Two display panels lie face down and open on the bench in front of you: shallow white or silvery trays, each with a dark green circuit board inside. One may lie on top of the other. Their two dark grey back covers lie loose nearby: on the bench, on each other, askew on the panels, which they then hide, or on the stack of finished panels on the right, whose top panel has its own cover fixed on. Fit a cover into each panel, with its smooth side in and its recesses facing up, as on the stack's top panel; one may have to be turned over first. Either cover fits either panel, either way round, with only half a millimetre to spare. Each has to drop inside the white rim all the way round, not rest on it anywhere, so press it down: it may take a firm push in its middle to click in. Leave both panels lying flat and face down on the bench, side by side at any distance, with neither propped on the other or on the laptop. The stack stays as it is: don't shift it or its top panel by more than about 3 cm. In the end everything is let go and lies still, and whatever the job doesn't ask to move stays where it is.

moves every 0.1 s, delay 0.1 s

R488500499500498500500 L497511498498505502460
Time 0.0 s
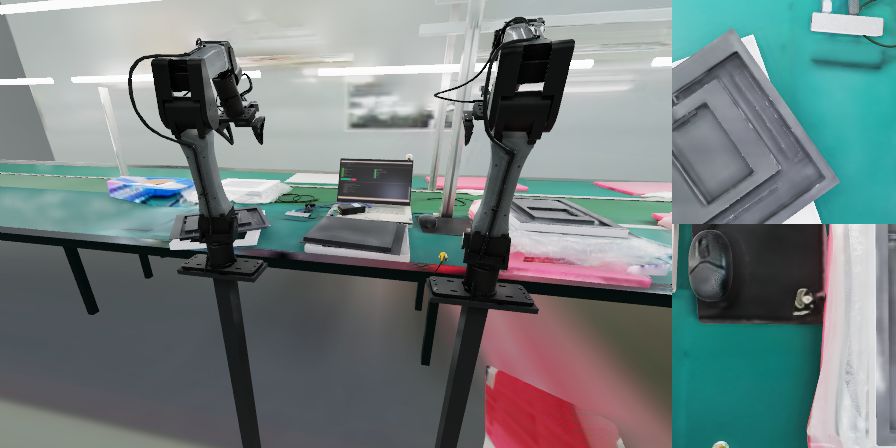C520 R601514449509588547599499483098 L428515482510588546598499482098

R476499499500497501500 L493521496496510503460
R465499497501496501500 L490530494496516505463
R462497495501497501500 L490530493497520505483
R461497494501498501500 L492530491497523505492
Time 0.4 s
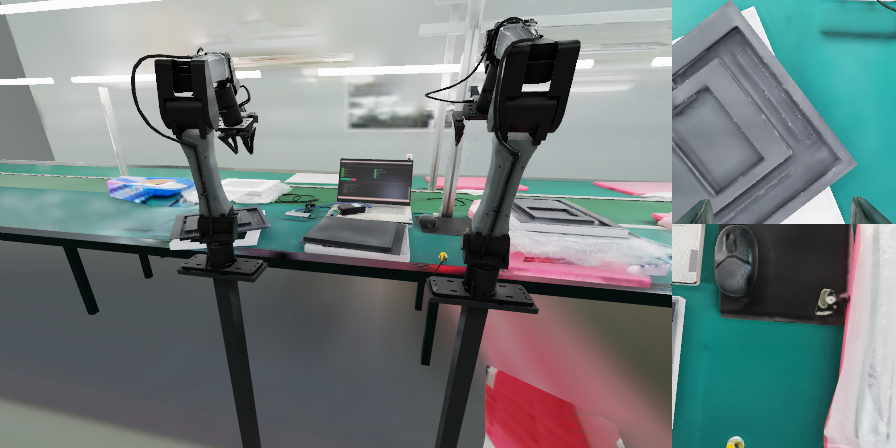C520 R593514449505588547600500490098 L425525481509592538597501475046

R462498494501499501500 L492528491498524504500
R463500494500500502500 L492528492499525504500
R464499494500501502500 L492529493499525504500
R464499495501501501500 L493529493498526504500
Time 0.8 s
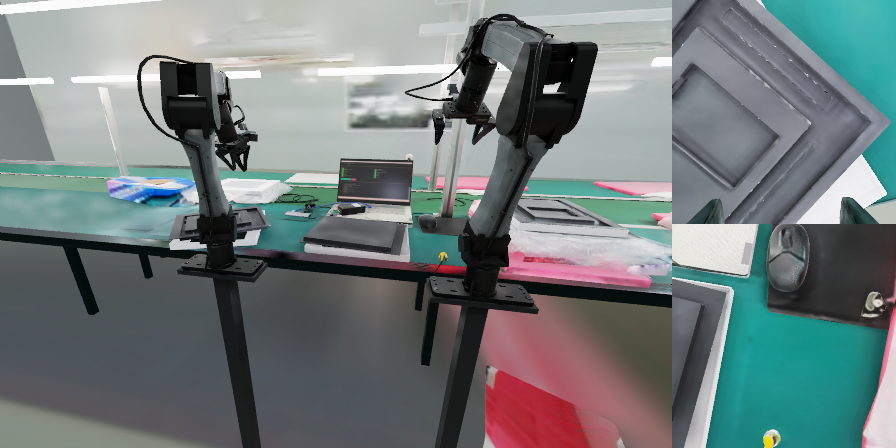C520 R578513449500588548600501498098 L421537478511595528590502456042

R465498496501501501500 L492530493498525504500
R466498496501501501500 L491532494497525504500
R466497497501501501500 L491534494496525504500
R465497498501501501500 L490535494495525504500
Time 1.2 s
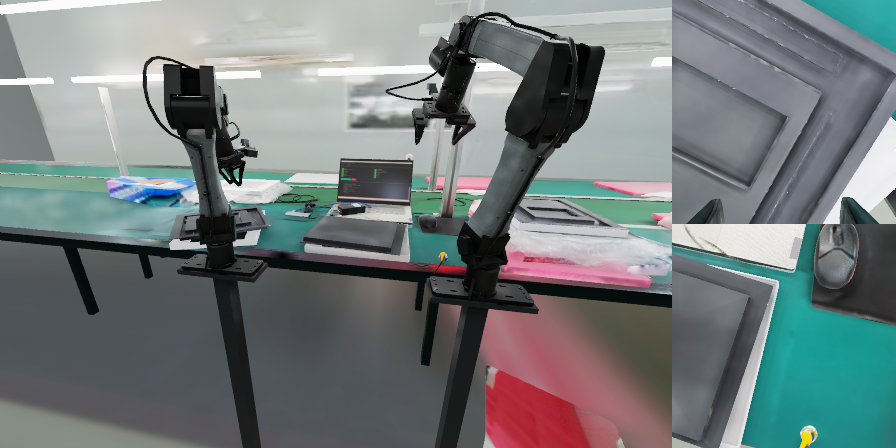C520 R564513447496588548600502505098 L417548475512597520577503436042

R464495500502501501500 L489535493495524505500
R464493500503501502500 L487536493495524506500
R464492501503501502500 L486536492495523506500
R464492501503501502500 L485536492495522506500
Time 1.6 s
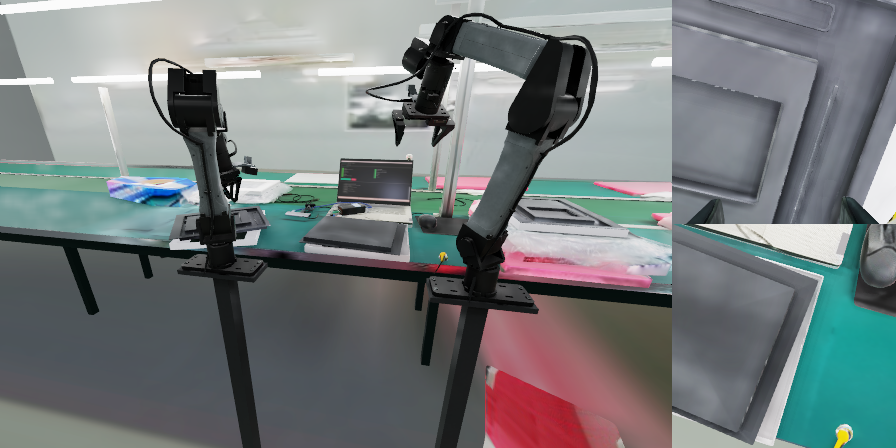C520 R551514446493588547599503511098 L414561472512599511561501421042

R463492501503501502500 L485537492495522506500
R463492501503500502500 L489535494496517505500
R466492501503500502500 L492531495497512503500
R476492502503501502500 L495521496498507502500
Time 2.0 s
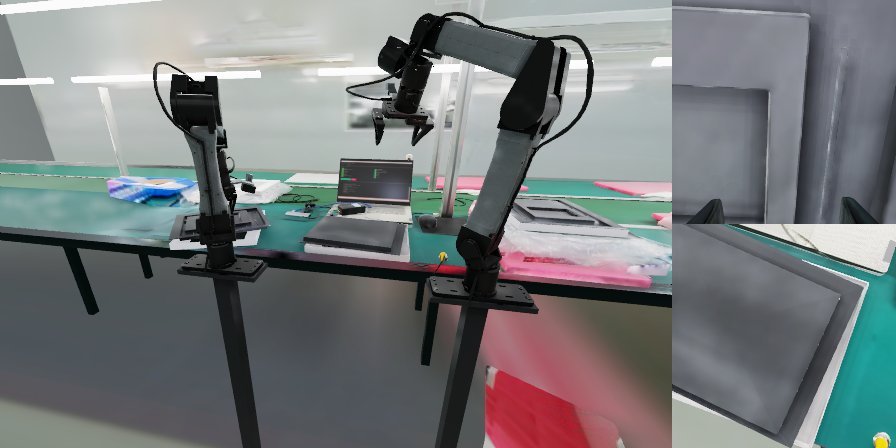C520 R537513445489588547599504516098 L411573470508600504545500411042

R480493502503502502500 L496514498499504501500
R482492502503501501500 L497510500
R482492502503501501500 L498508500
R484493502503501501500 L498507499
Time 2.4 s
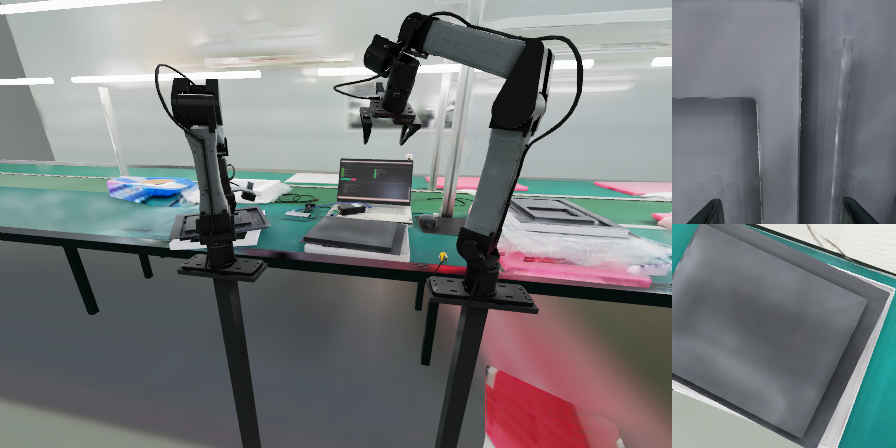C520 R530513445487587547598504518098 L410578470507600503541499409042

R488494502503501501500 L498506500
R490494502503501501500 L498506500
R491493502503501501500 L498505500
R490493502 L499505500
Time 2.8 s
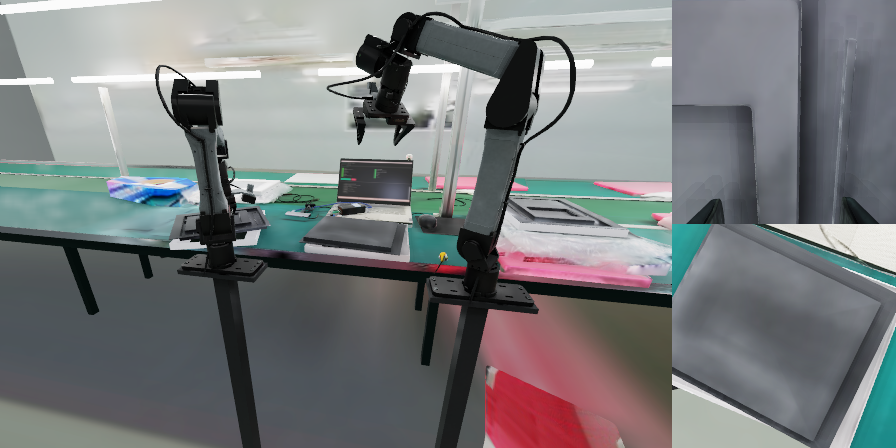C520 R526513444487587547598504519098 L410580469507600502540499408042

R489493502502501501500 L498505500
R491494502 L498505500
R494495503 L498504500
R497495502 L498503500
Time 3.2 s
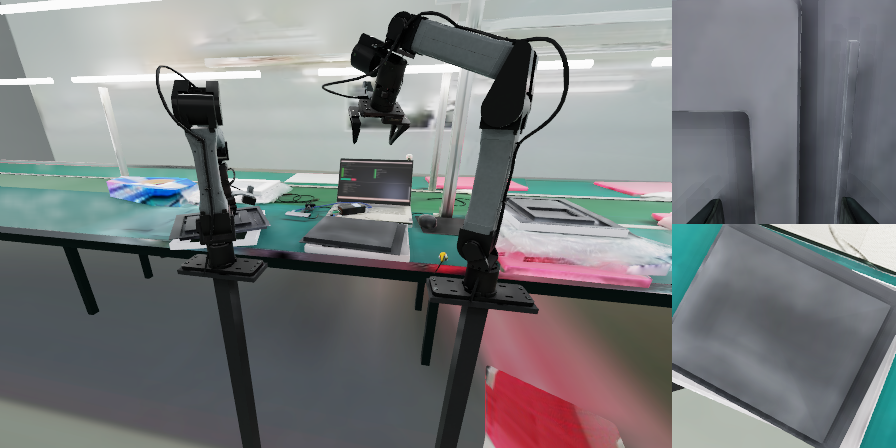C520 R523512444486587547598505520098 L410581469507600502540499408042

R498494502 L498502500
R498494502 L498501501
R498494502 L498501501
R499496502 L498501501
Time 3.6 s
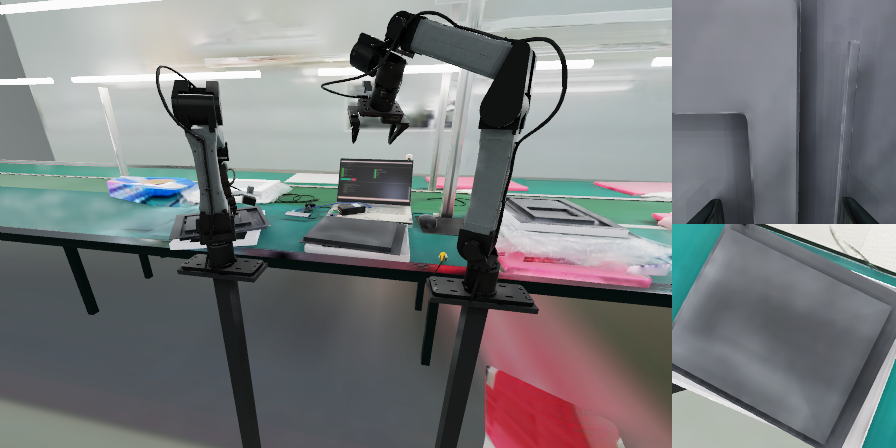C520 R523512445486587548598505519098 L410581469507600502540499408042

R500498501
hold
hold
hold
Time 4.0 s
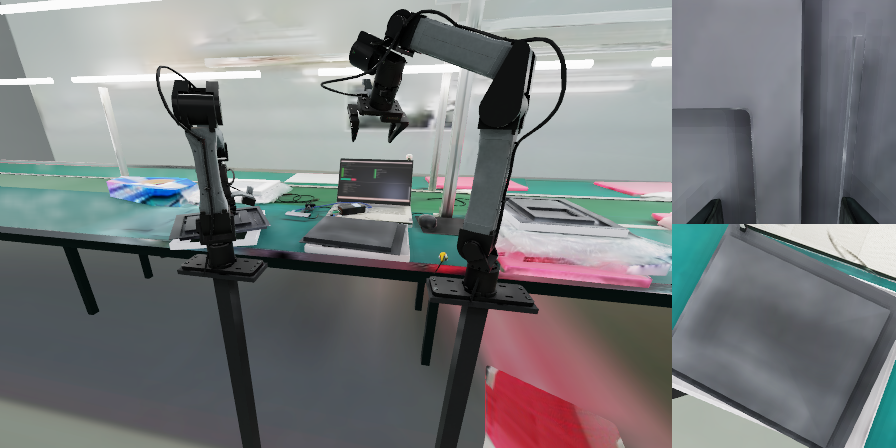C520 R523511445487586549598505518098 L410581469507600502540499408042

hold
hold
R488503496503498503500 L500500500500500500460
R477505493507496506500 L500500500500500500460
R470510488509495507500 L501488500500500500482
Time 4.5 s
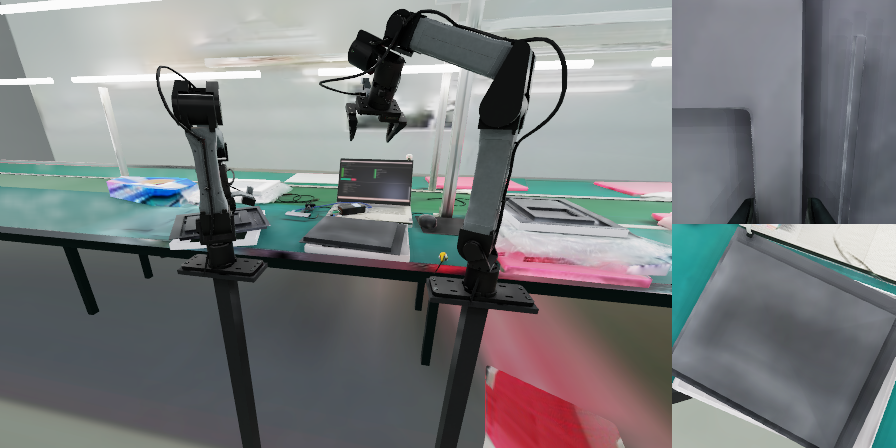C520 R519511445483584551598507520098 L410582470507600502540499408016

R472510485509496507500 L501475500500500500487
R473508485510497508500 L500462502501499500487
R473508486511497508500 L499452508504498501487
R474510486511497507500 L497458519508489502490
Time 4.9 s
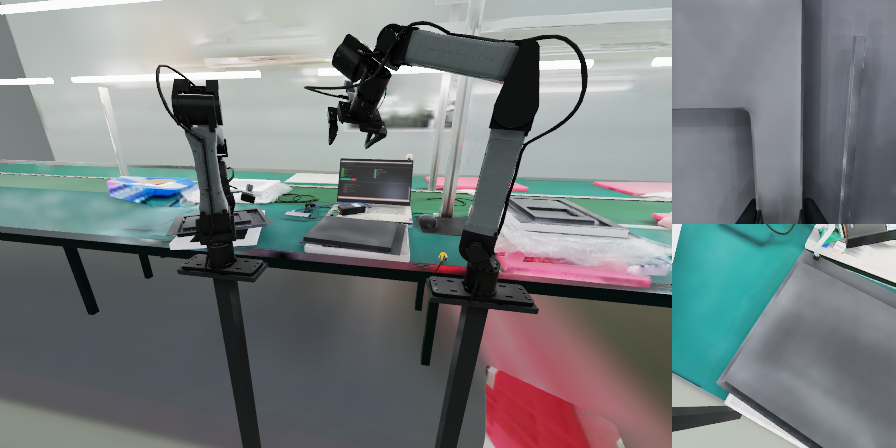C520 R505514441470576558595514529098 L411577466509599495539492408014

R474510487511497507500 L498469523509481503490
R474510487511498507500 L501482520506475502490
R475510488511498507500 L503488518505472501490
R475510488511497506500 L503490520505471501490
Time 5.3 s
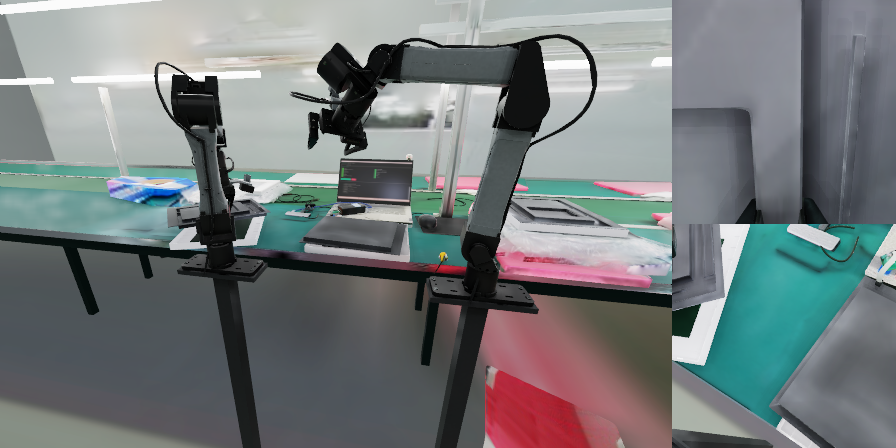C520 R492517436459564565591521537098 L410571469508600499554495416014

R475511489511497506500 L503492522505471501490
R474512489512497505500 L503494522504470501490
R473516489512497503500 L503494522504470501490
R472521489512496502500 L503494522504470502490
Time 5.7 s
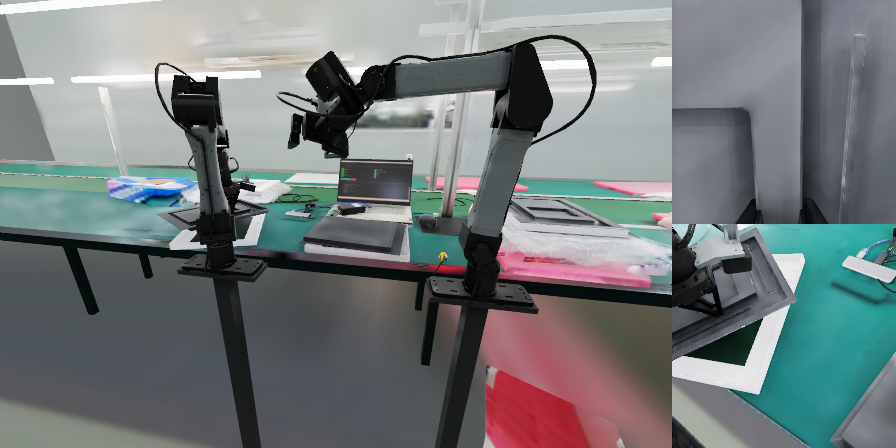C520 R480516431447548570585529544098 L411573473507600502574496433014

R471524489512496501500 L503493523504470502490
R472524489513496500500 L502494523503469502490
R473523490513496499500 L501494522503470502490
R484521494509497496500 L500492518504477502490
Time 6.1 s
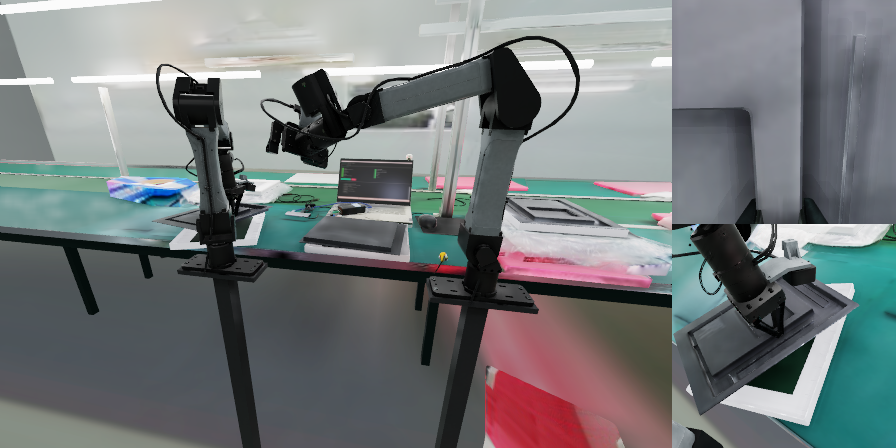C520 R467519427439533572579533552098 L412574477507600503590495456014

R490521496508498494500 L500492518504477503490
R490516496507498497500 L499492520504476503490
R493515497506498496500 L500494522503473503490
R498517498504498494500 L500494522503471503490
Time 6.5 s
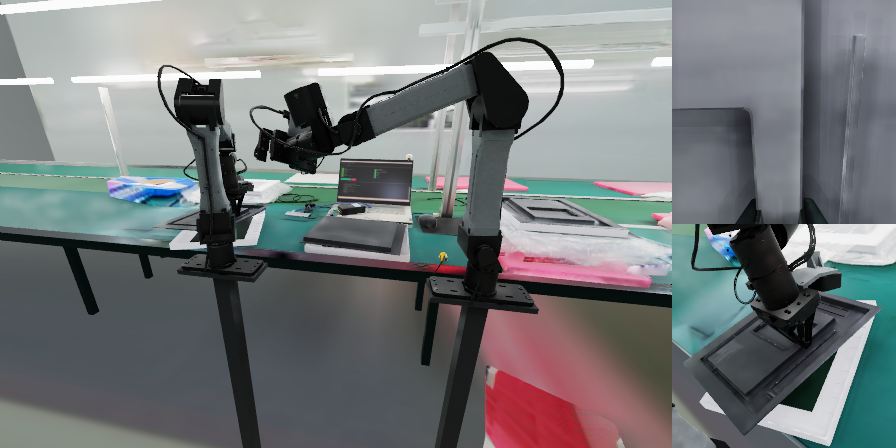C520 R461520425437526573577531556098 L413575479506600504597495478014

R502514500502499494500 L500496521503471504490
R503511500502499496500 L499497520504473504490
R503511500501499496500 L499497517504478504490
R503511500501499496500 L498497514503485504490
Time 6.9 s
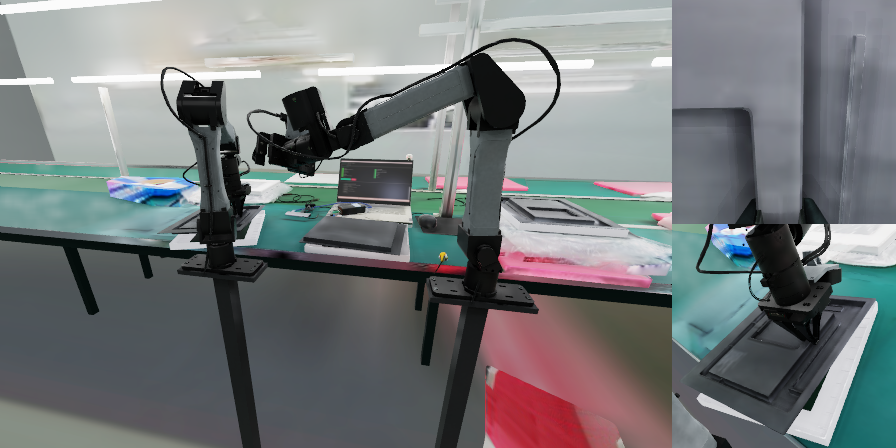C520 R461522425437526573577529557098 L414578483504600504600496503014

R502508500501500497500 L498498511503490503490
R501505500 L498500510503493503490
R501503500 L499501509503495503490
R500502500 L499502506501496503490
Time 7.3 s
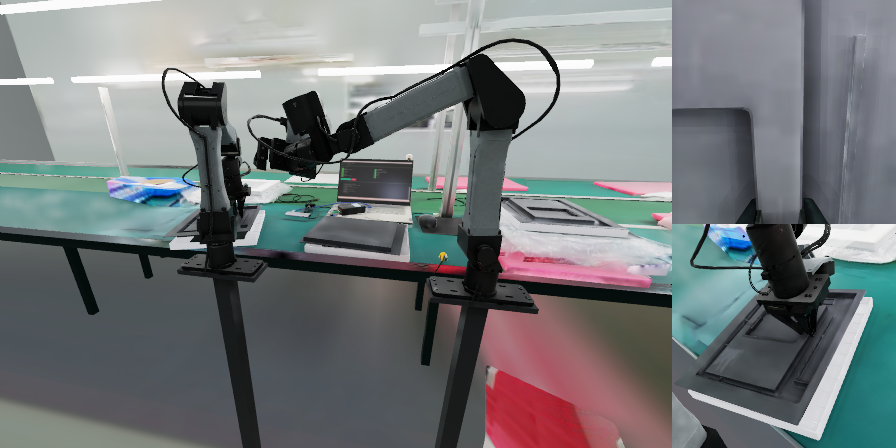C520 R461524425437527573578526557098 L413579485503600507599496513014

L500502502500498503490
L500500501500498503490
L500499501500499503490
L500498501500499503490
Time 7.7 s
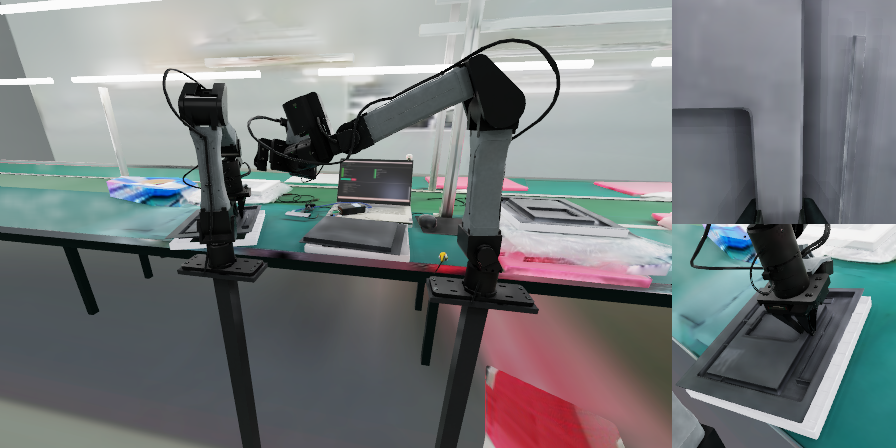C520 R461524425438527573578526557098 L413580486502600507599496515014

L500498501500499503490
L500498501500499503490
hold
L499498501
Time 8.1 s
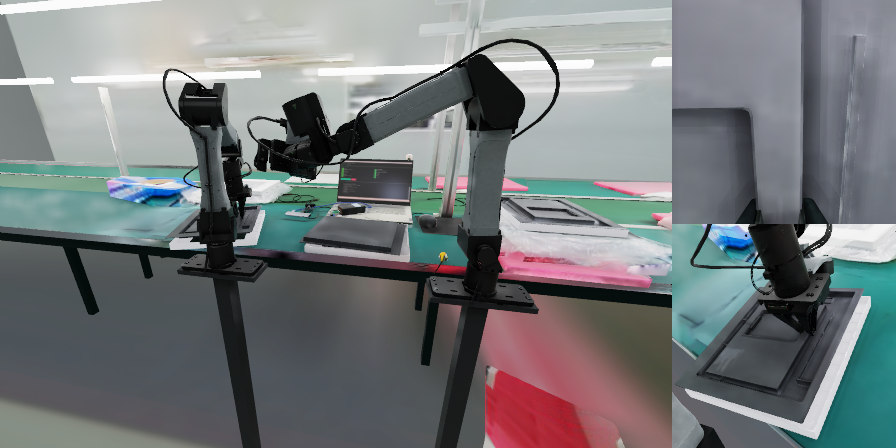C520 R461525425438527573578526557098 L413580486501600507599498515014

L499498501
L500498501
hold
hold
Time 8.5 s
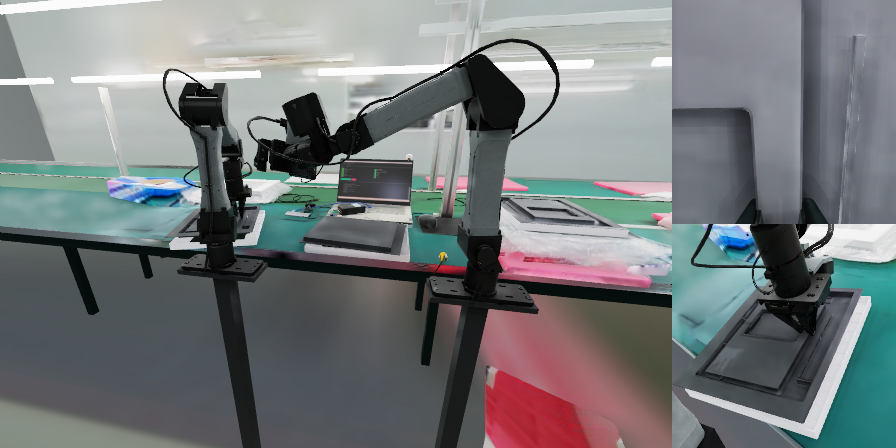C520 R461525425438527573578526557098 L413580486500600507599499516014

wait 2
L500502501
L501505501502501500490
L501507501
L502509497
L502509495
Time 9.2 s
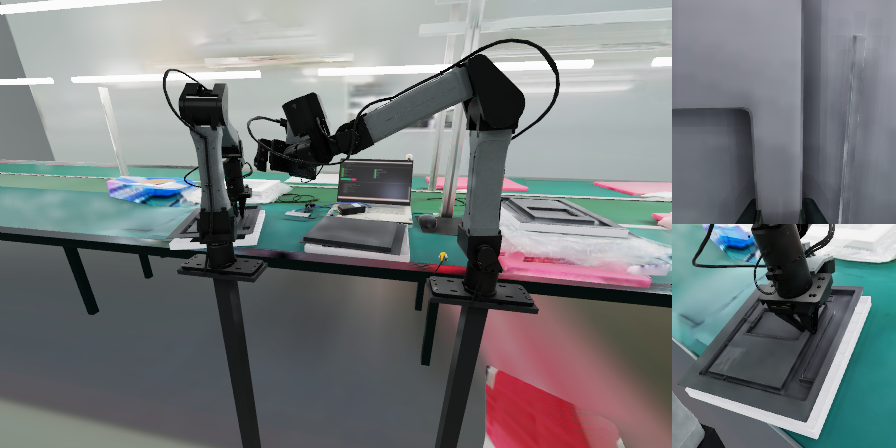C520 R461525425438527573578526557098 L413580487499600509599499516014

L501509496
L501509497
L501508497
L501507496
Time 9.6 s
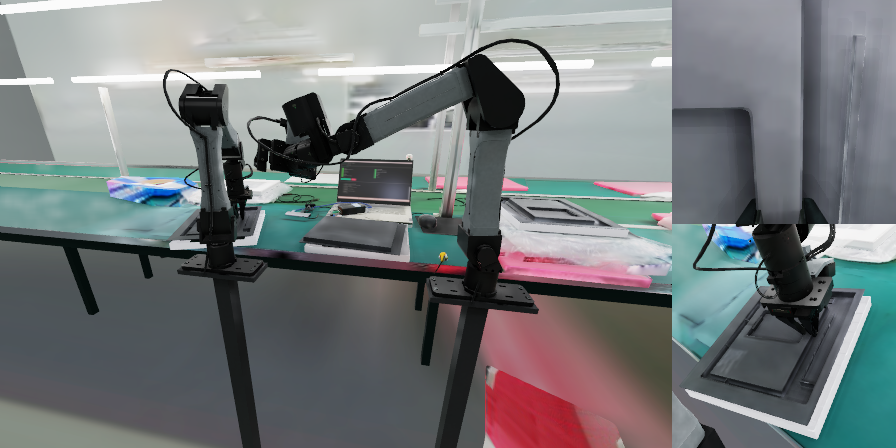C520 R461525425438527573578526557098 L413582487499600510599499515014

L501507496
L501507496
L501507496
L501505496
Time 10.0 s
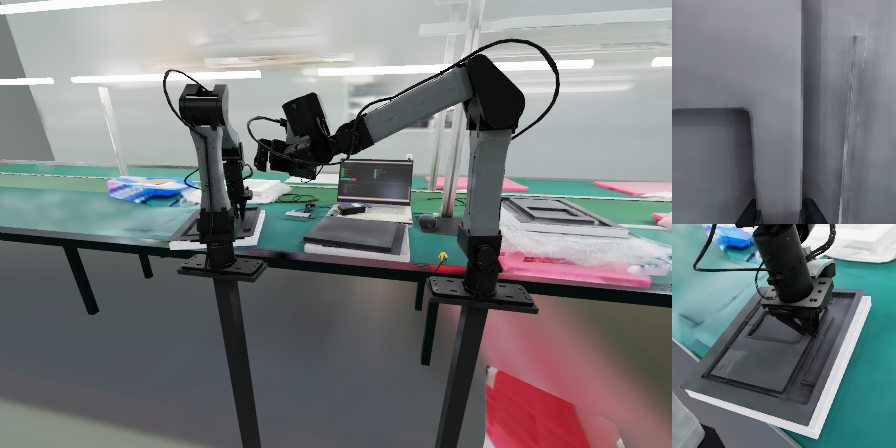C520 R461525425438527573578526557098 L413582487499600510599499515014

L501503498
hold
hold
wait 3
L500500500500501500518
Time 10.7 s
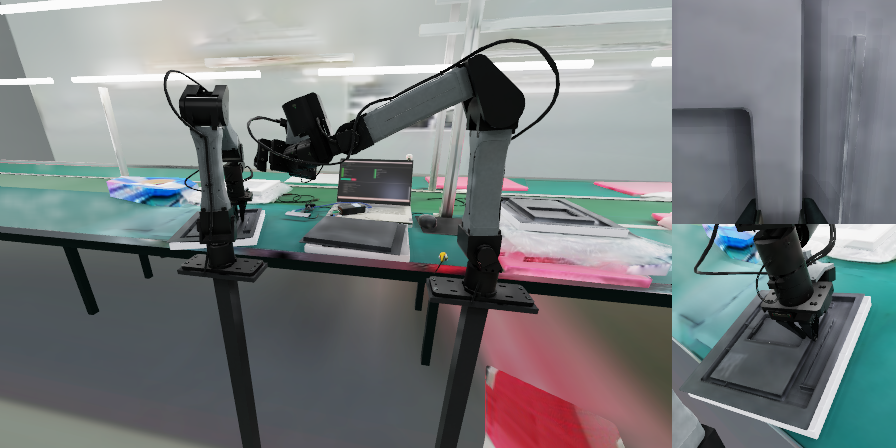C520 R461525425438527573578526557098 L413583486499600508599499515014

L500500500500501500518
L500500500500501500514
hold
hold
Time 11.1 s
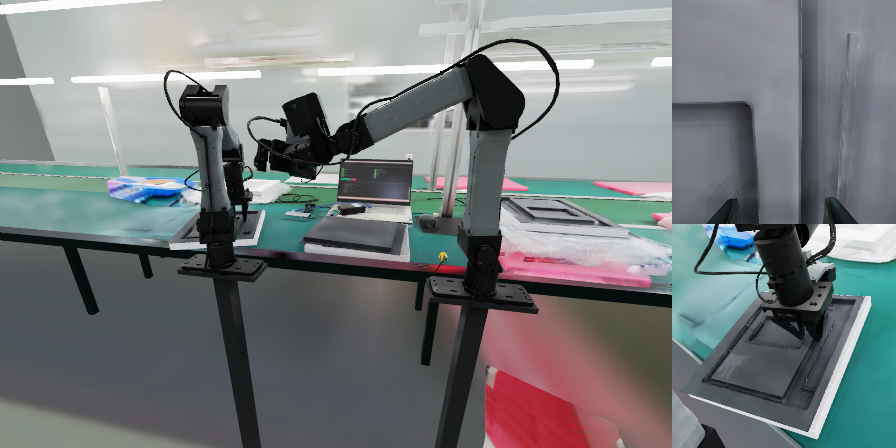C520 R461525425438527573578526557098 L413583486499600508599499515031

hold
L500488499
L500476499
L501463503
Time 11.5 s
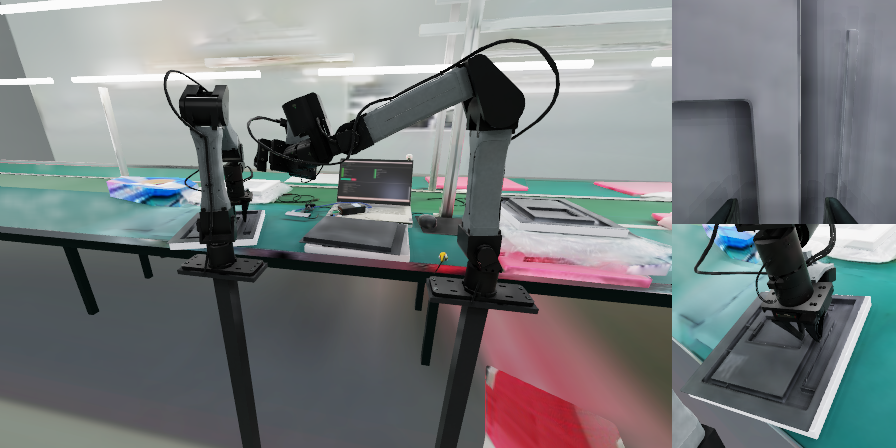C520 R461525425438527573578526557098 L414583485500600506599499514031

L500451514505498501500
L506460529506495501500
L512475538505491501500
L516491541502487500500
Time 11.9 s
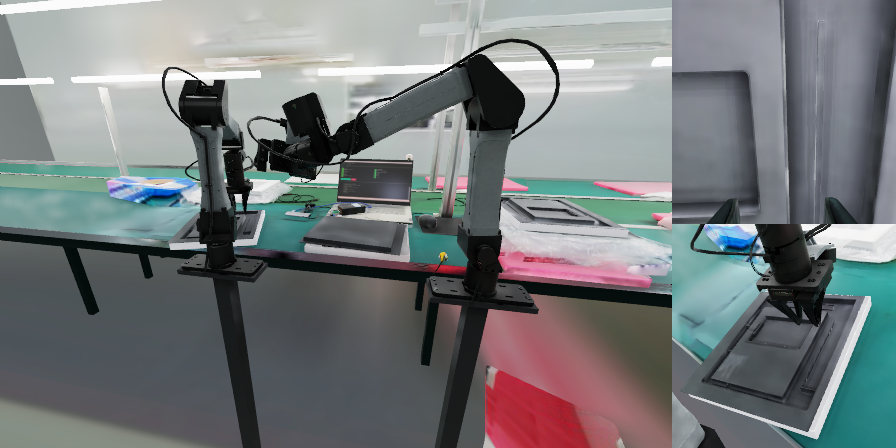C520 R461525425438527573578526557098 L415573488500600506599499514031

L517502537498484499500
L516504537497482499525
L516501539498482499525
L515505538499483499513
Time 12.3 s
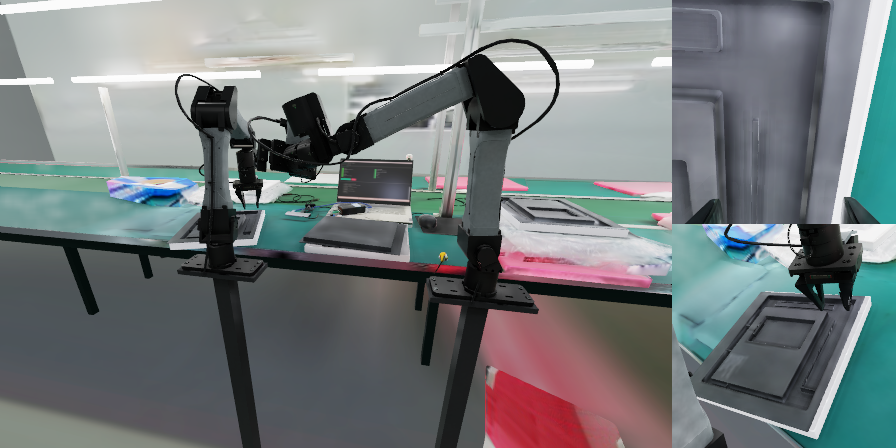C520 R461525425438527573578526557098 L421575500500600503597499524049

L512508532500484499500
L509507522500487499500
L505508513500490500500
L503508509501493500500
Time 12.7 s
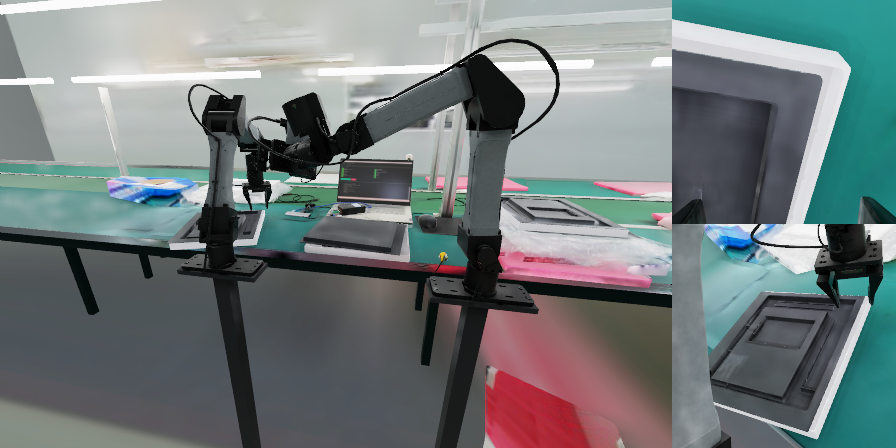C520 R461525425438527573578526557098 L425579509500600500594500535056

L501510507501495500500
L500508505501496500500
L500510501
L500511499
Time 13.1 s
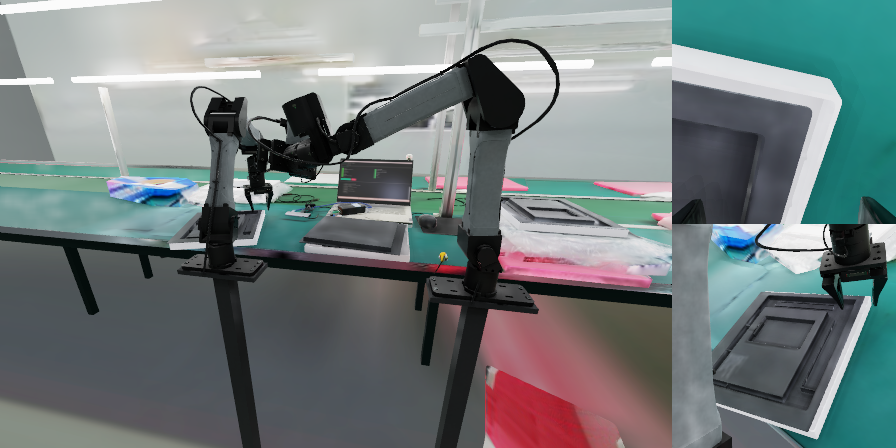C520 R461525425438527573578526557098 L425581511500600503592499538056

L500513497498498500500
L500514497498498500500
L500513497498498500500
L500512497498498500500
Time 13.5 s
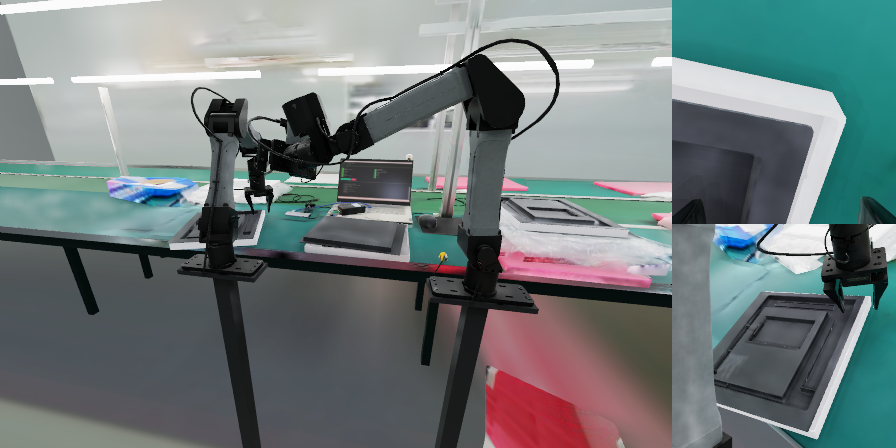C520 R461525425438527573578526557098 L425584511500600503592499538056

L500509497498498500500
L501507497498498500500
L500505497
L500505498
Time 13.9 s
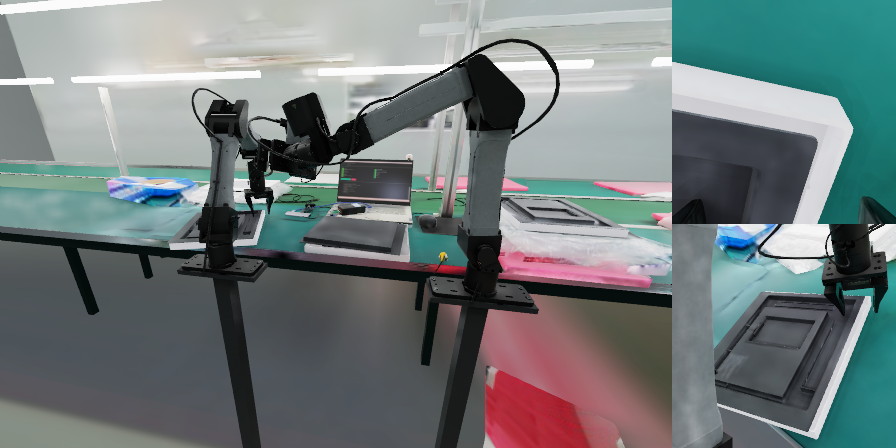C520 R461525425438527573578526557098 L425585511500600503592499538056

L500505498
L500505498
L500504498
L500502499
hold
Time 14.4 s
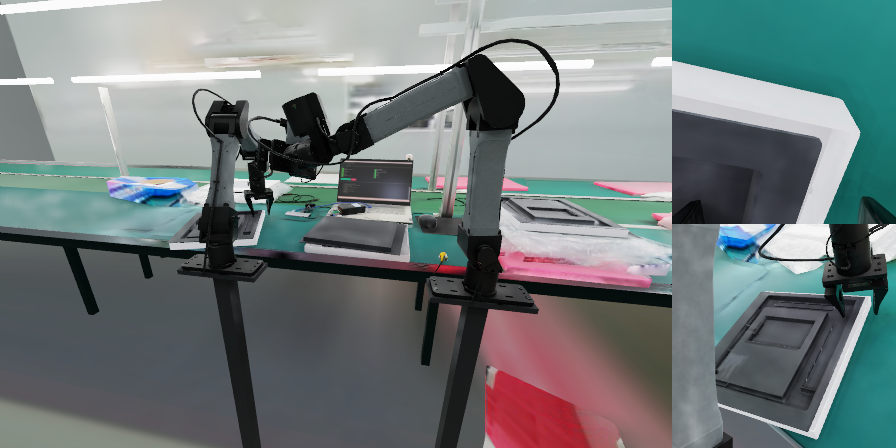C520 R461525425438527573578526557098 L425586511500600502592499539056

hold
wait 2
L500499499
hold
L500499499500500500482
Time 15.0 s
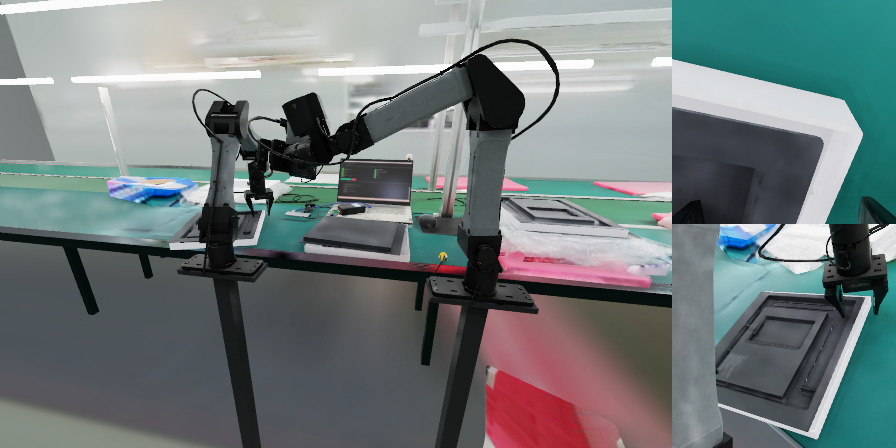C520 R461525425438527573578526557098 L425586511500600501592499540056

L500499499500500500482
L501498499500500500491
L501498500
L502498500
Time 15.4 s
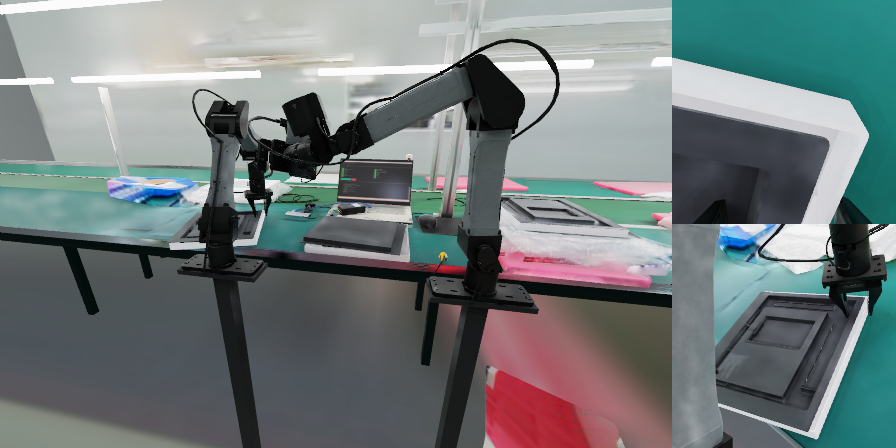C520 R461525425438527573578526557098 L425586511499600501592500540039

L502498500
L501498500500500499473
L502499500500500499473
L499499500500500500485
L497499500500498500491
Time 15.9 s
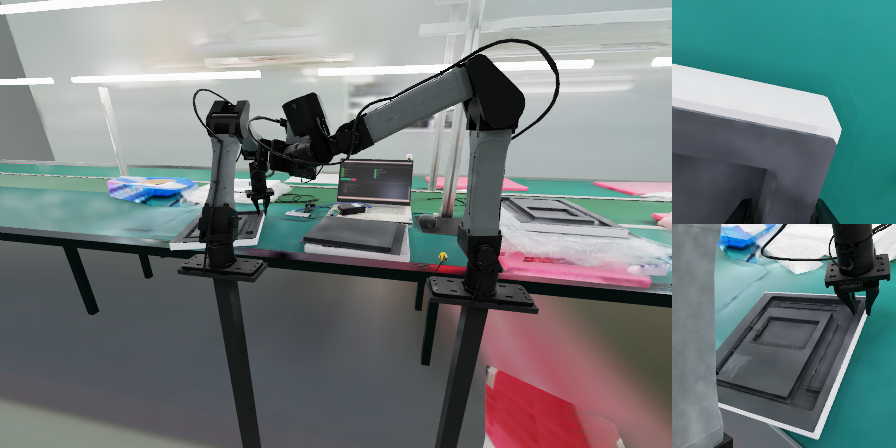C520 R461525425438527573578526557098 L426586511500600502592499538020

L498499500500498500492
L499499500500498500492
L497499503500491499540
L496498506500484499540
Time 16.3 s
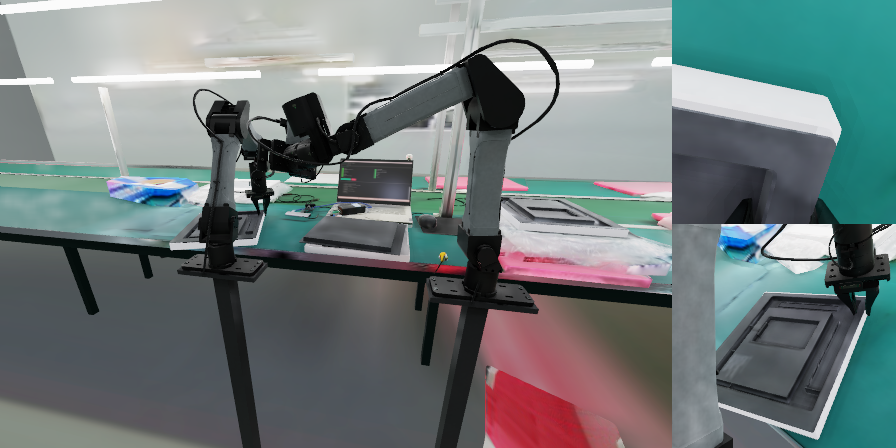C520 R461525425438527573578526557098 L426586511500600502592499539028

L495497511500479499525
L494495517502476499500
L494494520502474500500
L494493520503473500500
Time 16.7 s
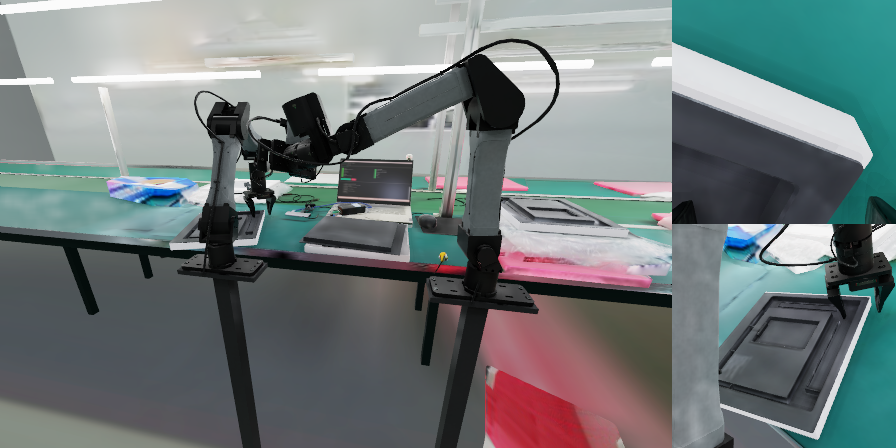C520 R461525425438527573578526557098 L426586512500600499582501558061

L494493520503473500500
L493494518503473499500
L494495515503481499500
L494496512502481499491
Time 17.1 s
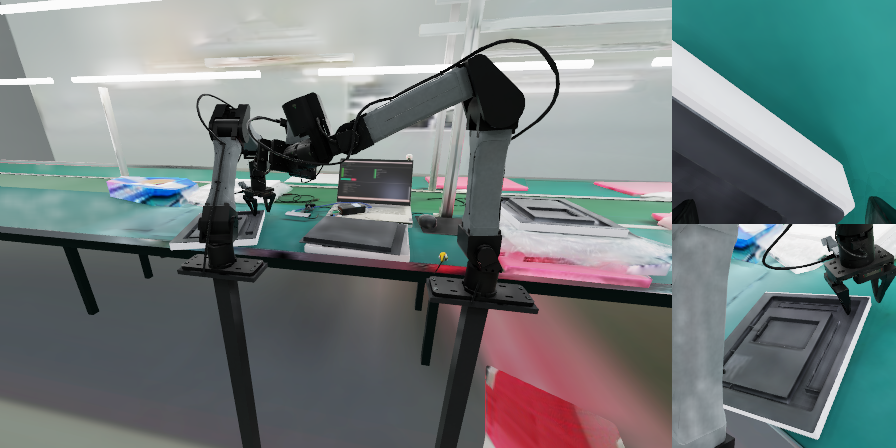C520 R461525425438527573578526557098 L424585516500600500563500578061

L494497510502479499491
L493497510502476500495
L492498510502474500500
L493497510503474499500
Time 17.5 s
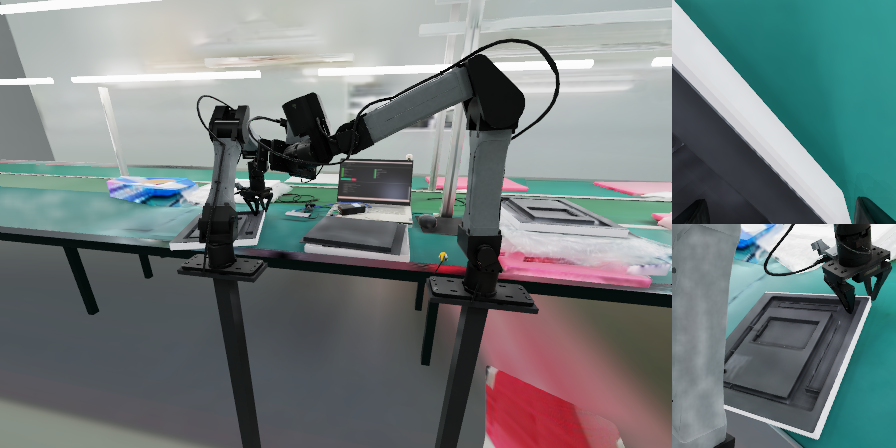C520 R461525425438527573578526557098 L423586517500600499544501590053

L492498510503473499500
L493497509503477499500
L494498509502481500500
L496497509502488500500
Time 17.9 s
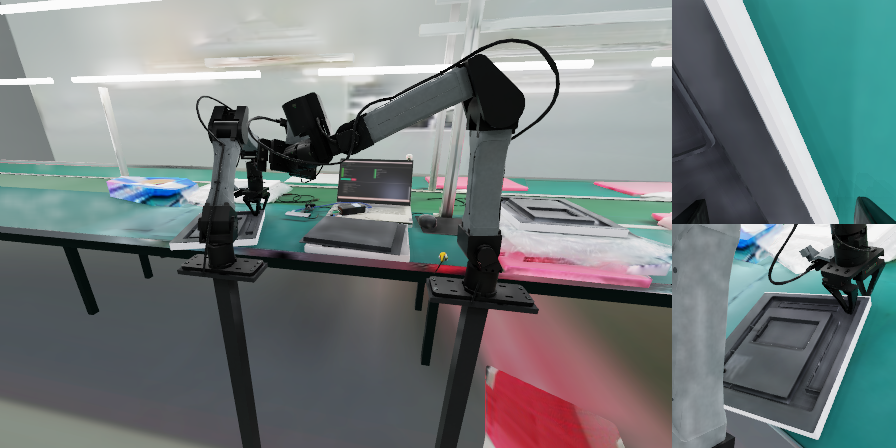C520 R461524425438527573578526557098 L421586517500600499520501598053

L497497510503494500500
L497496508503498500500
L497496508
L497496508502501500481
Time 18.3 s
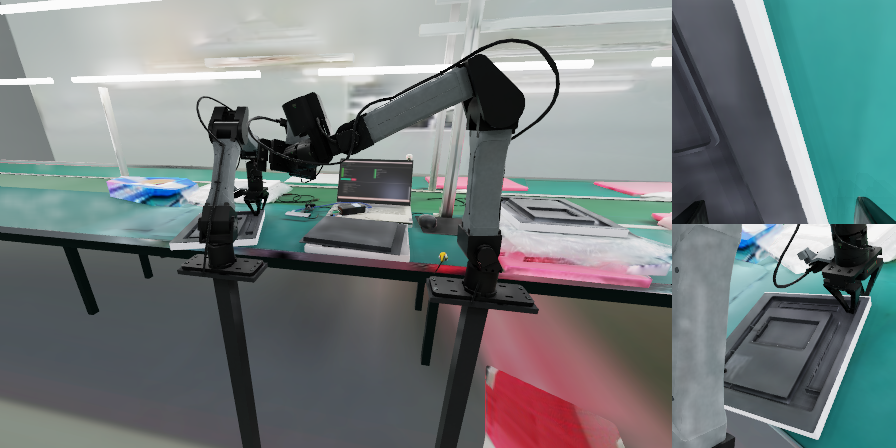C520 R461524425438527573578526557098 L421586517500600499511501599053

L497496508502501500481
L498497507502501500491
L499499503
hold
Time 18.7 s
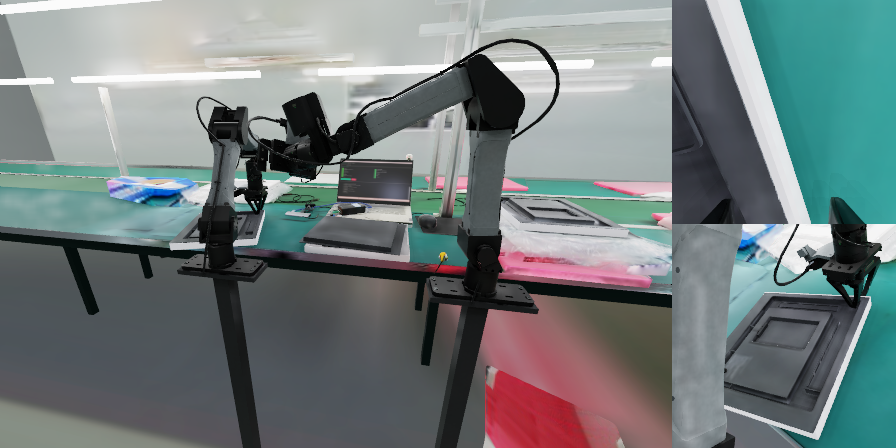C520 R461524425438527573578526557098 L421585519499600501510499599034

hold
L500500501500502500477
L500500501500501500477
L500500501500501500488
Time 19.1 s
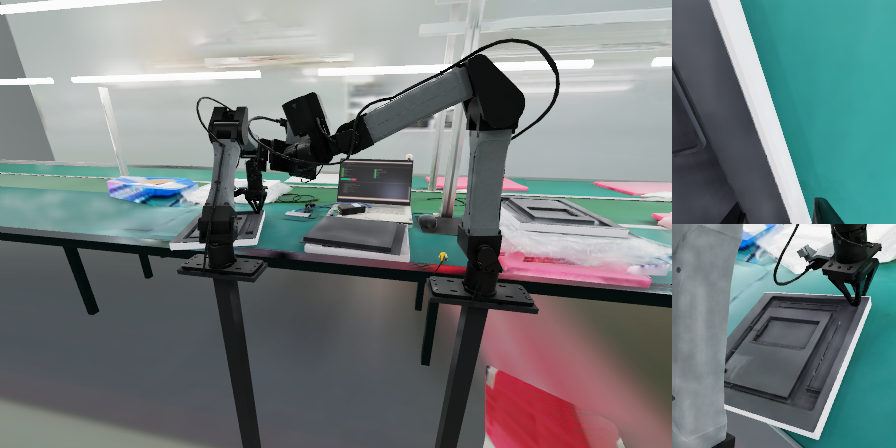C520 R461524425438527573578526557098 L420585519500600501510499599021

L500500500500502500494
L500500500500502500494
L500500500500501500494
L500500500500501500504
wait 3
L500500500500501500518
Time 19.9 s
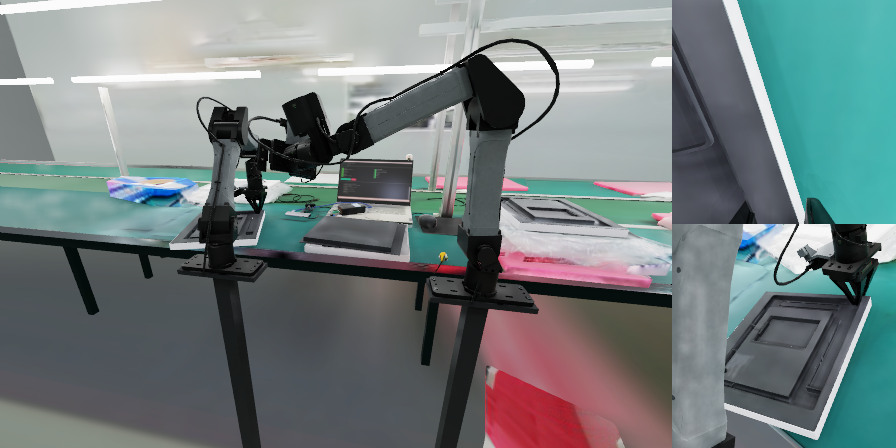C520 R461524425438527573578526557098 L420585519500600501510499599018

L500500500500501500518
L500500500500500500511
hold
hold
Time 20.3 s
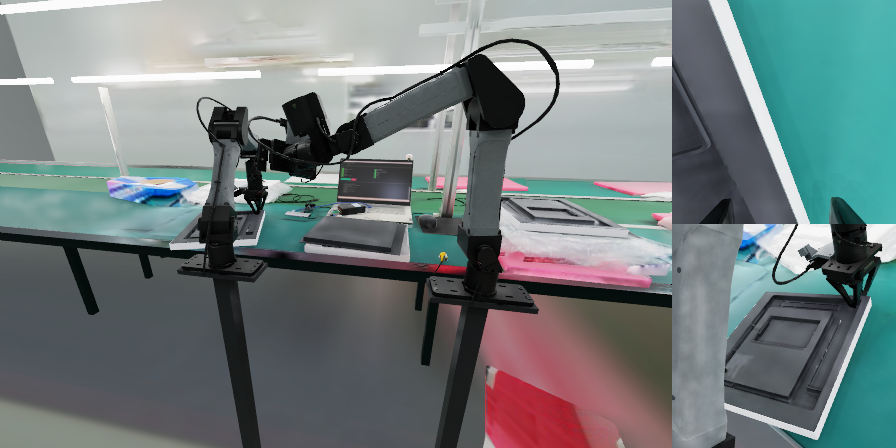C520 R461524425438527573578526557098 L420585519500600501514499599035

hold
L500488500
L500476500
L499465499
L498460499
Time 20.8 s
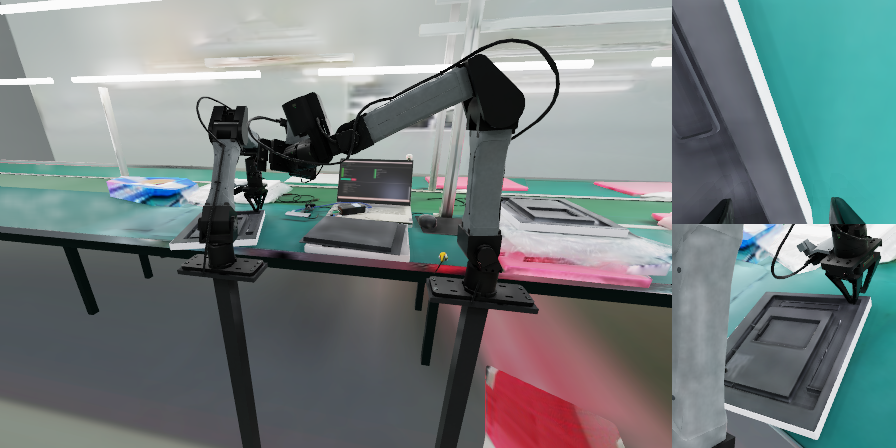C520 R461524425438527573578526557098 L421582519500600499514501599035

L491468488503498500500
L484476478504498500500
L480483466503499500500
L479488462
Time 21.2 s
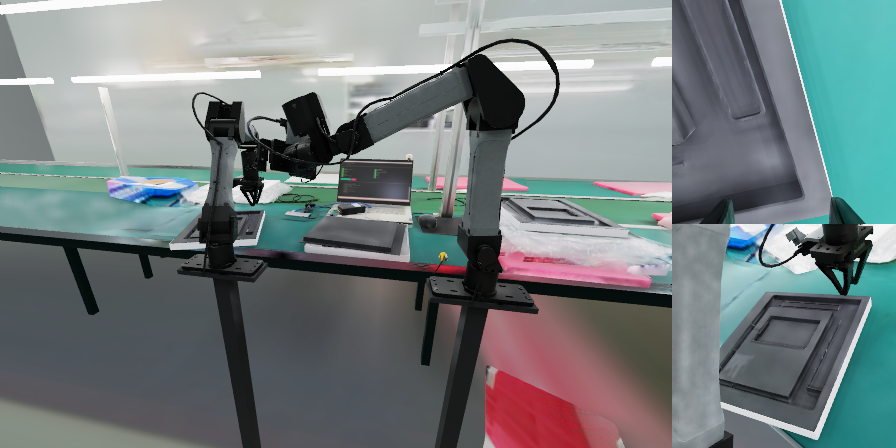C520 R461524425438527573578526557098 L417576515500600498511502599035

L481493461
L481495461
L481495460
L481495460502503501500
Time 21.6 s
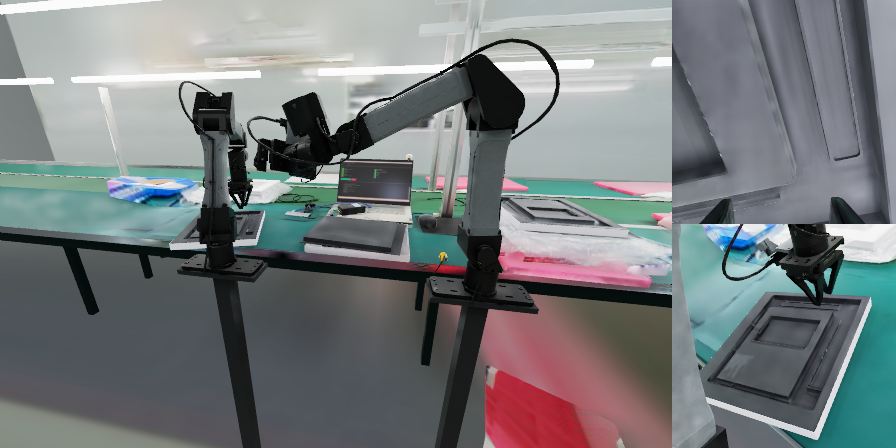C520 R461524425438527573578526557098 L410575503500600499509501600035

L482495460502503501500
L482496461502503501500
L485506468501503500500
L489515475501503500500
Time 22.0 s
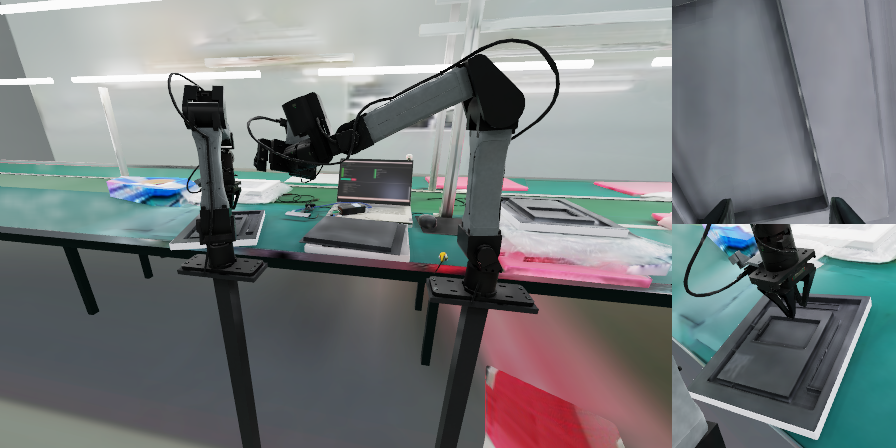C520 R461524425438527573578526557098 L402575492500600500509500600035

L497521483500503500500
L502522487500503500500
L503520492
L503522491
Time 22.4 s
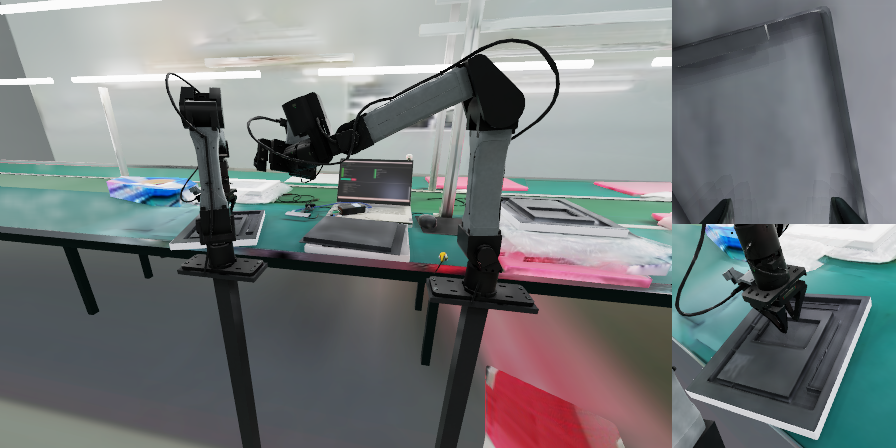C520 R461524425438527573578526557098 L400582489499600502510498599035

L504523490
L504525489497501499500
L504518489496501499500
L505518488496501499500
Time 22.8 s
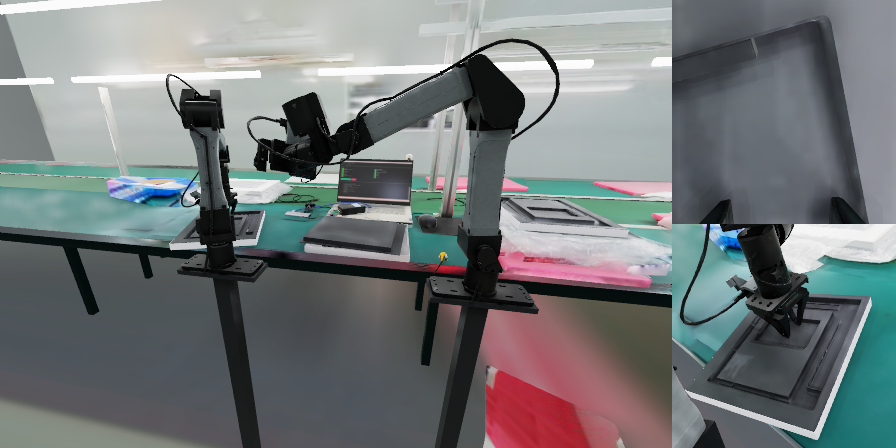C520 R461524425438527573578526557098 L400585489499600504510496599035

L504518488496501499500
L504518488496501499500
L505508488496501499500
L505497488496501499500
L504485488496501499500
L504473490497501499500
L500463500
L499457505505501502500
L499461504506501502500
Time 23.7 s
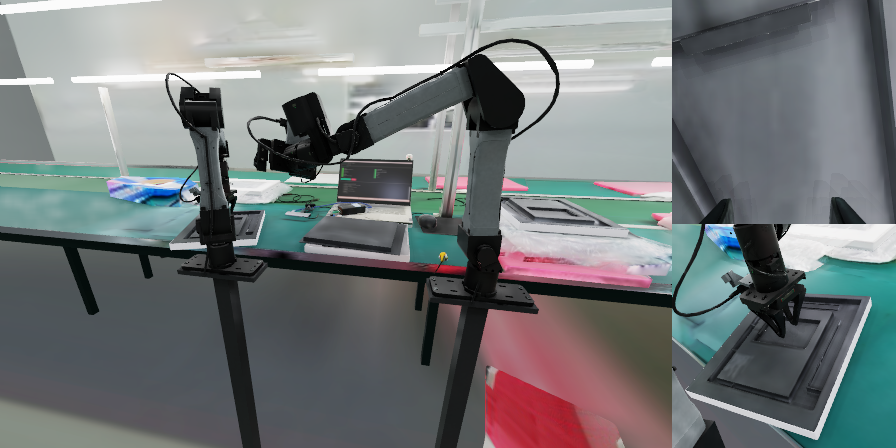C520 R461524425438527573578526557098 L401580486501600497510503599035

L499467503505501502500
L500478501504501501500
L500485501503501501500
L500488500503501501500
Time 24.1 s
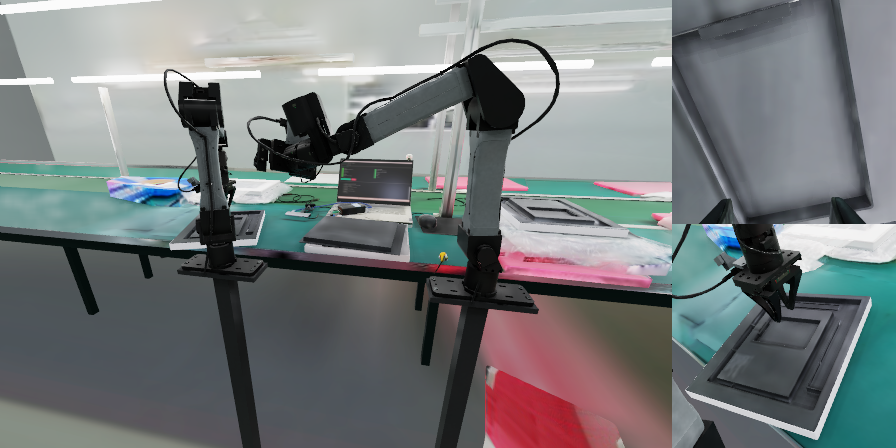C520 R461524425438527573578526557098 L401573487501600499510501599035

L500489500503501501500
L500490499503501501500
L500490499503501501500
L501491499503501501500
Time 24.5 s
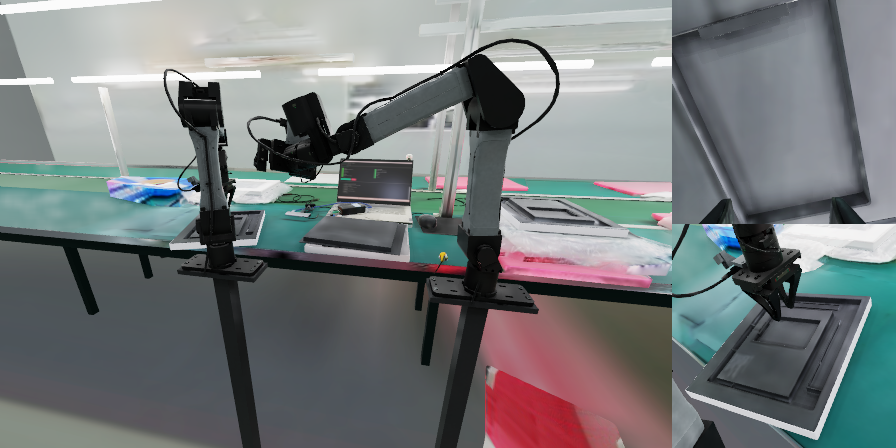C520 R461524425438527573578526557098 L401572487500600499511501599035

L501494499
L501499499
L501501498
L501502498
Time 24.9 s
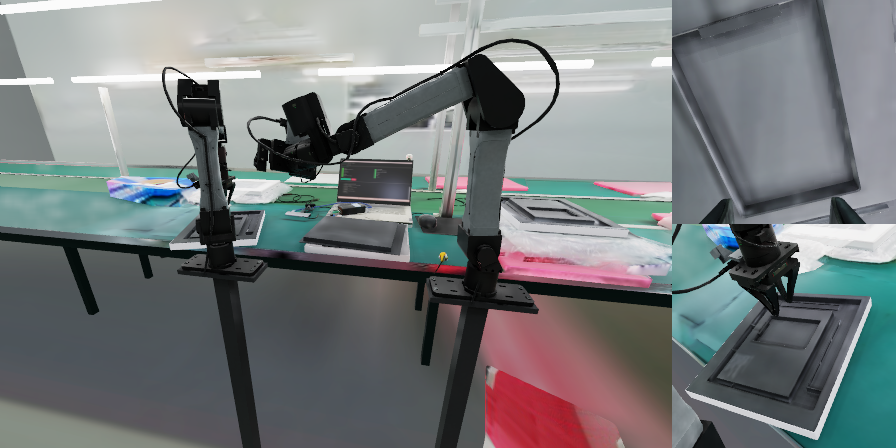C520 R461524425438527573578526557098 L400569487499600502512498599035

L501502498
L501502498
L501502498
L501502498
L501502498
L501502498
L501502499
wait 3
R508506508496502498482 L509492497502506498540
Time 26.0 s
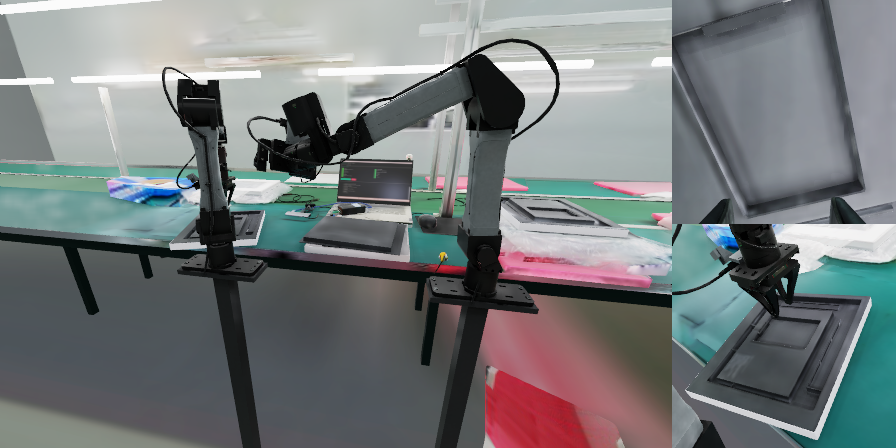C520 R461524425438527573578526557098 L401570487500600502512498599035

R516512516491504497482 L519484495505512495540
R522515524487506497491 L527475493508517493540
R526510530484508500500 L533472493509521492524
R527506530483508502500 L538472493509524490513
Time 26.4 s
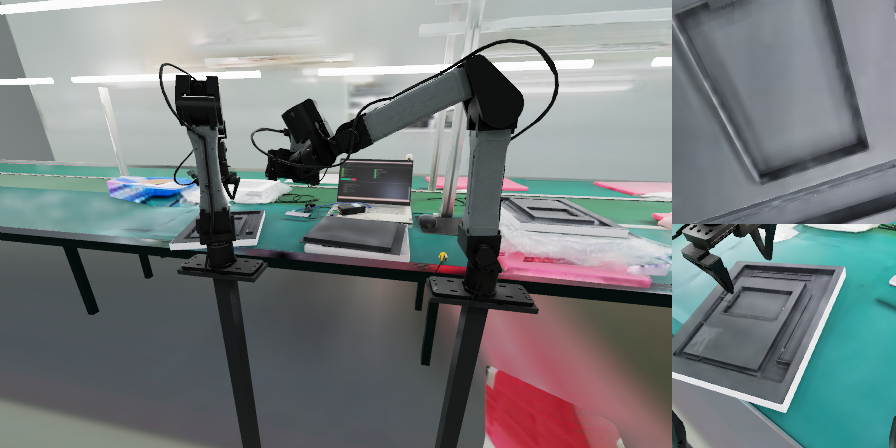C520 R466532429444539573583521552080 L404564484503600506521493598091

R526502528483508504500 L539473493509525490500
R525502527483508504500 L539474493510525489500
R525505527483508503500 L539473493510525489500
R525506526483508503500 L539473493510525489500
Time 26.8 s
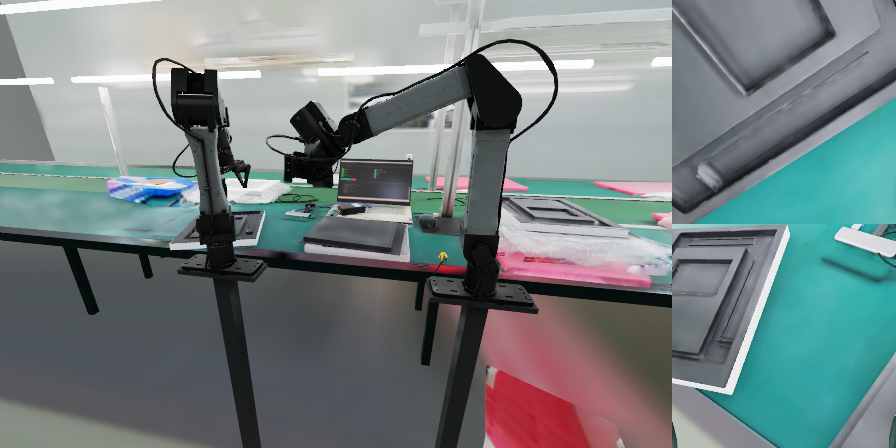C520 R476538439455554570589524539080 L415555481514598514541481589097

R525508526483508502500 L540472494510525489500
R525510526482508501500 L539470495511525490500
R524512526482508500500 L539466496512525490500
R523517526482508499500 L538463498514525489500
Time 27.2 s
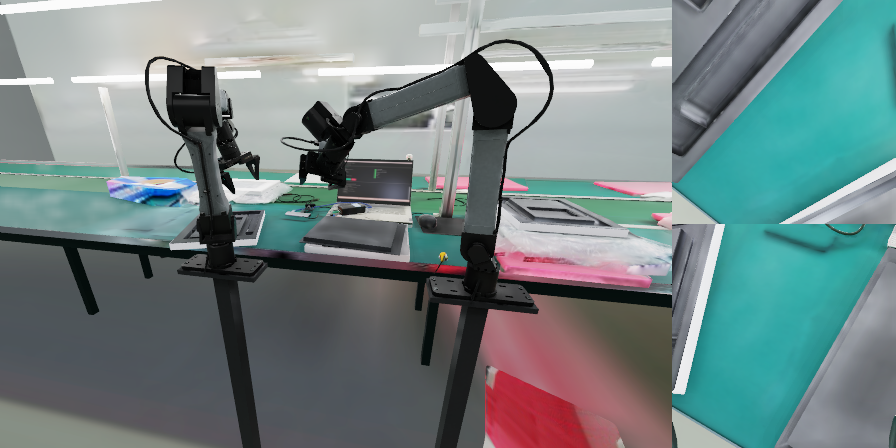C520 R485542448463567564593526525080 L426548476527595516559471576097

R522522526482508498500 L538461499515525489500
R523523525482508498500 L539461498514525489500
R524522526482508498500 L539461498514525489500
R524521525483508498500 L539461497514524489500
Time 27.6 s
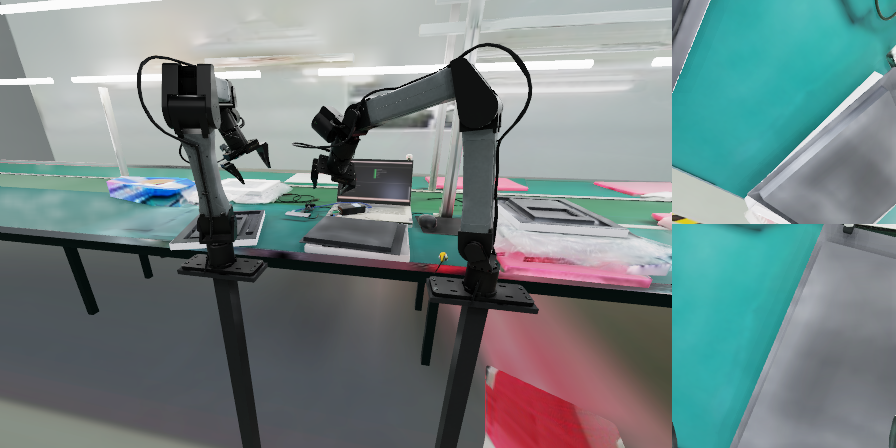C520 R494548457474580554596525511080 L437538473539590517571458556097

R524521526483508498500 L539461496514524488500
R524521525483508497500 L539461495514524488500
R524521526482508497500 L538461495514524488500
R524521526483507497500 L533466496512521490500
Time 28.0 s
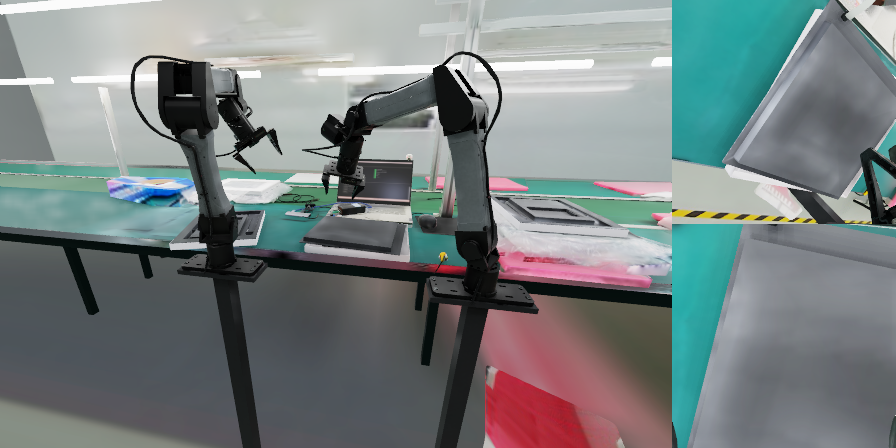C520 R503554466484590541598519497080 L448529470552584516577446533097

R524522526483507498500 L528470497511517491500
R525522525483507497500 L519480500507511493500
R525522525483507497500 L513486501505507495500
R525521526484506497500 L509490502503504496500
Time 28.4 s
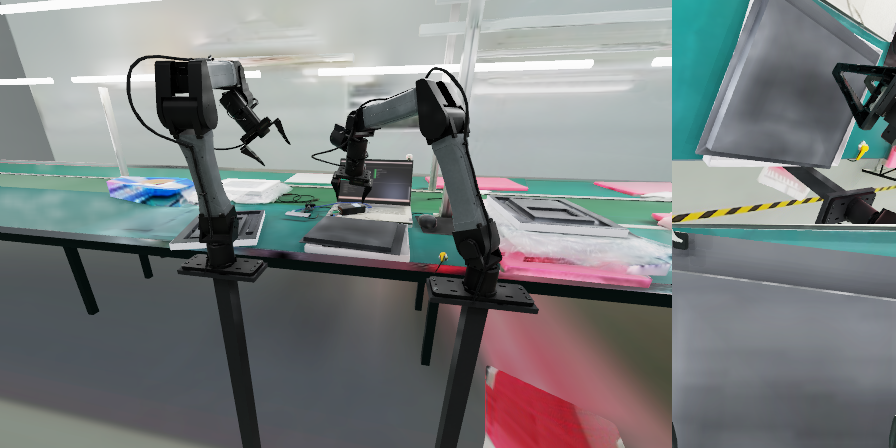C520 R512561475492597524598512483080 L455523469559580514578440517097

R525521526484506497500 L507490502502503497500
R524524525485506497500 L506491502502503497500
R521525522487505498500 L506491503503503497500
R515521515490504499500 L505494503502502497500
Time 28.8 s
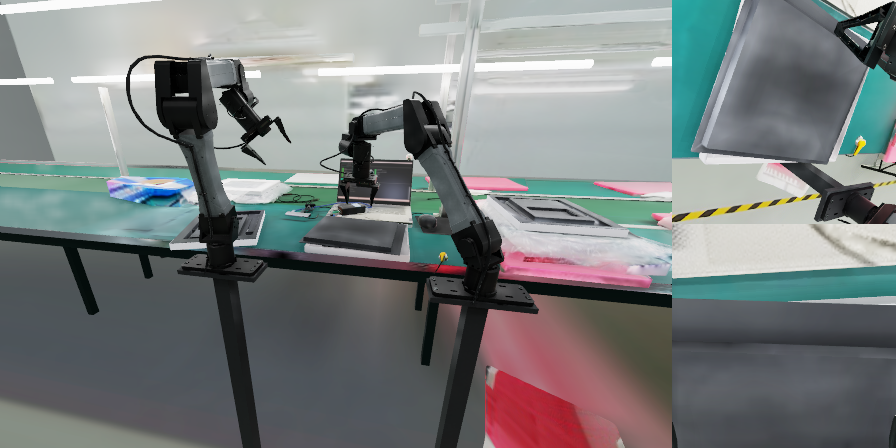C520 R520567484499600508596503474080 L455521468560579514577438515097

R509520508493502500500 L504497503
R505519503496501501500 L502499503
R504520500496500501500 L501500502
R506520498496500500500
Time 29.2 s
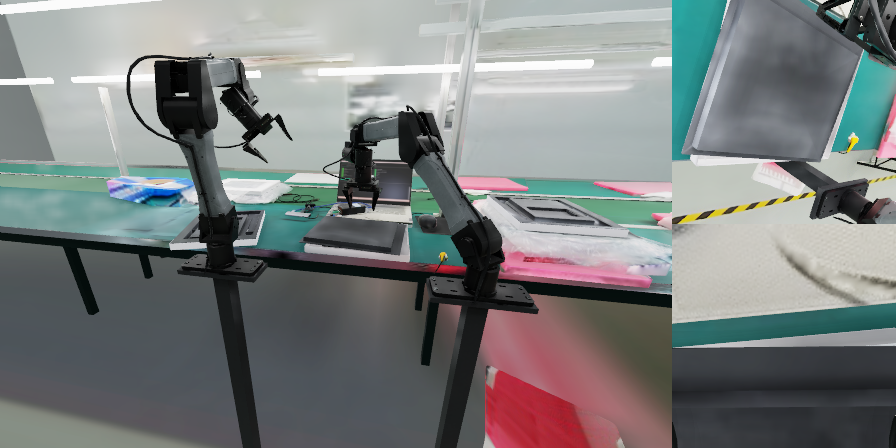C520 R522572488500600504596501471080 L457520469562577514576437513097

R508522495495500499500
R508523494495500499500
R508522494495501499500
R508518494495501499500
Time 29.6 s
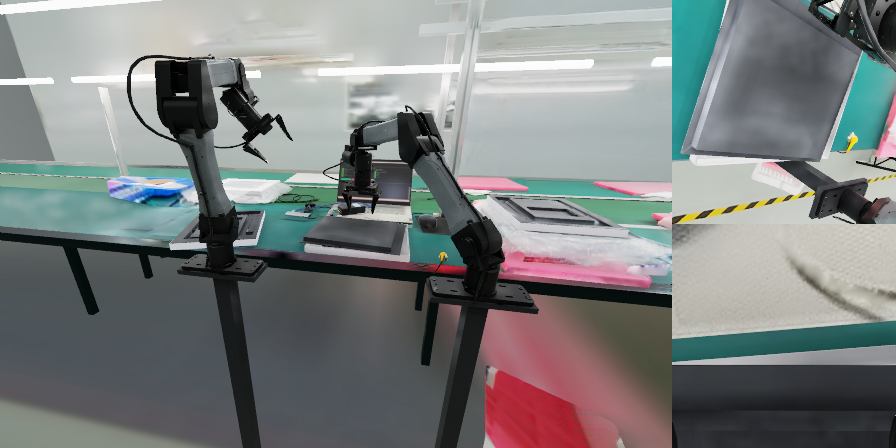C520 R522576488499600504596502472080 L457520469562577514576437514098

R508517495495501499500
R508518495495501499500
R508520494495501499500
R508519494495501499500
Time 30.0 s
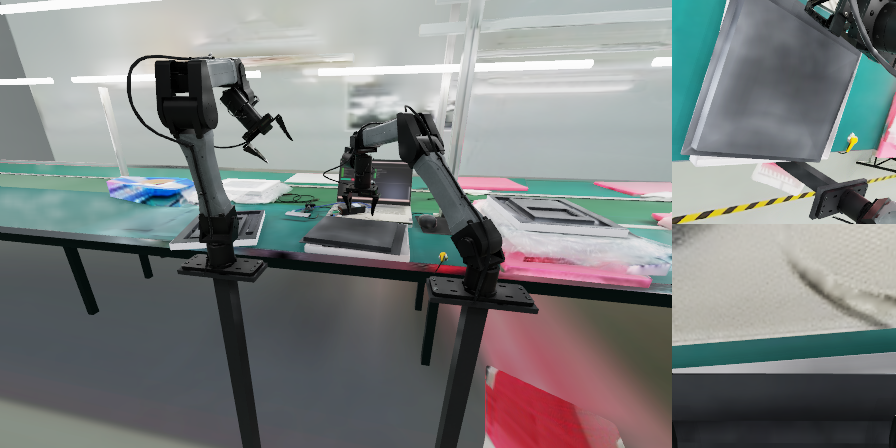C520 R522577488499600504596502472080 L457520469562577514576436513098

R508516493495501499500
R508513494495501499500
R508512494495501499500
R508512494495501499500
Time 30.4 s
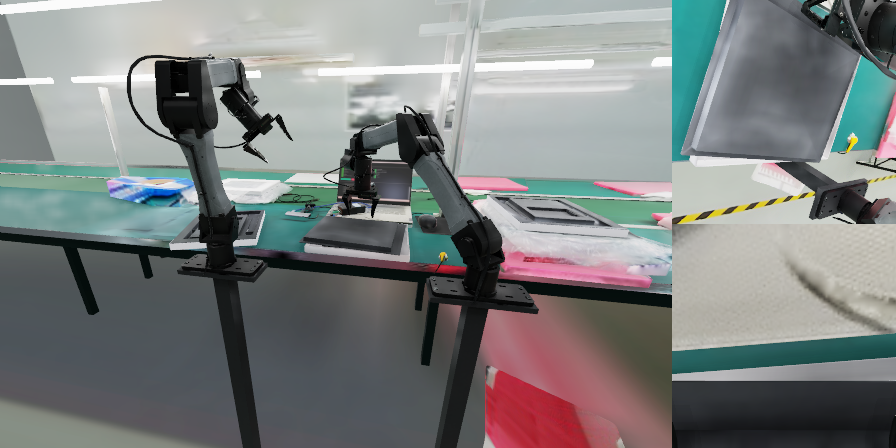C520 R522579488499600504596502472080 L457520469562577514576436513098

R508512494495501499500
R507511495495500499500
R504508496497500499500
R501504497
R500500498
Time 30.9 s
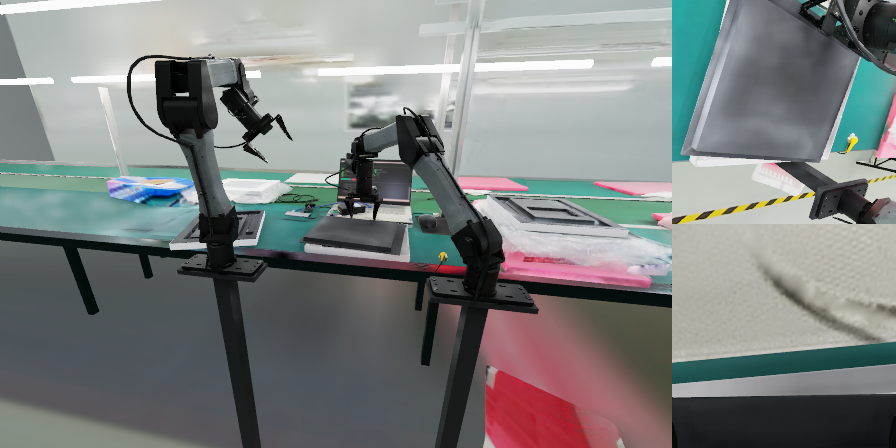C520 R524582487500600500596500471080 L457520469562577514576436513098

hold
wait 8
R498499494
R496499488
R495497483
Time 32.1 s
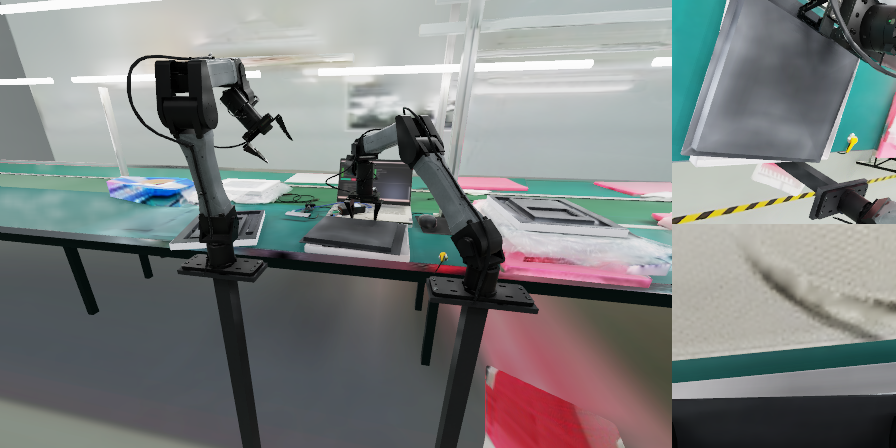C520 R524583487500600500596500471080 L457520469562577514576436513098

R493496477
R490496474
R489497472
R489498477
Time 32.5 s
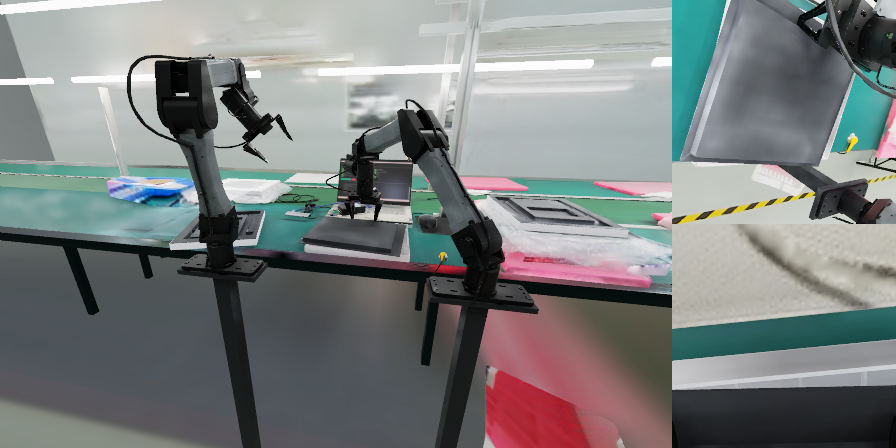C520 R524582483501600502596499471080 L457520469562577514576436513098

R489497480
R489495481
R489495480
R489496482
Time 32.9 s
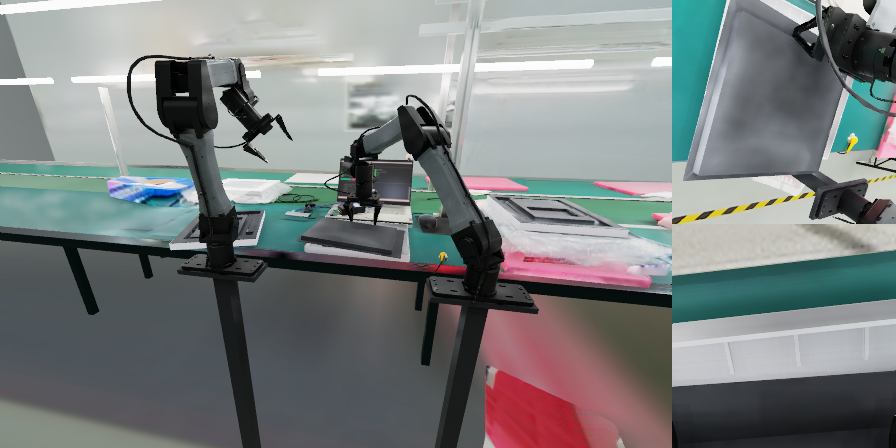C520 R523583479502600502595499470080 L457520469562577514576436513098

R489496483
R489497482
R488497480498500502500
R488497480498500503500
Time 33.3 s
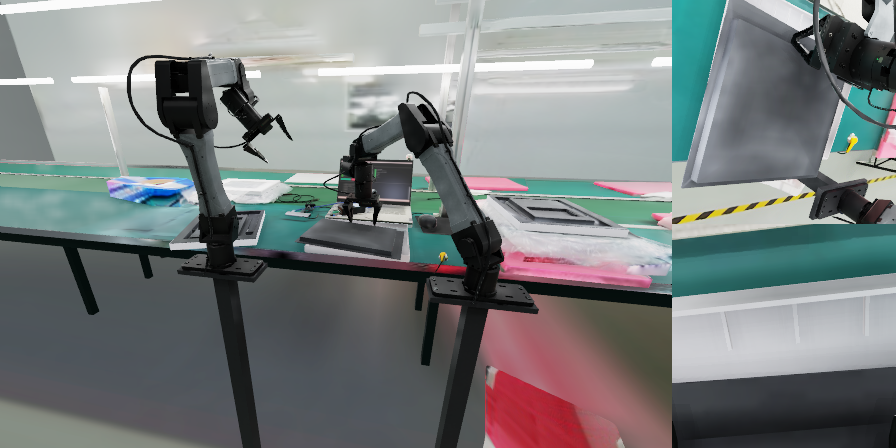C520 R523582477502600503596498470080 L457520469562577514576436513098

R489498483498500503500
R489498485497499503500
R490498487497499503500
R490498487497499503500
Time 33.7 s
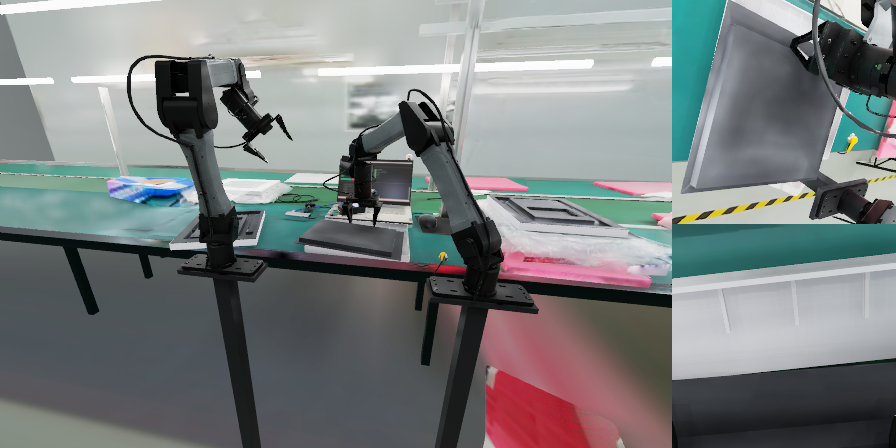C520 R522582475502600503595499470080 L457520469562577514576436513098

R490498487497499503500
R490498487497499503500
R490499489497500502500
R492499491498500502500
R494500494
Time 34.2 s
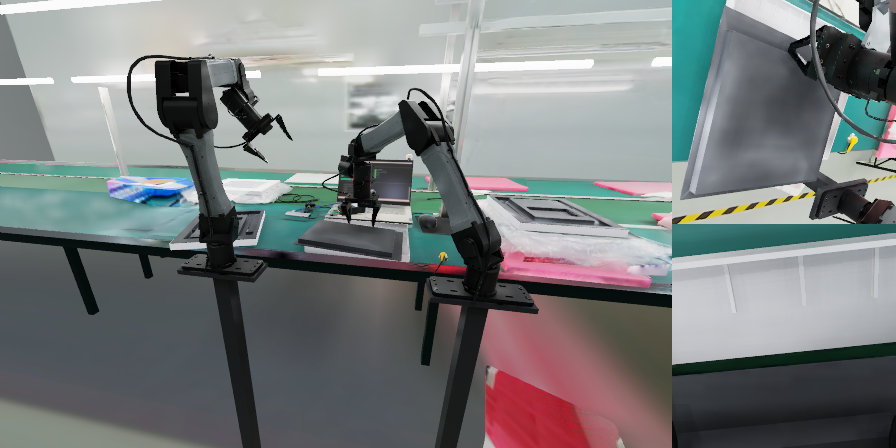C520 R521582474502600502595499470080 L457520469562577514576436513098

R495500495
R497500497
R499500498
hold
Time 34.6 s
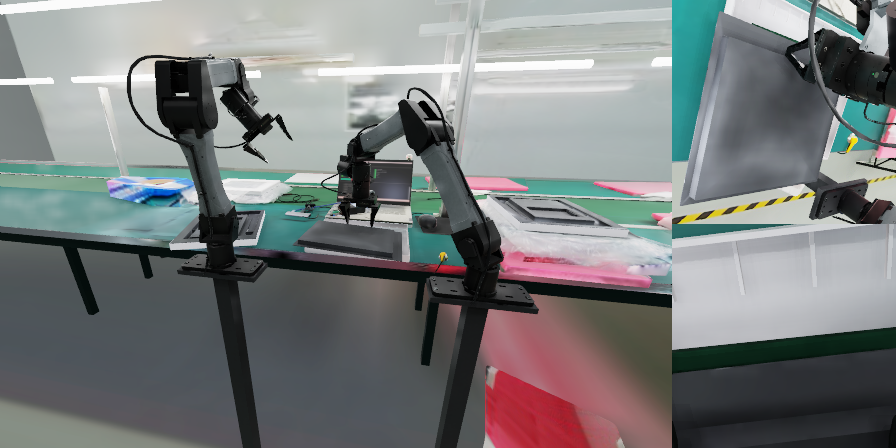C520 R520581472500600501595500470080 L457520469562577514576436513098

hold
hold
R501491502
R502482504
R502468506
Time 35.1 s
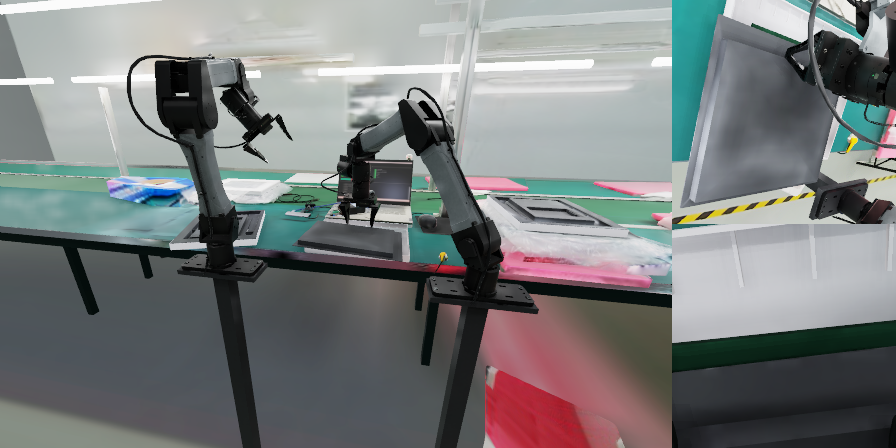C520 R520581471500600499595499470080 L457520469562577514576436513098

R501457513504500501500
R501459512511494498468
R503464509516489495468
R507473501519484490485
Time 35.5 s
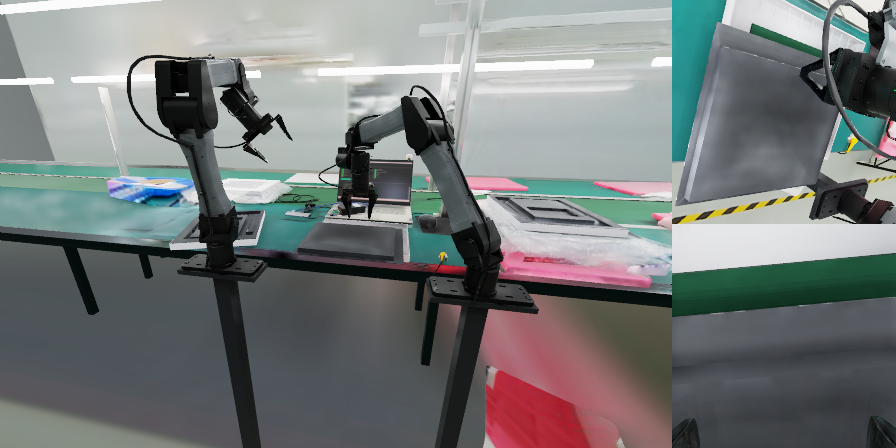C520 R518572467501600494597498474056 L457520469562577514576437513098

R512480498520483487500
R515487499521482486500
R517489500521482485500
R517488499521482484500
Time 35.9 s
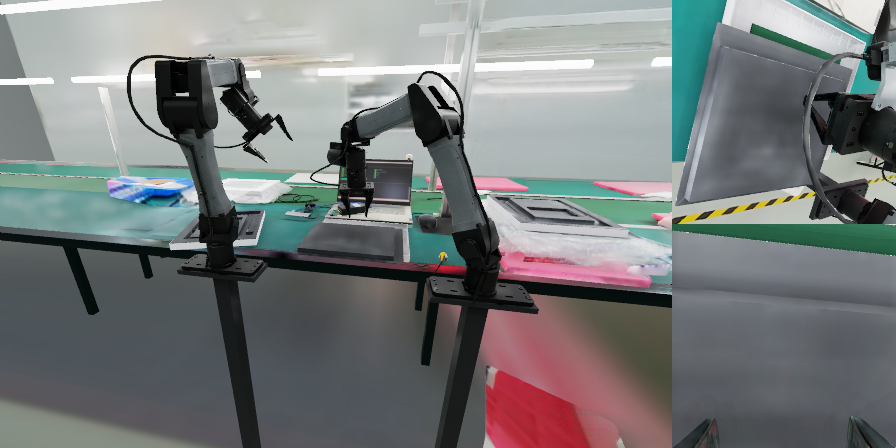C520 R517570459508599507600492495049 L457520469562577514576437513098

R516486500522482485500
R515485501523483485500
R515485501523483485500
R514485501523483485500
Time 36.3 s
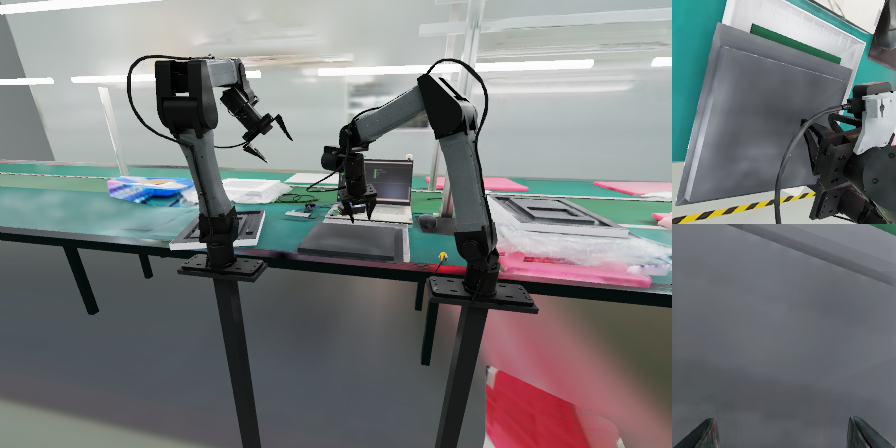C520 R519570451516596523597480515049 L457520469562577514576437513098

R513484501522483485500
R512483501523483486500
R511483502523483486500
R510482501523483486500
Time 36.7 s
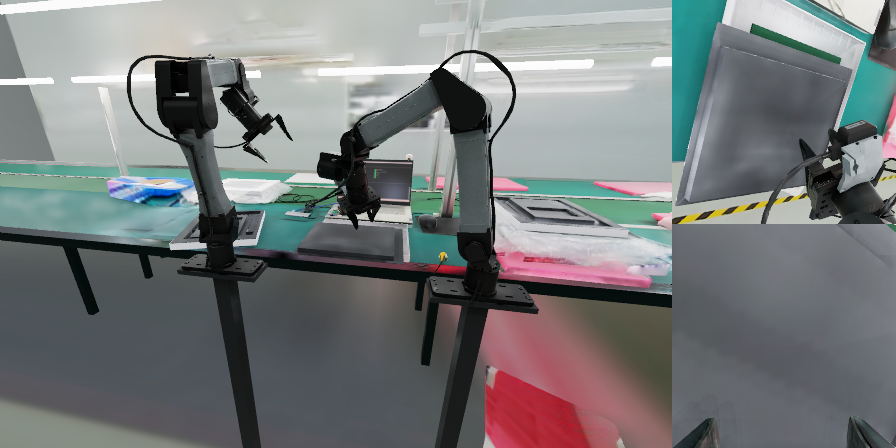C520 R520570443519590540588466533049 L457520469562577514576437513098

R509482501523484486500
R508481500523484487500
R507481500523484488500
R506480500524484488500
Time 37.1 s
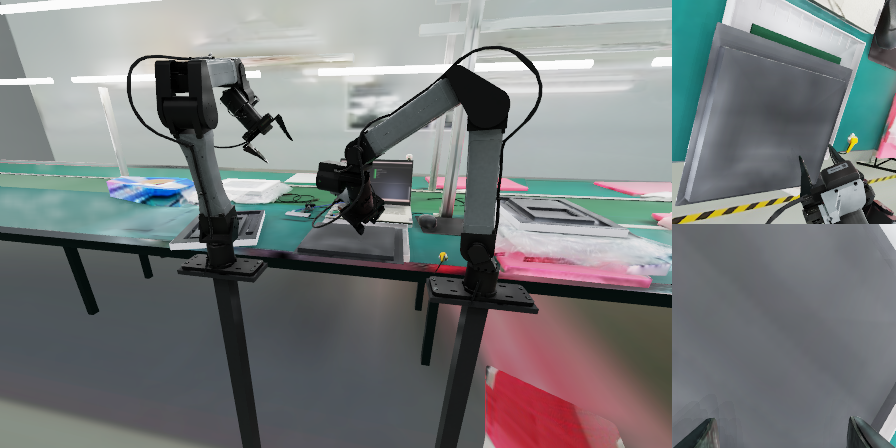C520 R521570436518581556574451547049 L457520469562577514576437513098

R505480499524484489500
R504480498524484489500
R504479498523484489500
R503479497523484490500
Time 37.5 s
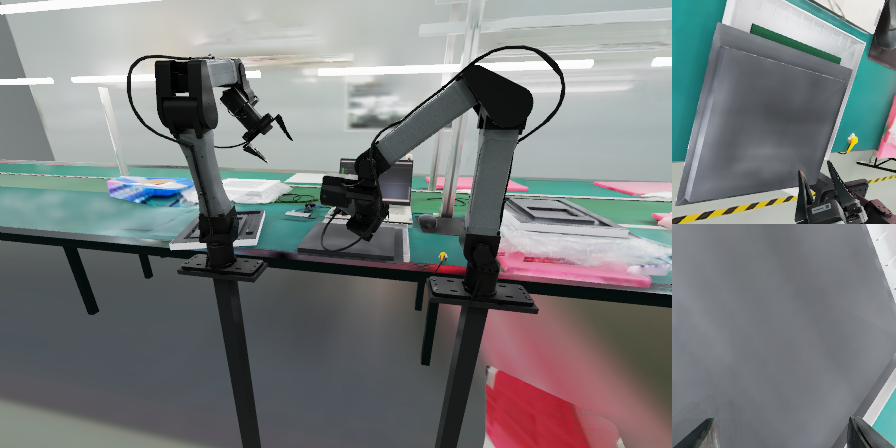C520 R523570429513570570555436554049 L457520469562577514576437513098

R501479496523484490500
R500479495523484491500
R499479494523484492500
R499479494523484493500
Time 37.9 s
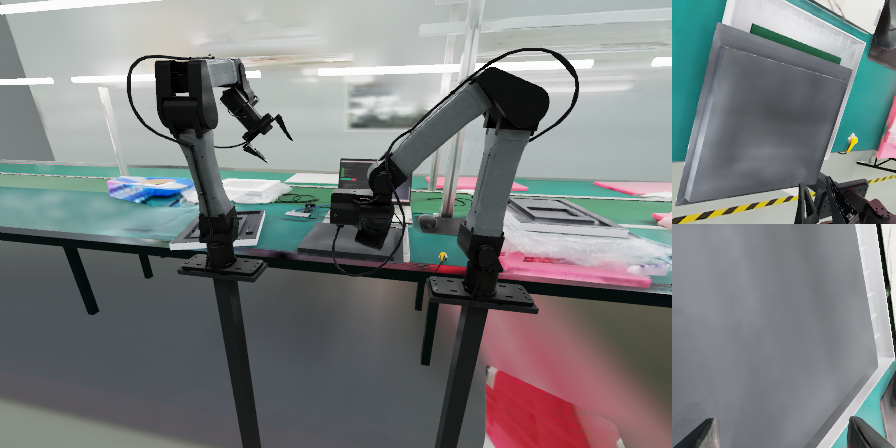C520 R524570422503559581533423555049 L457520469562577514576437513098

R497479493523484493500
R497479492523484493500
R496479490523483494500
R496479490522483494500
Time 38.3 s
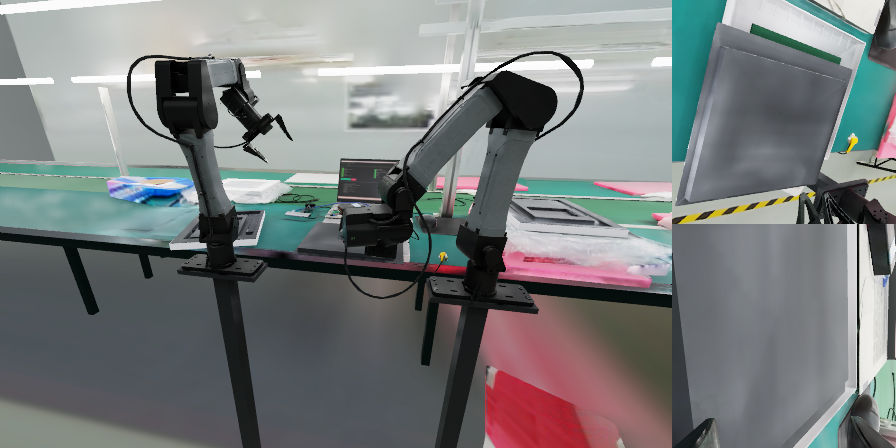C520 R525570415490548587511413549049 L457520469562577514576437513098

R495479489522483495500
R494490490520485496500
R494501491519486497500
R494509497516492499500
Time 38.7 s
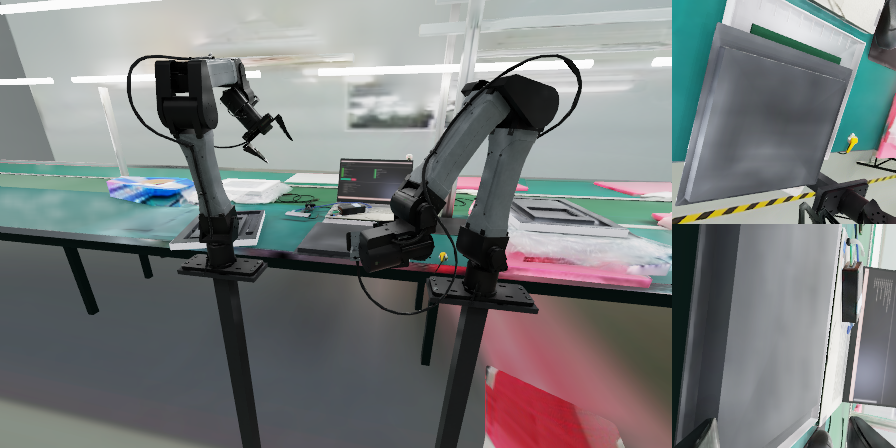C520 R525571408475538589493408538049 L457520469562577514576437513098

R495510502513497501500
R494502505510500504500
R494500506509501505500
R493499506508501506500
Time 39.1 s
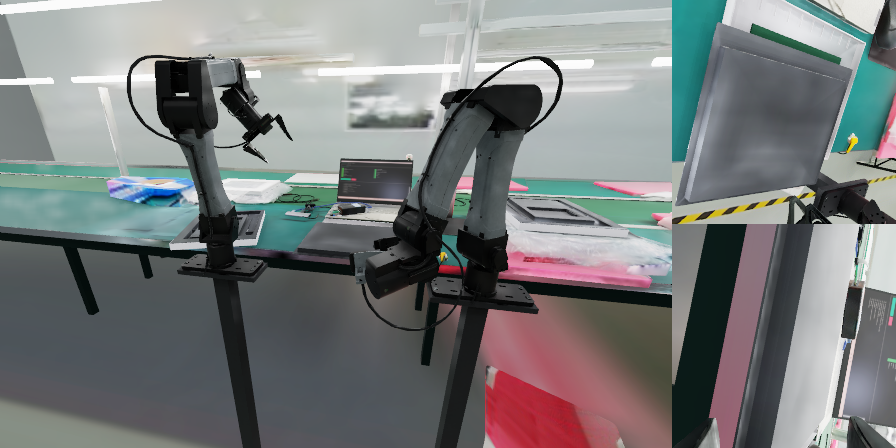C520 R525578407471535589486406532049 L457520469562577514576437513098

R493500506508501506500
R493498506508501506500
R494497506508501505500
R494496506508501505500
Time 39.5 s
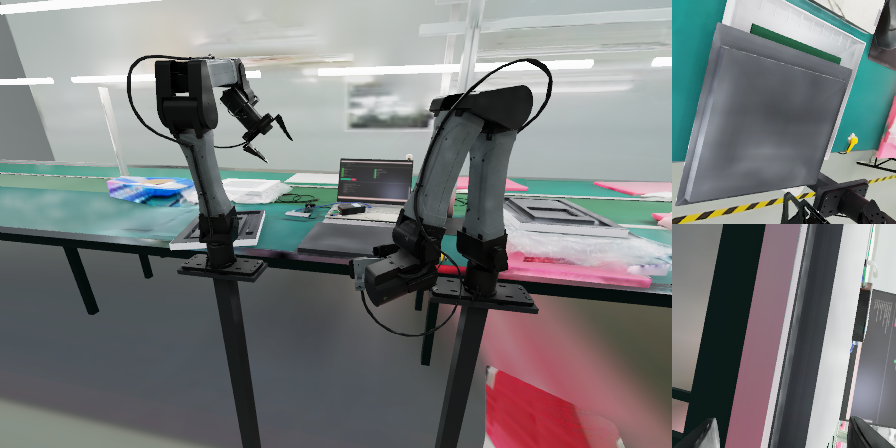C520 R525582407471534589486406532049 L457520469562577514576437513098

R494496506508501505500
R493496505508501505500
R494495505508501505500
R493492505507501506500
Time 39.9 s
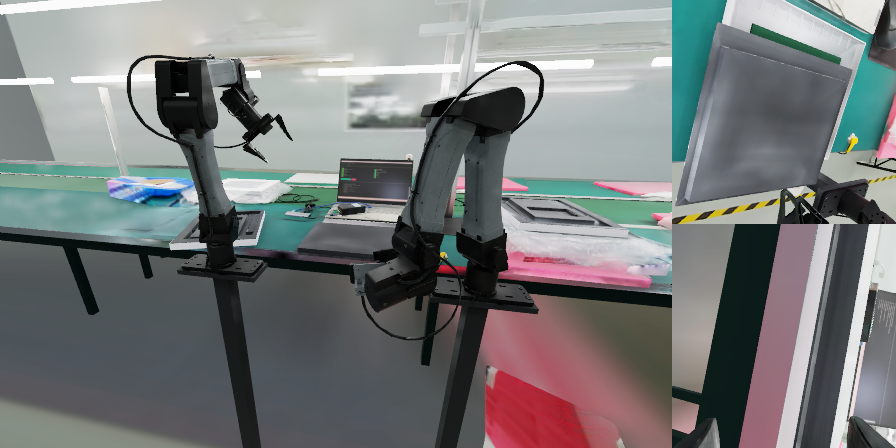C520 R525585407471534590485406531049 L457520469562577514576437513098

R492490505507501507500
R492489505507501507500
R493489506507501506500
R493489506507501506500
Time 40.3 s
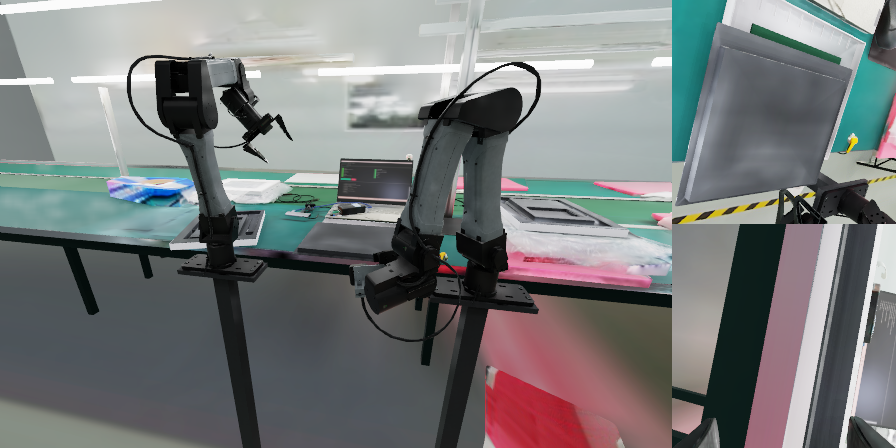C520 R525585407471534589486406531049 L457520469562577514576437513098

R494488506507501505500
R495489505507501504500
R495491504506501504500
R495493503504501503500
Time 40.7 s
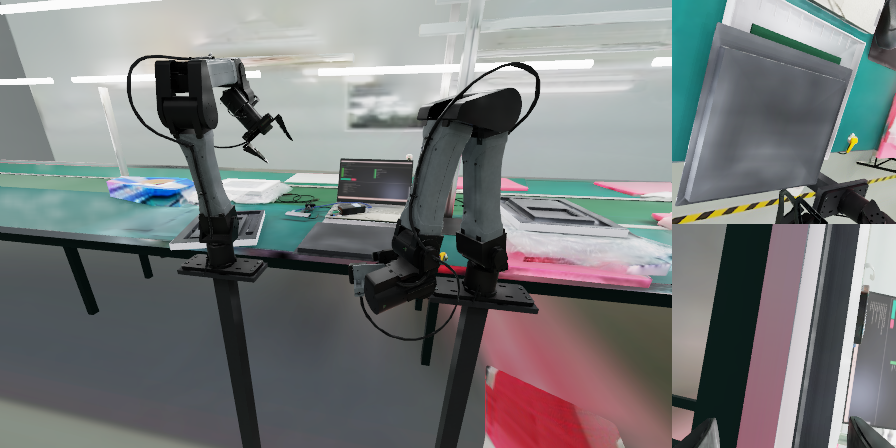C520 R525584407470530590488405528049 L457520469562577514576437513098

R495495501502501503500
R496497500500501503500
R498499499
hold
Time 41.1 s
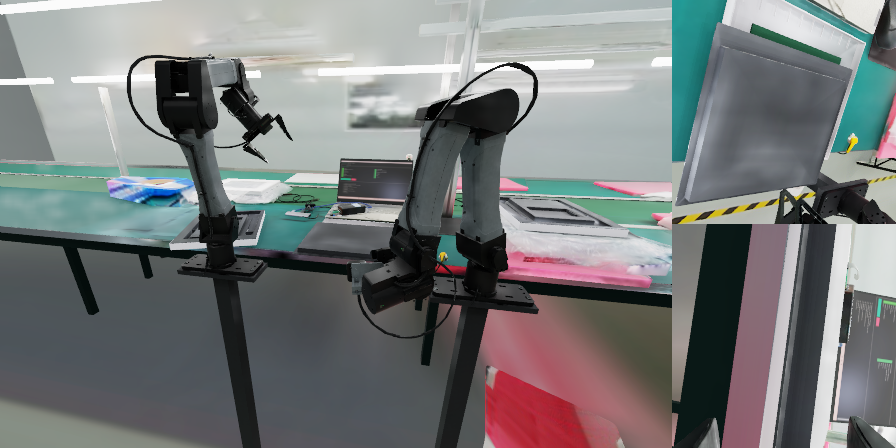C520 R523582408470526592490404525049 L457520469562577514576437513098

hold
hold
hold
R497501506
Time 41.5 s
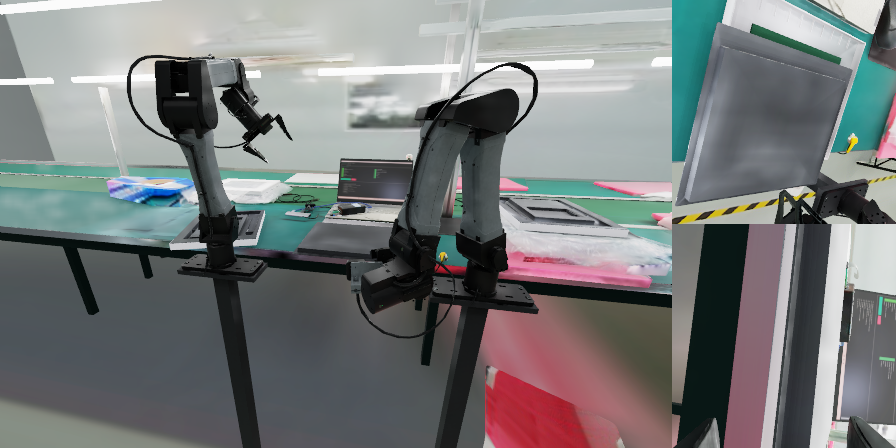C520 R523582408470526592492404525049 L457520469562577514576437513098

R494500512
R497499518502500495500
R501498520504499490500
R504499513505497487500
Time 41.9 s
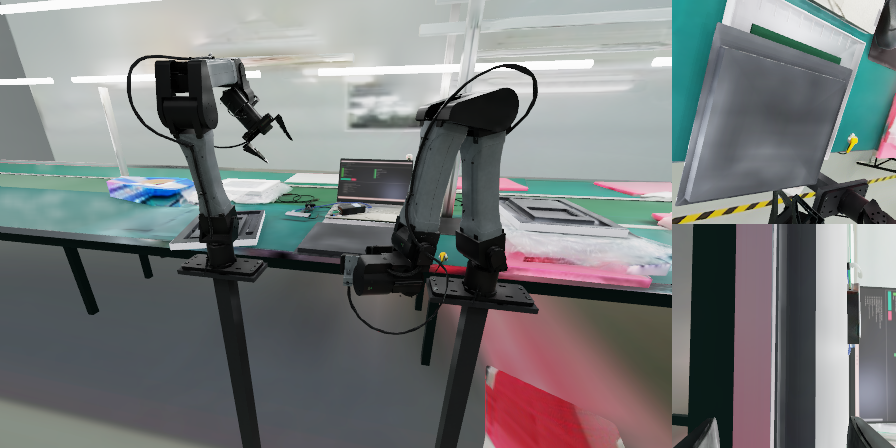C520 R519582411470526592504404529049 L457520469562577514576437513098

R505499512505497486500
R503499511503497489500
R502500511502498491500
R504502508502497489500
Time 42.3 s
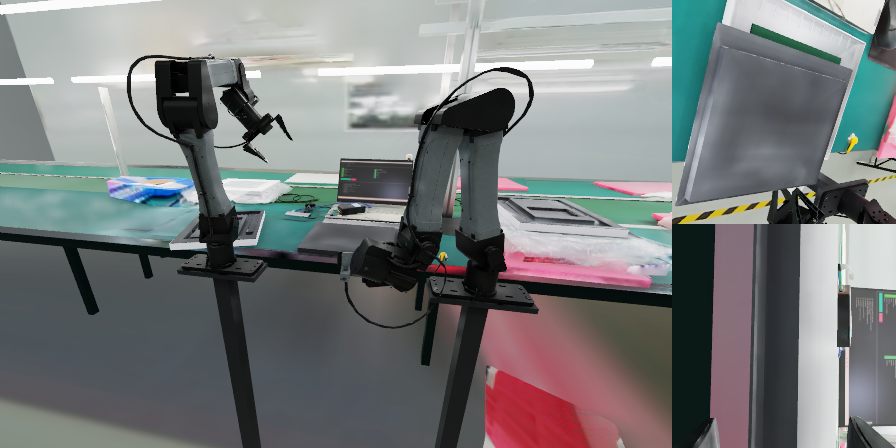C520 R518581416471524593501403526049 L457520469562577514576437513098

R503503506501497490500
R503504507501498491500
R502505507500498492500
R503506507500498492500
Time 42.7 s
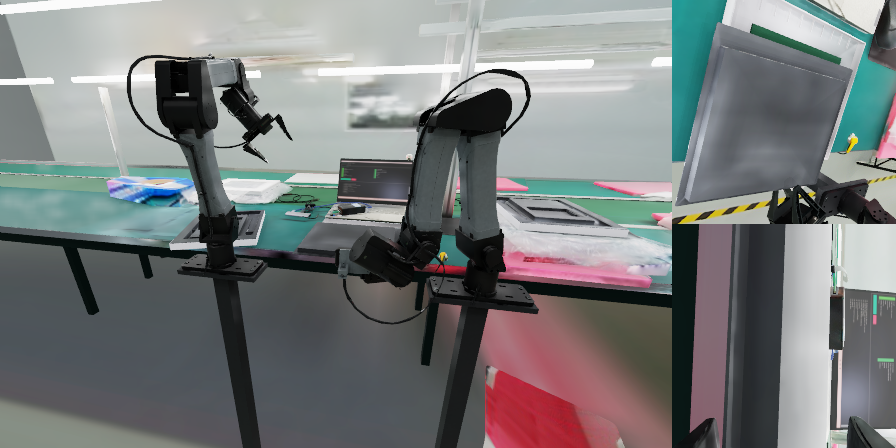C520 R517580418471523593499403524049 L457520469562577514576437513098

R504507505500497492500
R504507502500497493500
R505507500500497492500
R505505499499497494500
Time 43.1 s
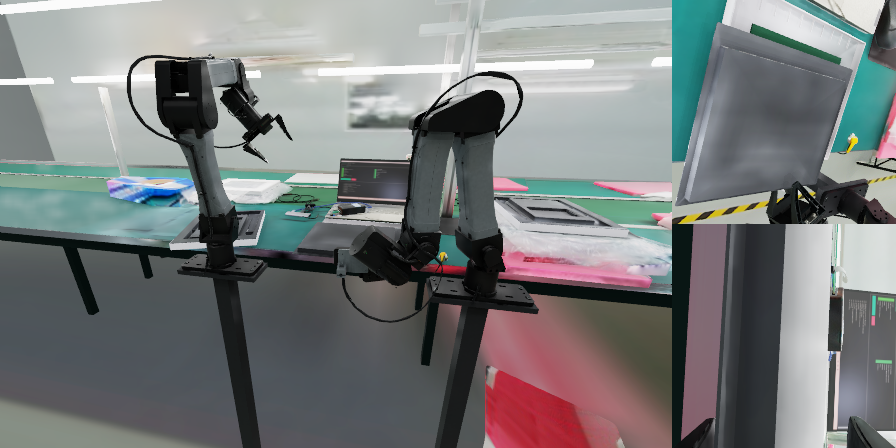C520 R517581420472523593497403523049 L457520469562577514576437513098

R505505499499498495500
R505505500499498496500
R503502500
R501501500
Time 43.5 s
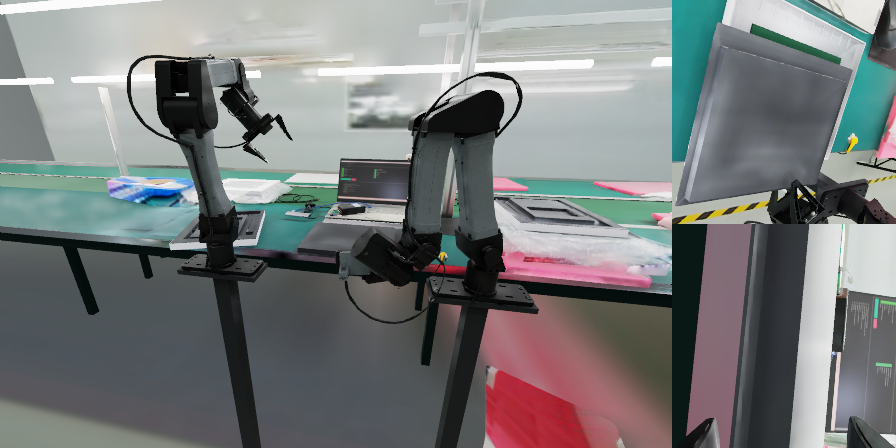C520 R518582420472525593493403524049 L457520469562577514576437513098

hold
hold
hold
hold
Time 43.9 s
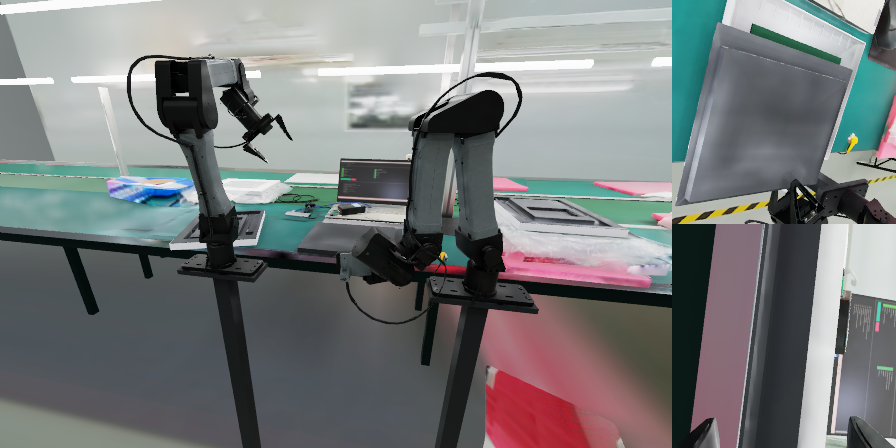C520 R518582420471526592492403524049 L457520469562577514576437513098

R500492499502500502481
R500485498505500502481
R501479497507500503491
R502476497509501502500
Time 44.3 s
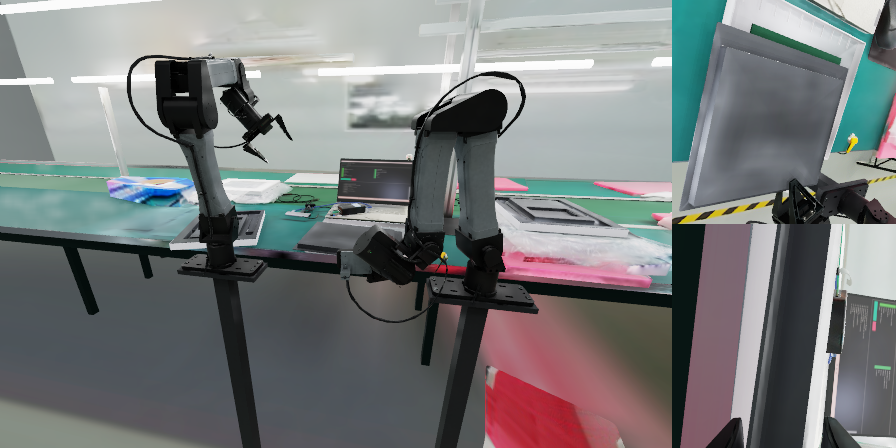C520 R518581420471524593493403523030 L457520469562577514576437513098

R502476496509501502500
R502476497509501501500
R502483497507501500500
R502489498506501498500
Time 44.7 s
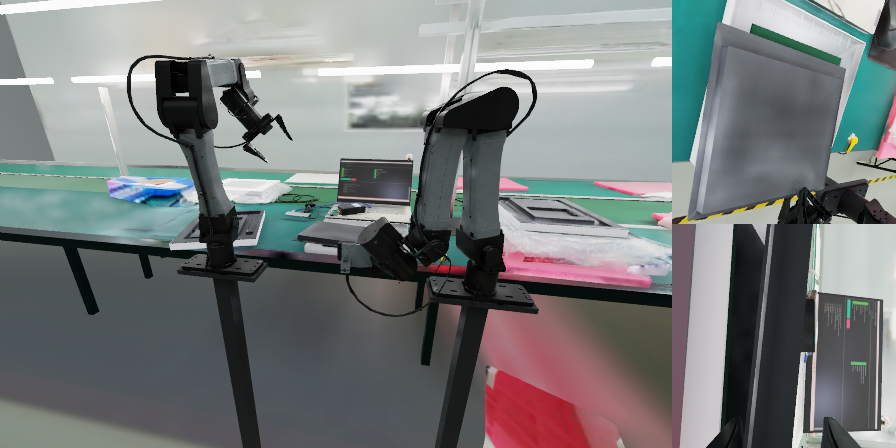C520 R518574419470517594497402517030 L457520469562577514576437513098

R502494498504501499470
R502495498503501499470
R502498498502501498484
R501499498502501498484
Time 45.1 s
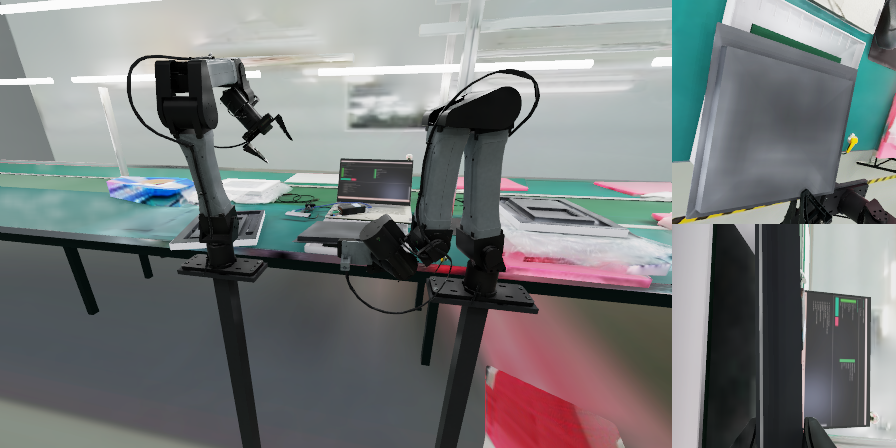C520 R518572419470515594498401514016 L457520469562577514576437513098

R500499499501501499484
R499489499
R499479500
R499469500500500503490
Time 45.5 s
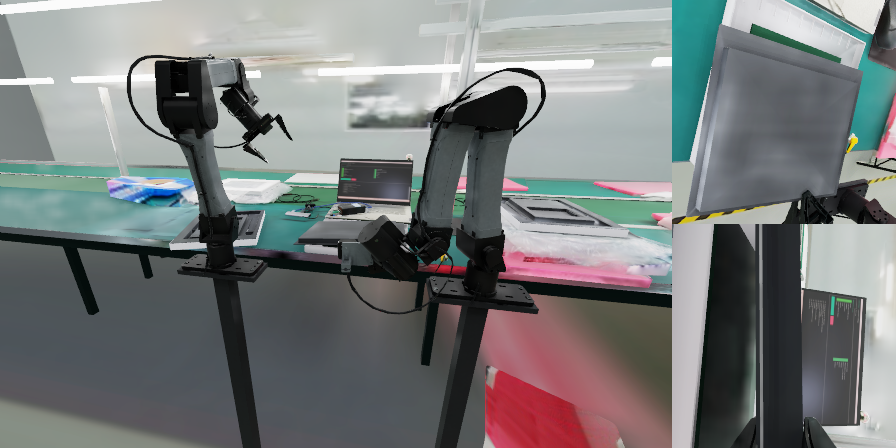C520 R519571419471515595492401513016 L457520469562577514576437513098

R497464500500500506490
R495464500500501507490
R493467500500501506490
R493476500500502506490
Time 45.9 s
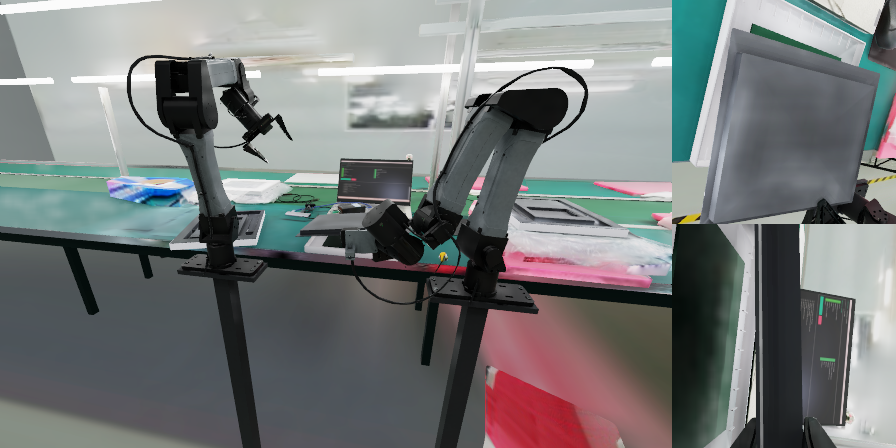C520 R520564419470515594491401513016 L457520469562577514576437513098

R493483500500502506490
R494487500501502506490
R495488500500502507490
R496489500501502506490
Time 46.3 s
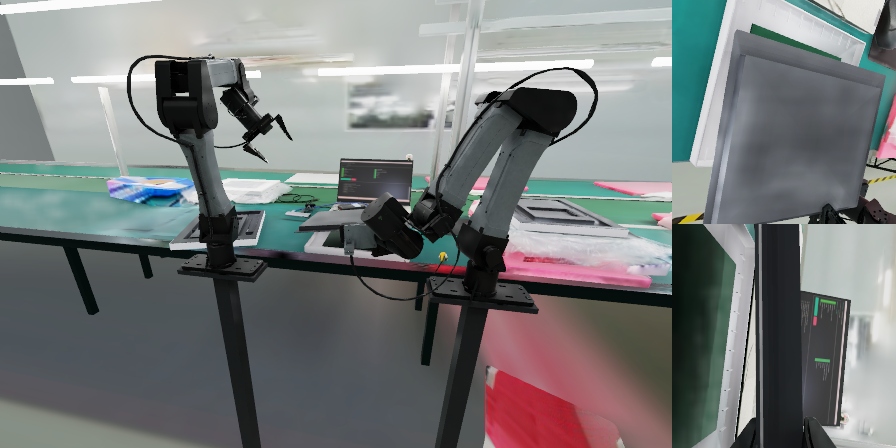C520 R520561419470516594491401513016 L457520469562577514576437513098

R496489500501502506490
R496490500501502506490
R498492501501501504490
R500495501
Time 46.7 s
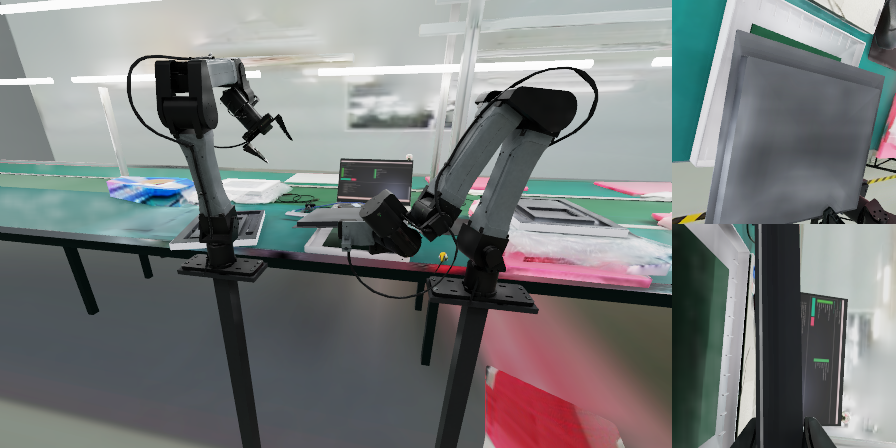C520 R519559419470514594495401513016 L457520469562577514576437513098

R502498501
R502501501
R502502500
R502502500
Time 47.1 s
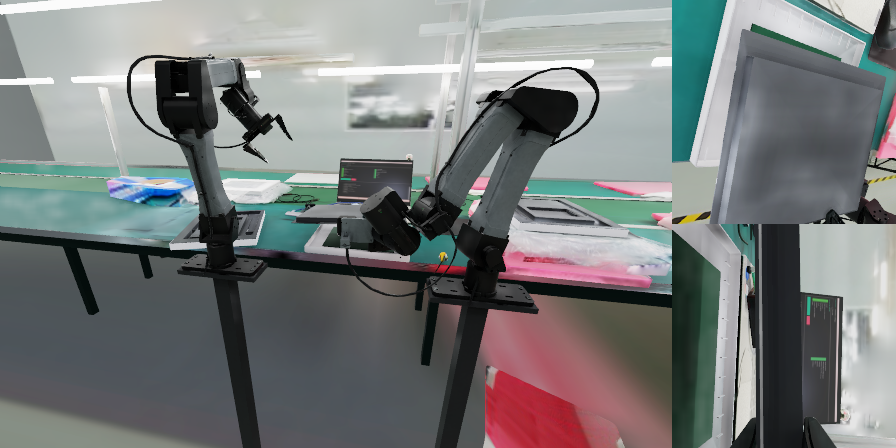C520 R518558419470513595497401513016 L457520469562577514576437513098

R502502500
R501502500
R501502500
R501502500
R501502500
R501502500
R497496508500497499490 L490497497502495505500
R492489515501493500490 L480494494504491509500
R488484522503488496490 L470490491506486514500
R484485524505484490490 L463487488508483516500
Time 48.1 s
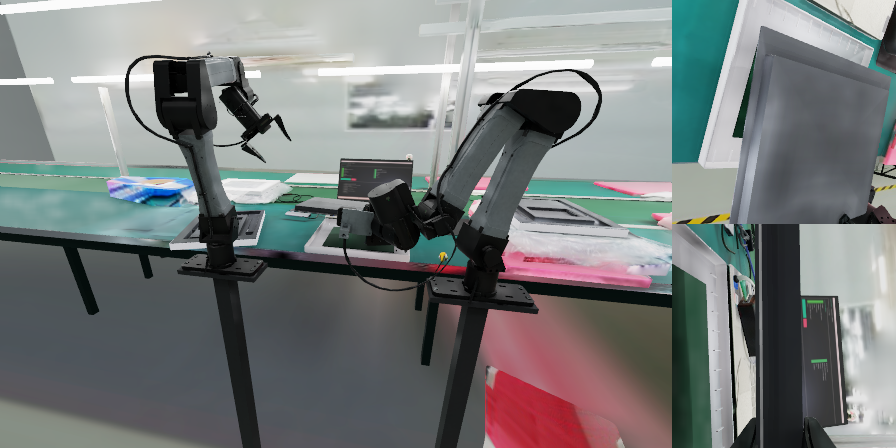C520 R518554422469510594508401513016 L454520468558580517578440515098

R478486523506480488490 L459487489508480518500
R471483520505477491490 L457489489507479519500
R468481518505475495490 L457490489507479519500
R465476517505474499490 L456490489507478519500
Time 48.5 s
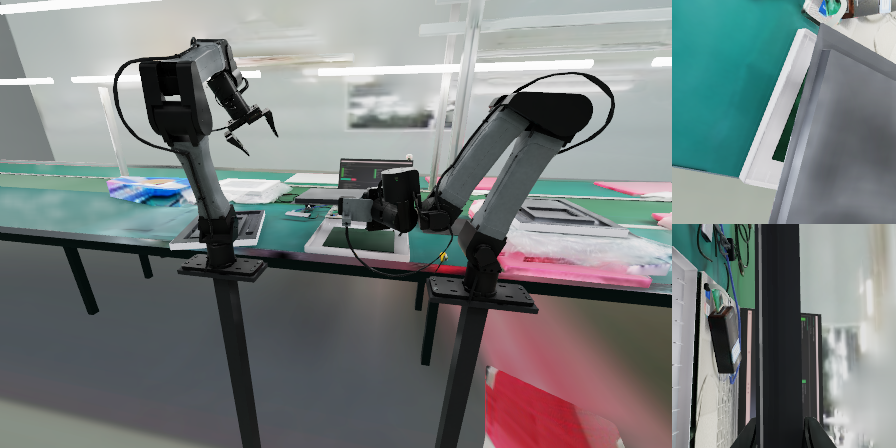C520 R517549433462509592499400509016 L444515464540585534584451523098

R462471517505474502490 L455489489508478519500
R460464517505473504490 L454489488508477519500
R459460516505473506490 L454489487507478519500
R461463514505474505490 L456489488506479518500
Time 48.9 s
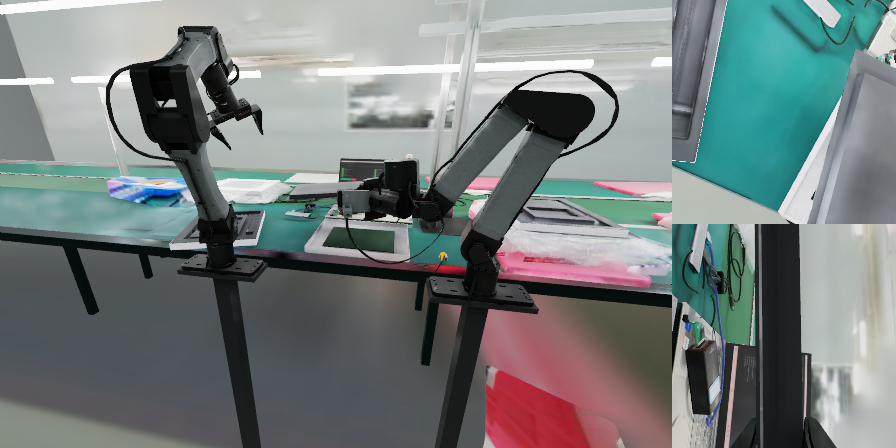C520 R512545442450508586495400506016 L433512461518586547586463536098

R465469507505477505490 L465492491504483515500
R468474504504479504490 L469494492502485513500
R472476504504481503490 L472494493502486511500
R475474505504483504490 L474493492502487510500
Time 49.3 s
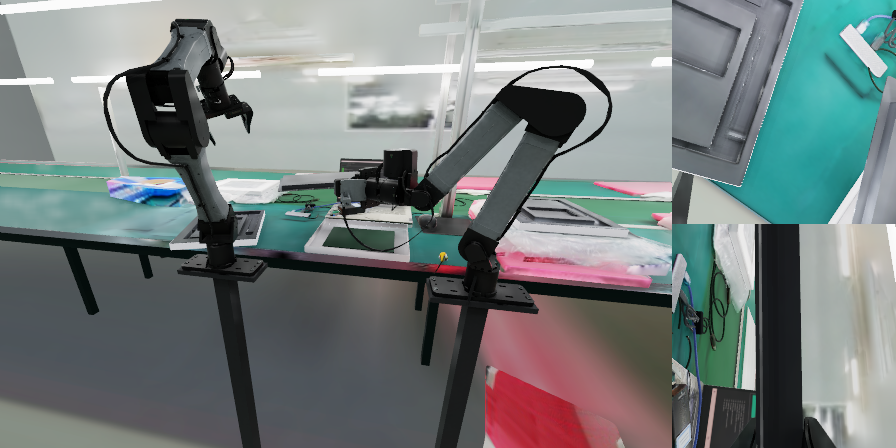C520 R507540447438506579496400504016 L424510459499585552584472547098

R477474504504485504490 L477493492503489509500
R479477502504486504490 L480494493503490508500
R480479502504487504490 L483494494502491507500
R482479502503488504490 L483495495502492507500
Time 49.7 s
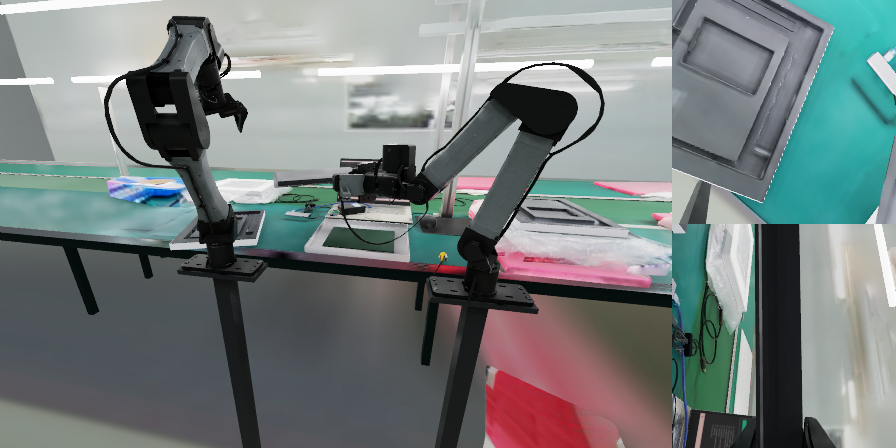C520 R504538449433505574496400503016 L419508457489583554582477553098

R482477503504489504490 L484495495502492507500
R483475503504489505490 L484495495502492507500
R484478502504490504490 L486495496502493506500
R486480499495491512490 L489496497502495504500
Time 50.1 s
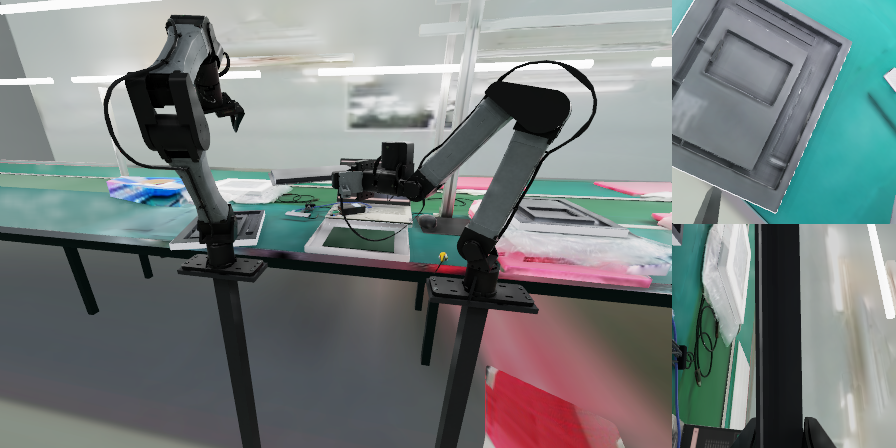C520 R502536451430504571497400502016 L416508456482582554580480557098

R487481498487492519490 L492497498502496503500
R488482498471493533490 L493498499501496503500
R489482499459494544490 L494499499500497502500
R489482499450494552490 L494499499501497502500
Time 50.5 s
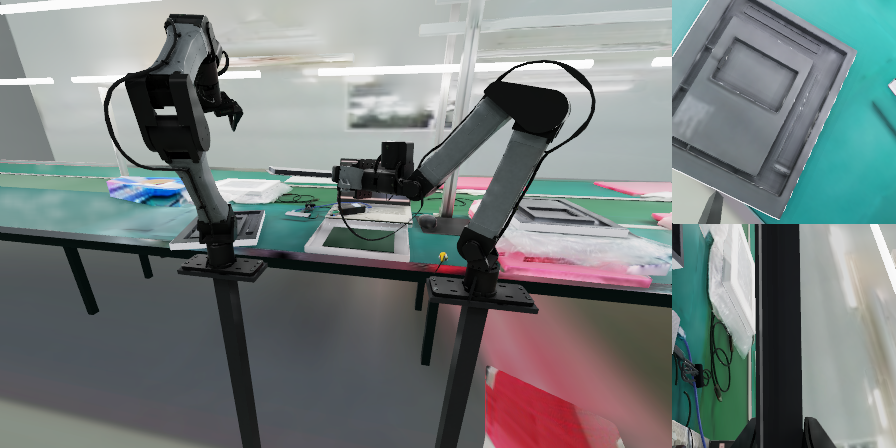C520 R502536451429504570513402518016 L415507456480581555579481558098

R489482499445494556490 L496498498
R489482499443494558490 L497499499
R489481499442494559490 L498501499
R489481499442494560490
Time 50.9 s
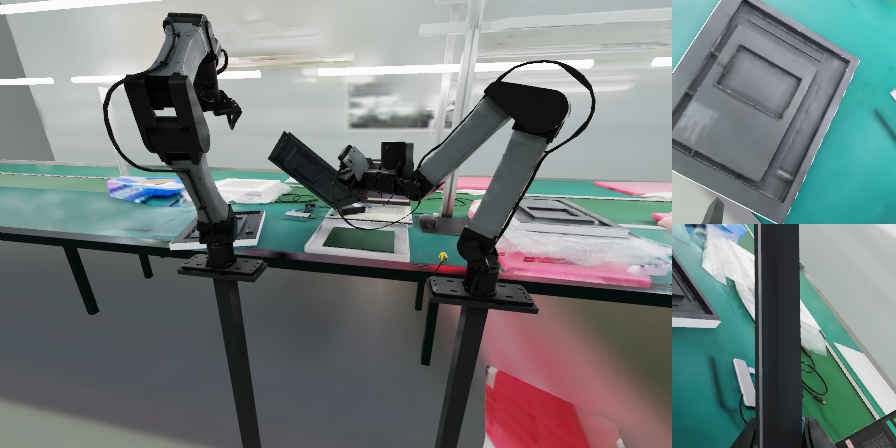C520 R501536451428505570554441560016 L414506455478580556579481559098

R489481500442494560490
R488482498441493561490
R478488486438486564490
R472490480438481566490
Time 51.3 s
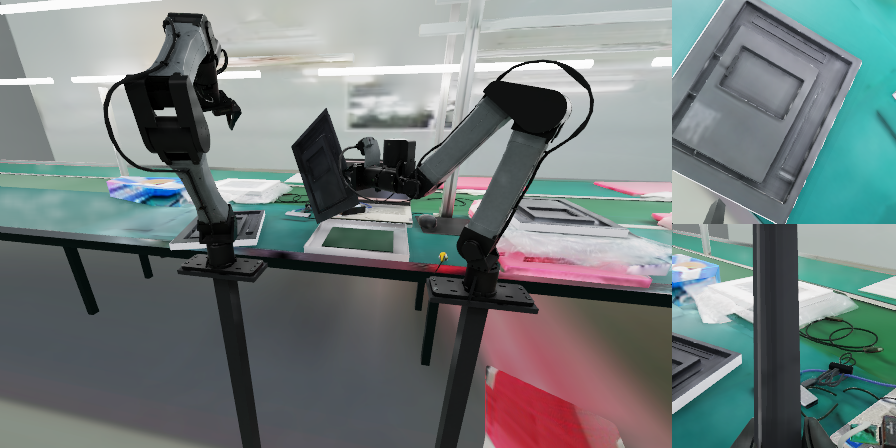C520 R505534455435503576575510565016 L414506455477580556578481559098

R480487488439487563490
R485485492440491562490
R486485494441492561490
R487485494450493552490
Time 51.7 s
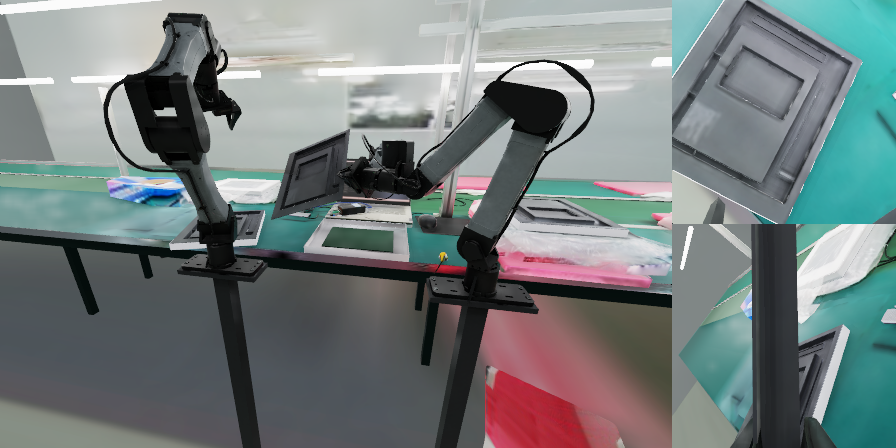C520 R502535453429504570544580540016 L414506455477580556578481559098

R487485494458493545490
R487485494473493531490
R487485494485492520490
R487485495493492512490
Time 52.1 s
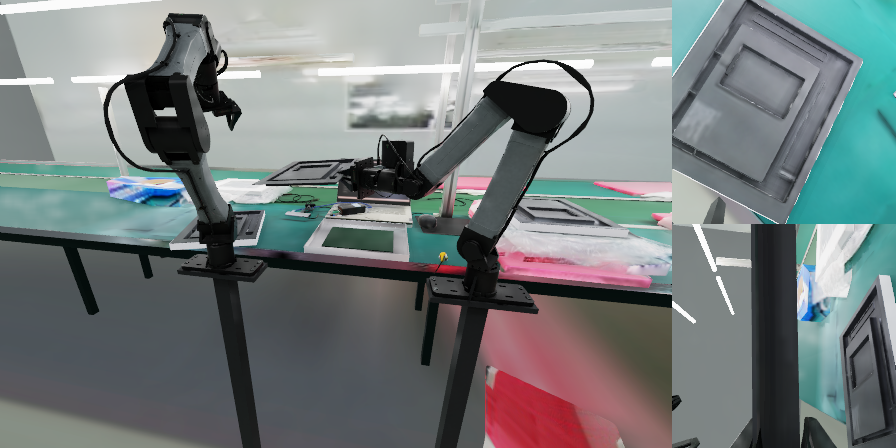C520 R502535452429504570509600504016 L414506455477580555578481559098

R487485495498492508490
R488485495500493506490
R488485495500493506490
R489485496501494505490
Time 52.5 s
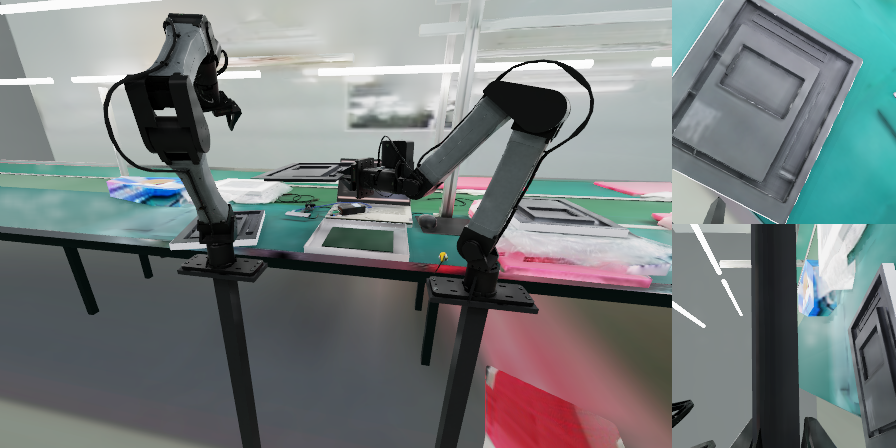C520 R502534452428503569504600499016 L414506455477580555578481559098

R492488497502495504490
R495494497501497501490
R498499498
R499501500
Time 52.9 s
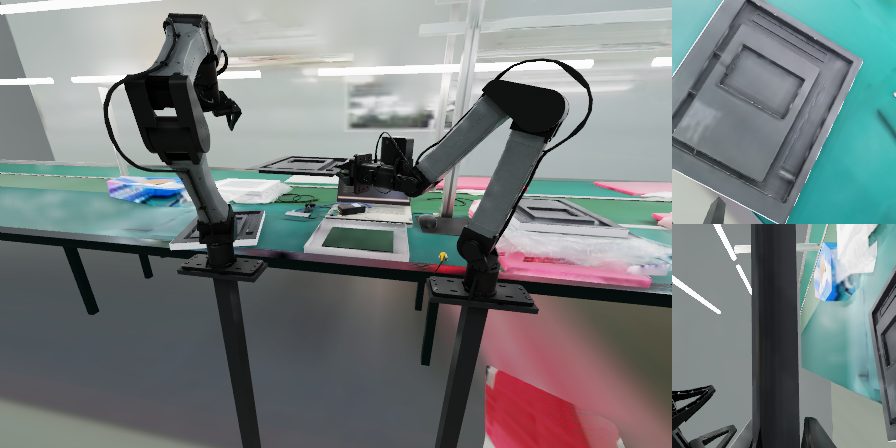C520 R499531451424500566500600500016 L414506455477580555578481559098

hold
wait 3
R491503506500497500490
R480508510500493499490
R471513515500490498490
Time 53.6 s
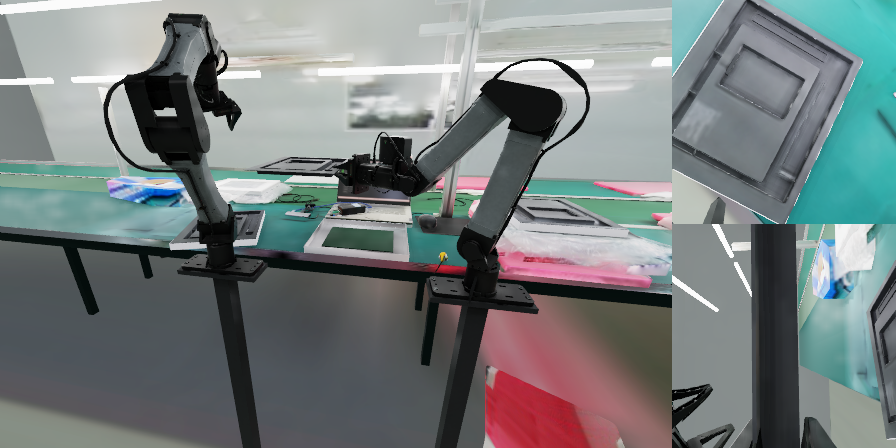C520 R497531452423500564500600500016 L414506455477580555578481559098

R468516516499487497490
R468515518500487497490
R468513518500486497490
R468513517501486497490
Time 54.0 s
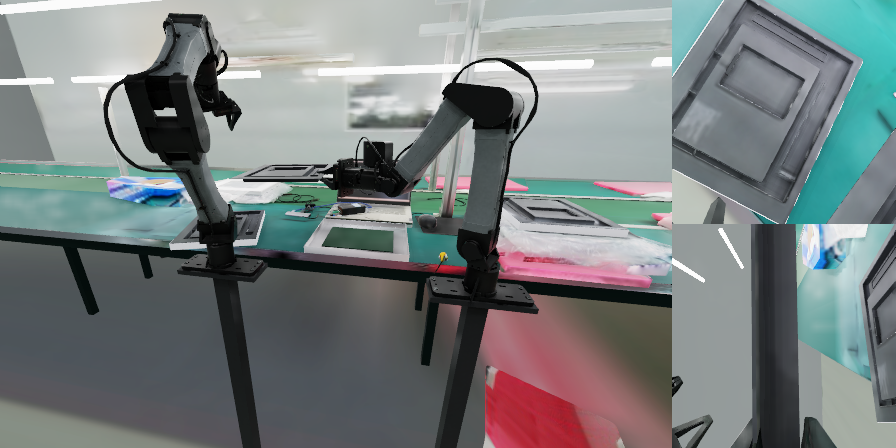C520 R485536458416503554502600498016 L414506455477580555578481559098

R468514517501486497490
R469517517501486496490
R469519517500486496490
R470519517501486496490
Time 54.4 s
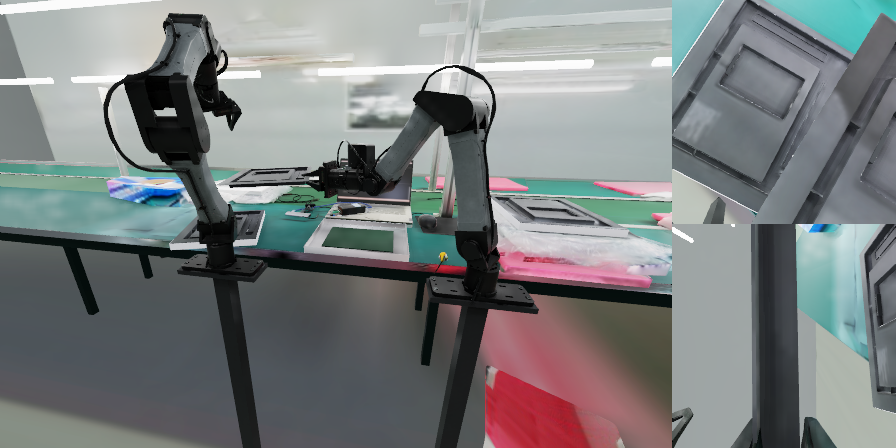C520 R473540464409505542504600498016 L414506455477580555578481559098

R470518517501485496490
R470518517501485496490
R470518517501485497490
R471518517501486497490
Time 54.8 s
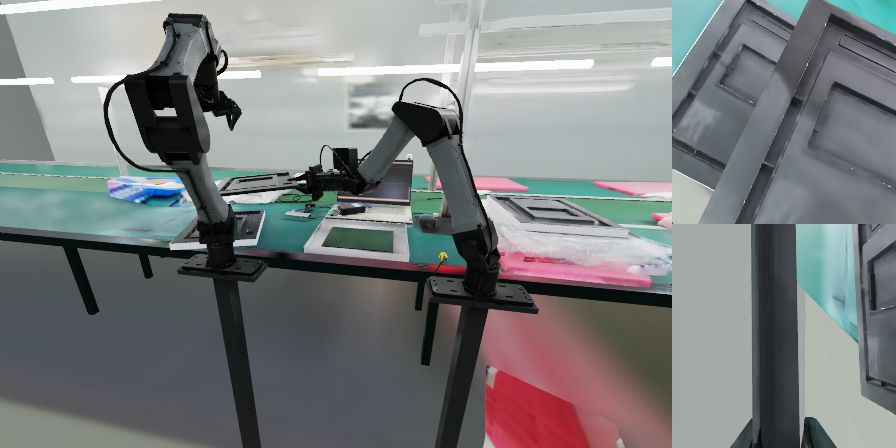C520 R461544470404508528508600498016 L414506455477580555578481559098

R471519517501486497490
R472519518501486497490
R472519518501486497490
R474521518501486497490
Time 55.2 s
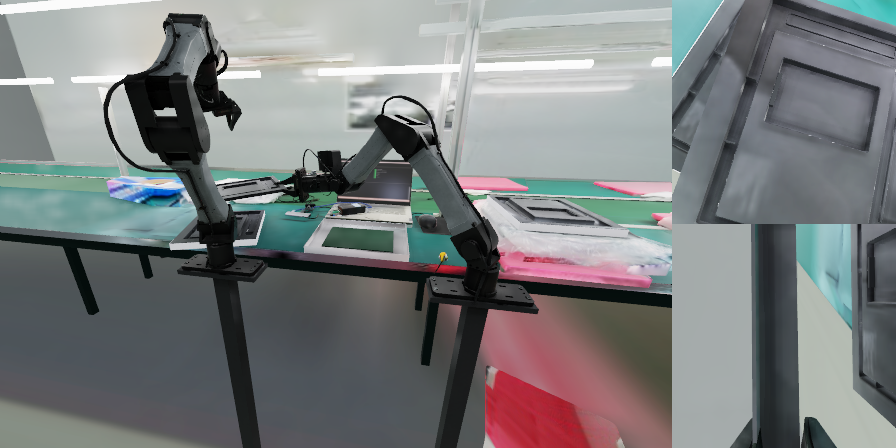C520 R448549475402511514511599498016 L414506455477580555578481559098

R475523517501486497490
R482530514501488498490
R490534510502491499490
R498530506501494498490
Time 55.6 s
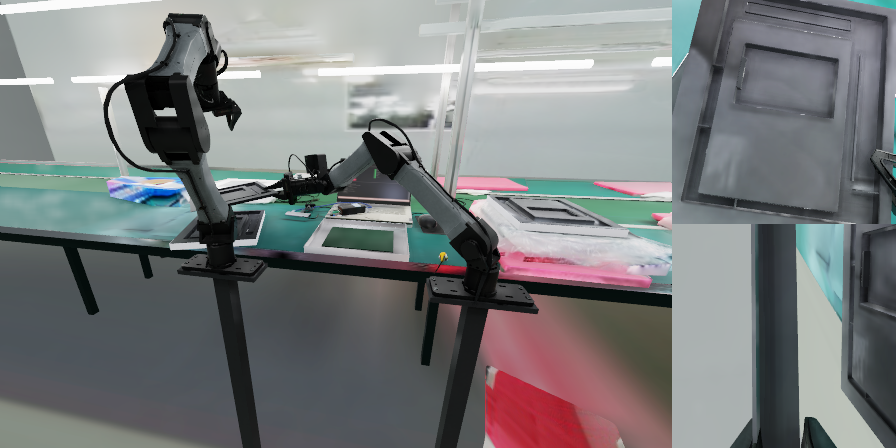C520 R438555480401513501513599500016 L414506455477580555578481559098

R503529505500497498490
R505524505
R506522505
R506519505
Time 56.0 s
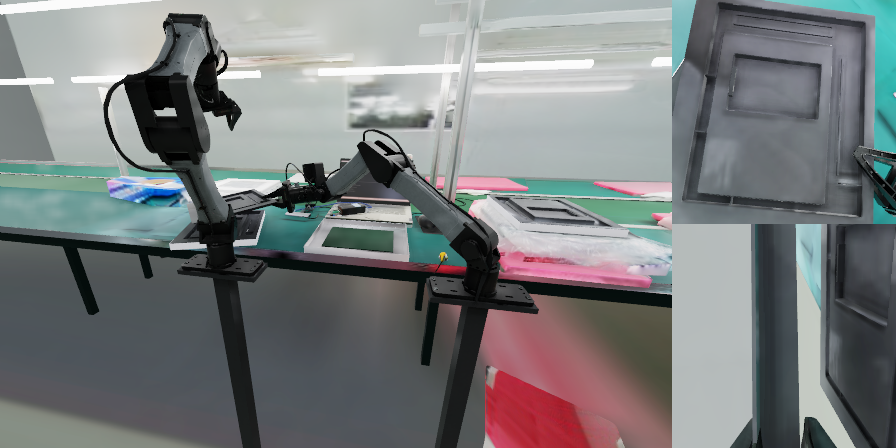C520 R437562480401513498513599500016 L414506455477580555578481559098

R507520505
R507520505
R507521505
R507521505
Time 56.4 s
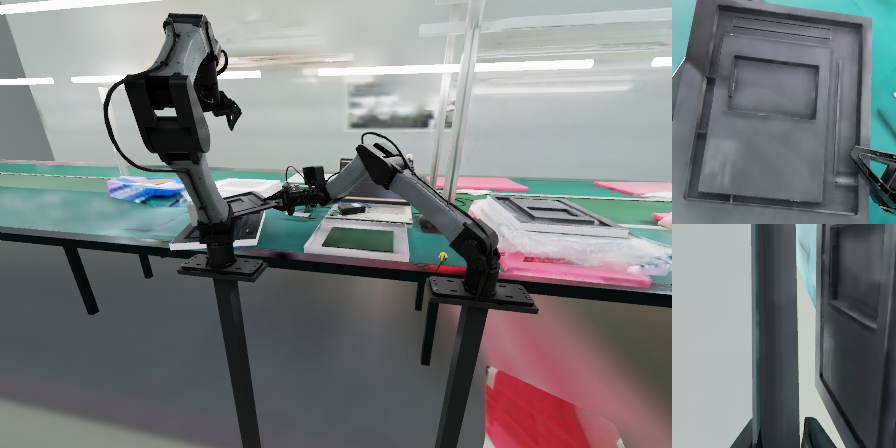C520 R437564480401513498513599501016 L414506455477580555578481559098

R507521505
R507520505
R507520505
R507518505
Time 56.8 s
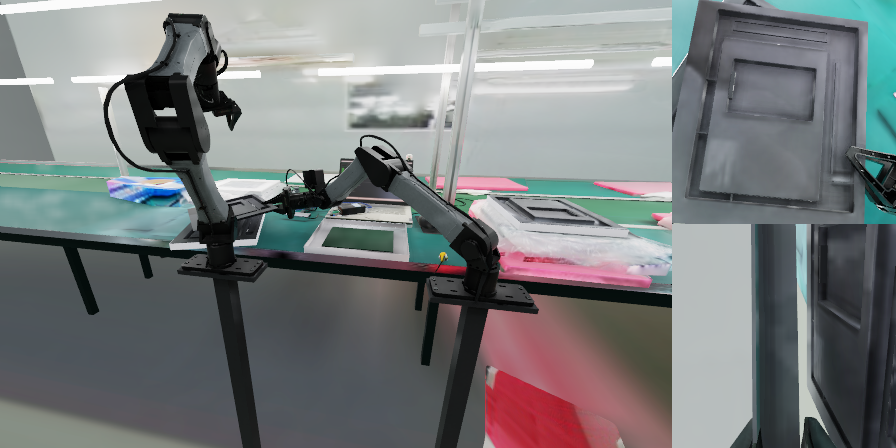C520 R437567480401513498513599500016 L414506455477580555578481559098

R507515505
R507512505
R507511505
R507511505
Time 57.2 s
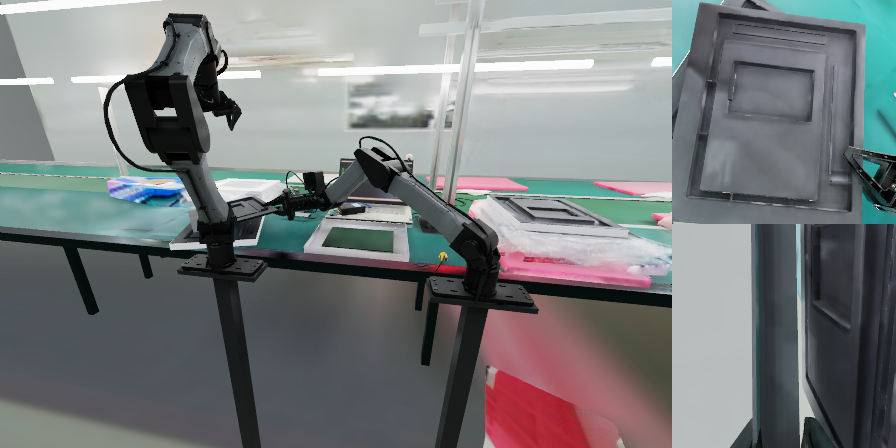C520 R437568480401513498513599500016 L414506455477580555578481559098

R507511505
R506510505
R505508503
R502505500
R500502498
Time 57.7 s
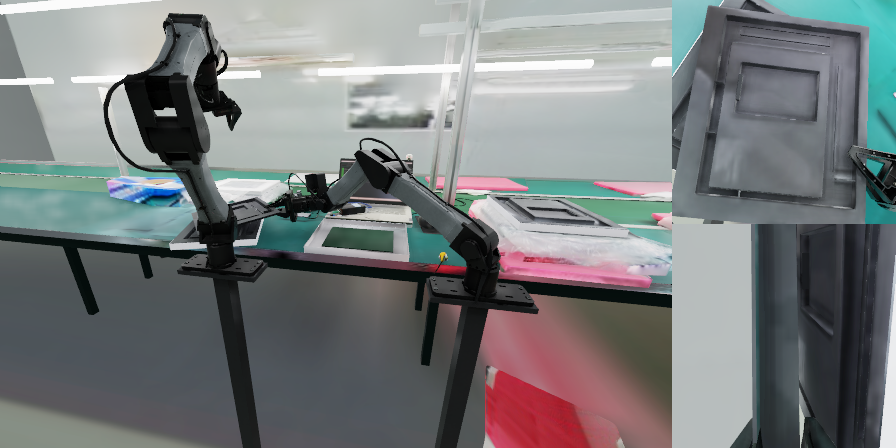C520 R439570482401514498514599501016 L414506455477580555578481559098

R500501497
R500502498
R500502498
R500502498
R500502498
R500502499
R500502499
R500502499
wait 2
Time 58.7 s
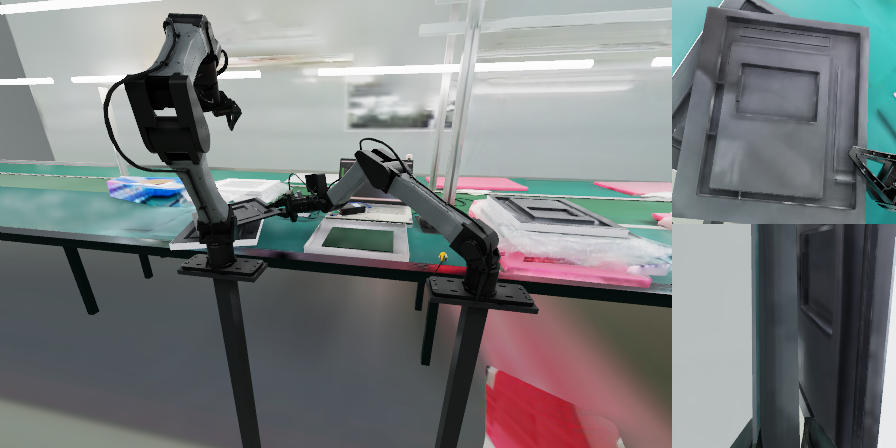C520 R439571482401514498514599501016 L414506455477580555578481559098

hold
hold
hold
R500500500500500500528
R500500501500500500528
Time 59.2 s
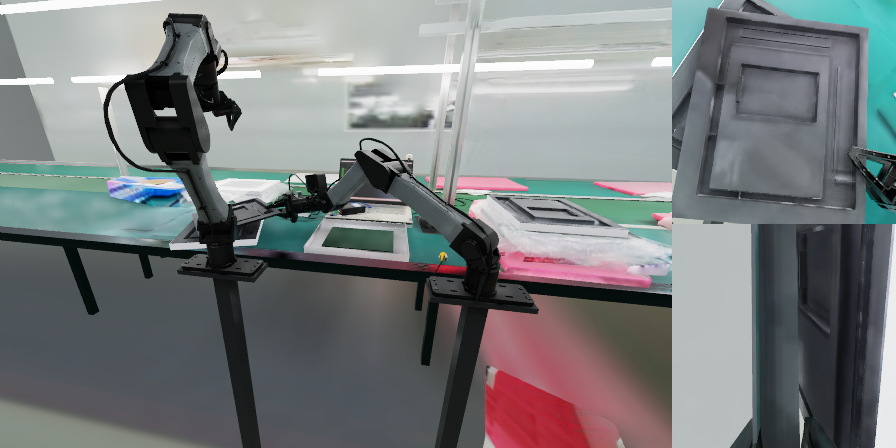C520 R439571482401514498514599501019 L414506455477580555578481559098

R500500500500500500521
hold
hold
hold
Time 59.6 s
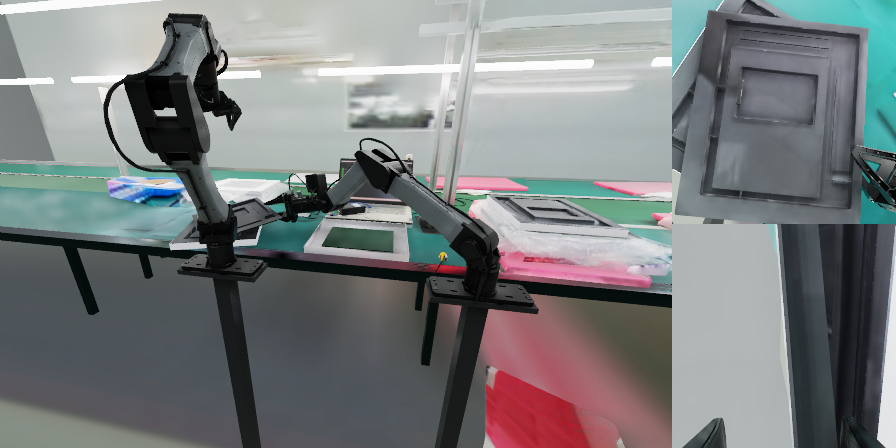C520 R439571482401514498514599501043 L414506455477580555578481559098

R500505501500500497500
R499510500500500494500
R497512501501500492500
R496508503503500492500
R495500505505501496500
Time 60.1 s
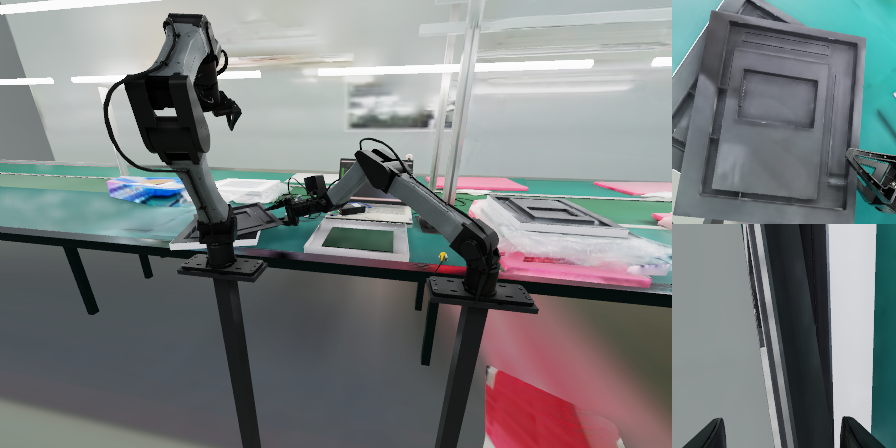C520 R440576481403522496523597496043 L414506455477580555578481559098

R494500504506501497500
R494503504505501496500
R493505503505501495500
R493503503505501497500
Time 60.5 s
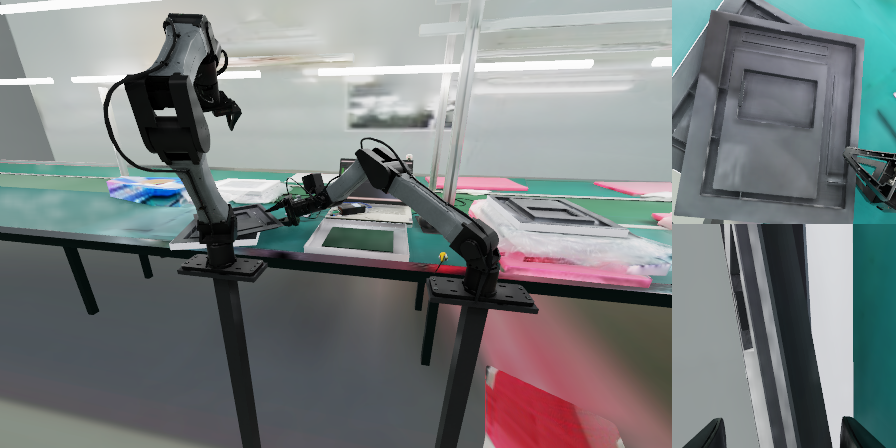C520 R440578481404528496528596497043 L414506455477580555578481559098

R493506502505500497500
R493509501504500496500
R492510501503500496500
R493507500503500497500
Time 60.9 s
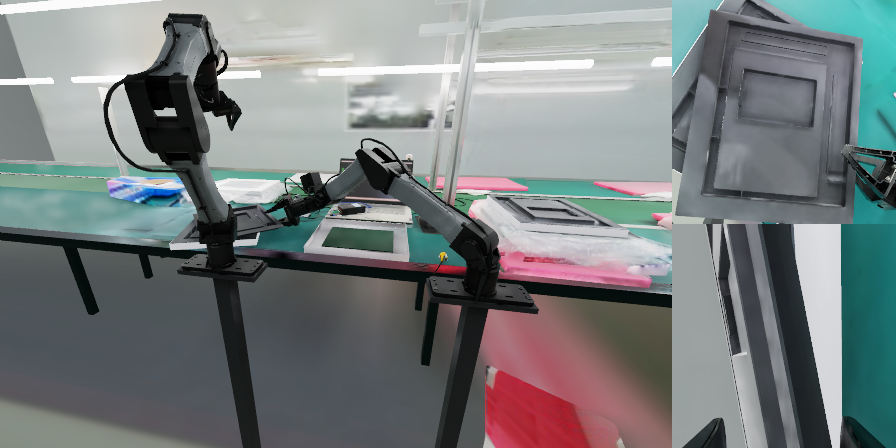C520 R439579482405532497532595498043 L414506455477580555578481559098

R493504500503500498500
R494505500503500499500
R494505500
R494505499
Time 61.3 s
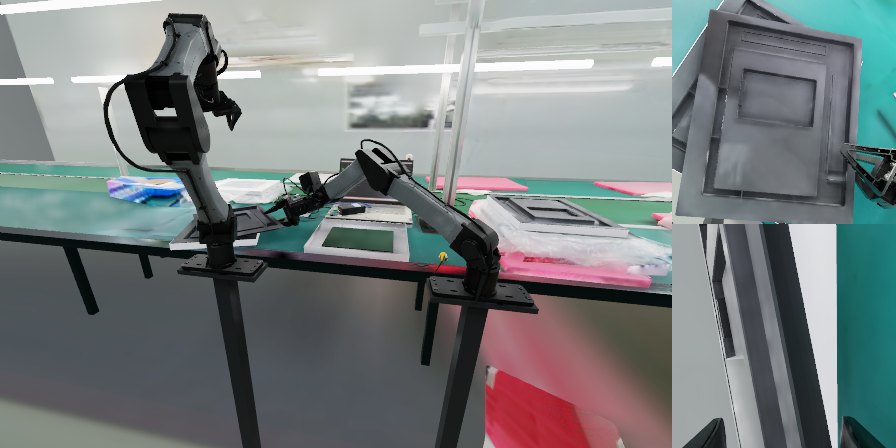C520 R439579482406534497534594499043 L414506455477580555578481559098

R494505499
R496504499
R498504499
R499503500
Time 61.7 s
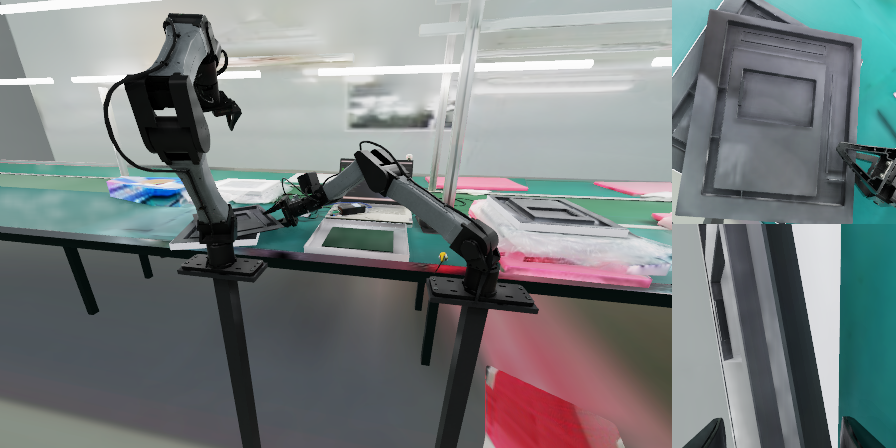C520 R438580482406534497534594501043 L414506455477580555578481559098

R500502501
hold
hold
hold
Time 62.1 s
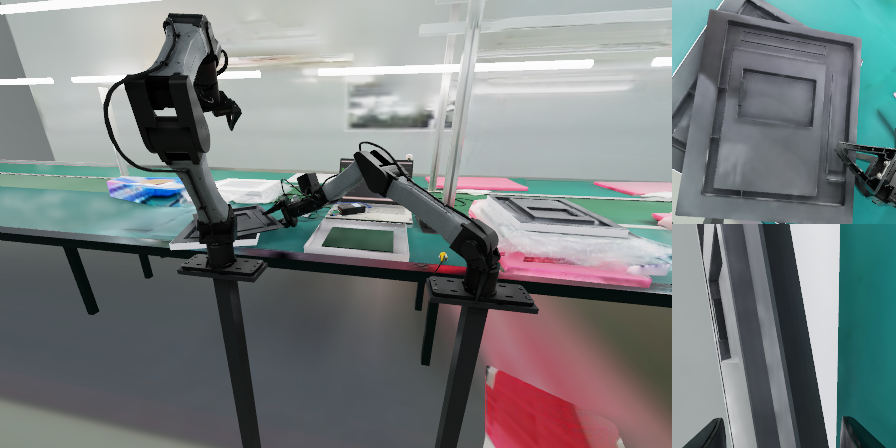C520 R437580482406534497534594502043 L414506455477580555578481559098

hold
R510501500 L499508506498506502460
R520501501 L498516511496513503460
R529502501 L498525515493520504479
R534492502 L500528516491526505500
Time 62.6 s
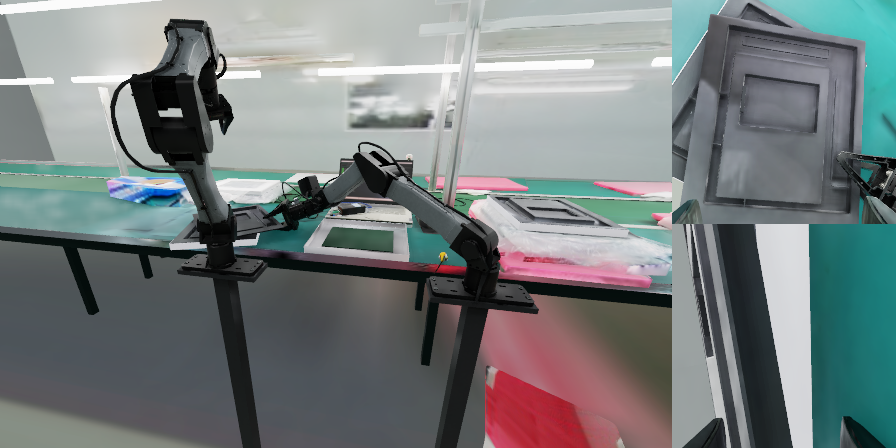C520 R439583481406534497534594502043 L412509457478580555580483558058

R537486504 L503529518491529505500
R537481504 L503530520491531506500
R527467503 L503531521491531505500
R516453501 L502532520491530505500
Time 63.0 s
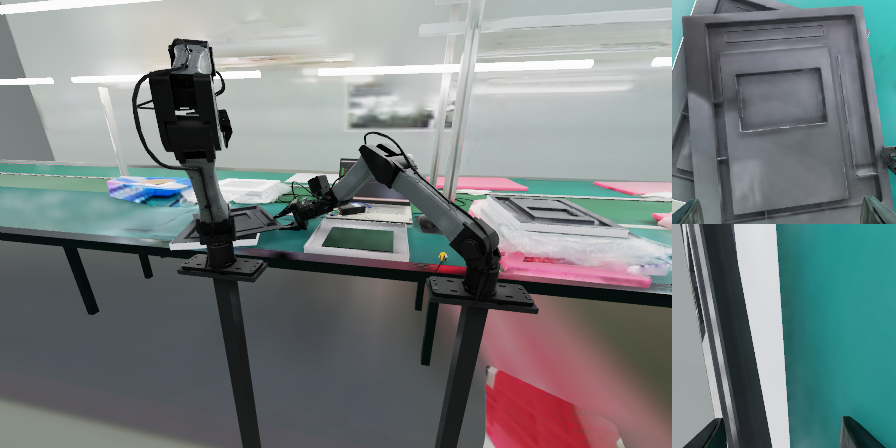C520 R448583481407536497536593500043 L411518463486584552592491539058

R515441499501500501500 L502531520491530505500
R518434498502501502500 L501531520491530505500
R530440498502502501500 L500530519492530506500
R540453498501503499500 L500530519492529505500
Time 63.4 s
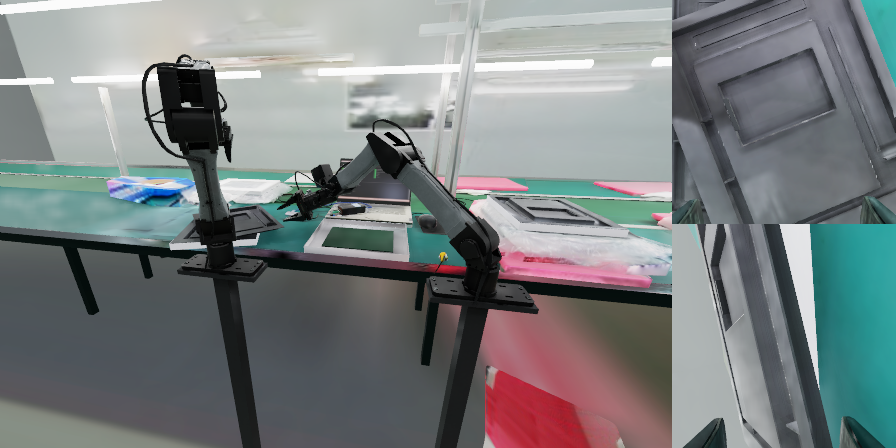C520 R452573481408538497538592498043 L410529470496589545599498513058

R547466498499504498500 L500531518492529505500
R548472497499504497500 L499531519492529505500
R548473495499504497500 L499532518492529505500
R547470494500504497500 L499531519492528505500
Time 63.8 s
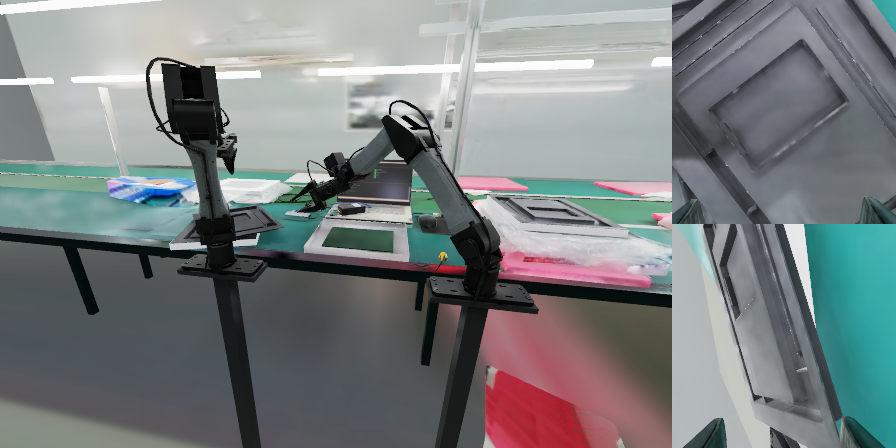C520 R465567480410544500543590492043 L408539477502593537599503487058

R546468494500504498500 L500532518492528504500
R546469494500504498500 L500532518492528504500
R547471493500504497500 L500531518492529504500
R547473493500504497500 L500531519493529504500
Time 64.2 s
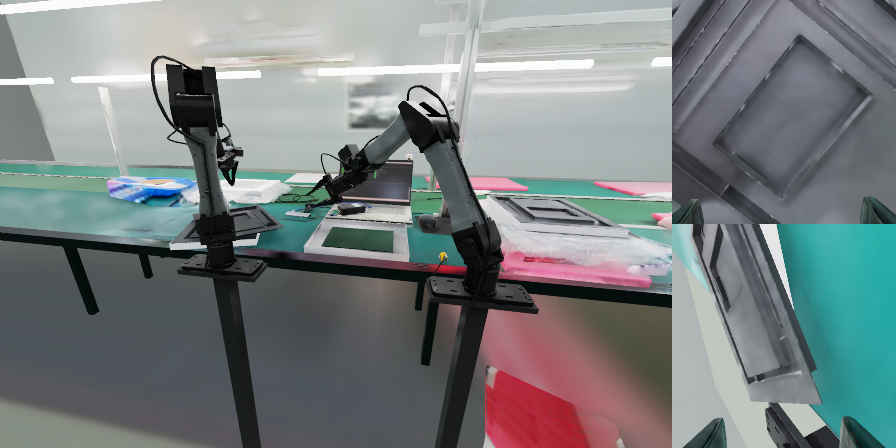C520 R479562479413549503548586486043 L406549482506596527593505463058

R546473493501504497500 L500529521493529505500
R546474493501504497500 L500527522494530505500
R546475492501504497540 L498524524495529506500
R547476492501504497540 L496523526496529507500
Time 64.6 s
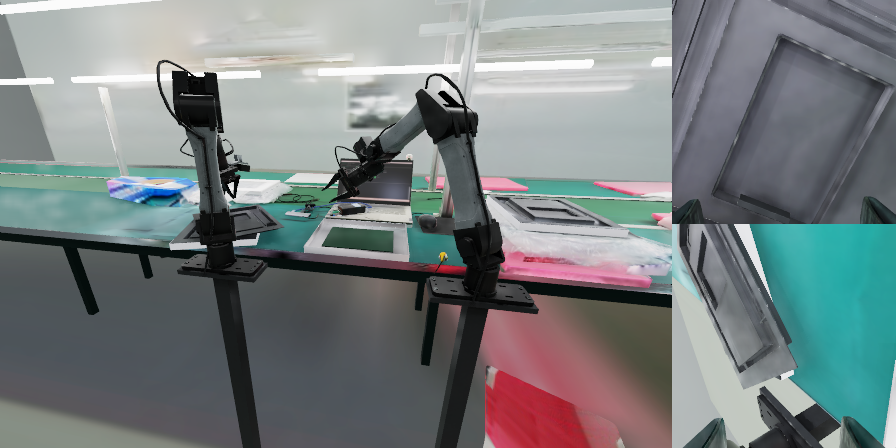C520 R493557478416555505553583480054 L406561487510598515580501440058

R547477492501504496534 L495524526495529507500
R546478492501504496515 L495526525495529507500
R545478492501504496507 L495529521496524506500
R545478492502504496500 L497529517498519505500
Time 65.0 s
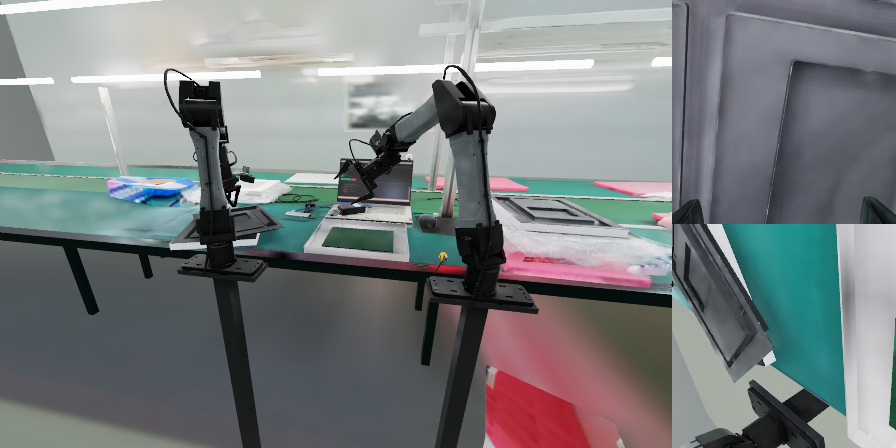C520 R507553476420560506557578474097 L405571493509599506562499422058

R545478493502504496500 L498524511499512504500
R545476494503504496500 L500521506499508503500
R544474495503504496500 L502518500498506501500
R543471498505503497500 L504519497497504500500
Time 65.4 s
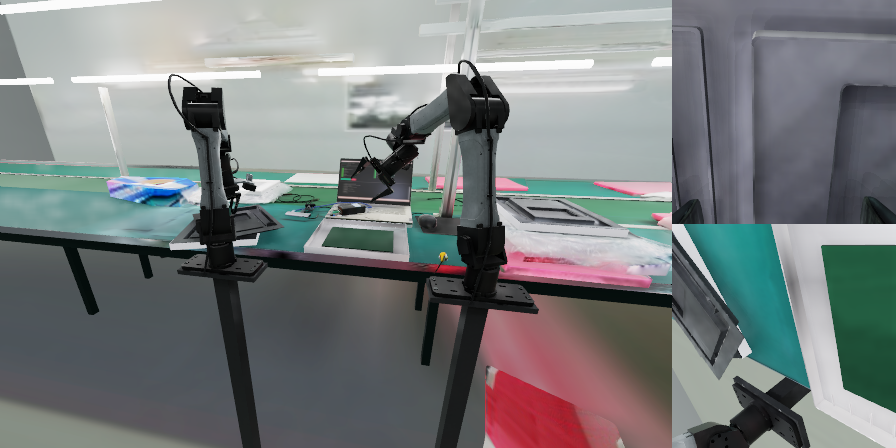C520 R521551473425566506561571465097 L403577497506600507554502416058

R543470498506503497500 L504515497497504500500
R543471497506503496500 L504511497497503500500
R543472496506503496500 L504508497497503500500
R543472497506503495500 L504507498497503500500
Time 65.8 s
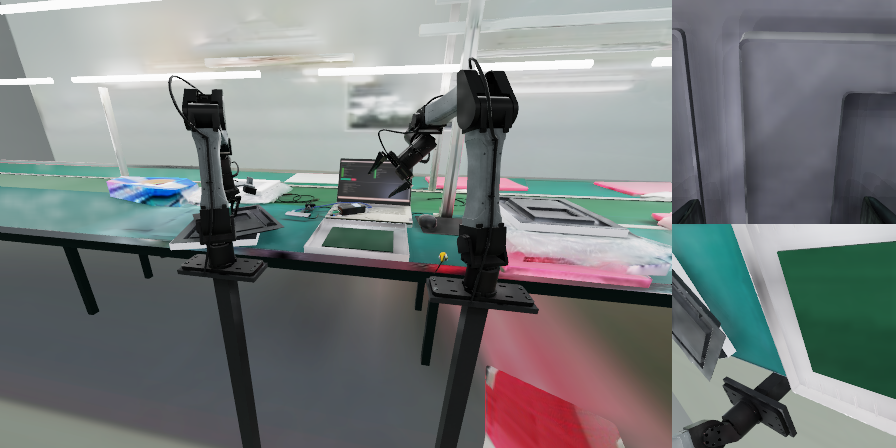C520 R535546472430571506563566460097 L403580497506600506553502415058

R543473496505504495500 L504507498497503500500
R543473496505504495500 L504507498497503500500
R543475495505503495500 L503506498498502501500
R540477496505503495500 L502503499
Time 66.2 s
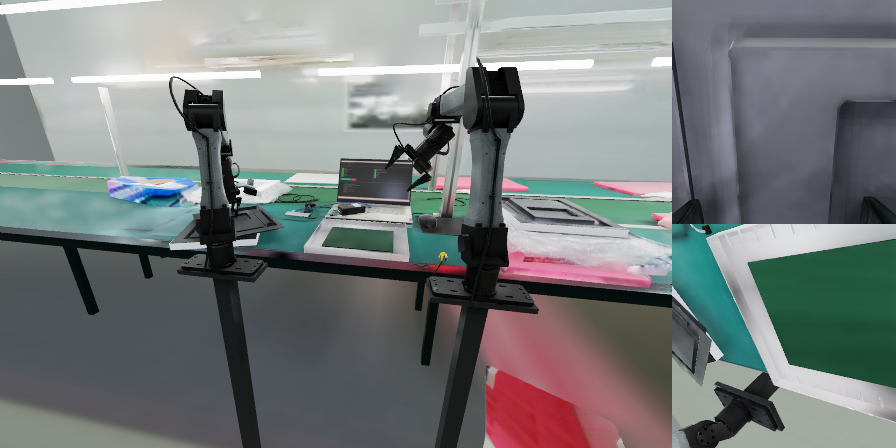C520 R549541470434575508564561454097 L404581497506600505552501415058

R529482497505502496500 L501502499
R524486497504501496500 L501502499
R522488496502501497500 L501502499
R522489497502502497500 L501502499
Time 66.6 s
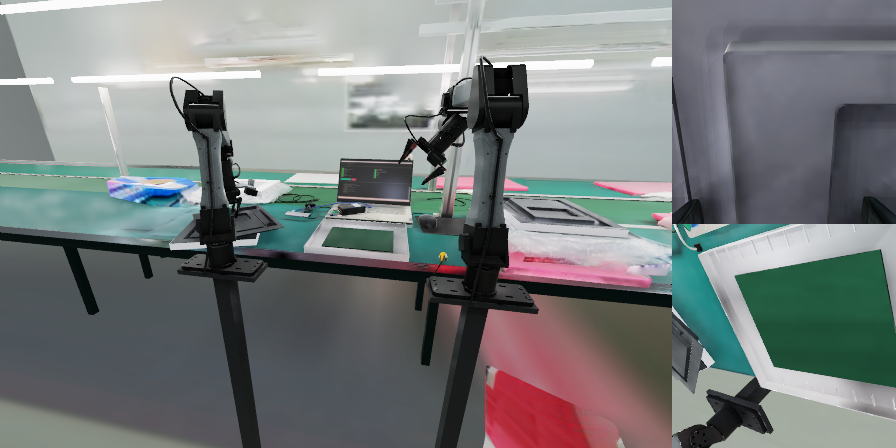C520 R559537470438578511566559454097 L404581497506600505551501414057

R519493498502502498500 L501502499
R515495498 L501502499
R513496498500502499500 L501502499
R512496498 L501502499
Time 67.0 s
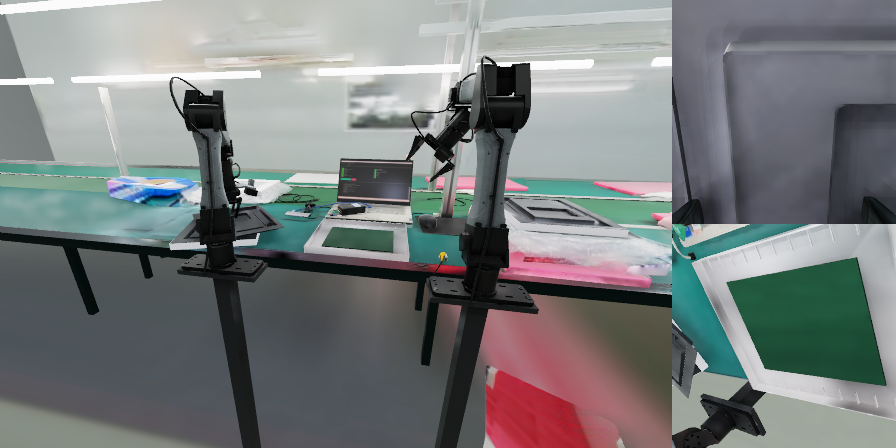C520 R564535469440579512567558454097 L404581497506600505551501414057

R511495497500502499500 L501502499
R512495497 L501502499
R512495498500502499500 L501502499
R509496499 L501502499
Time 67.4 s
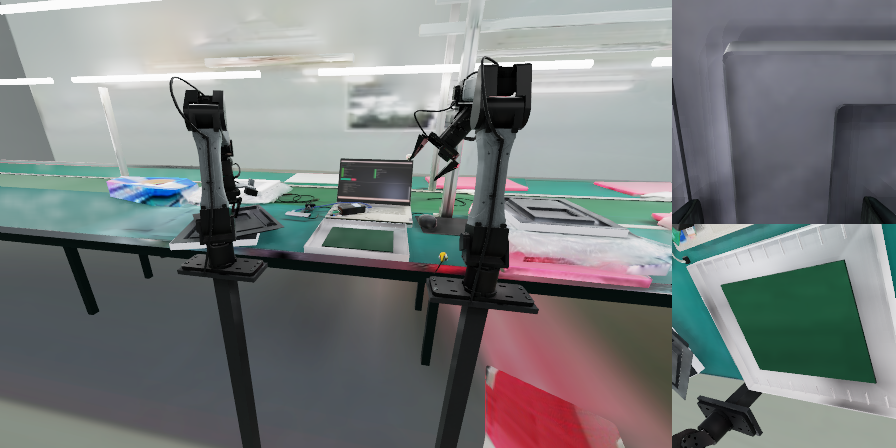C520 R567534469441580512568557453097 L404581497506600505551501414057

R505497499 L501502499
R503498498 L501502499
R503498498 L501502499
R503498498 L501502499
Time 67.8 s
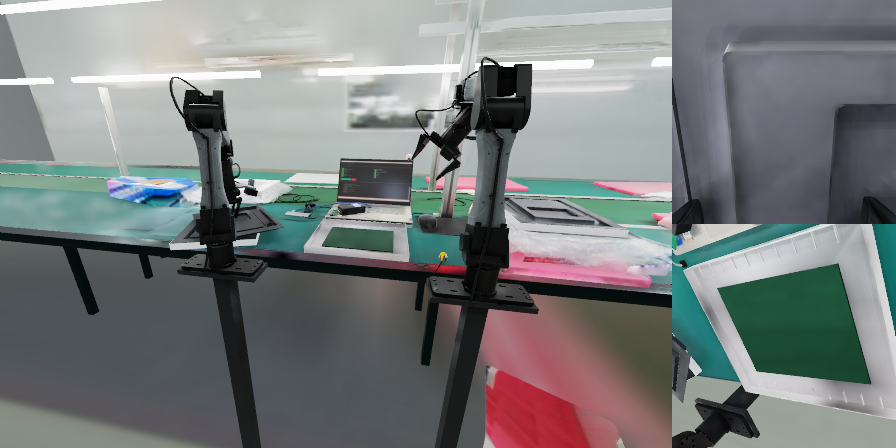C520 R568534469442581512568556453097 L404581497506600505551501414057

R503498498 L501502499
R502498498 L501502499
R501498498 L501502499
R499498498 L501502499
R499498498 L501502499
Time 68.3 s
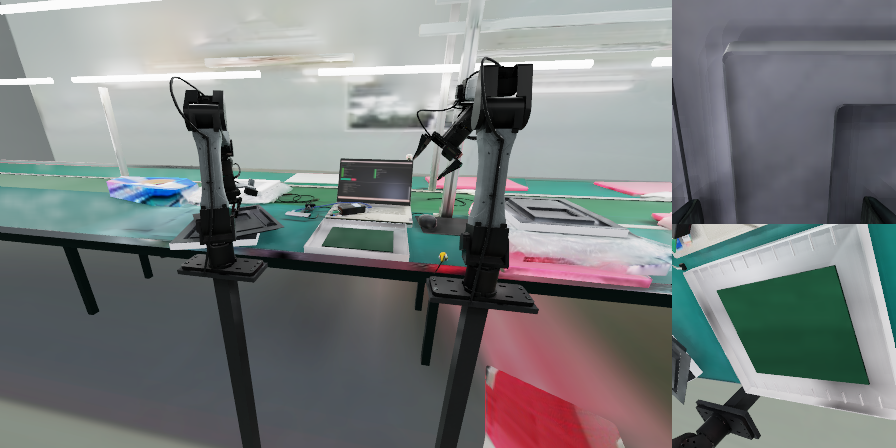C520 R569534469442581513568556452097 L404581497505600504551501414057

R499498498 L501502499
R499498498 L501502499
R499498498 L501502499
R499498498 L501502499
R499498498 L501502499
R499498498 L501502499
R499499499 L501502498
L501502499
L501502499
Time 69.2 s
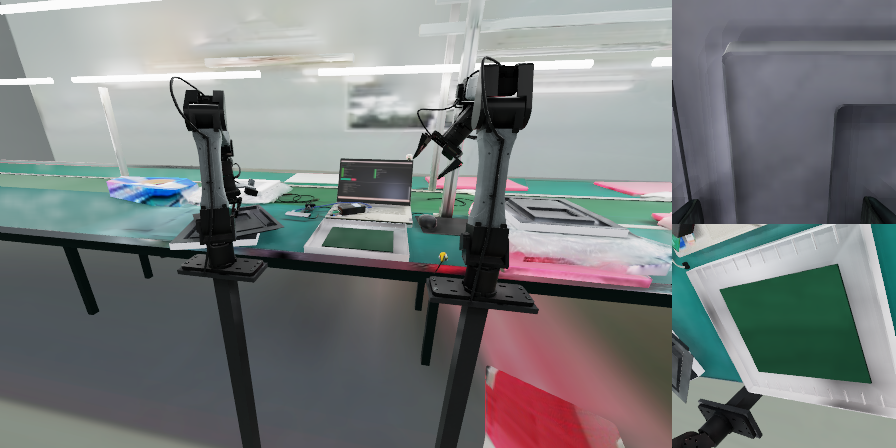C520 R569533469442580513567556452097 L404581497505600504551501414057

L501502499
L501502499
L501502499
L501501499
L501500498
L501500499499500499460
L501500499499500499460
L498500503501500500463
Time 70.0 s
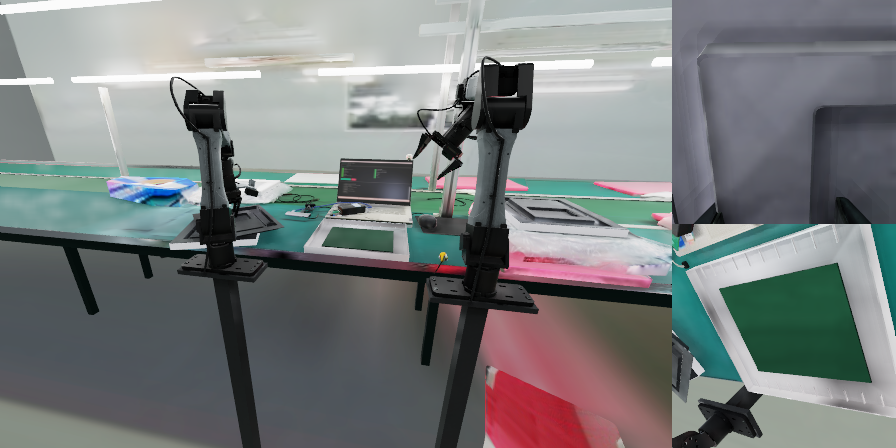C520 R569533469442580513567556452097 L405581496506600503551500414034

L499500500500500499472
L499500500500500499472
L499500500500500500472
L499488500
L499475500
L500461503
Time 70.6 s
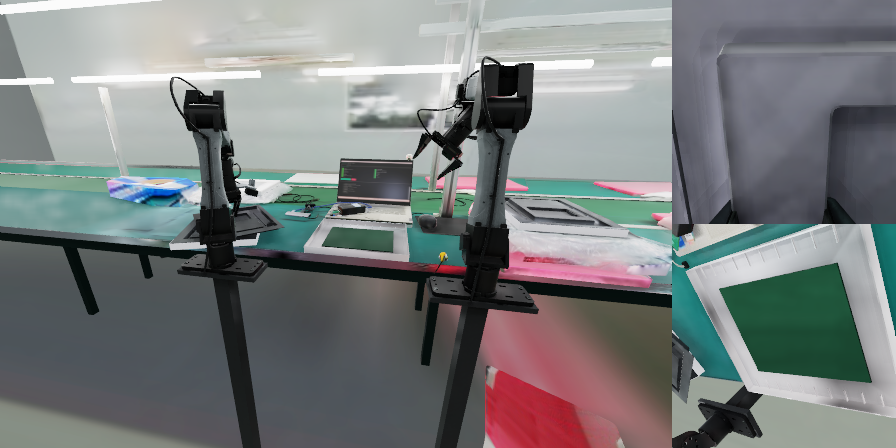C520 R569533469442580513567556452097 L405581496506600502550499414029

L500450510505499501490
L511453517507495502490
L524459518507492502490
L536466517506489502490
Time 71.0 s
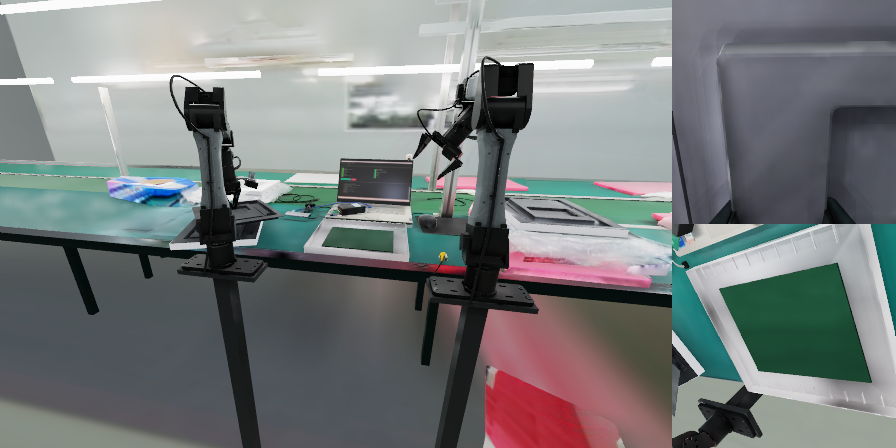C520 R569533469442580513567556452097 L407573496507600498550495414029

L540469516506487502490
L540472513506484502490
L540472511506483502490
L540473509506482501490
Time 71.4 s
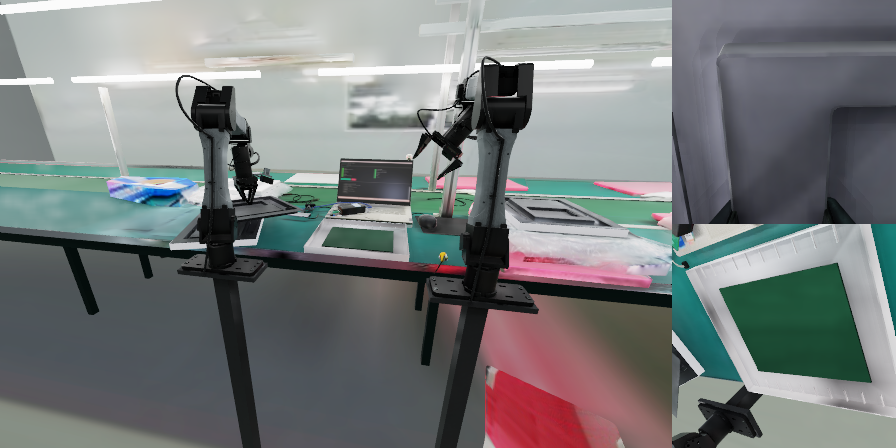C520 R569533469442580513567556452097 L421570498505600497556495417029

L541472509506482501490
L541473506507482501490
L542474505507482501490
L541476502506482500490
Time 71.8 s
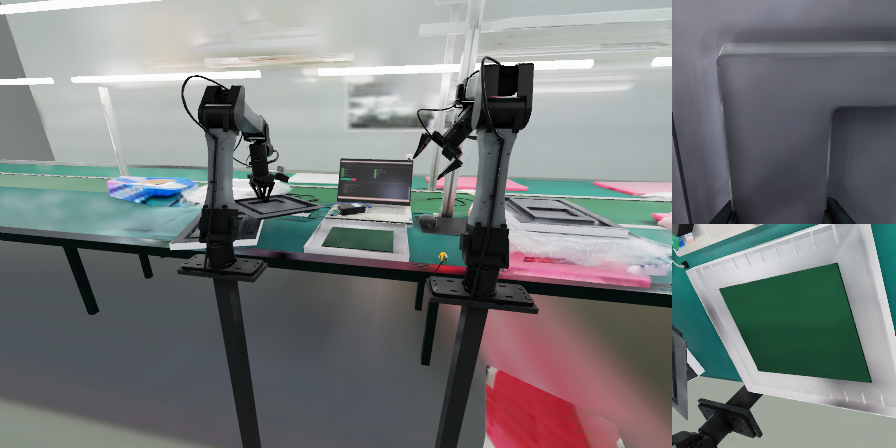C520 R569533469442580513567556452097 L435569499503600497565495424029

L541476502507482500490
L541477500507482500490
L542479498507482499490
L542480496507482499490
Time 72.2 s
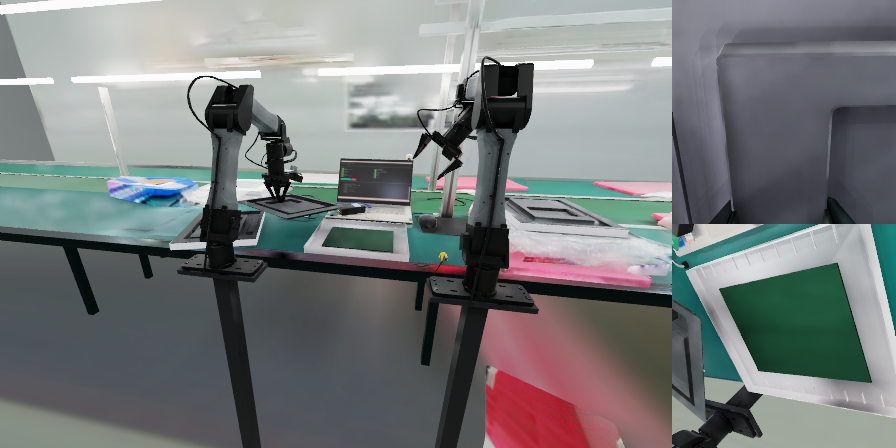C520 R569533469442580513567556452097 L449568497501600498573497431029

L542482495507482498490
L542483494507482498490
L541485492506482498490
L540488491507482498490
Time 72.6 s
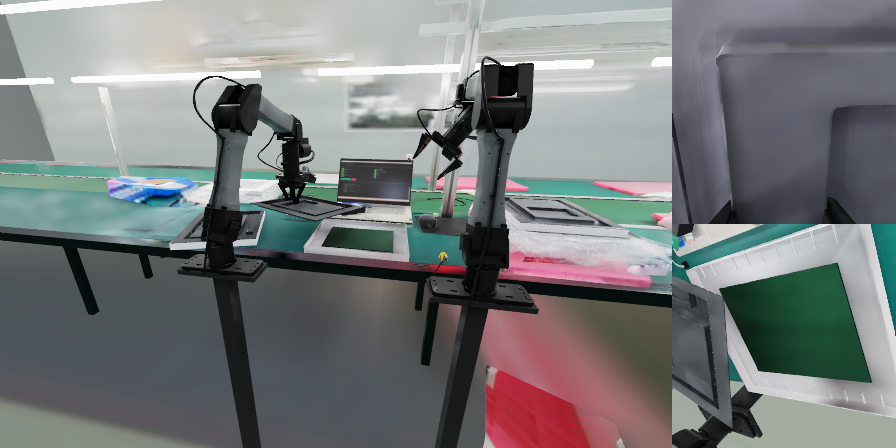C520 R569533469442580513567556452097 L462568492500600498580499440029

L540490490507482497490
L539493487506482497490
L537496483504482497490
L535500480503482498490
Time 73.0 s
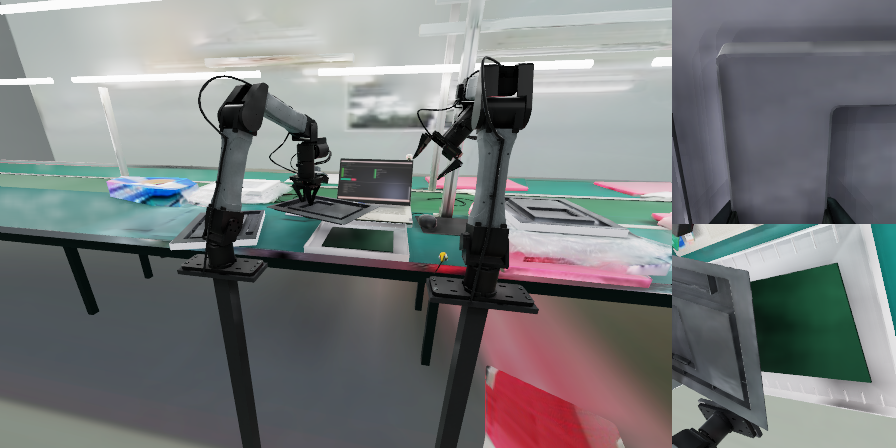C520 R569533469442580513567556452097 L476568487500600502586501449029

L533502478503483498490
L532504476503483498490
L531505475503483498490
L530505474502483498490
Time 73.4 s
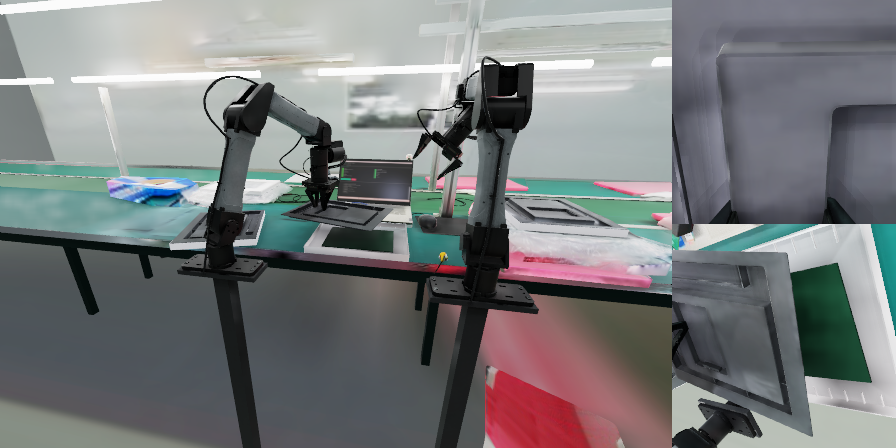C520 R569533469442580513567556452097 L487571479500600504591501459029

L527504476502483498490
L519502483502485498490
L515502487503487498490
L513502489503488498490
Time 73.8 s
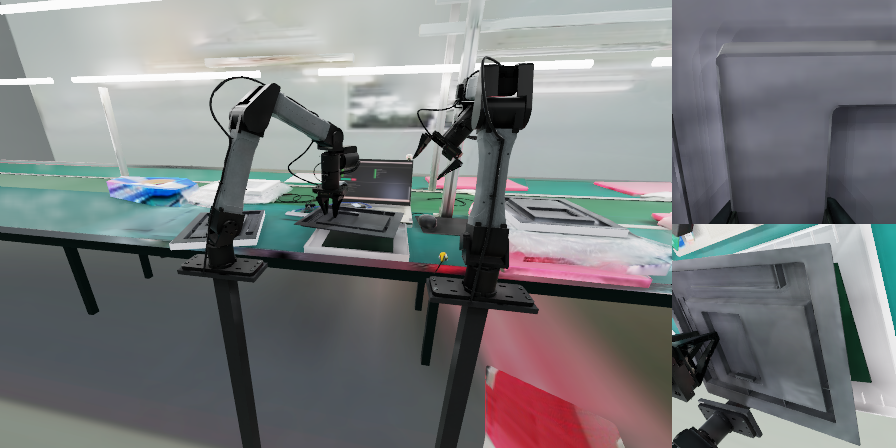C520 R569533469442580513567556452097 L495574471500600504595501468029

L512502489503490498490
L511501490502491498490
L509499494502492498490
L507500497502494498490
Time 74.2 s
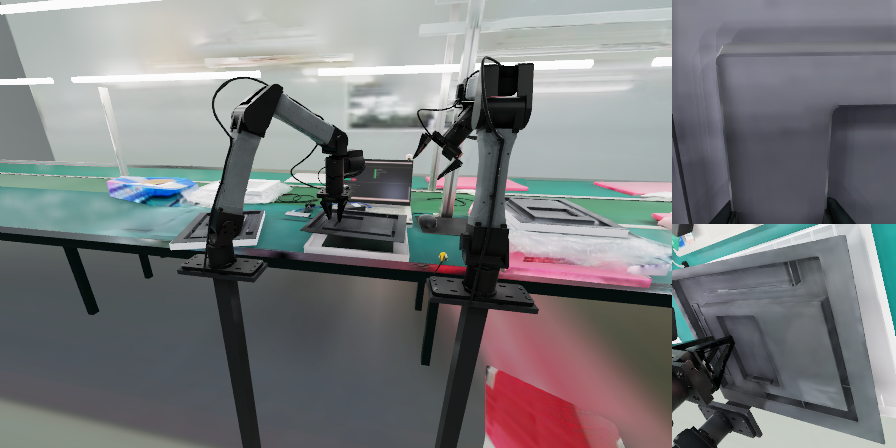C520 R569533469442580513567556452097 L499576466500600505597501475029

L505502499502495498490
L504503500502496498490
L504504500502496498490
L504503499502497498490
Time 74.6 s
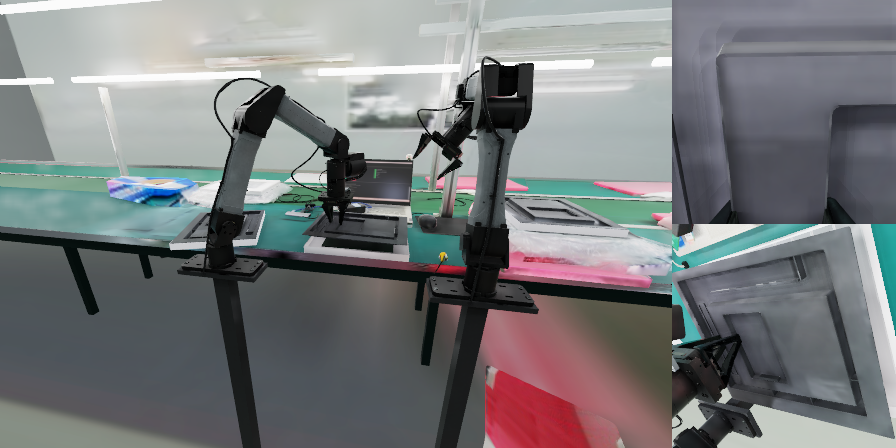C520 R569533469442580513567556452097 L500578466501600505597501477029

L503499499502497499490
L503496500502497499490
L504495502502497498490
L503494502503497498490
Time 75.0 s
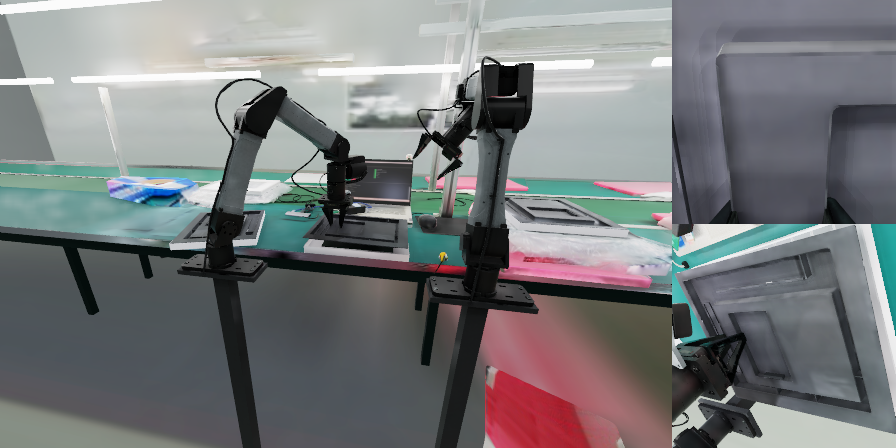C520 R569533469442580513567556452097 L500580465500600505597501478029

L503494502503498498490
L503494502503498498490
L503494502502498498490
L502494502
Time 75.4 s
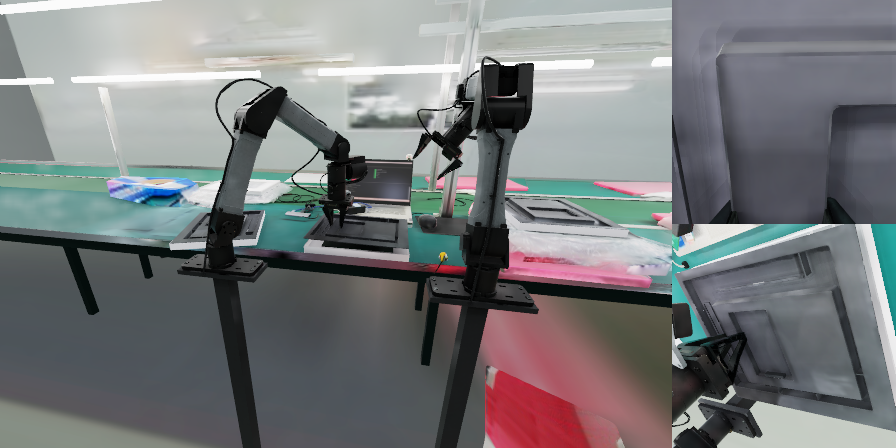C520 R569533469442580513567556452097 L500580465500600506598501479029

L502494502
L502494502
L502494501
L502494501
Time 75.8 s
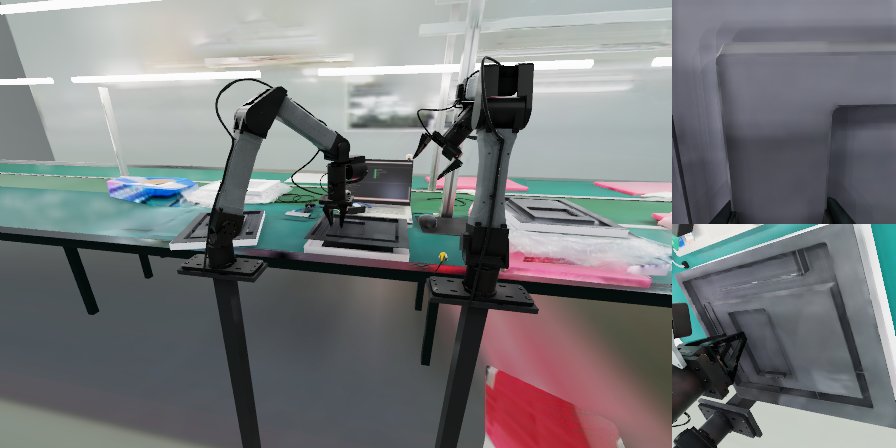C520 R569533469442580513567556452097 L500580465500600506598501480029

L502495501
L502495501
L502496501
L501498501
hold
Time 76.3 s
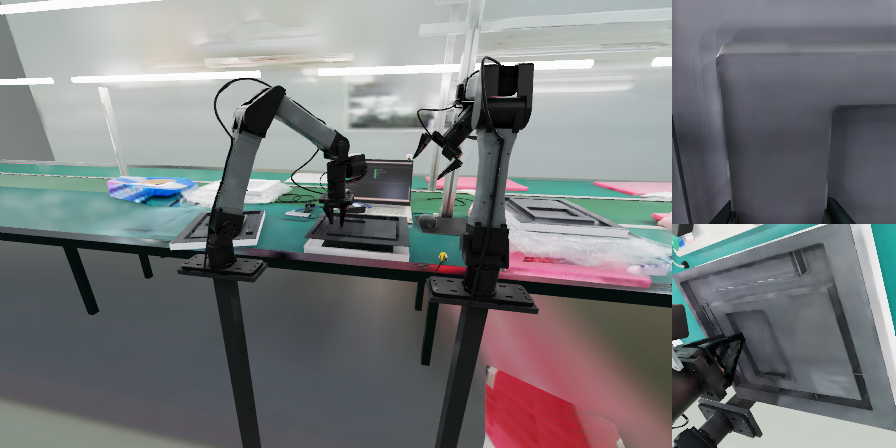C520 R569533469442580513567556452097 L500579465501600507598500480029

hold
L500502499
L499505498
L498505497
L496508495498500502490
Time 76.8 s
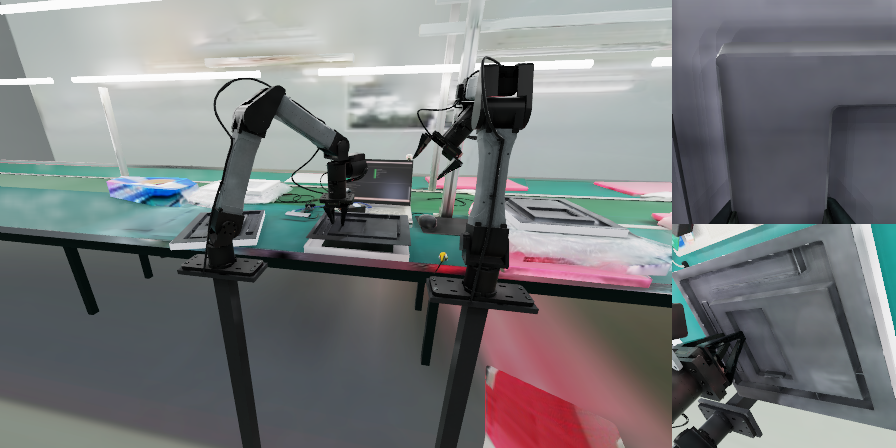C520 R569533469442580513567556452097 L501579466503600508598499480029

L495510495498499502490
L496511495
L495512495
L495511495498500502490
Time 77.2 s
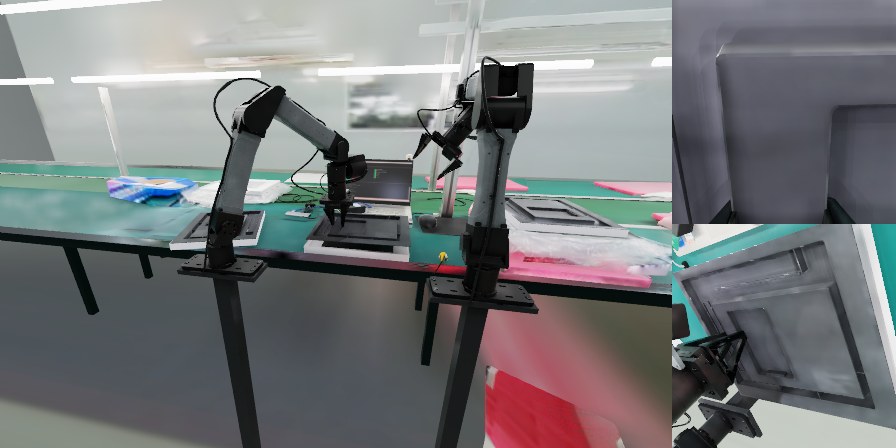C520 R569533469442580513567556452097 L501580466503600508598498480029

L495511496498500502490
L496510496498500502490
L496509496498500502490
L495509496497500502490
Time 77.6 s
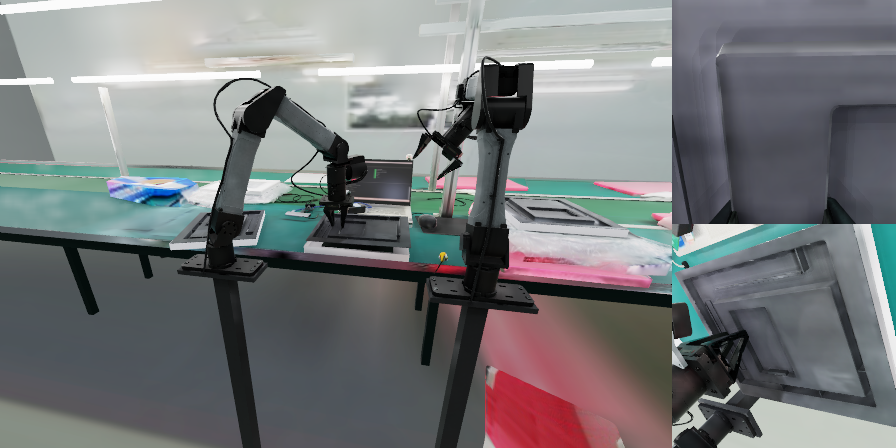C520 R569533469442580513567556452097 L501581466503600508598498480029

L495509496497500503490
L495509496497500503490
L495509496498500502490
L495509496498500502490
L496508496498500502490
L499504499
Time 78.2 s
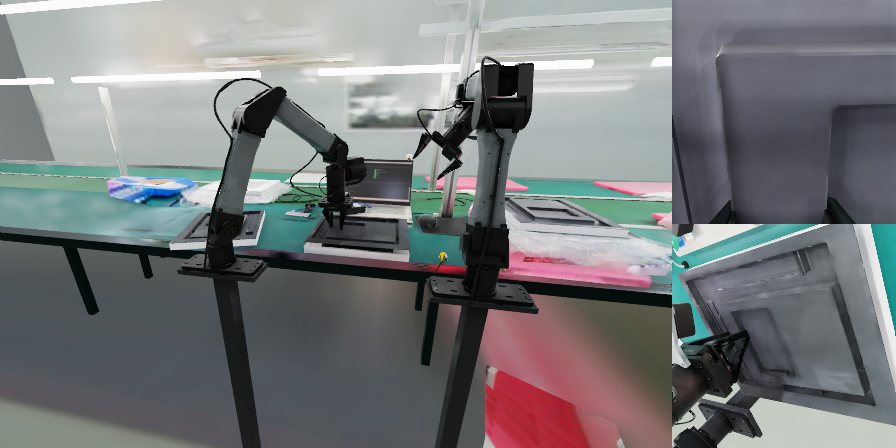C520 R569533469442580513567556452097 L500582465502600507598499480029

L500503500
L500503500
L500503500
L500503500
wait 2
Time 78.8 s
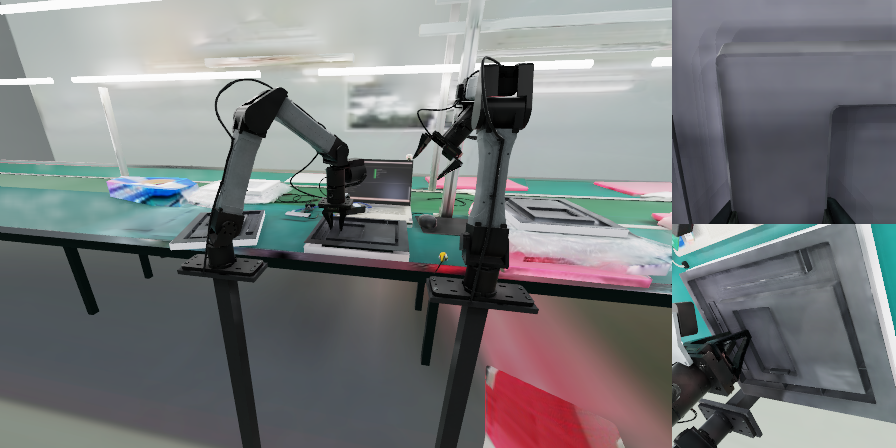C520 R569533469442580513567556452097 L500583465501600507598500480029

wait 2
L500500500500500500518
L501499500500500500518
L501499500500500500516
hold
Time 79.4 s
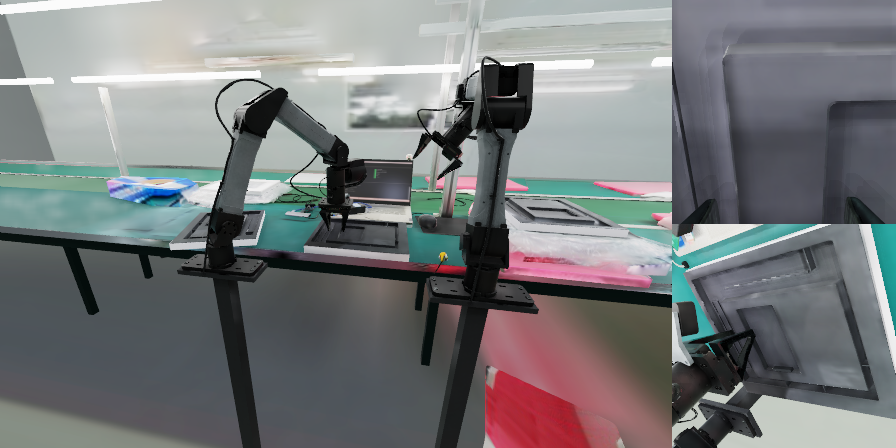C520 R569533469442580513567556452097 L500583465501600507598500480046

hold
hold
L501487500
L500475500
L504464500
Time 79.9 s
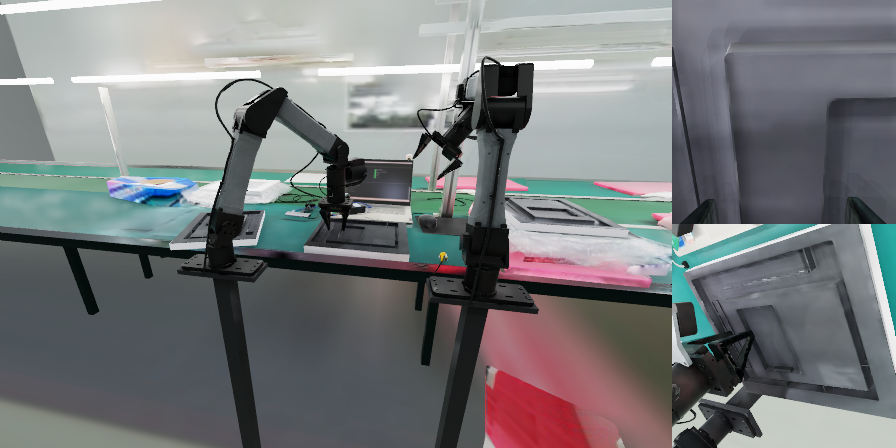C520 R569533469442580513567556452097 L500582465500600506598501480046

L508458500
L521471494500500497500
L532486489499500497500
L534505485497499498500
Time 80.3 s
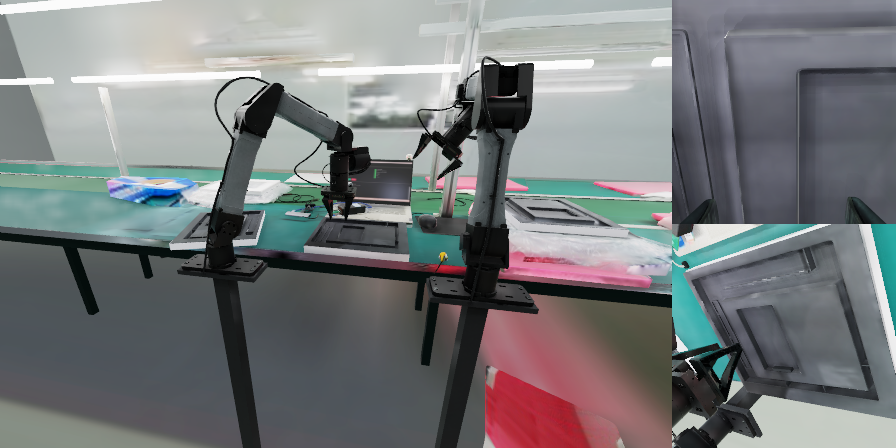C520 R569533469442580513567556452097 L503572464500600506598501480046

L531522483494499501500
L518529488495498502500
L510529493497498501500
L504526498
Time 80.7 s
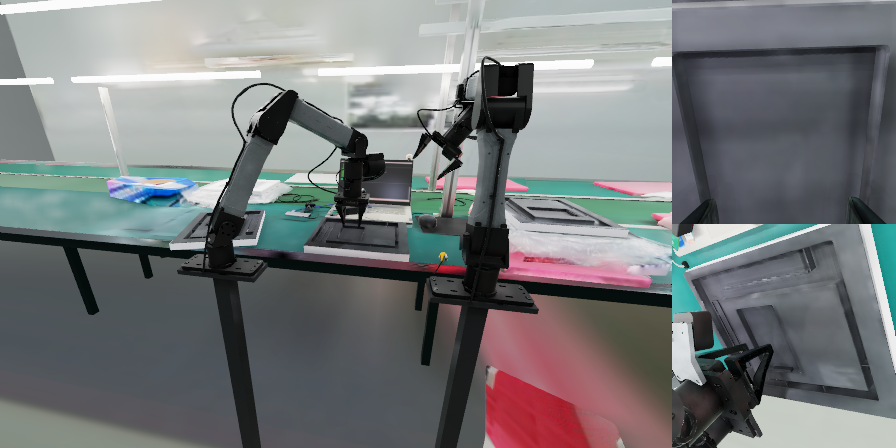C520 R569533469442580513567556452097 L513578460500600502598500479046

L497528497
L492532494497499503500
L491534494497499503500
L492531494498500503500
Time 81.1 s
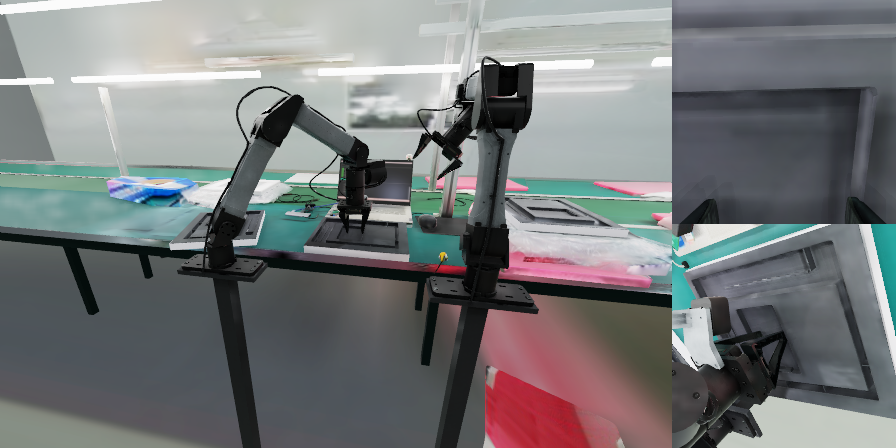C520 R569533469442580513567556452097 L515584460503600503598498480046

L492531494497500504500
L492529494497500504500
L491529494497500504500
L491529494497500504500
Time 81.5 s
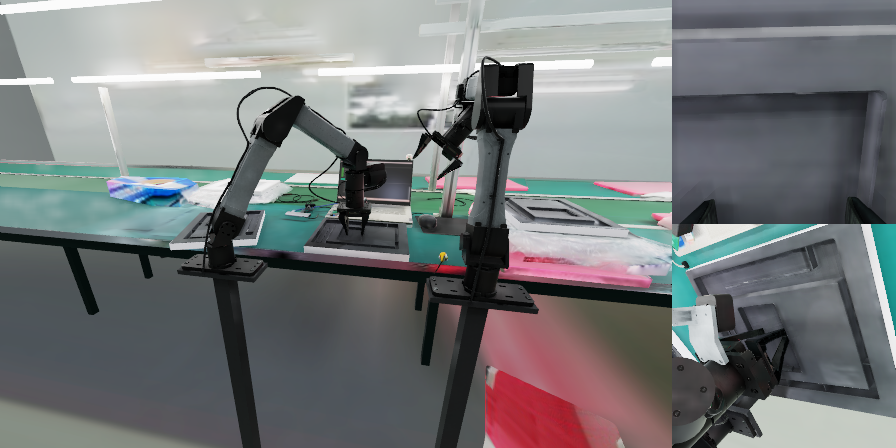C520 R569533469442580513567556452097 L515585460503600503598497480046

L491529493497500504500
L491517493497500505500
L491505493496500505500
L491491494497500505500
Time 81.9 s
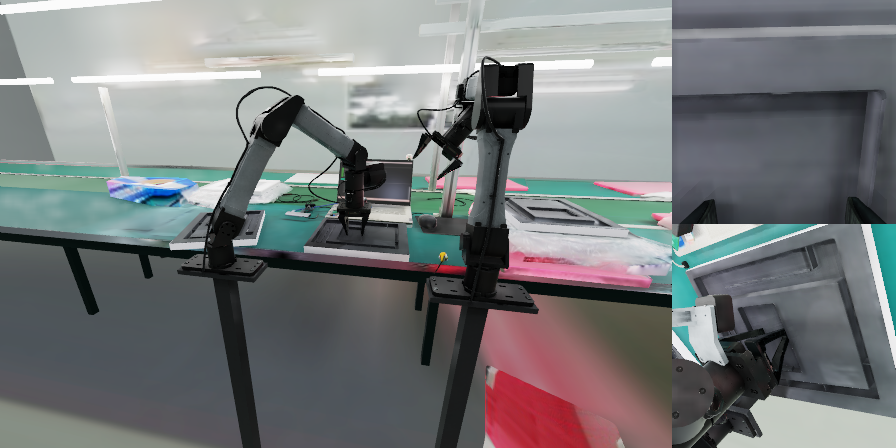C520 R569533469442580513567556452097 L515585460504600504598497480046

L493477495497500504500
L500464499
L504457501
L504453501501500496500
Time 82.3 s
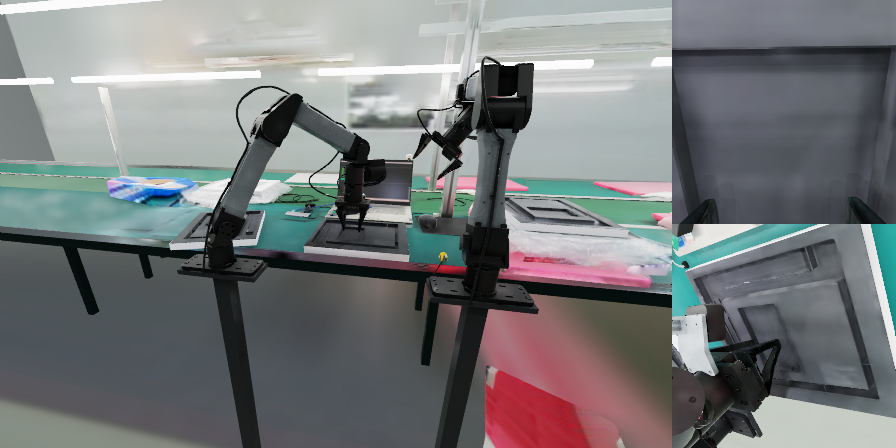C520 R569533469442580513567556452097 L512580459497600500598503480046

L504450501502500496500
L504447501502500495540
L504446501503500494540
L503453501503500495531
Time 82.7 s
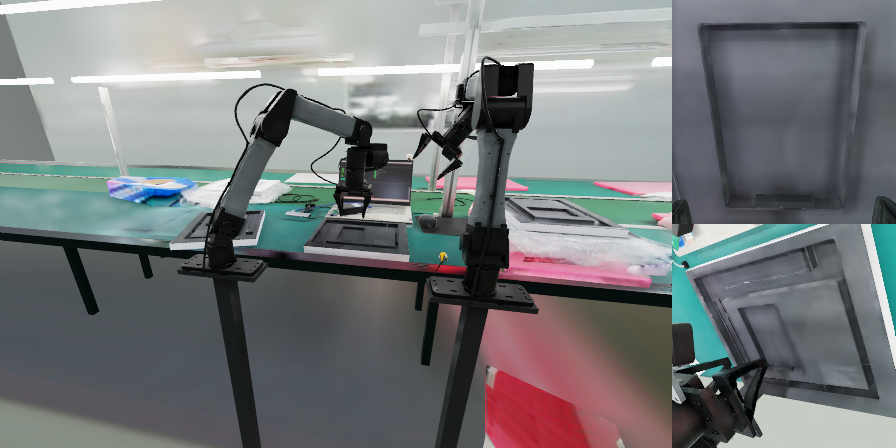C520 R569533469442580513567556452097 L512567459496600499598504480076

L502459500502500495513
L501472500502500496506
L501482500502500496500
L499488499
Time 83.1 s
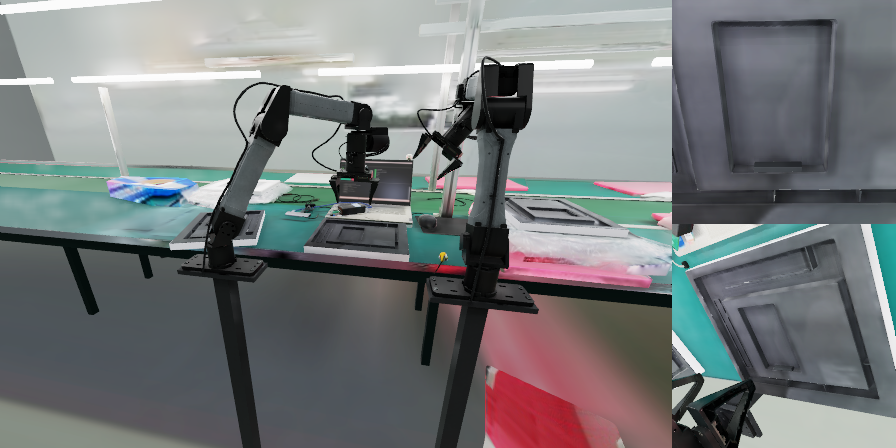C520 R569533469442580513567556452097 L513558459498600500598502480097

L498488499
L498489498
L499488498
L498490499
L499493499
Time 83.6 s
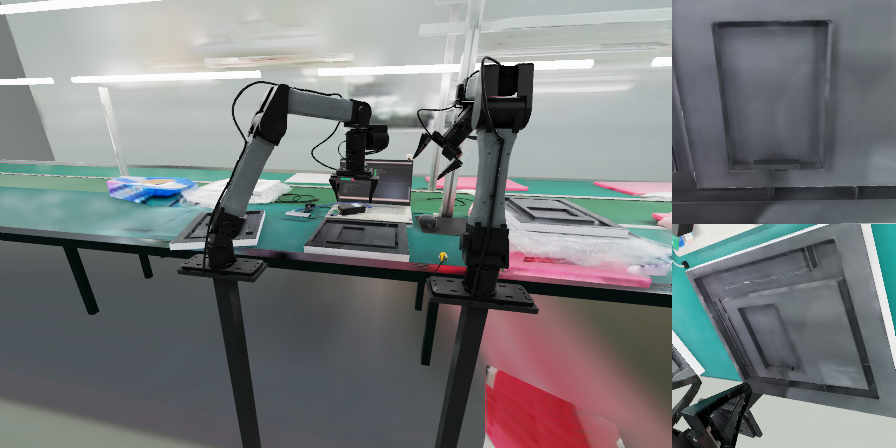C520 R569533469442580513567556452097 L513556459500600501598500480097

L499498499
hold
hold
hold
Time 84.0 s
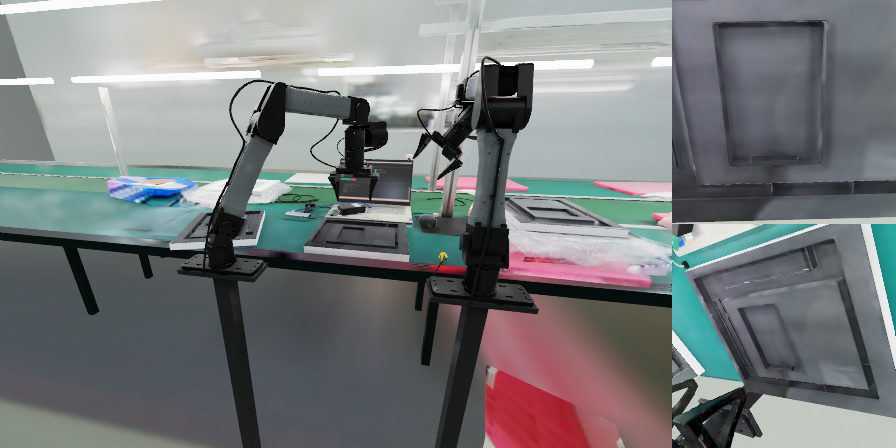C520 R569533469442580513567556452097 L513555459501600502598499480097

hold
hold
hold
hold
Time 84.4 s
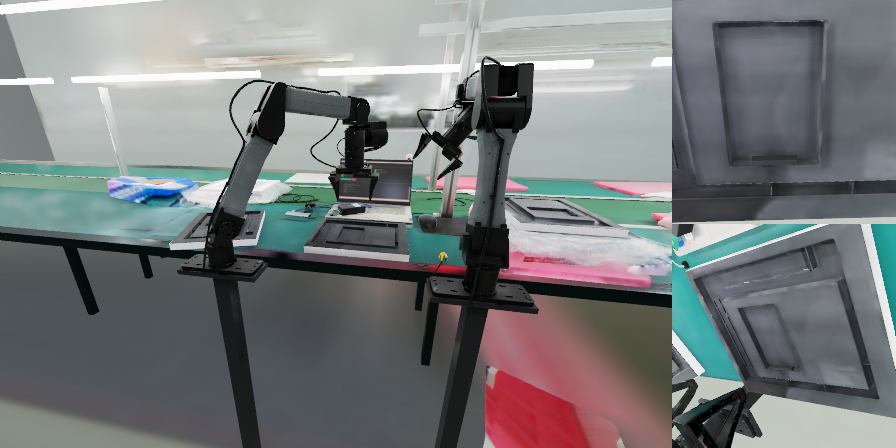C520 R569533469442580513567556452097 L513555459501600502598499481097

hold
hold
hold
hold
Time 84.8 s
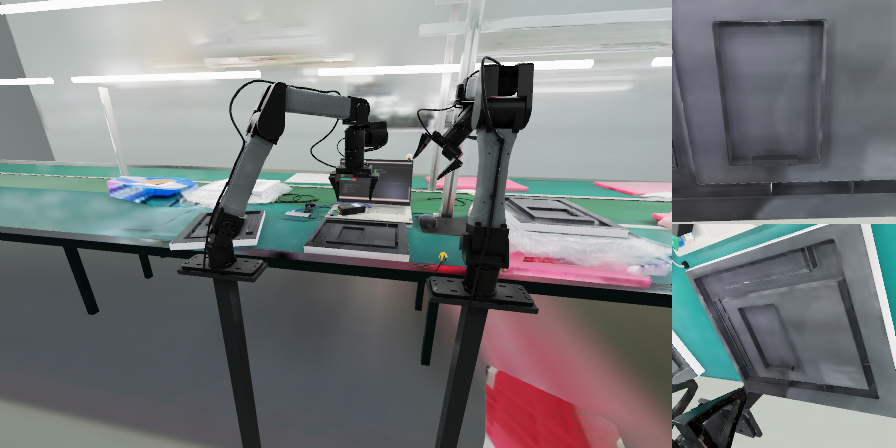C520 R569533469442580513567556452097 L513555459501600502598499481097

hold
hold
hold
hold
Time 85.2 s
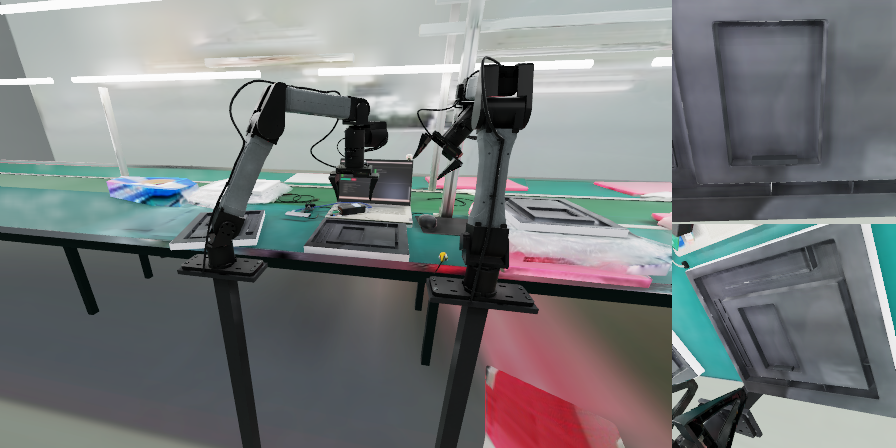C520 R569533469442580513567556452097 L513555459501600502598499481097

done
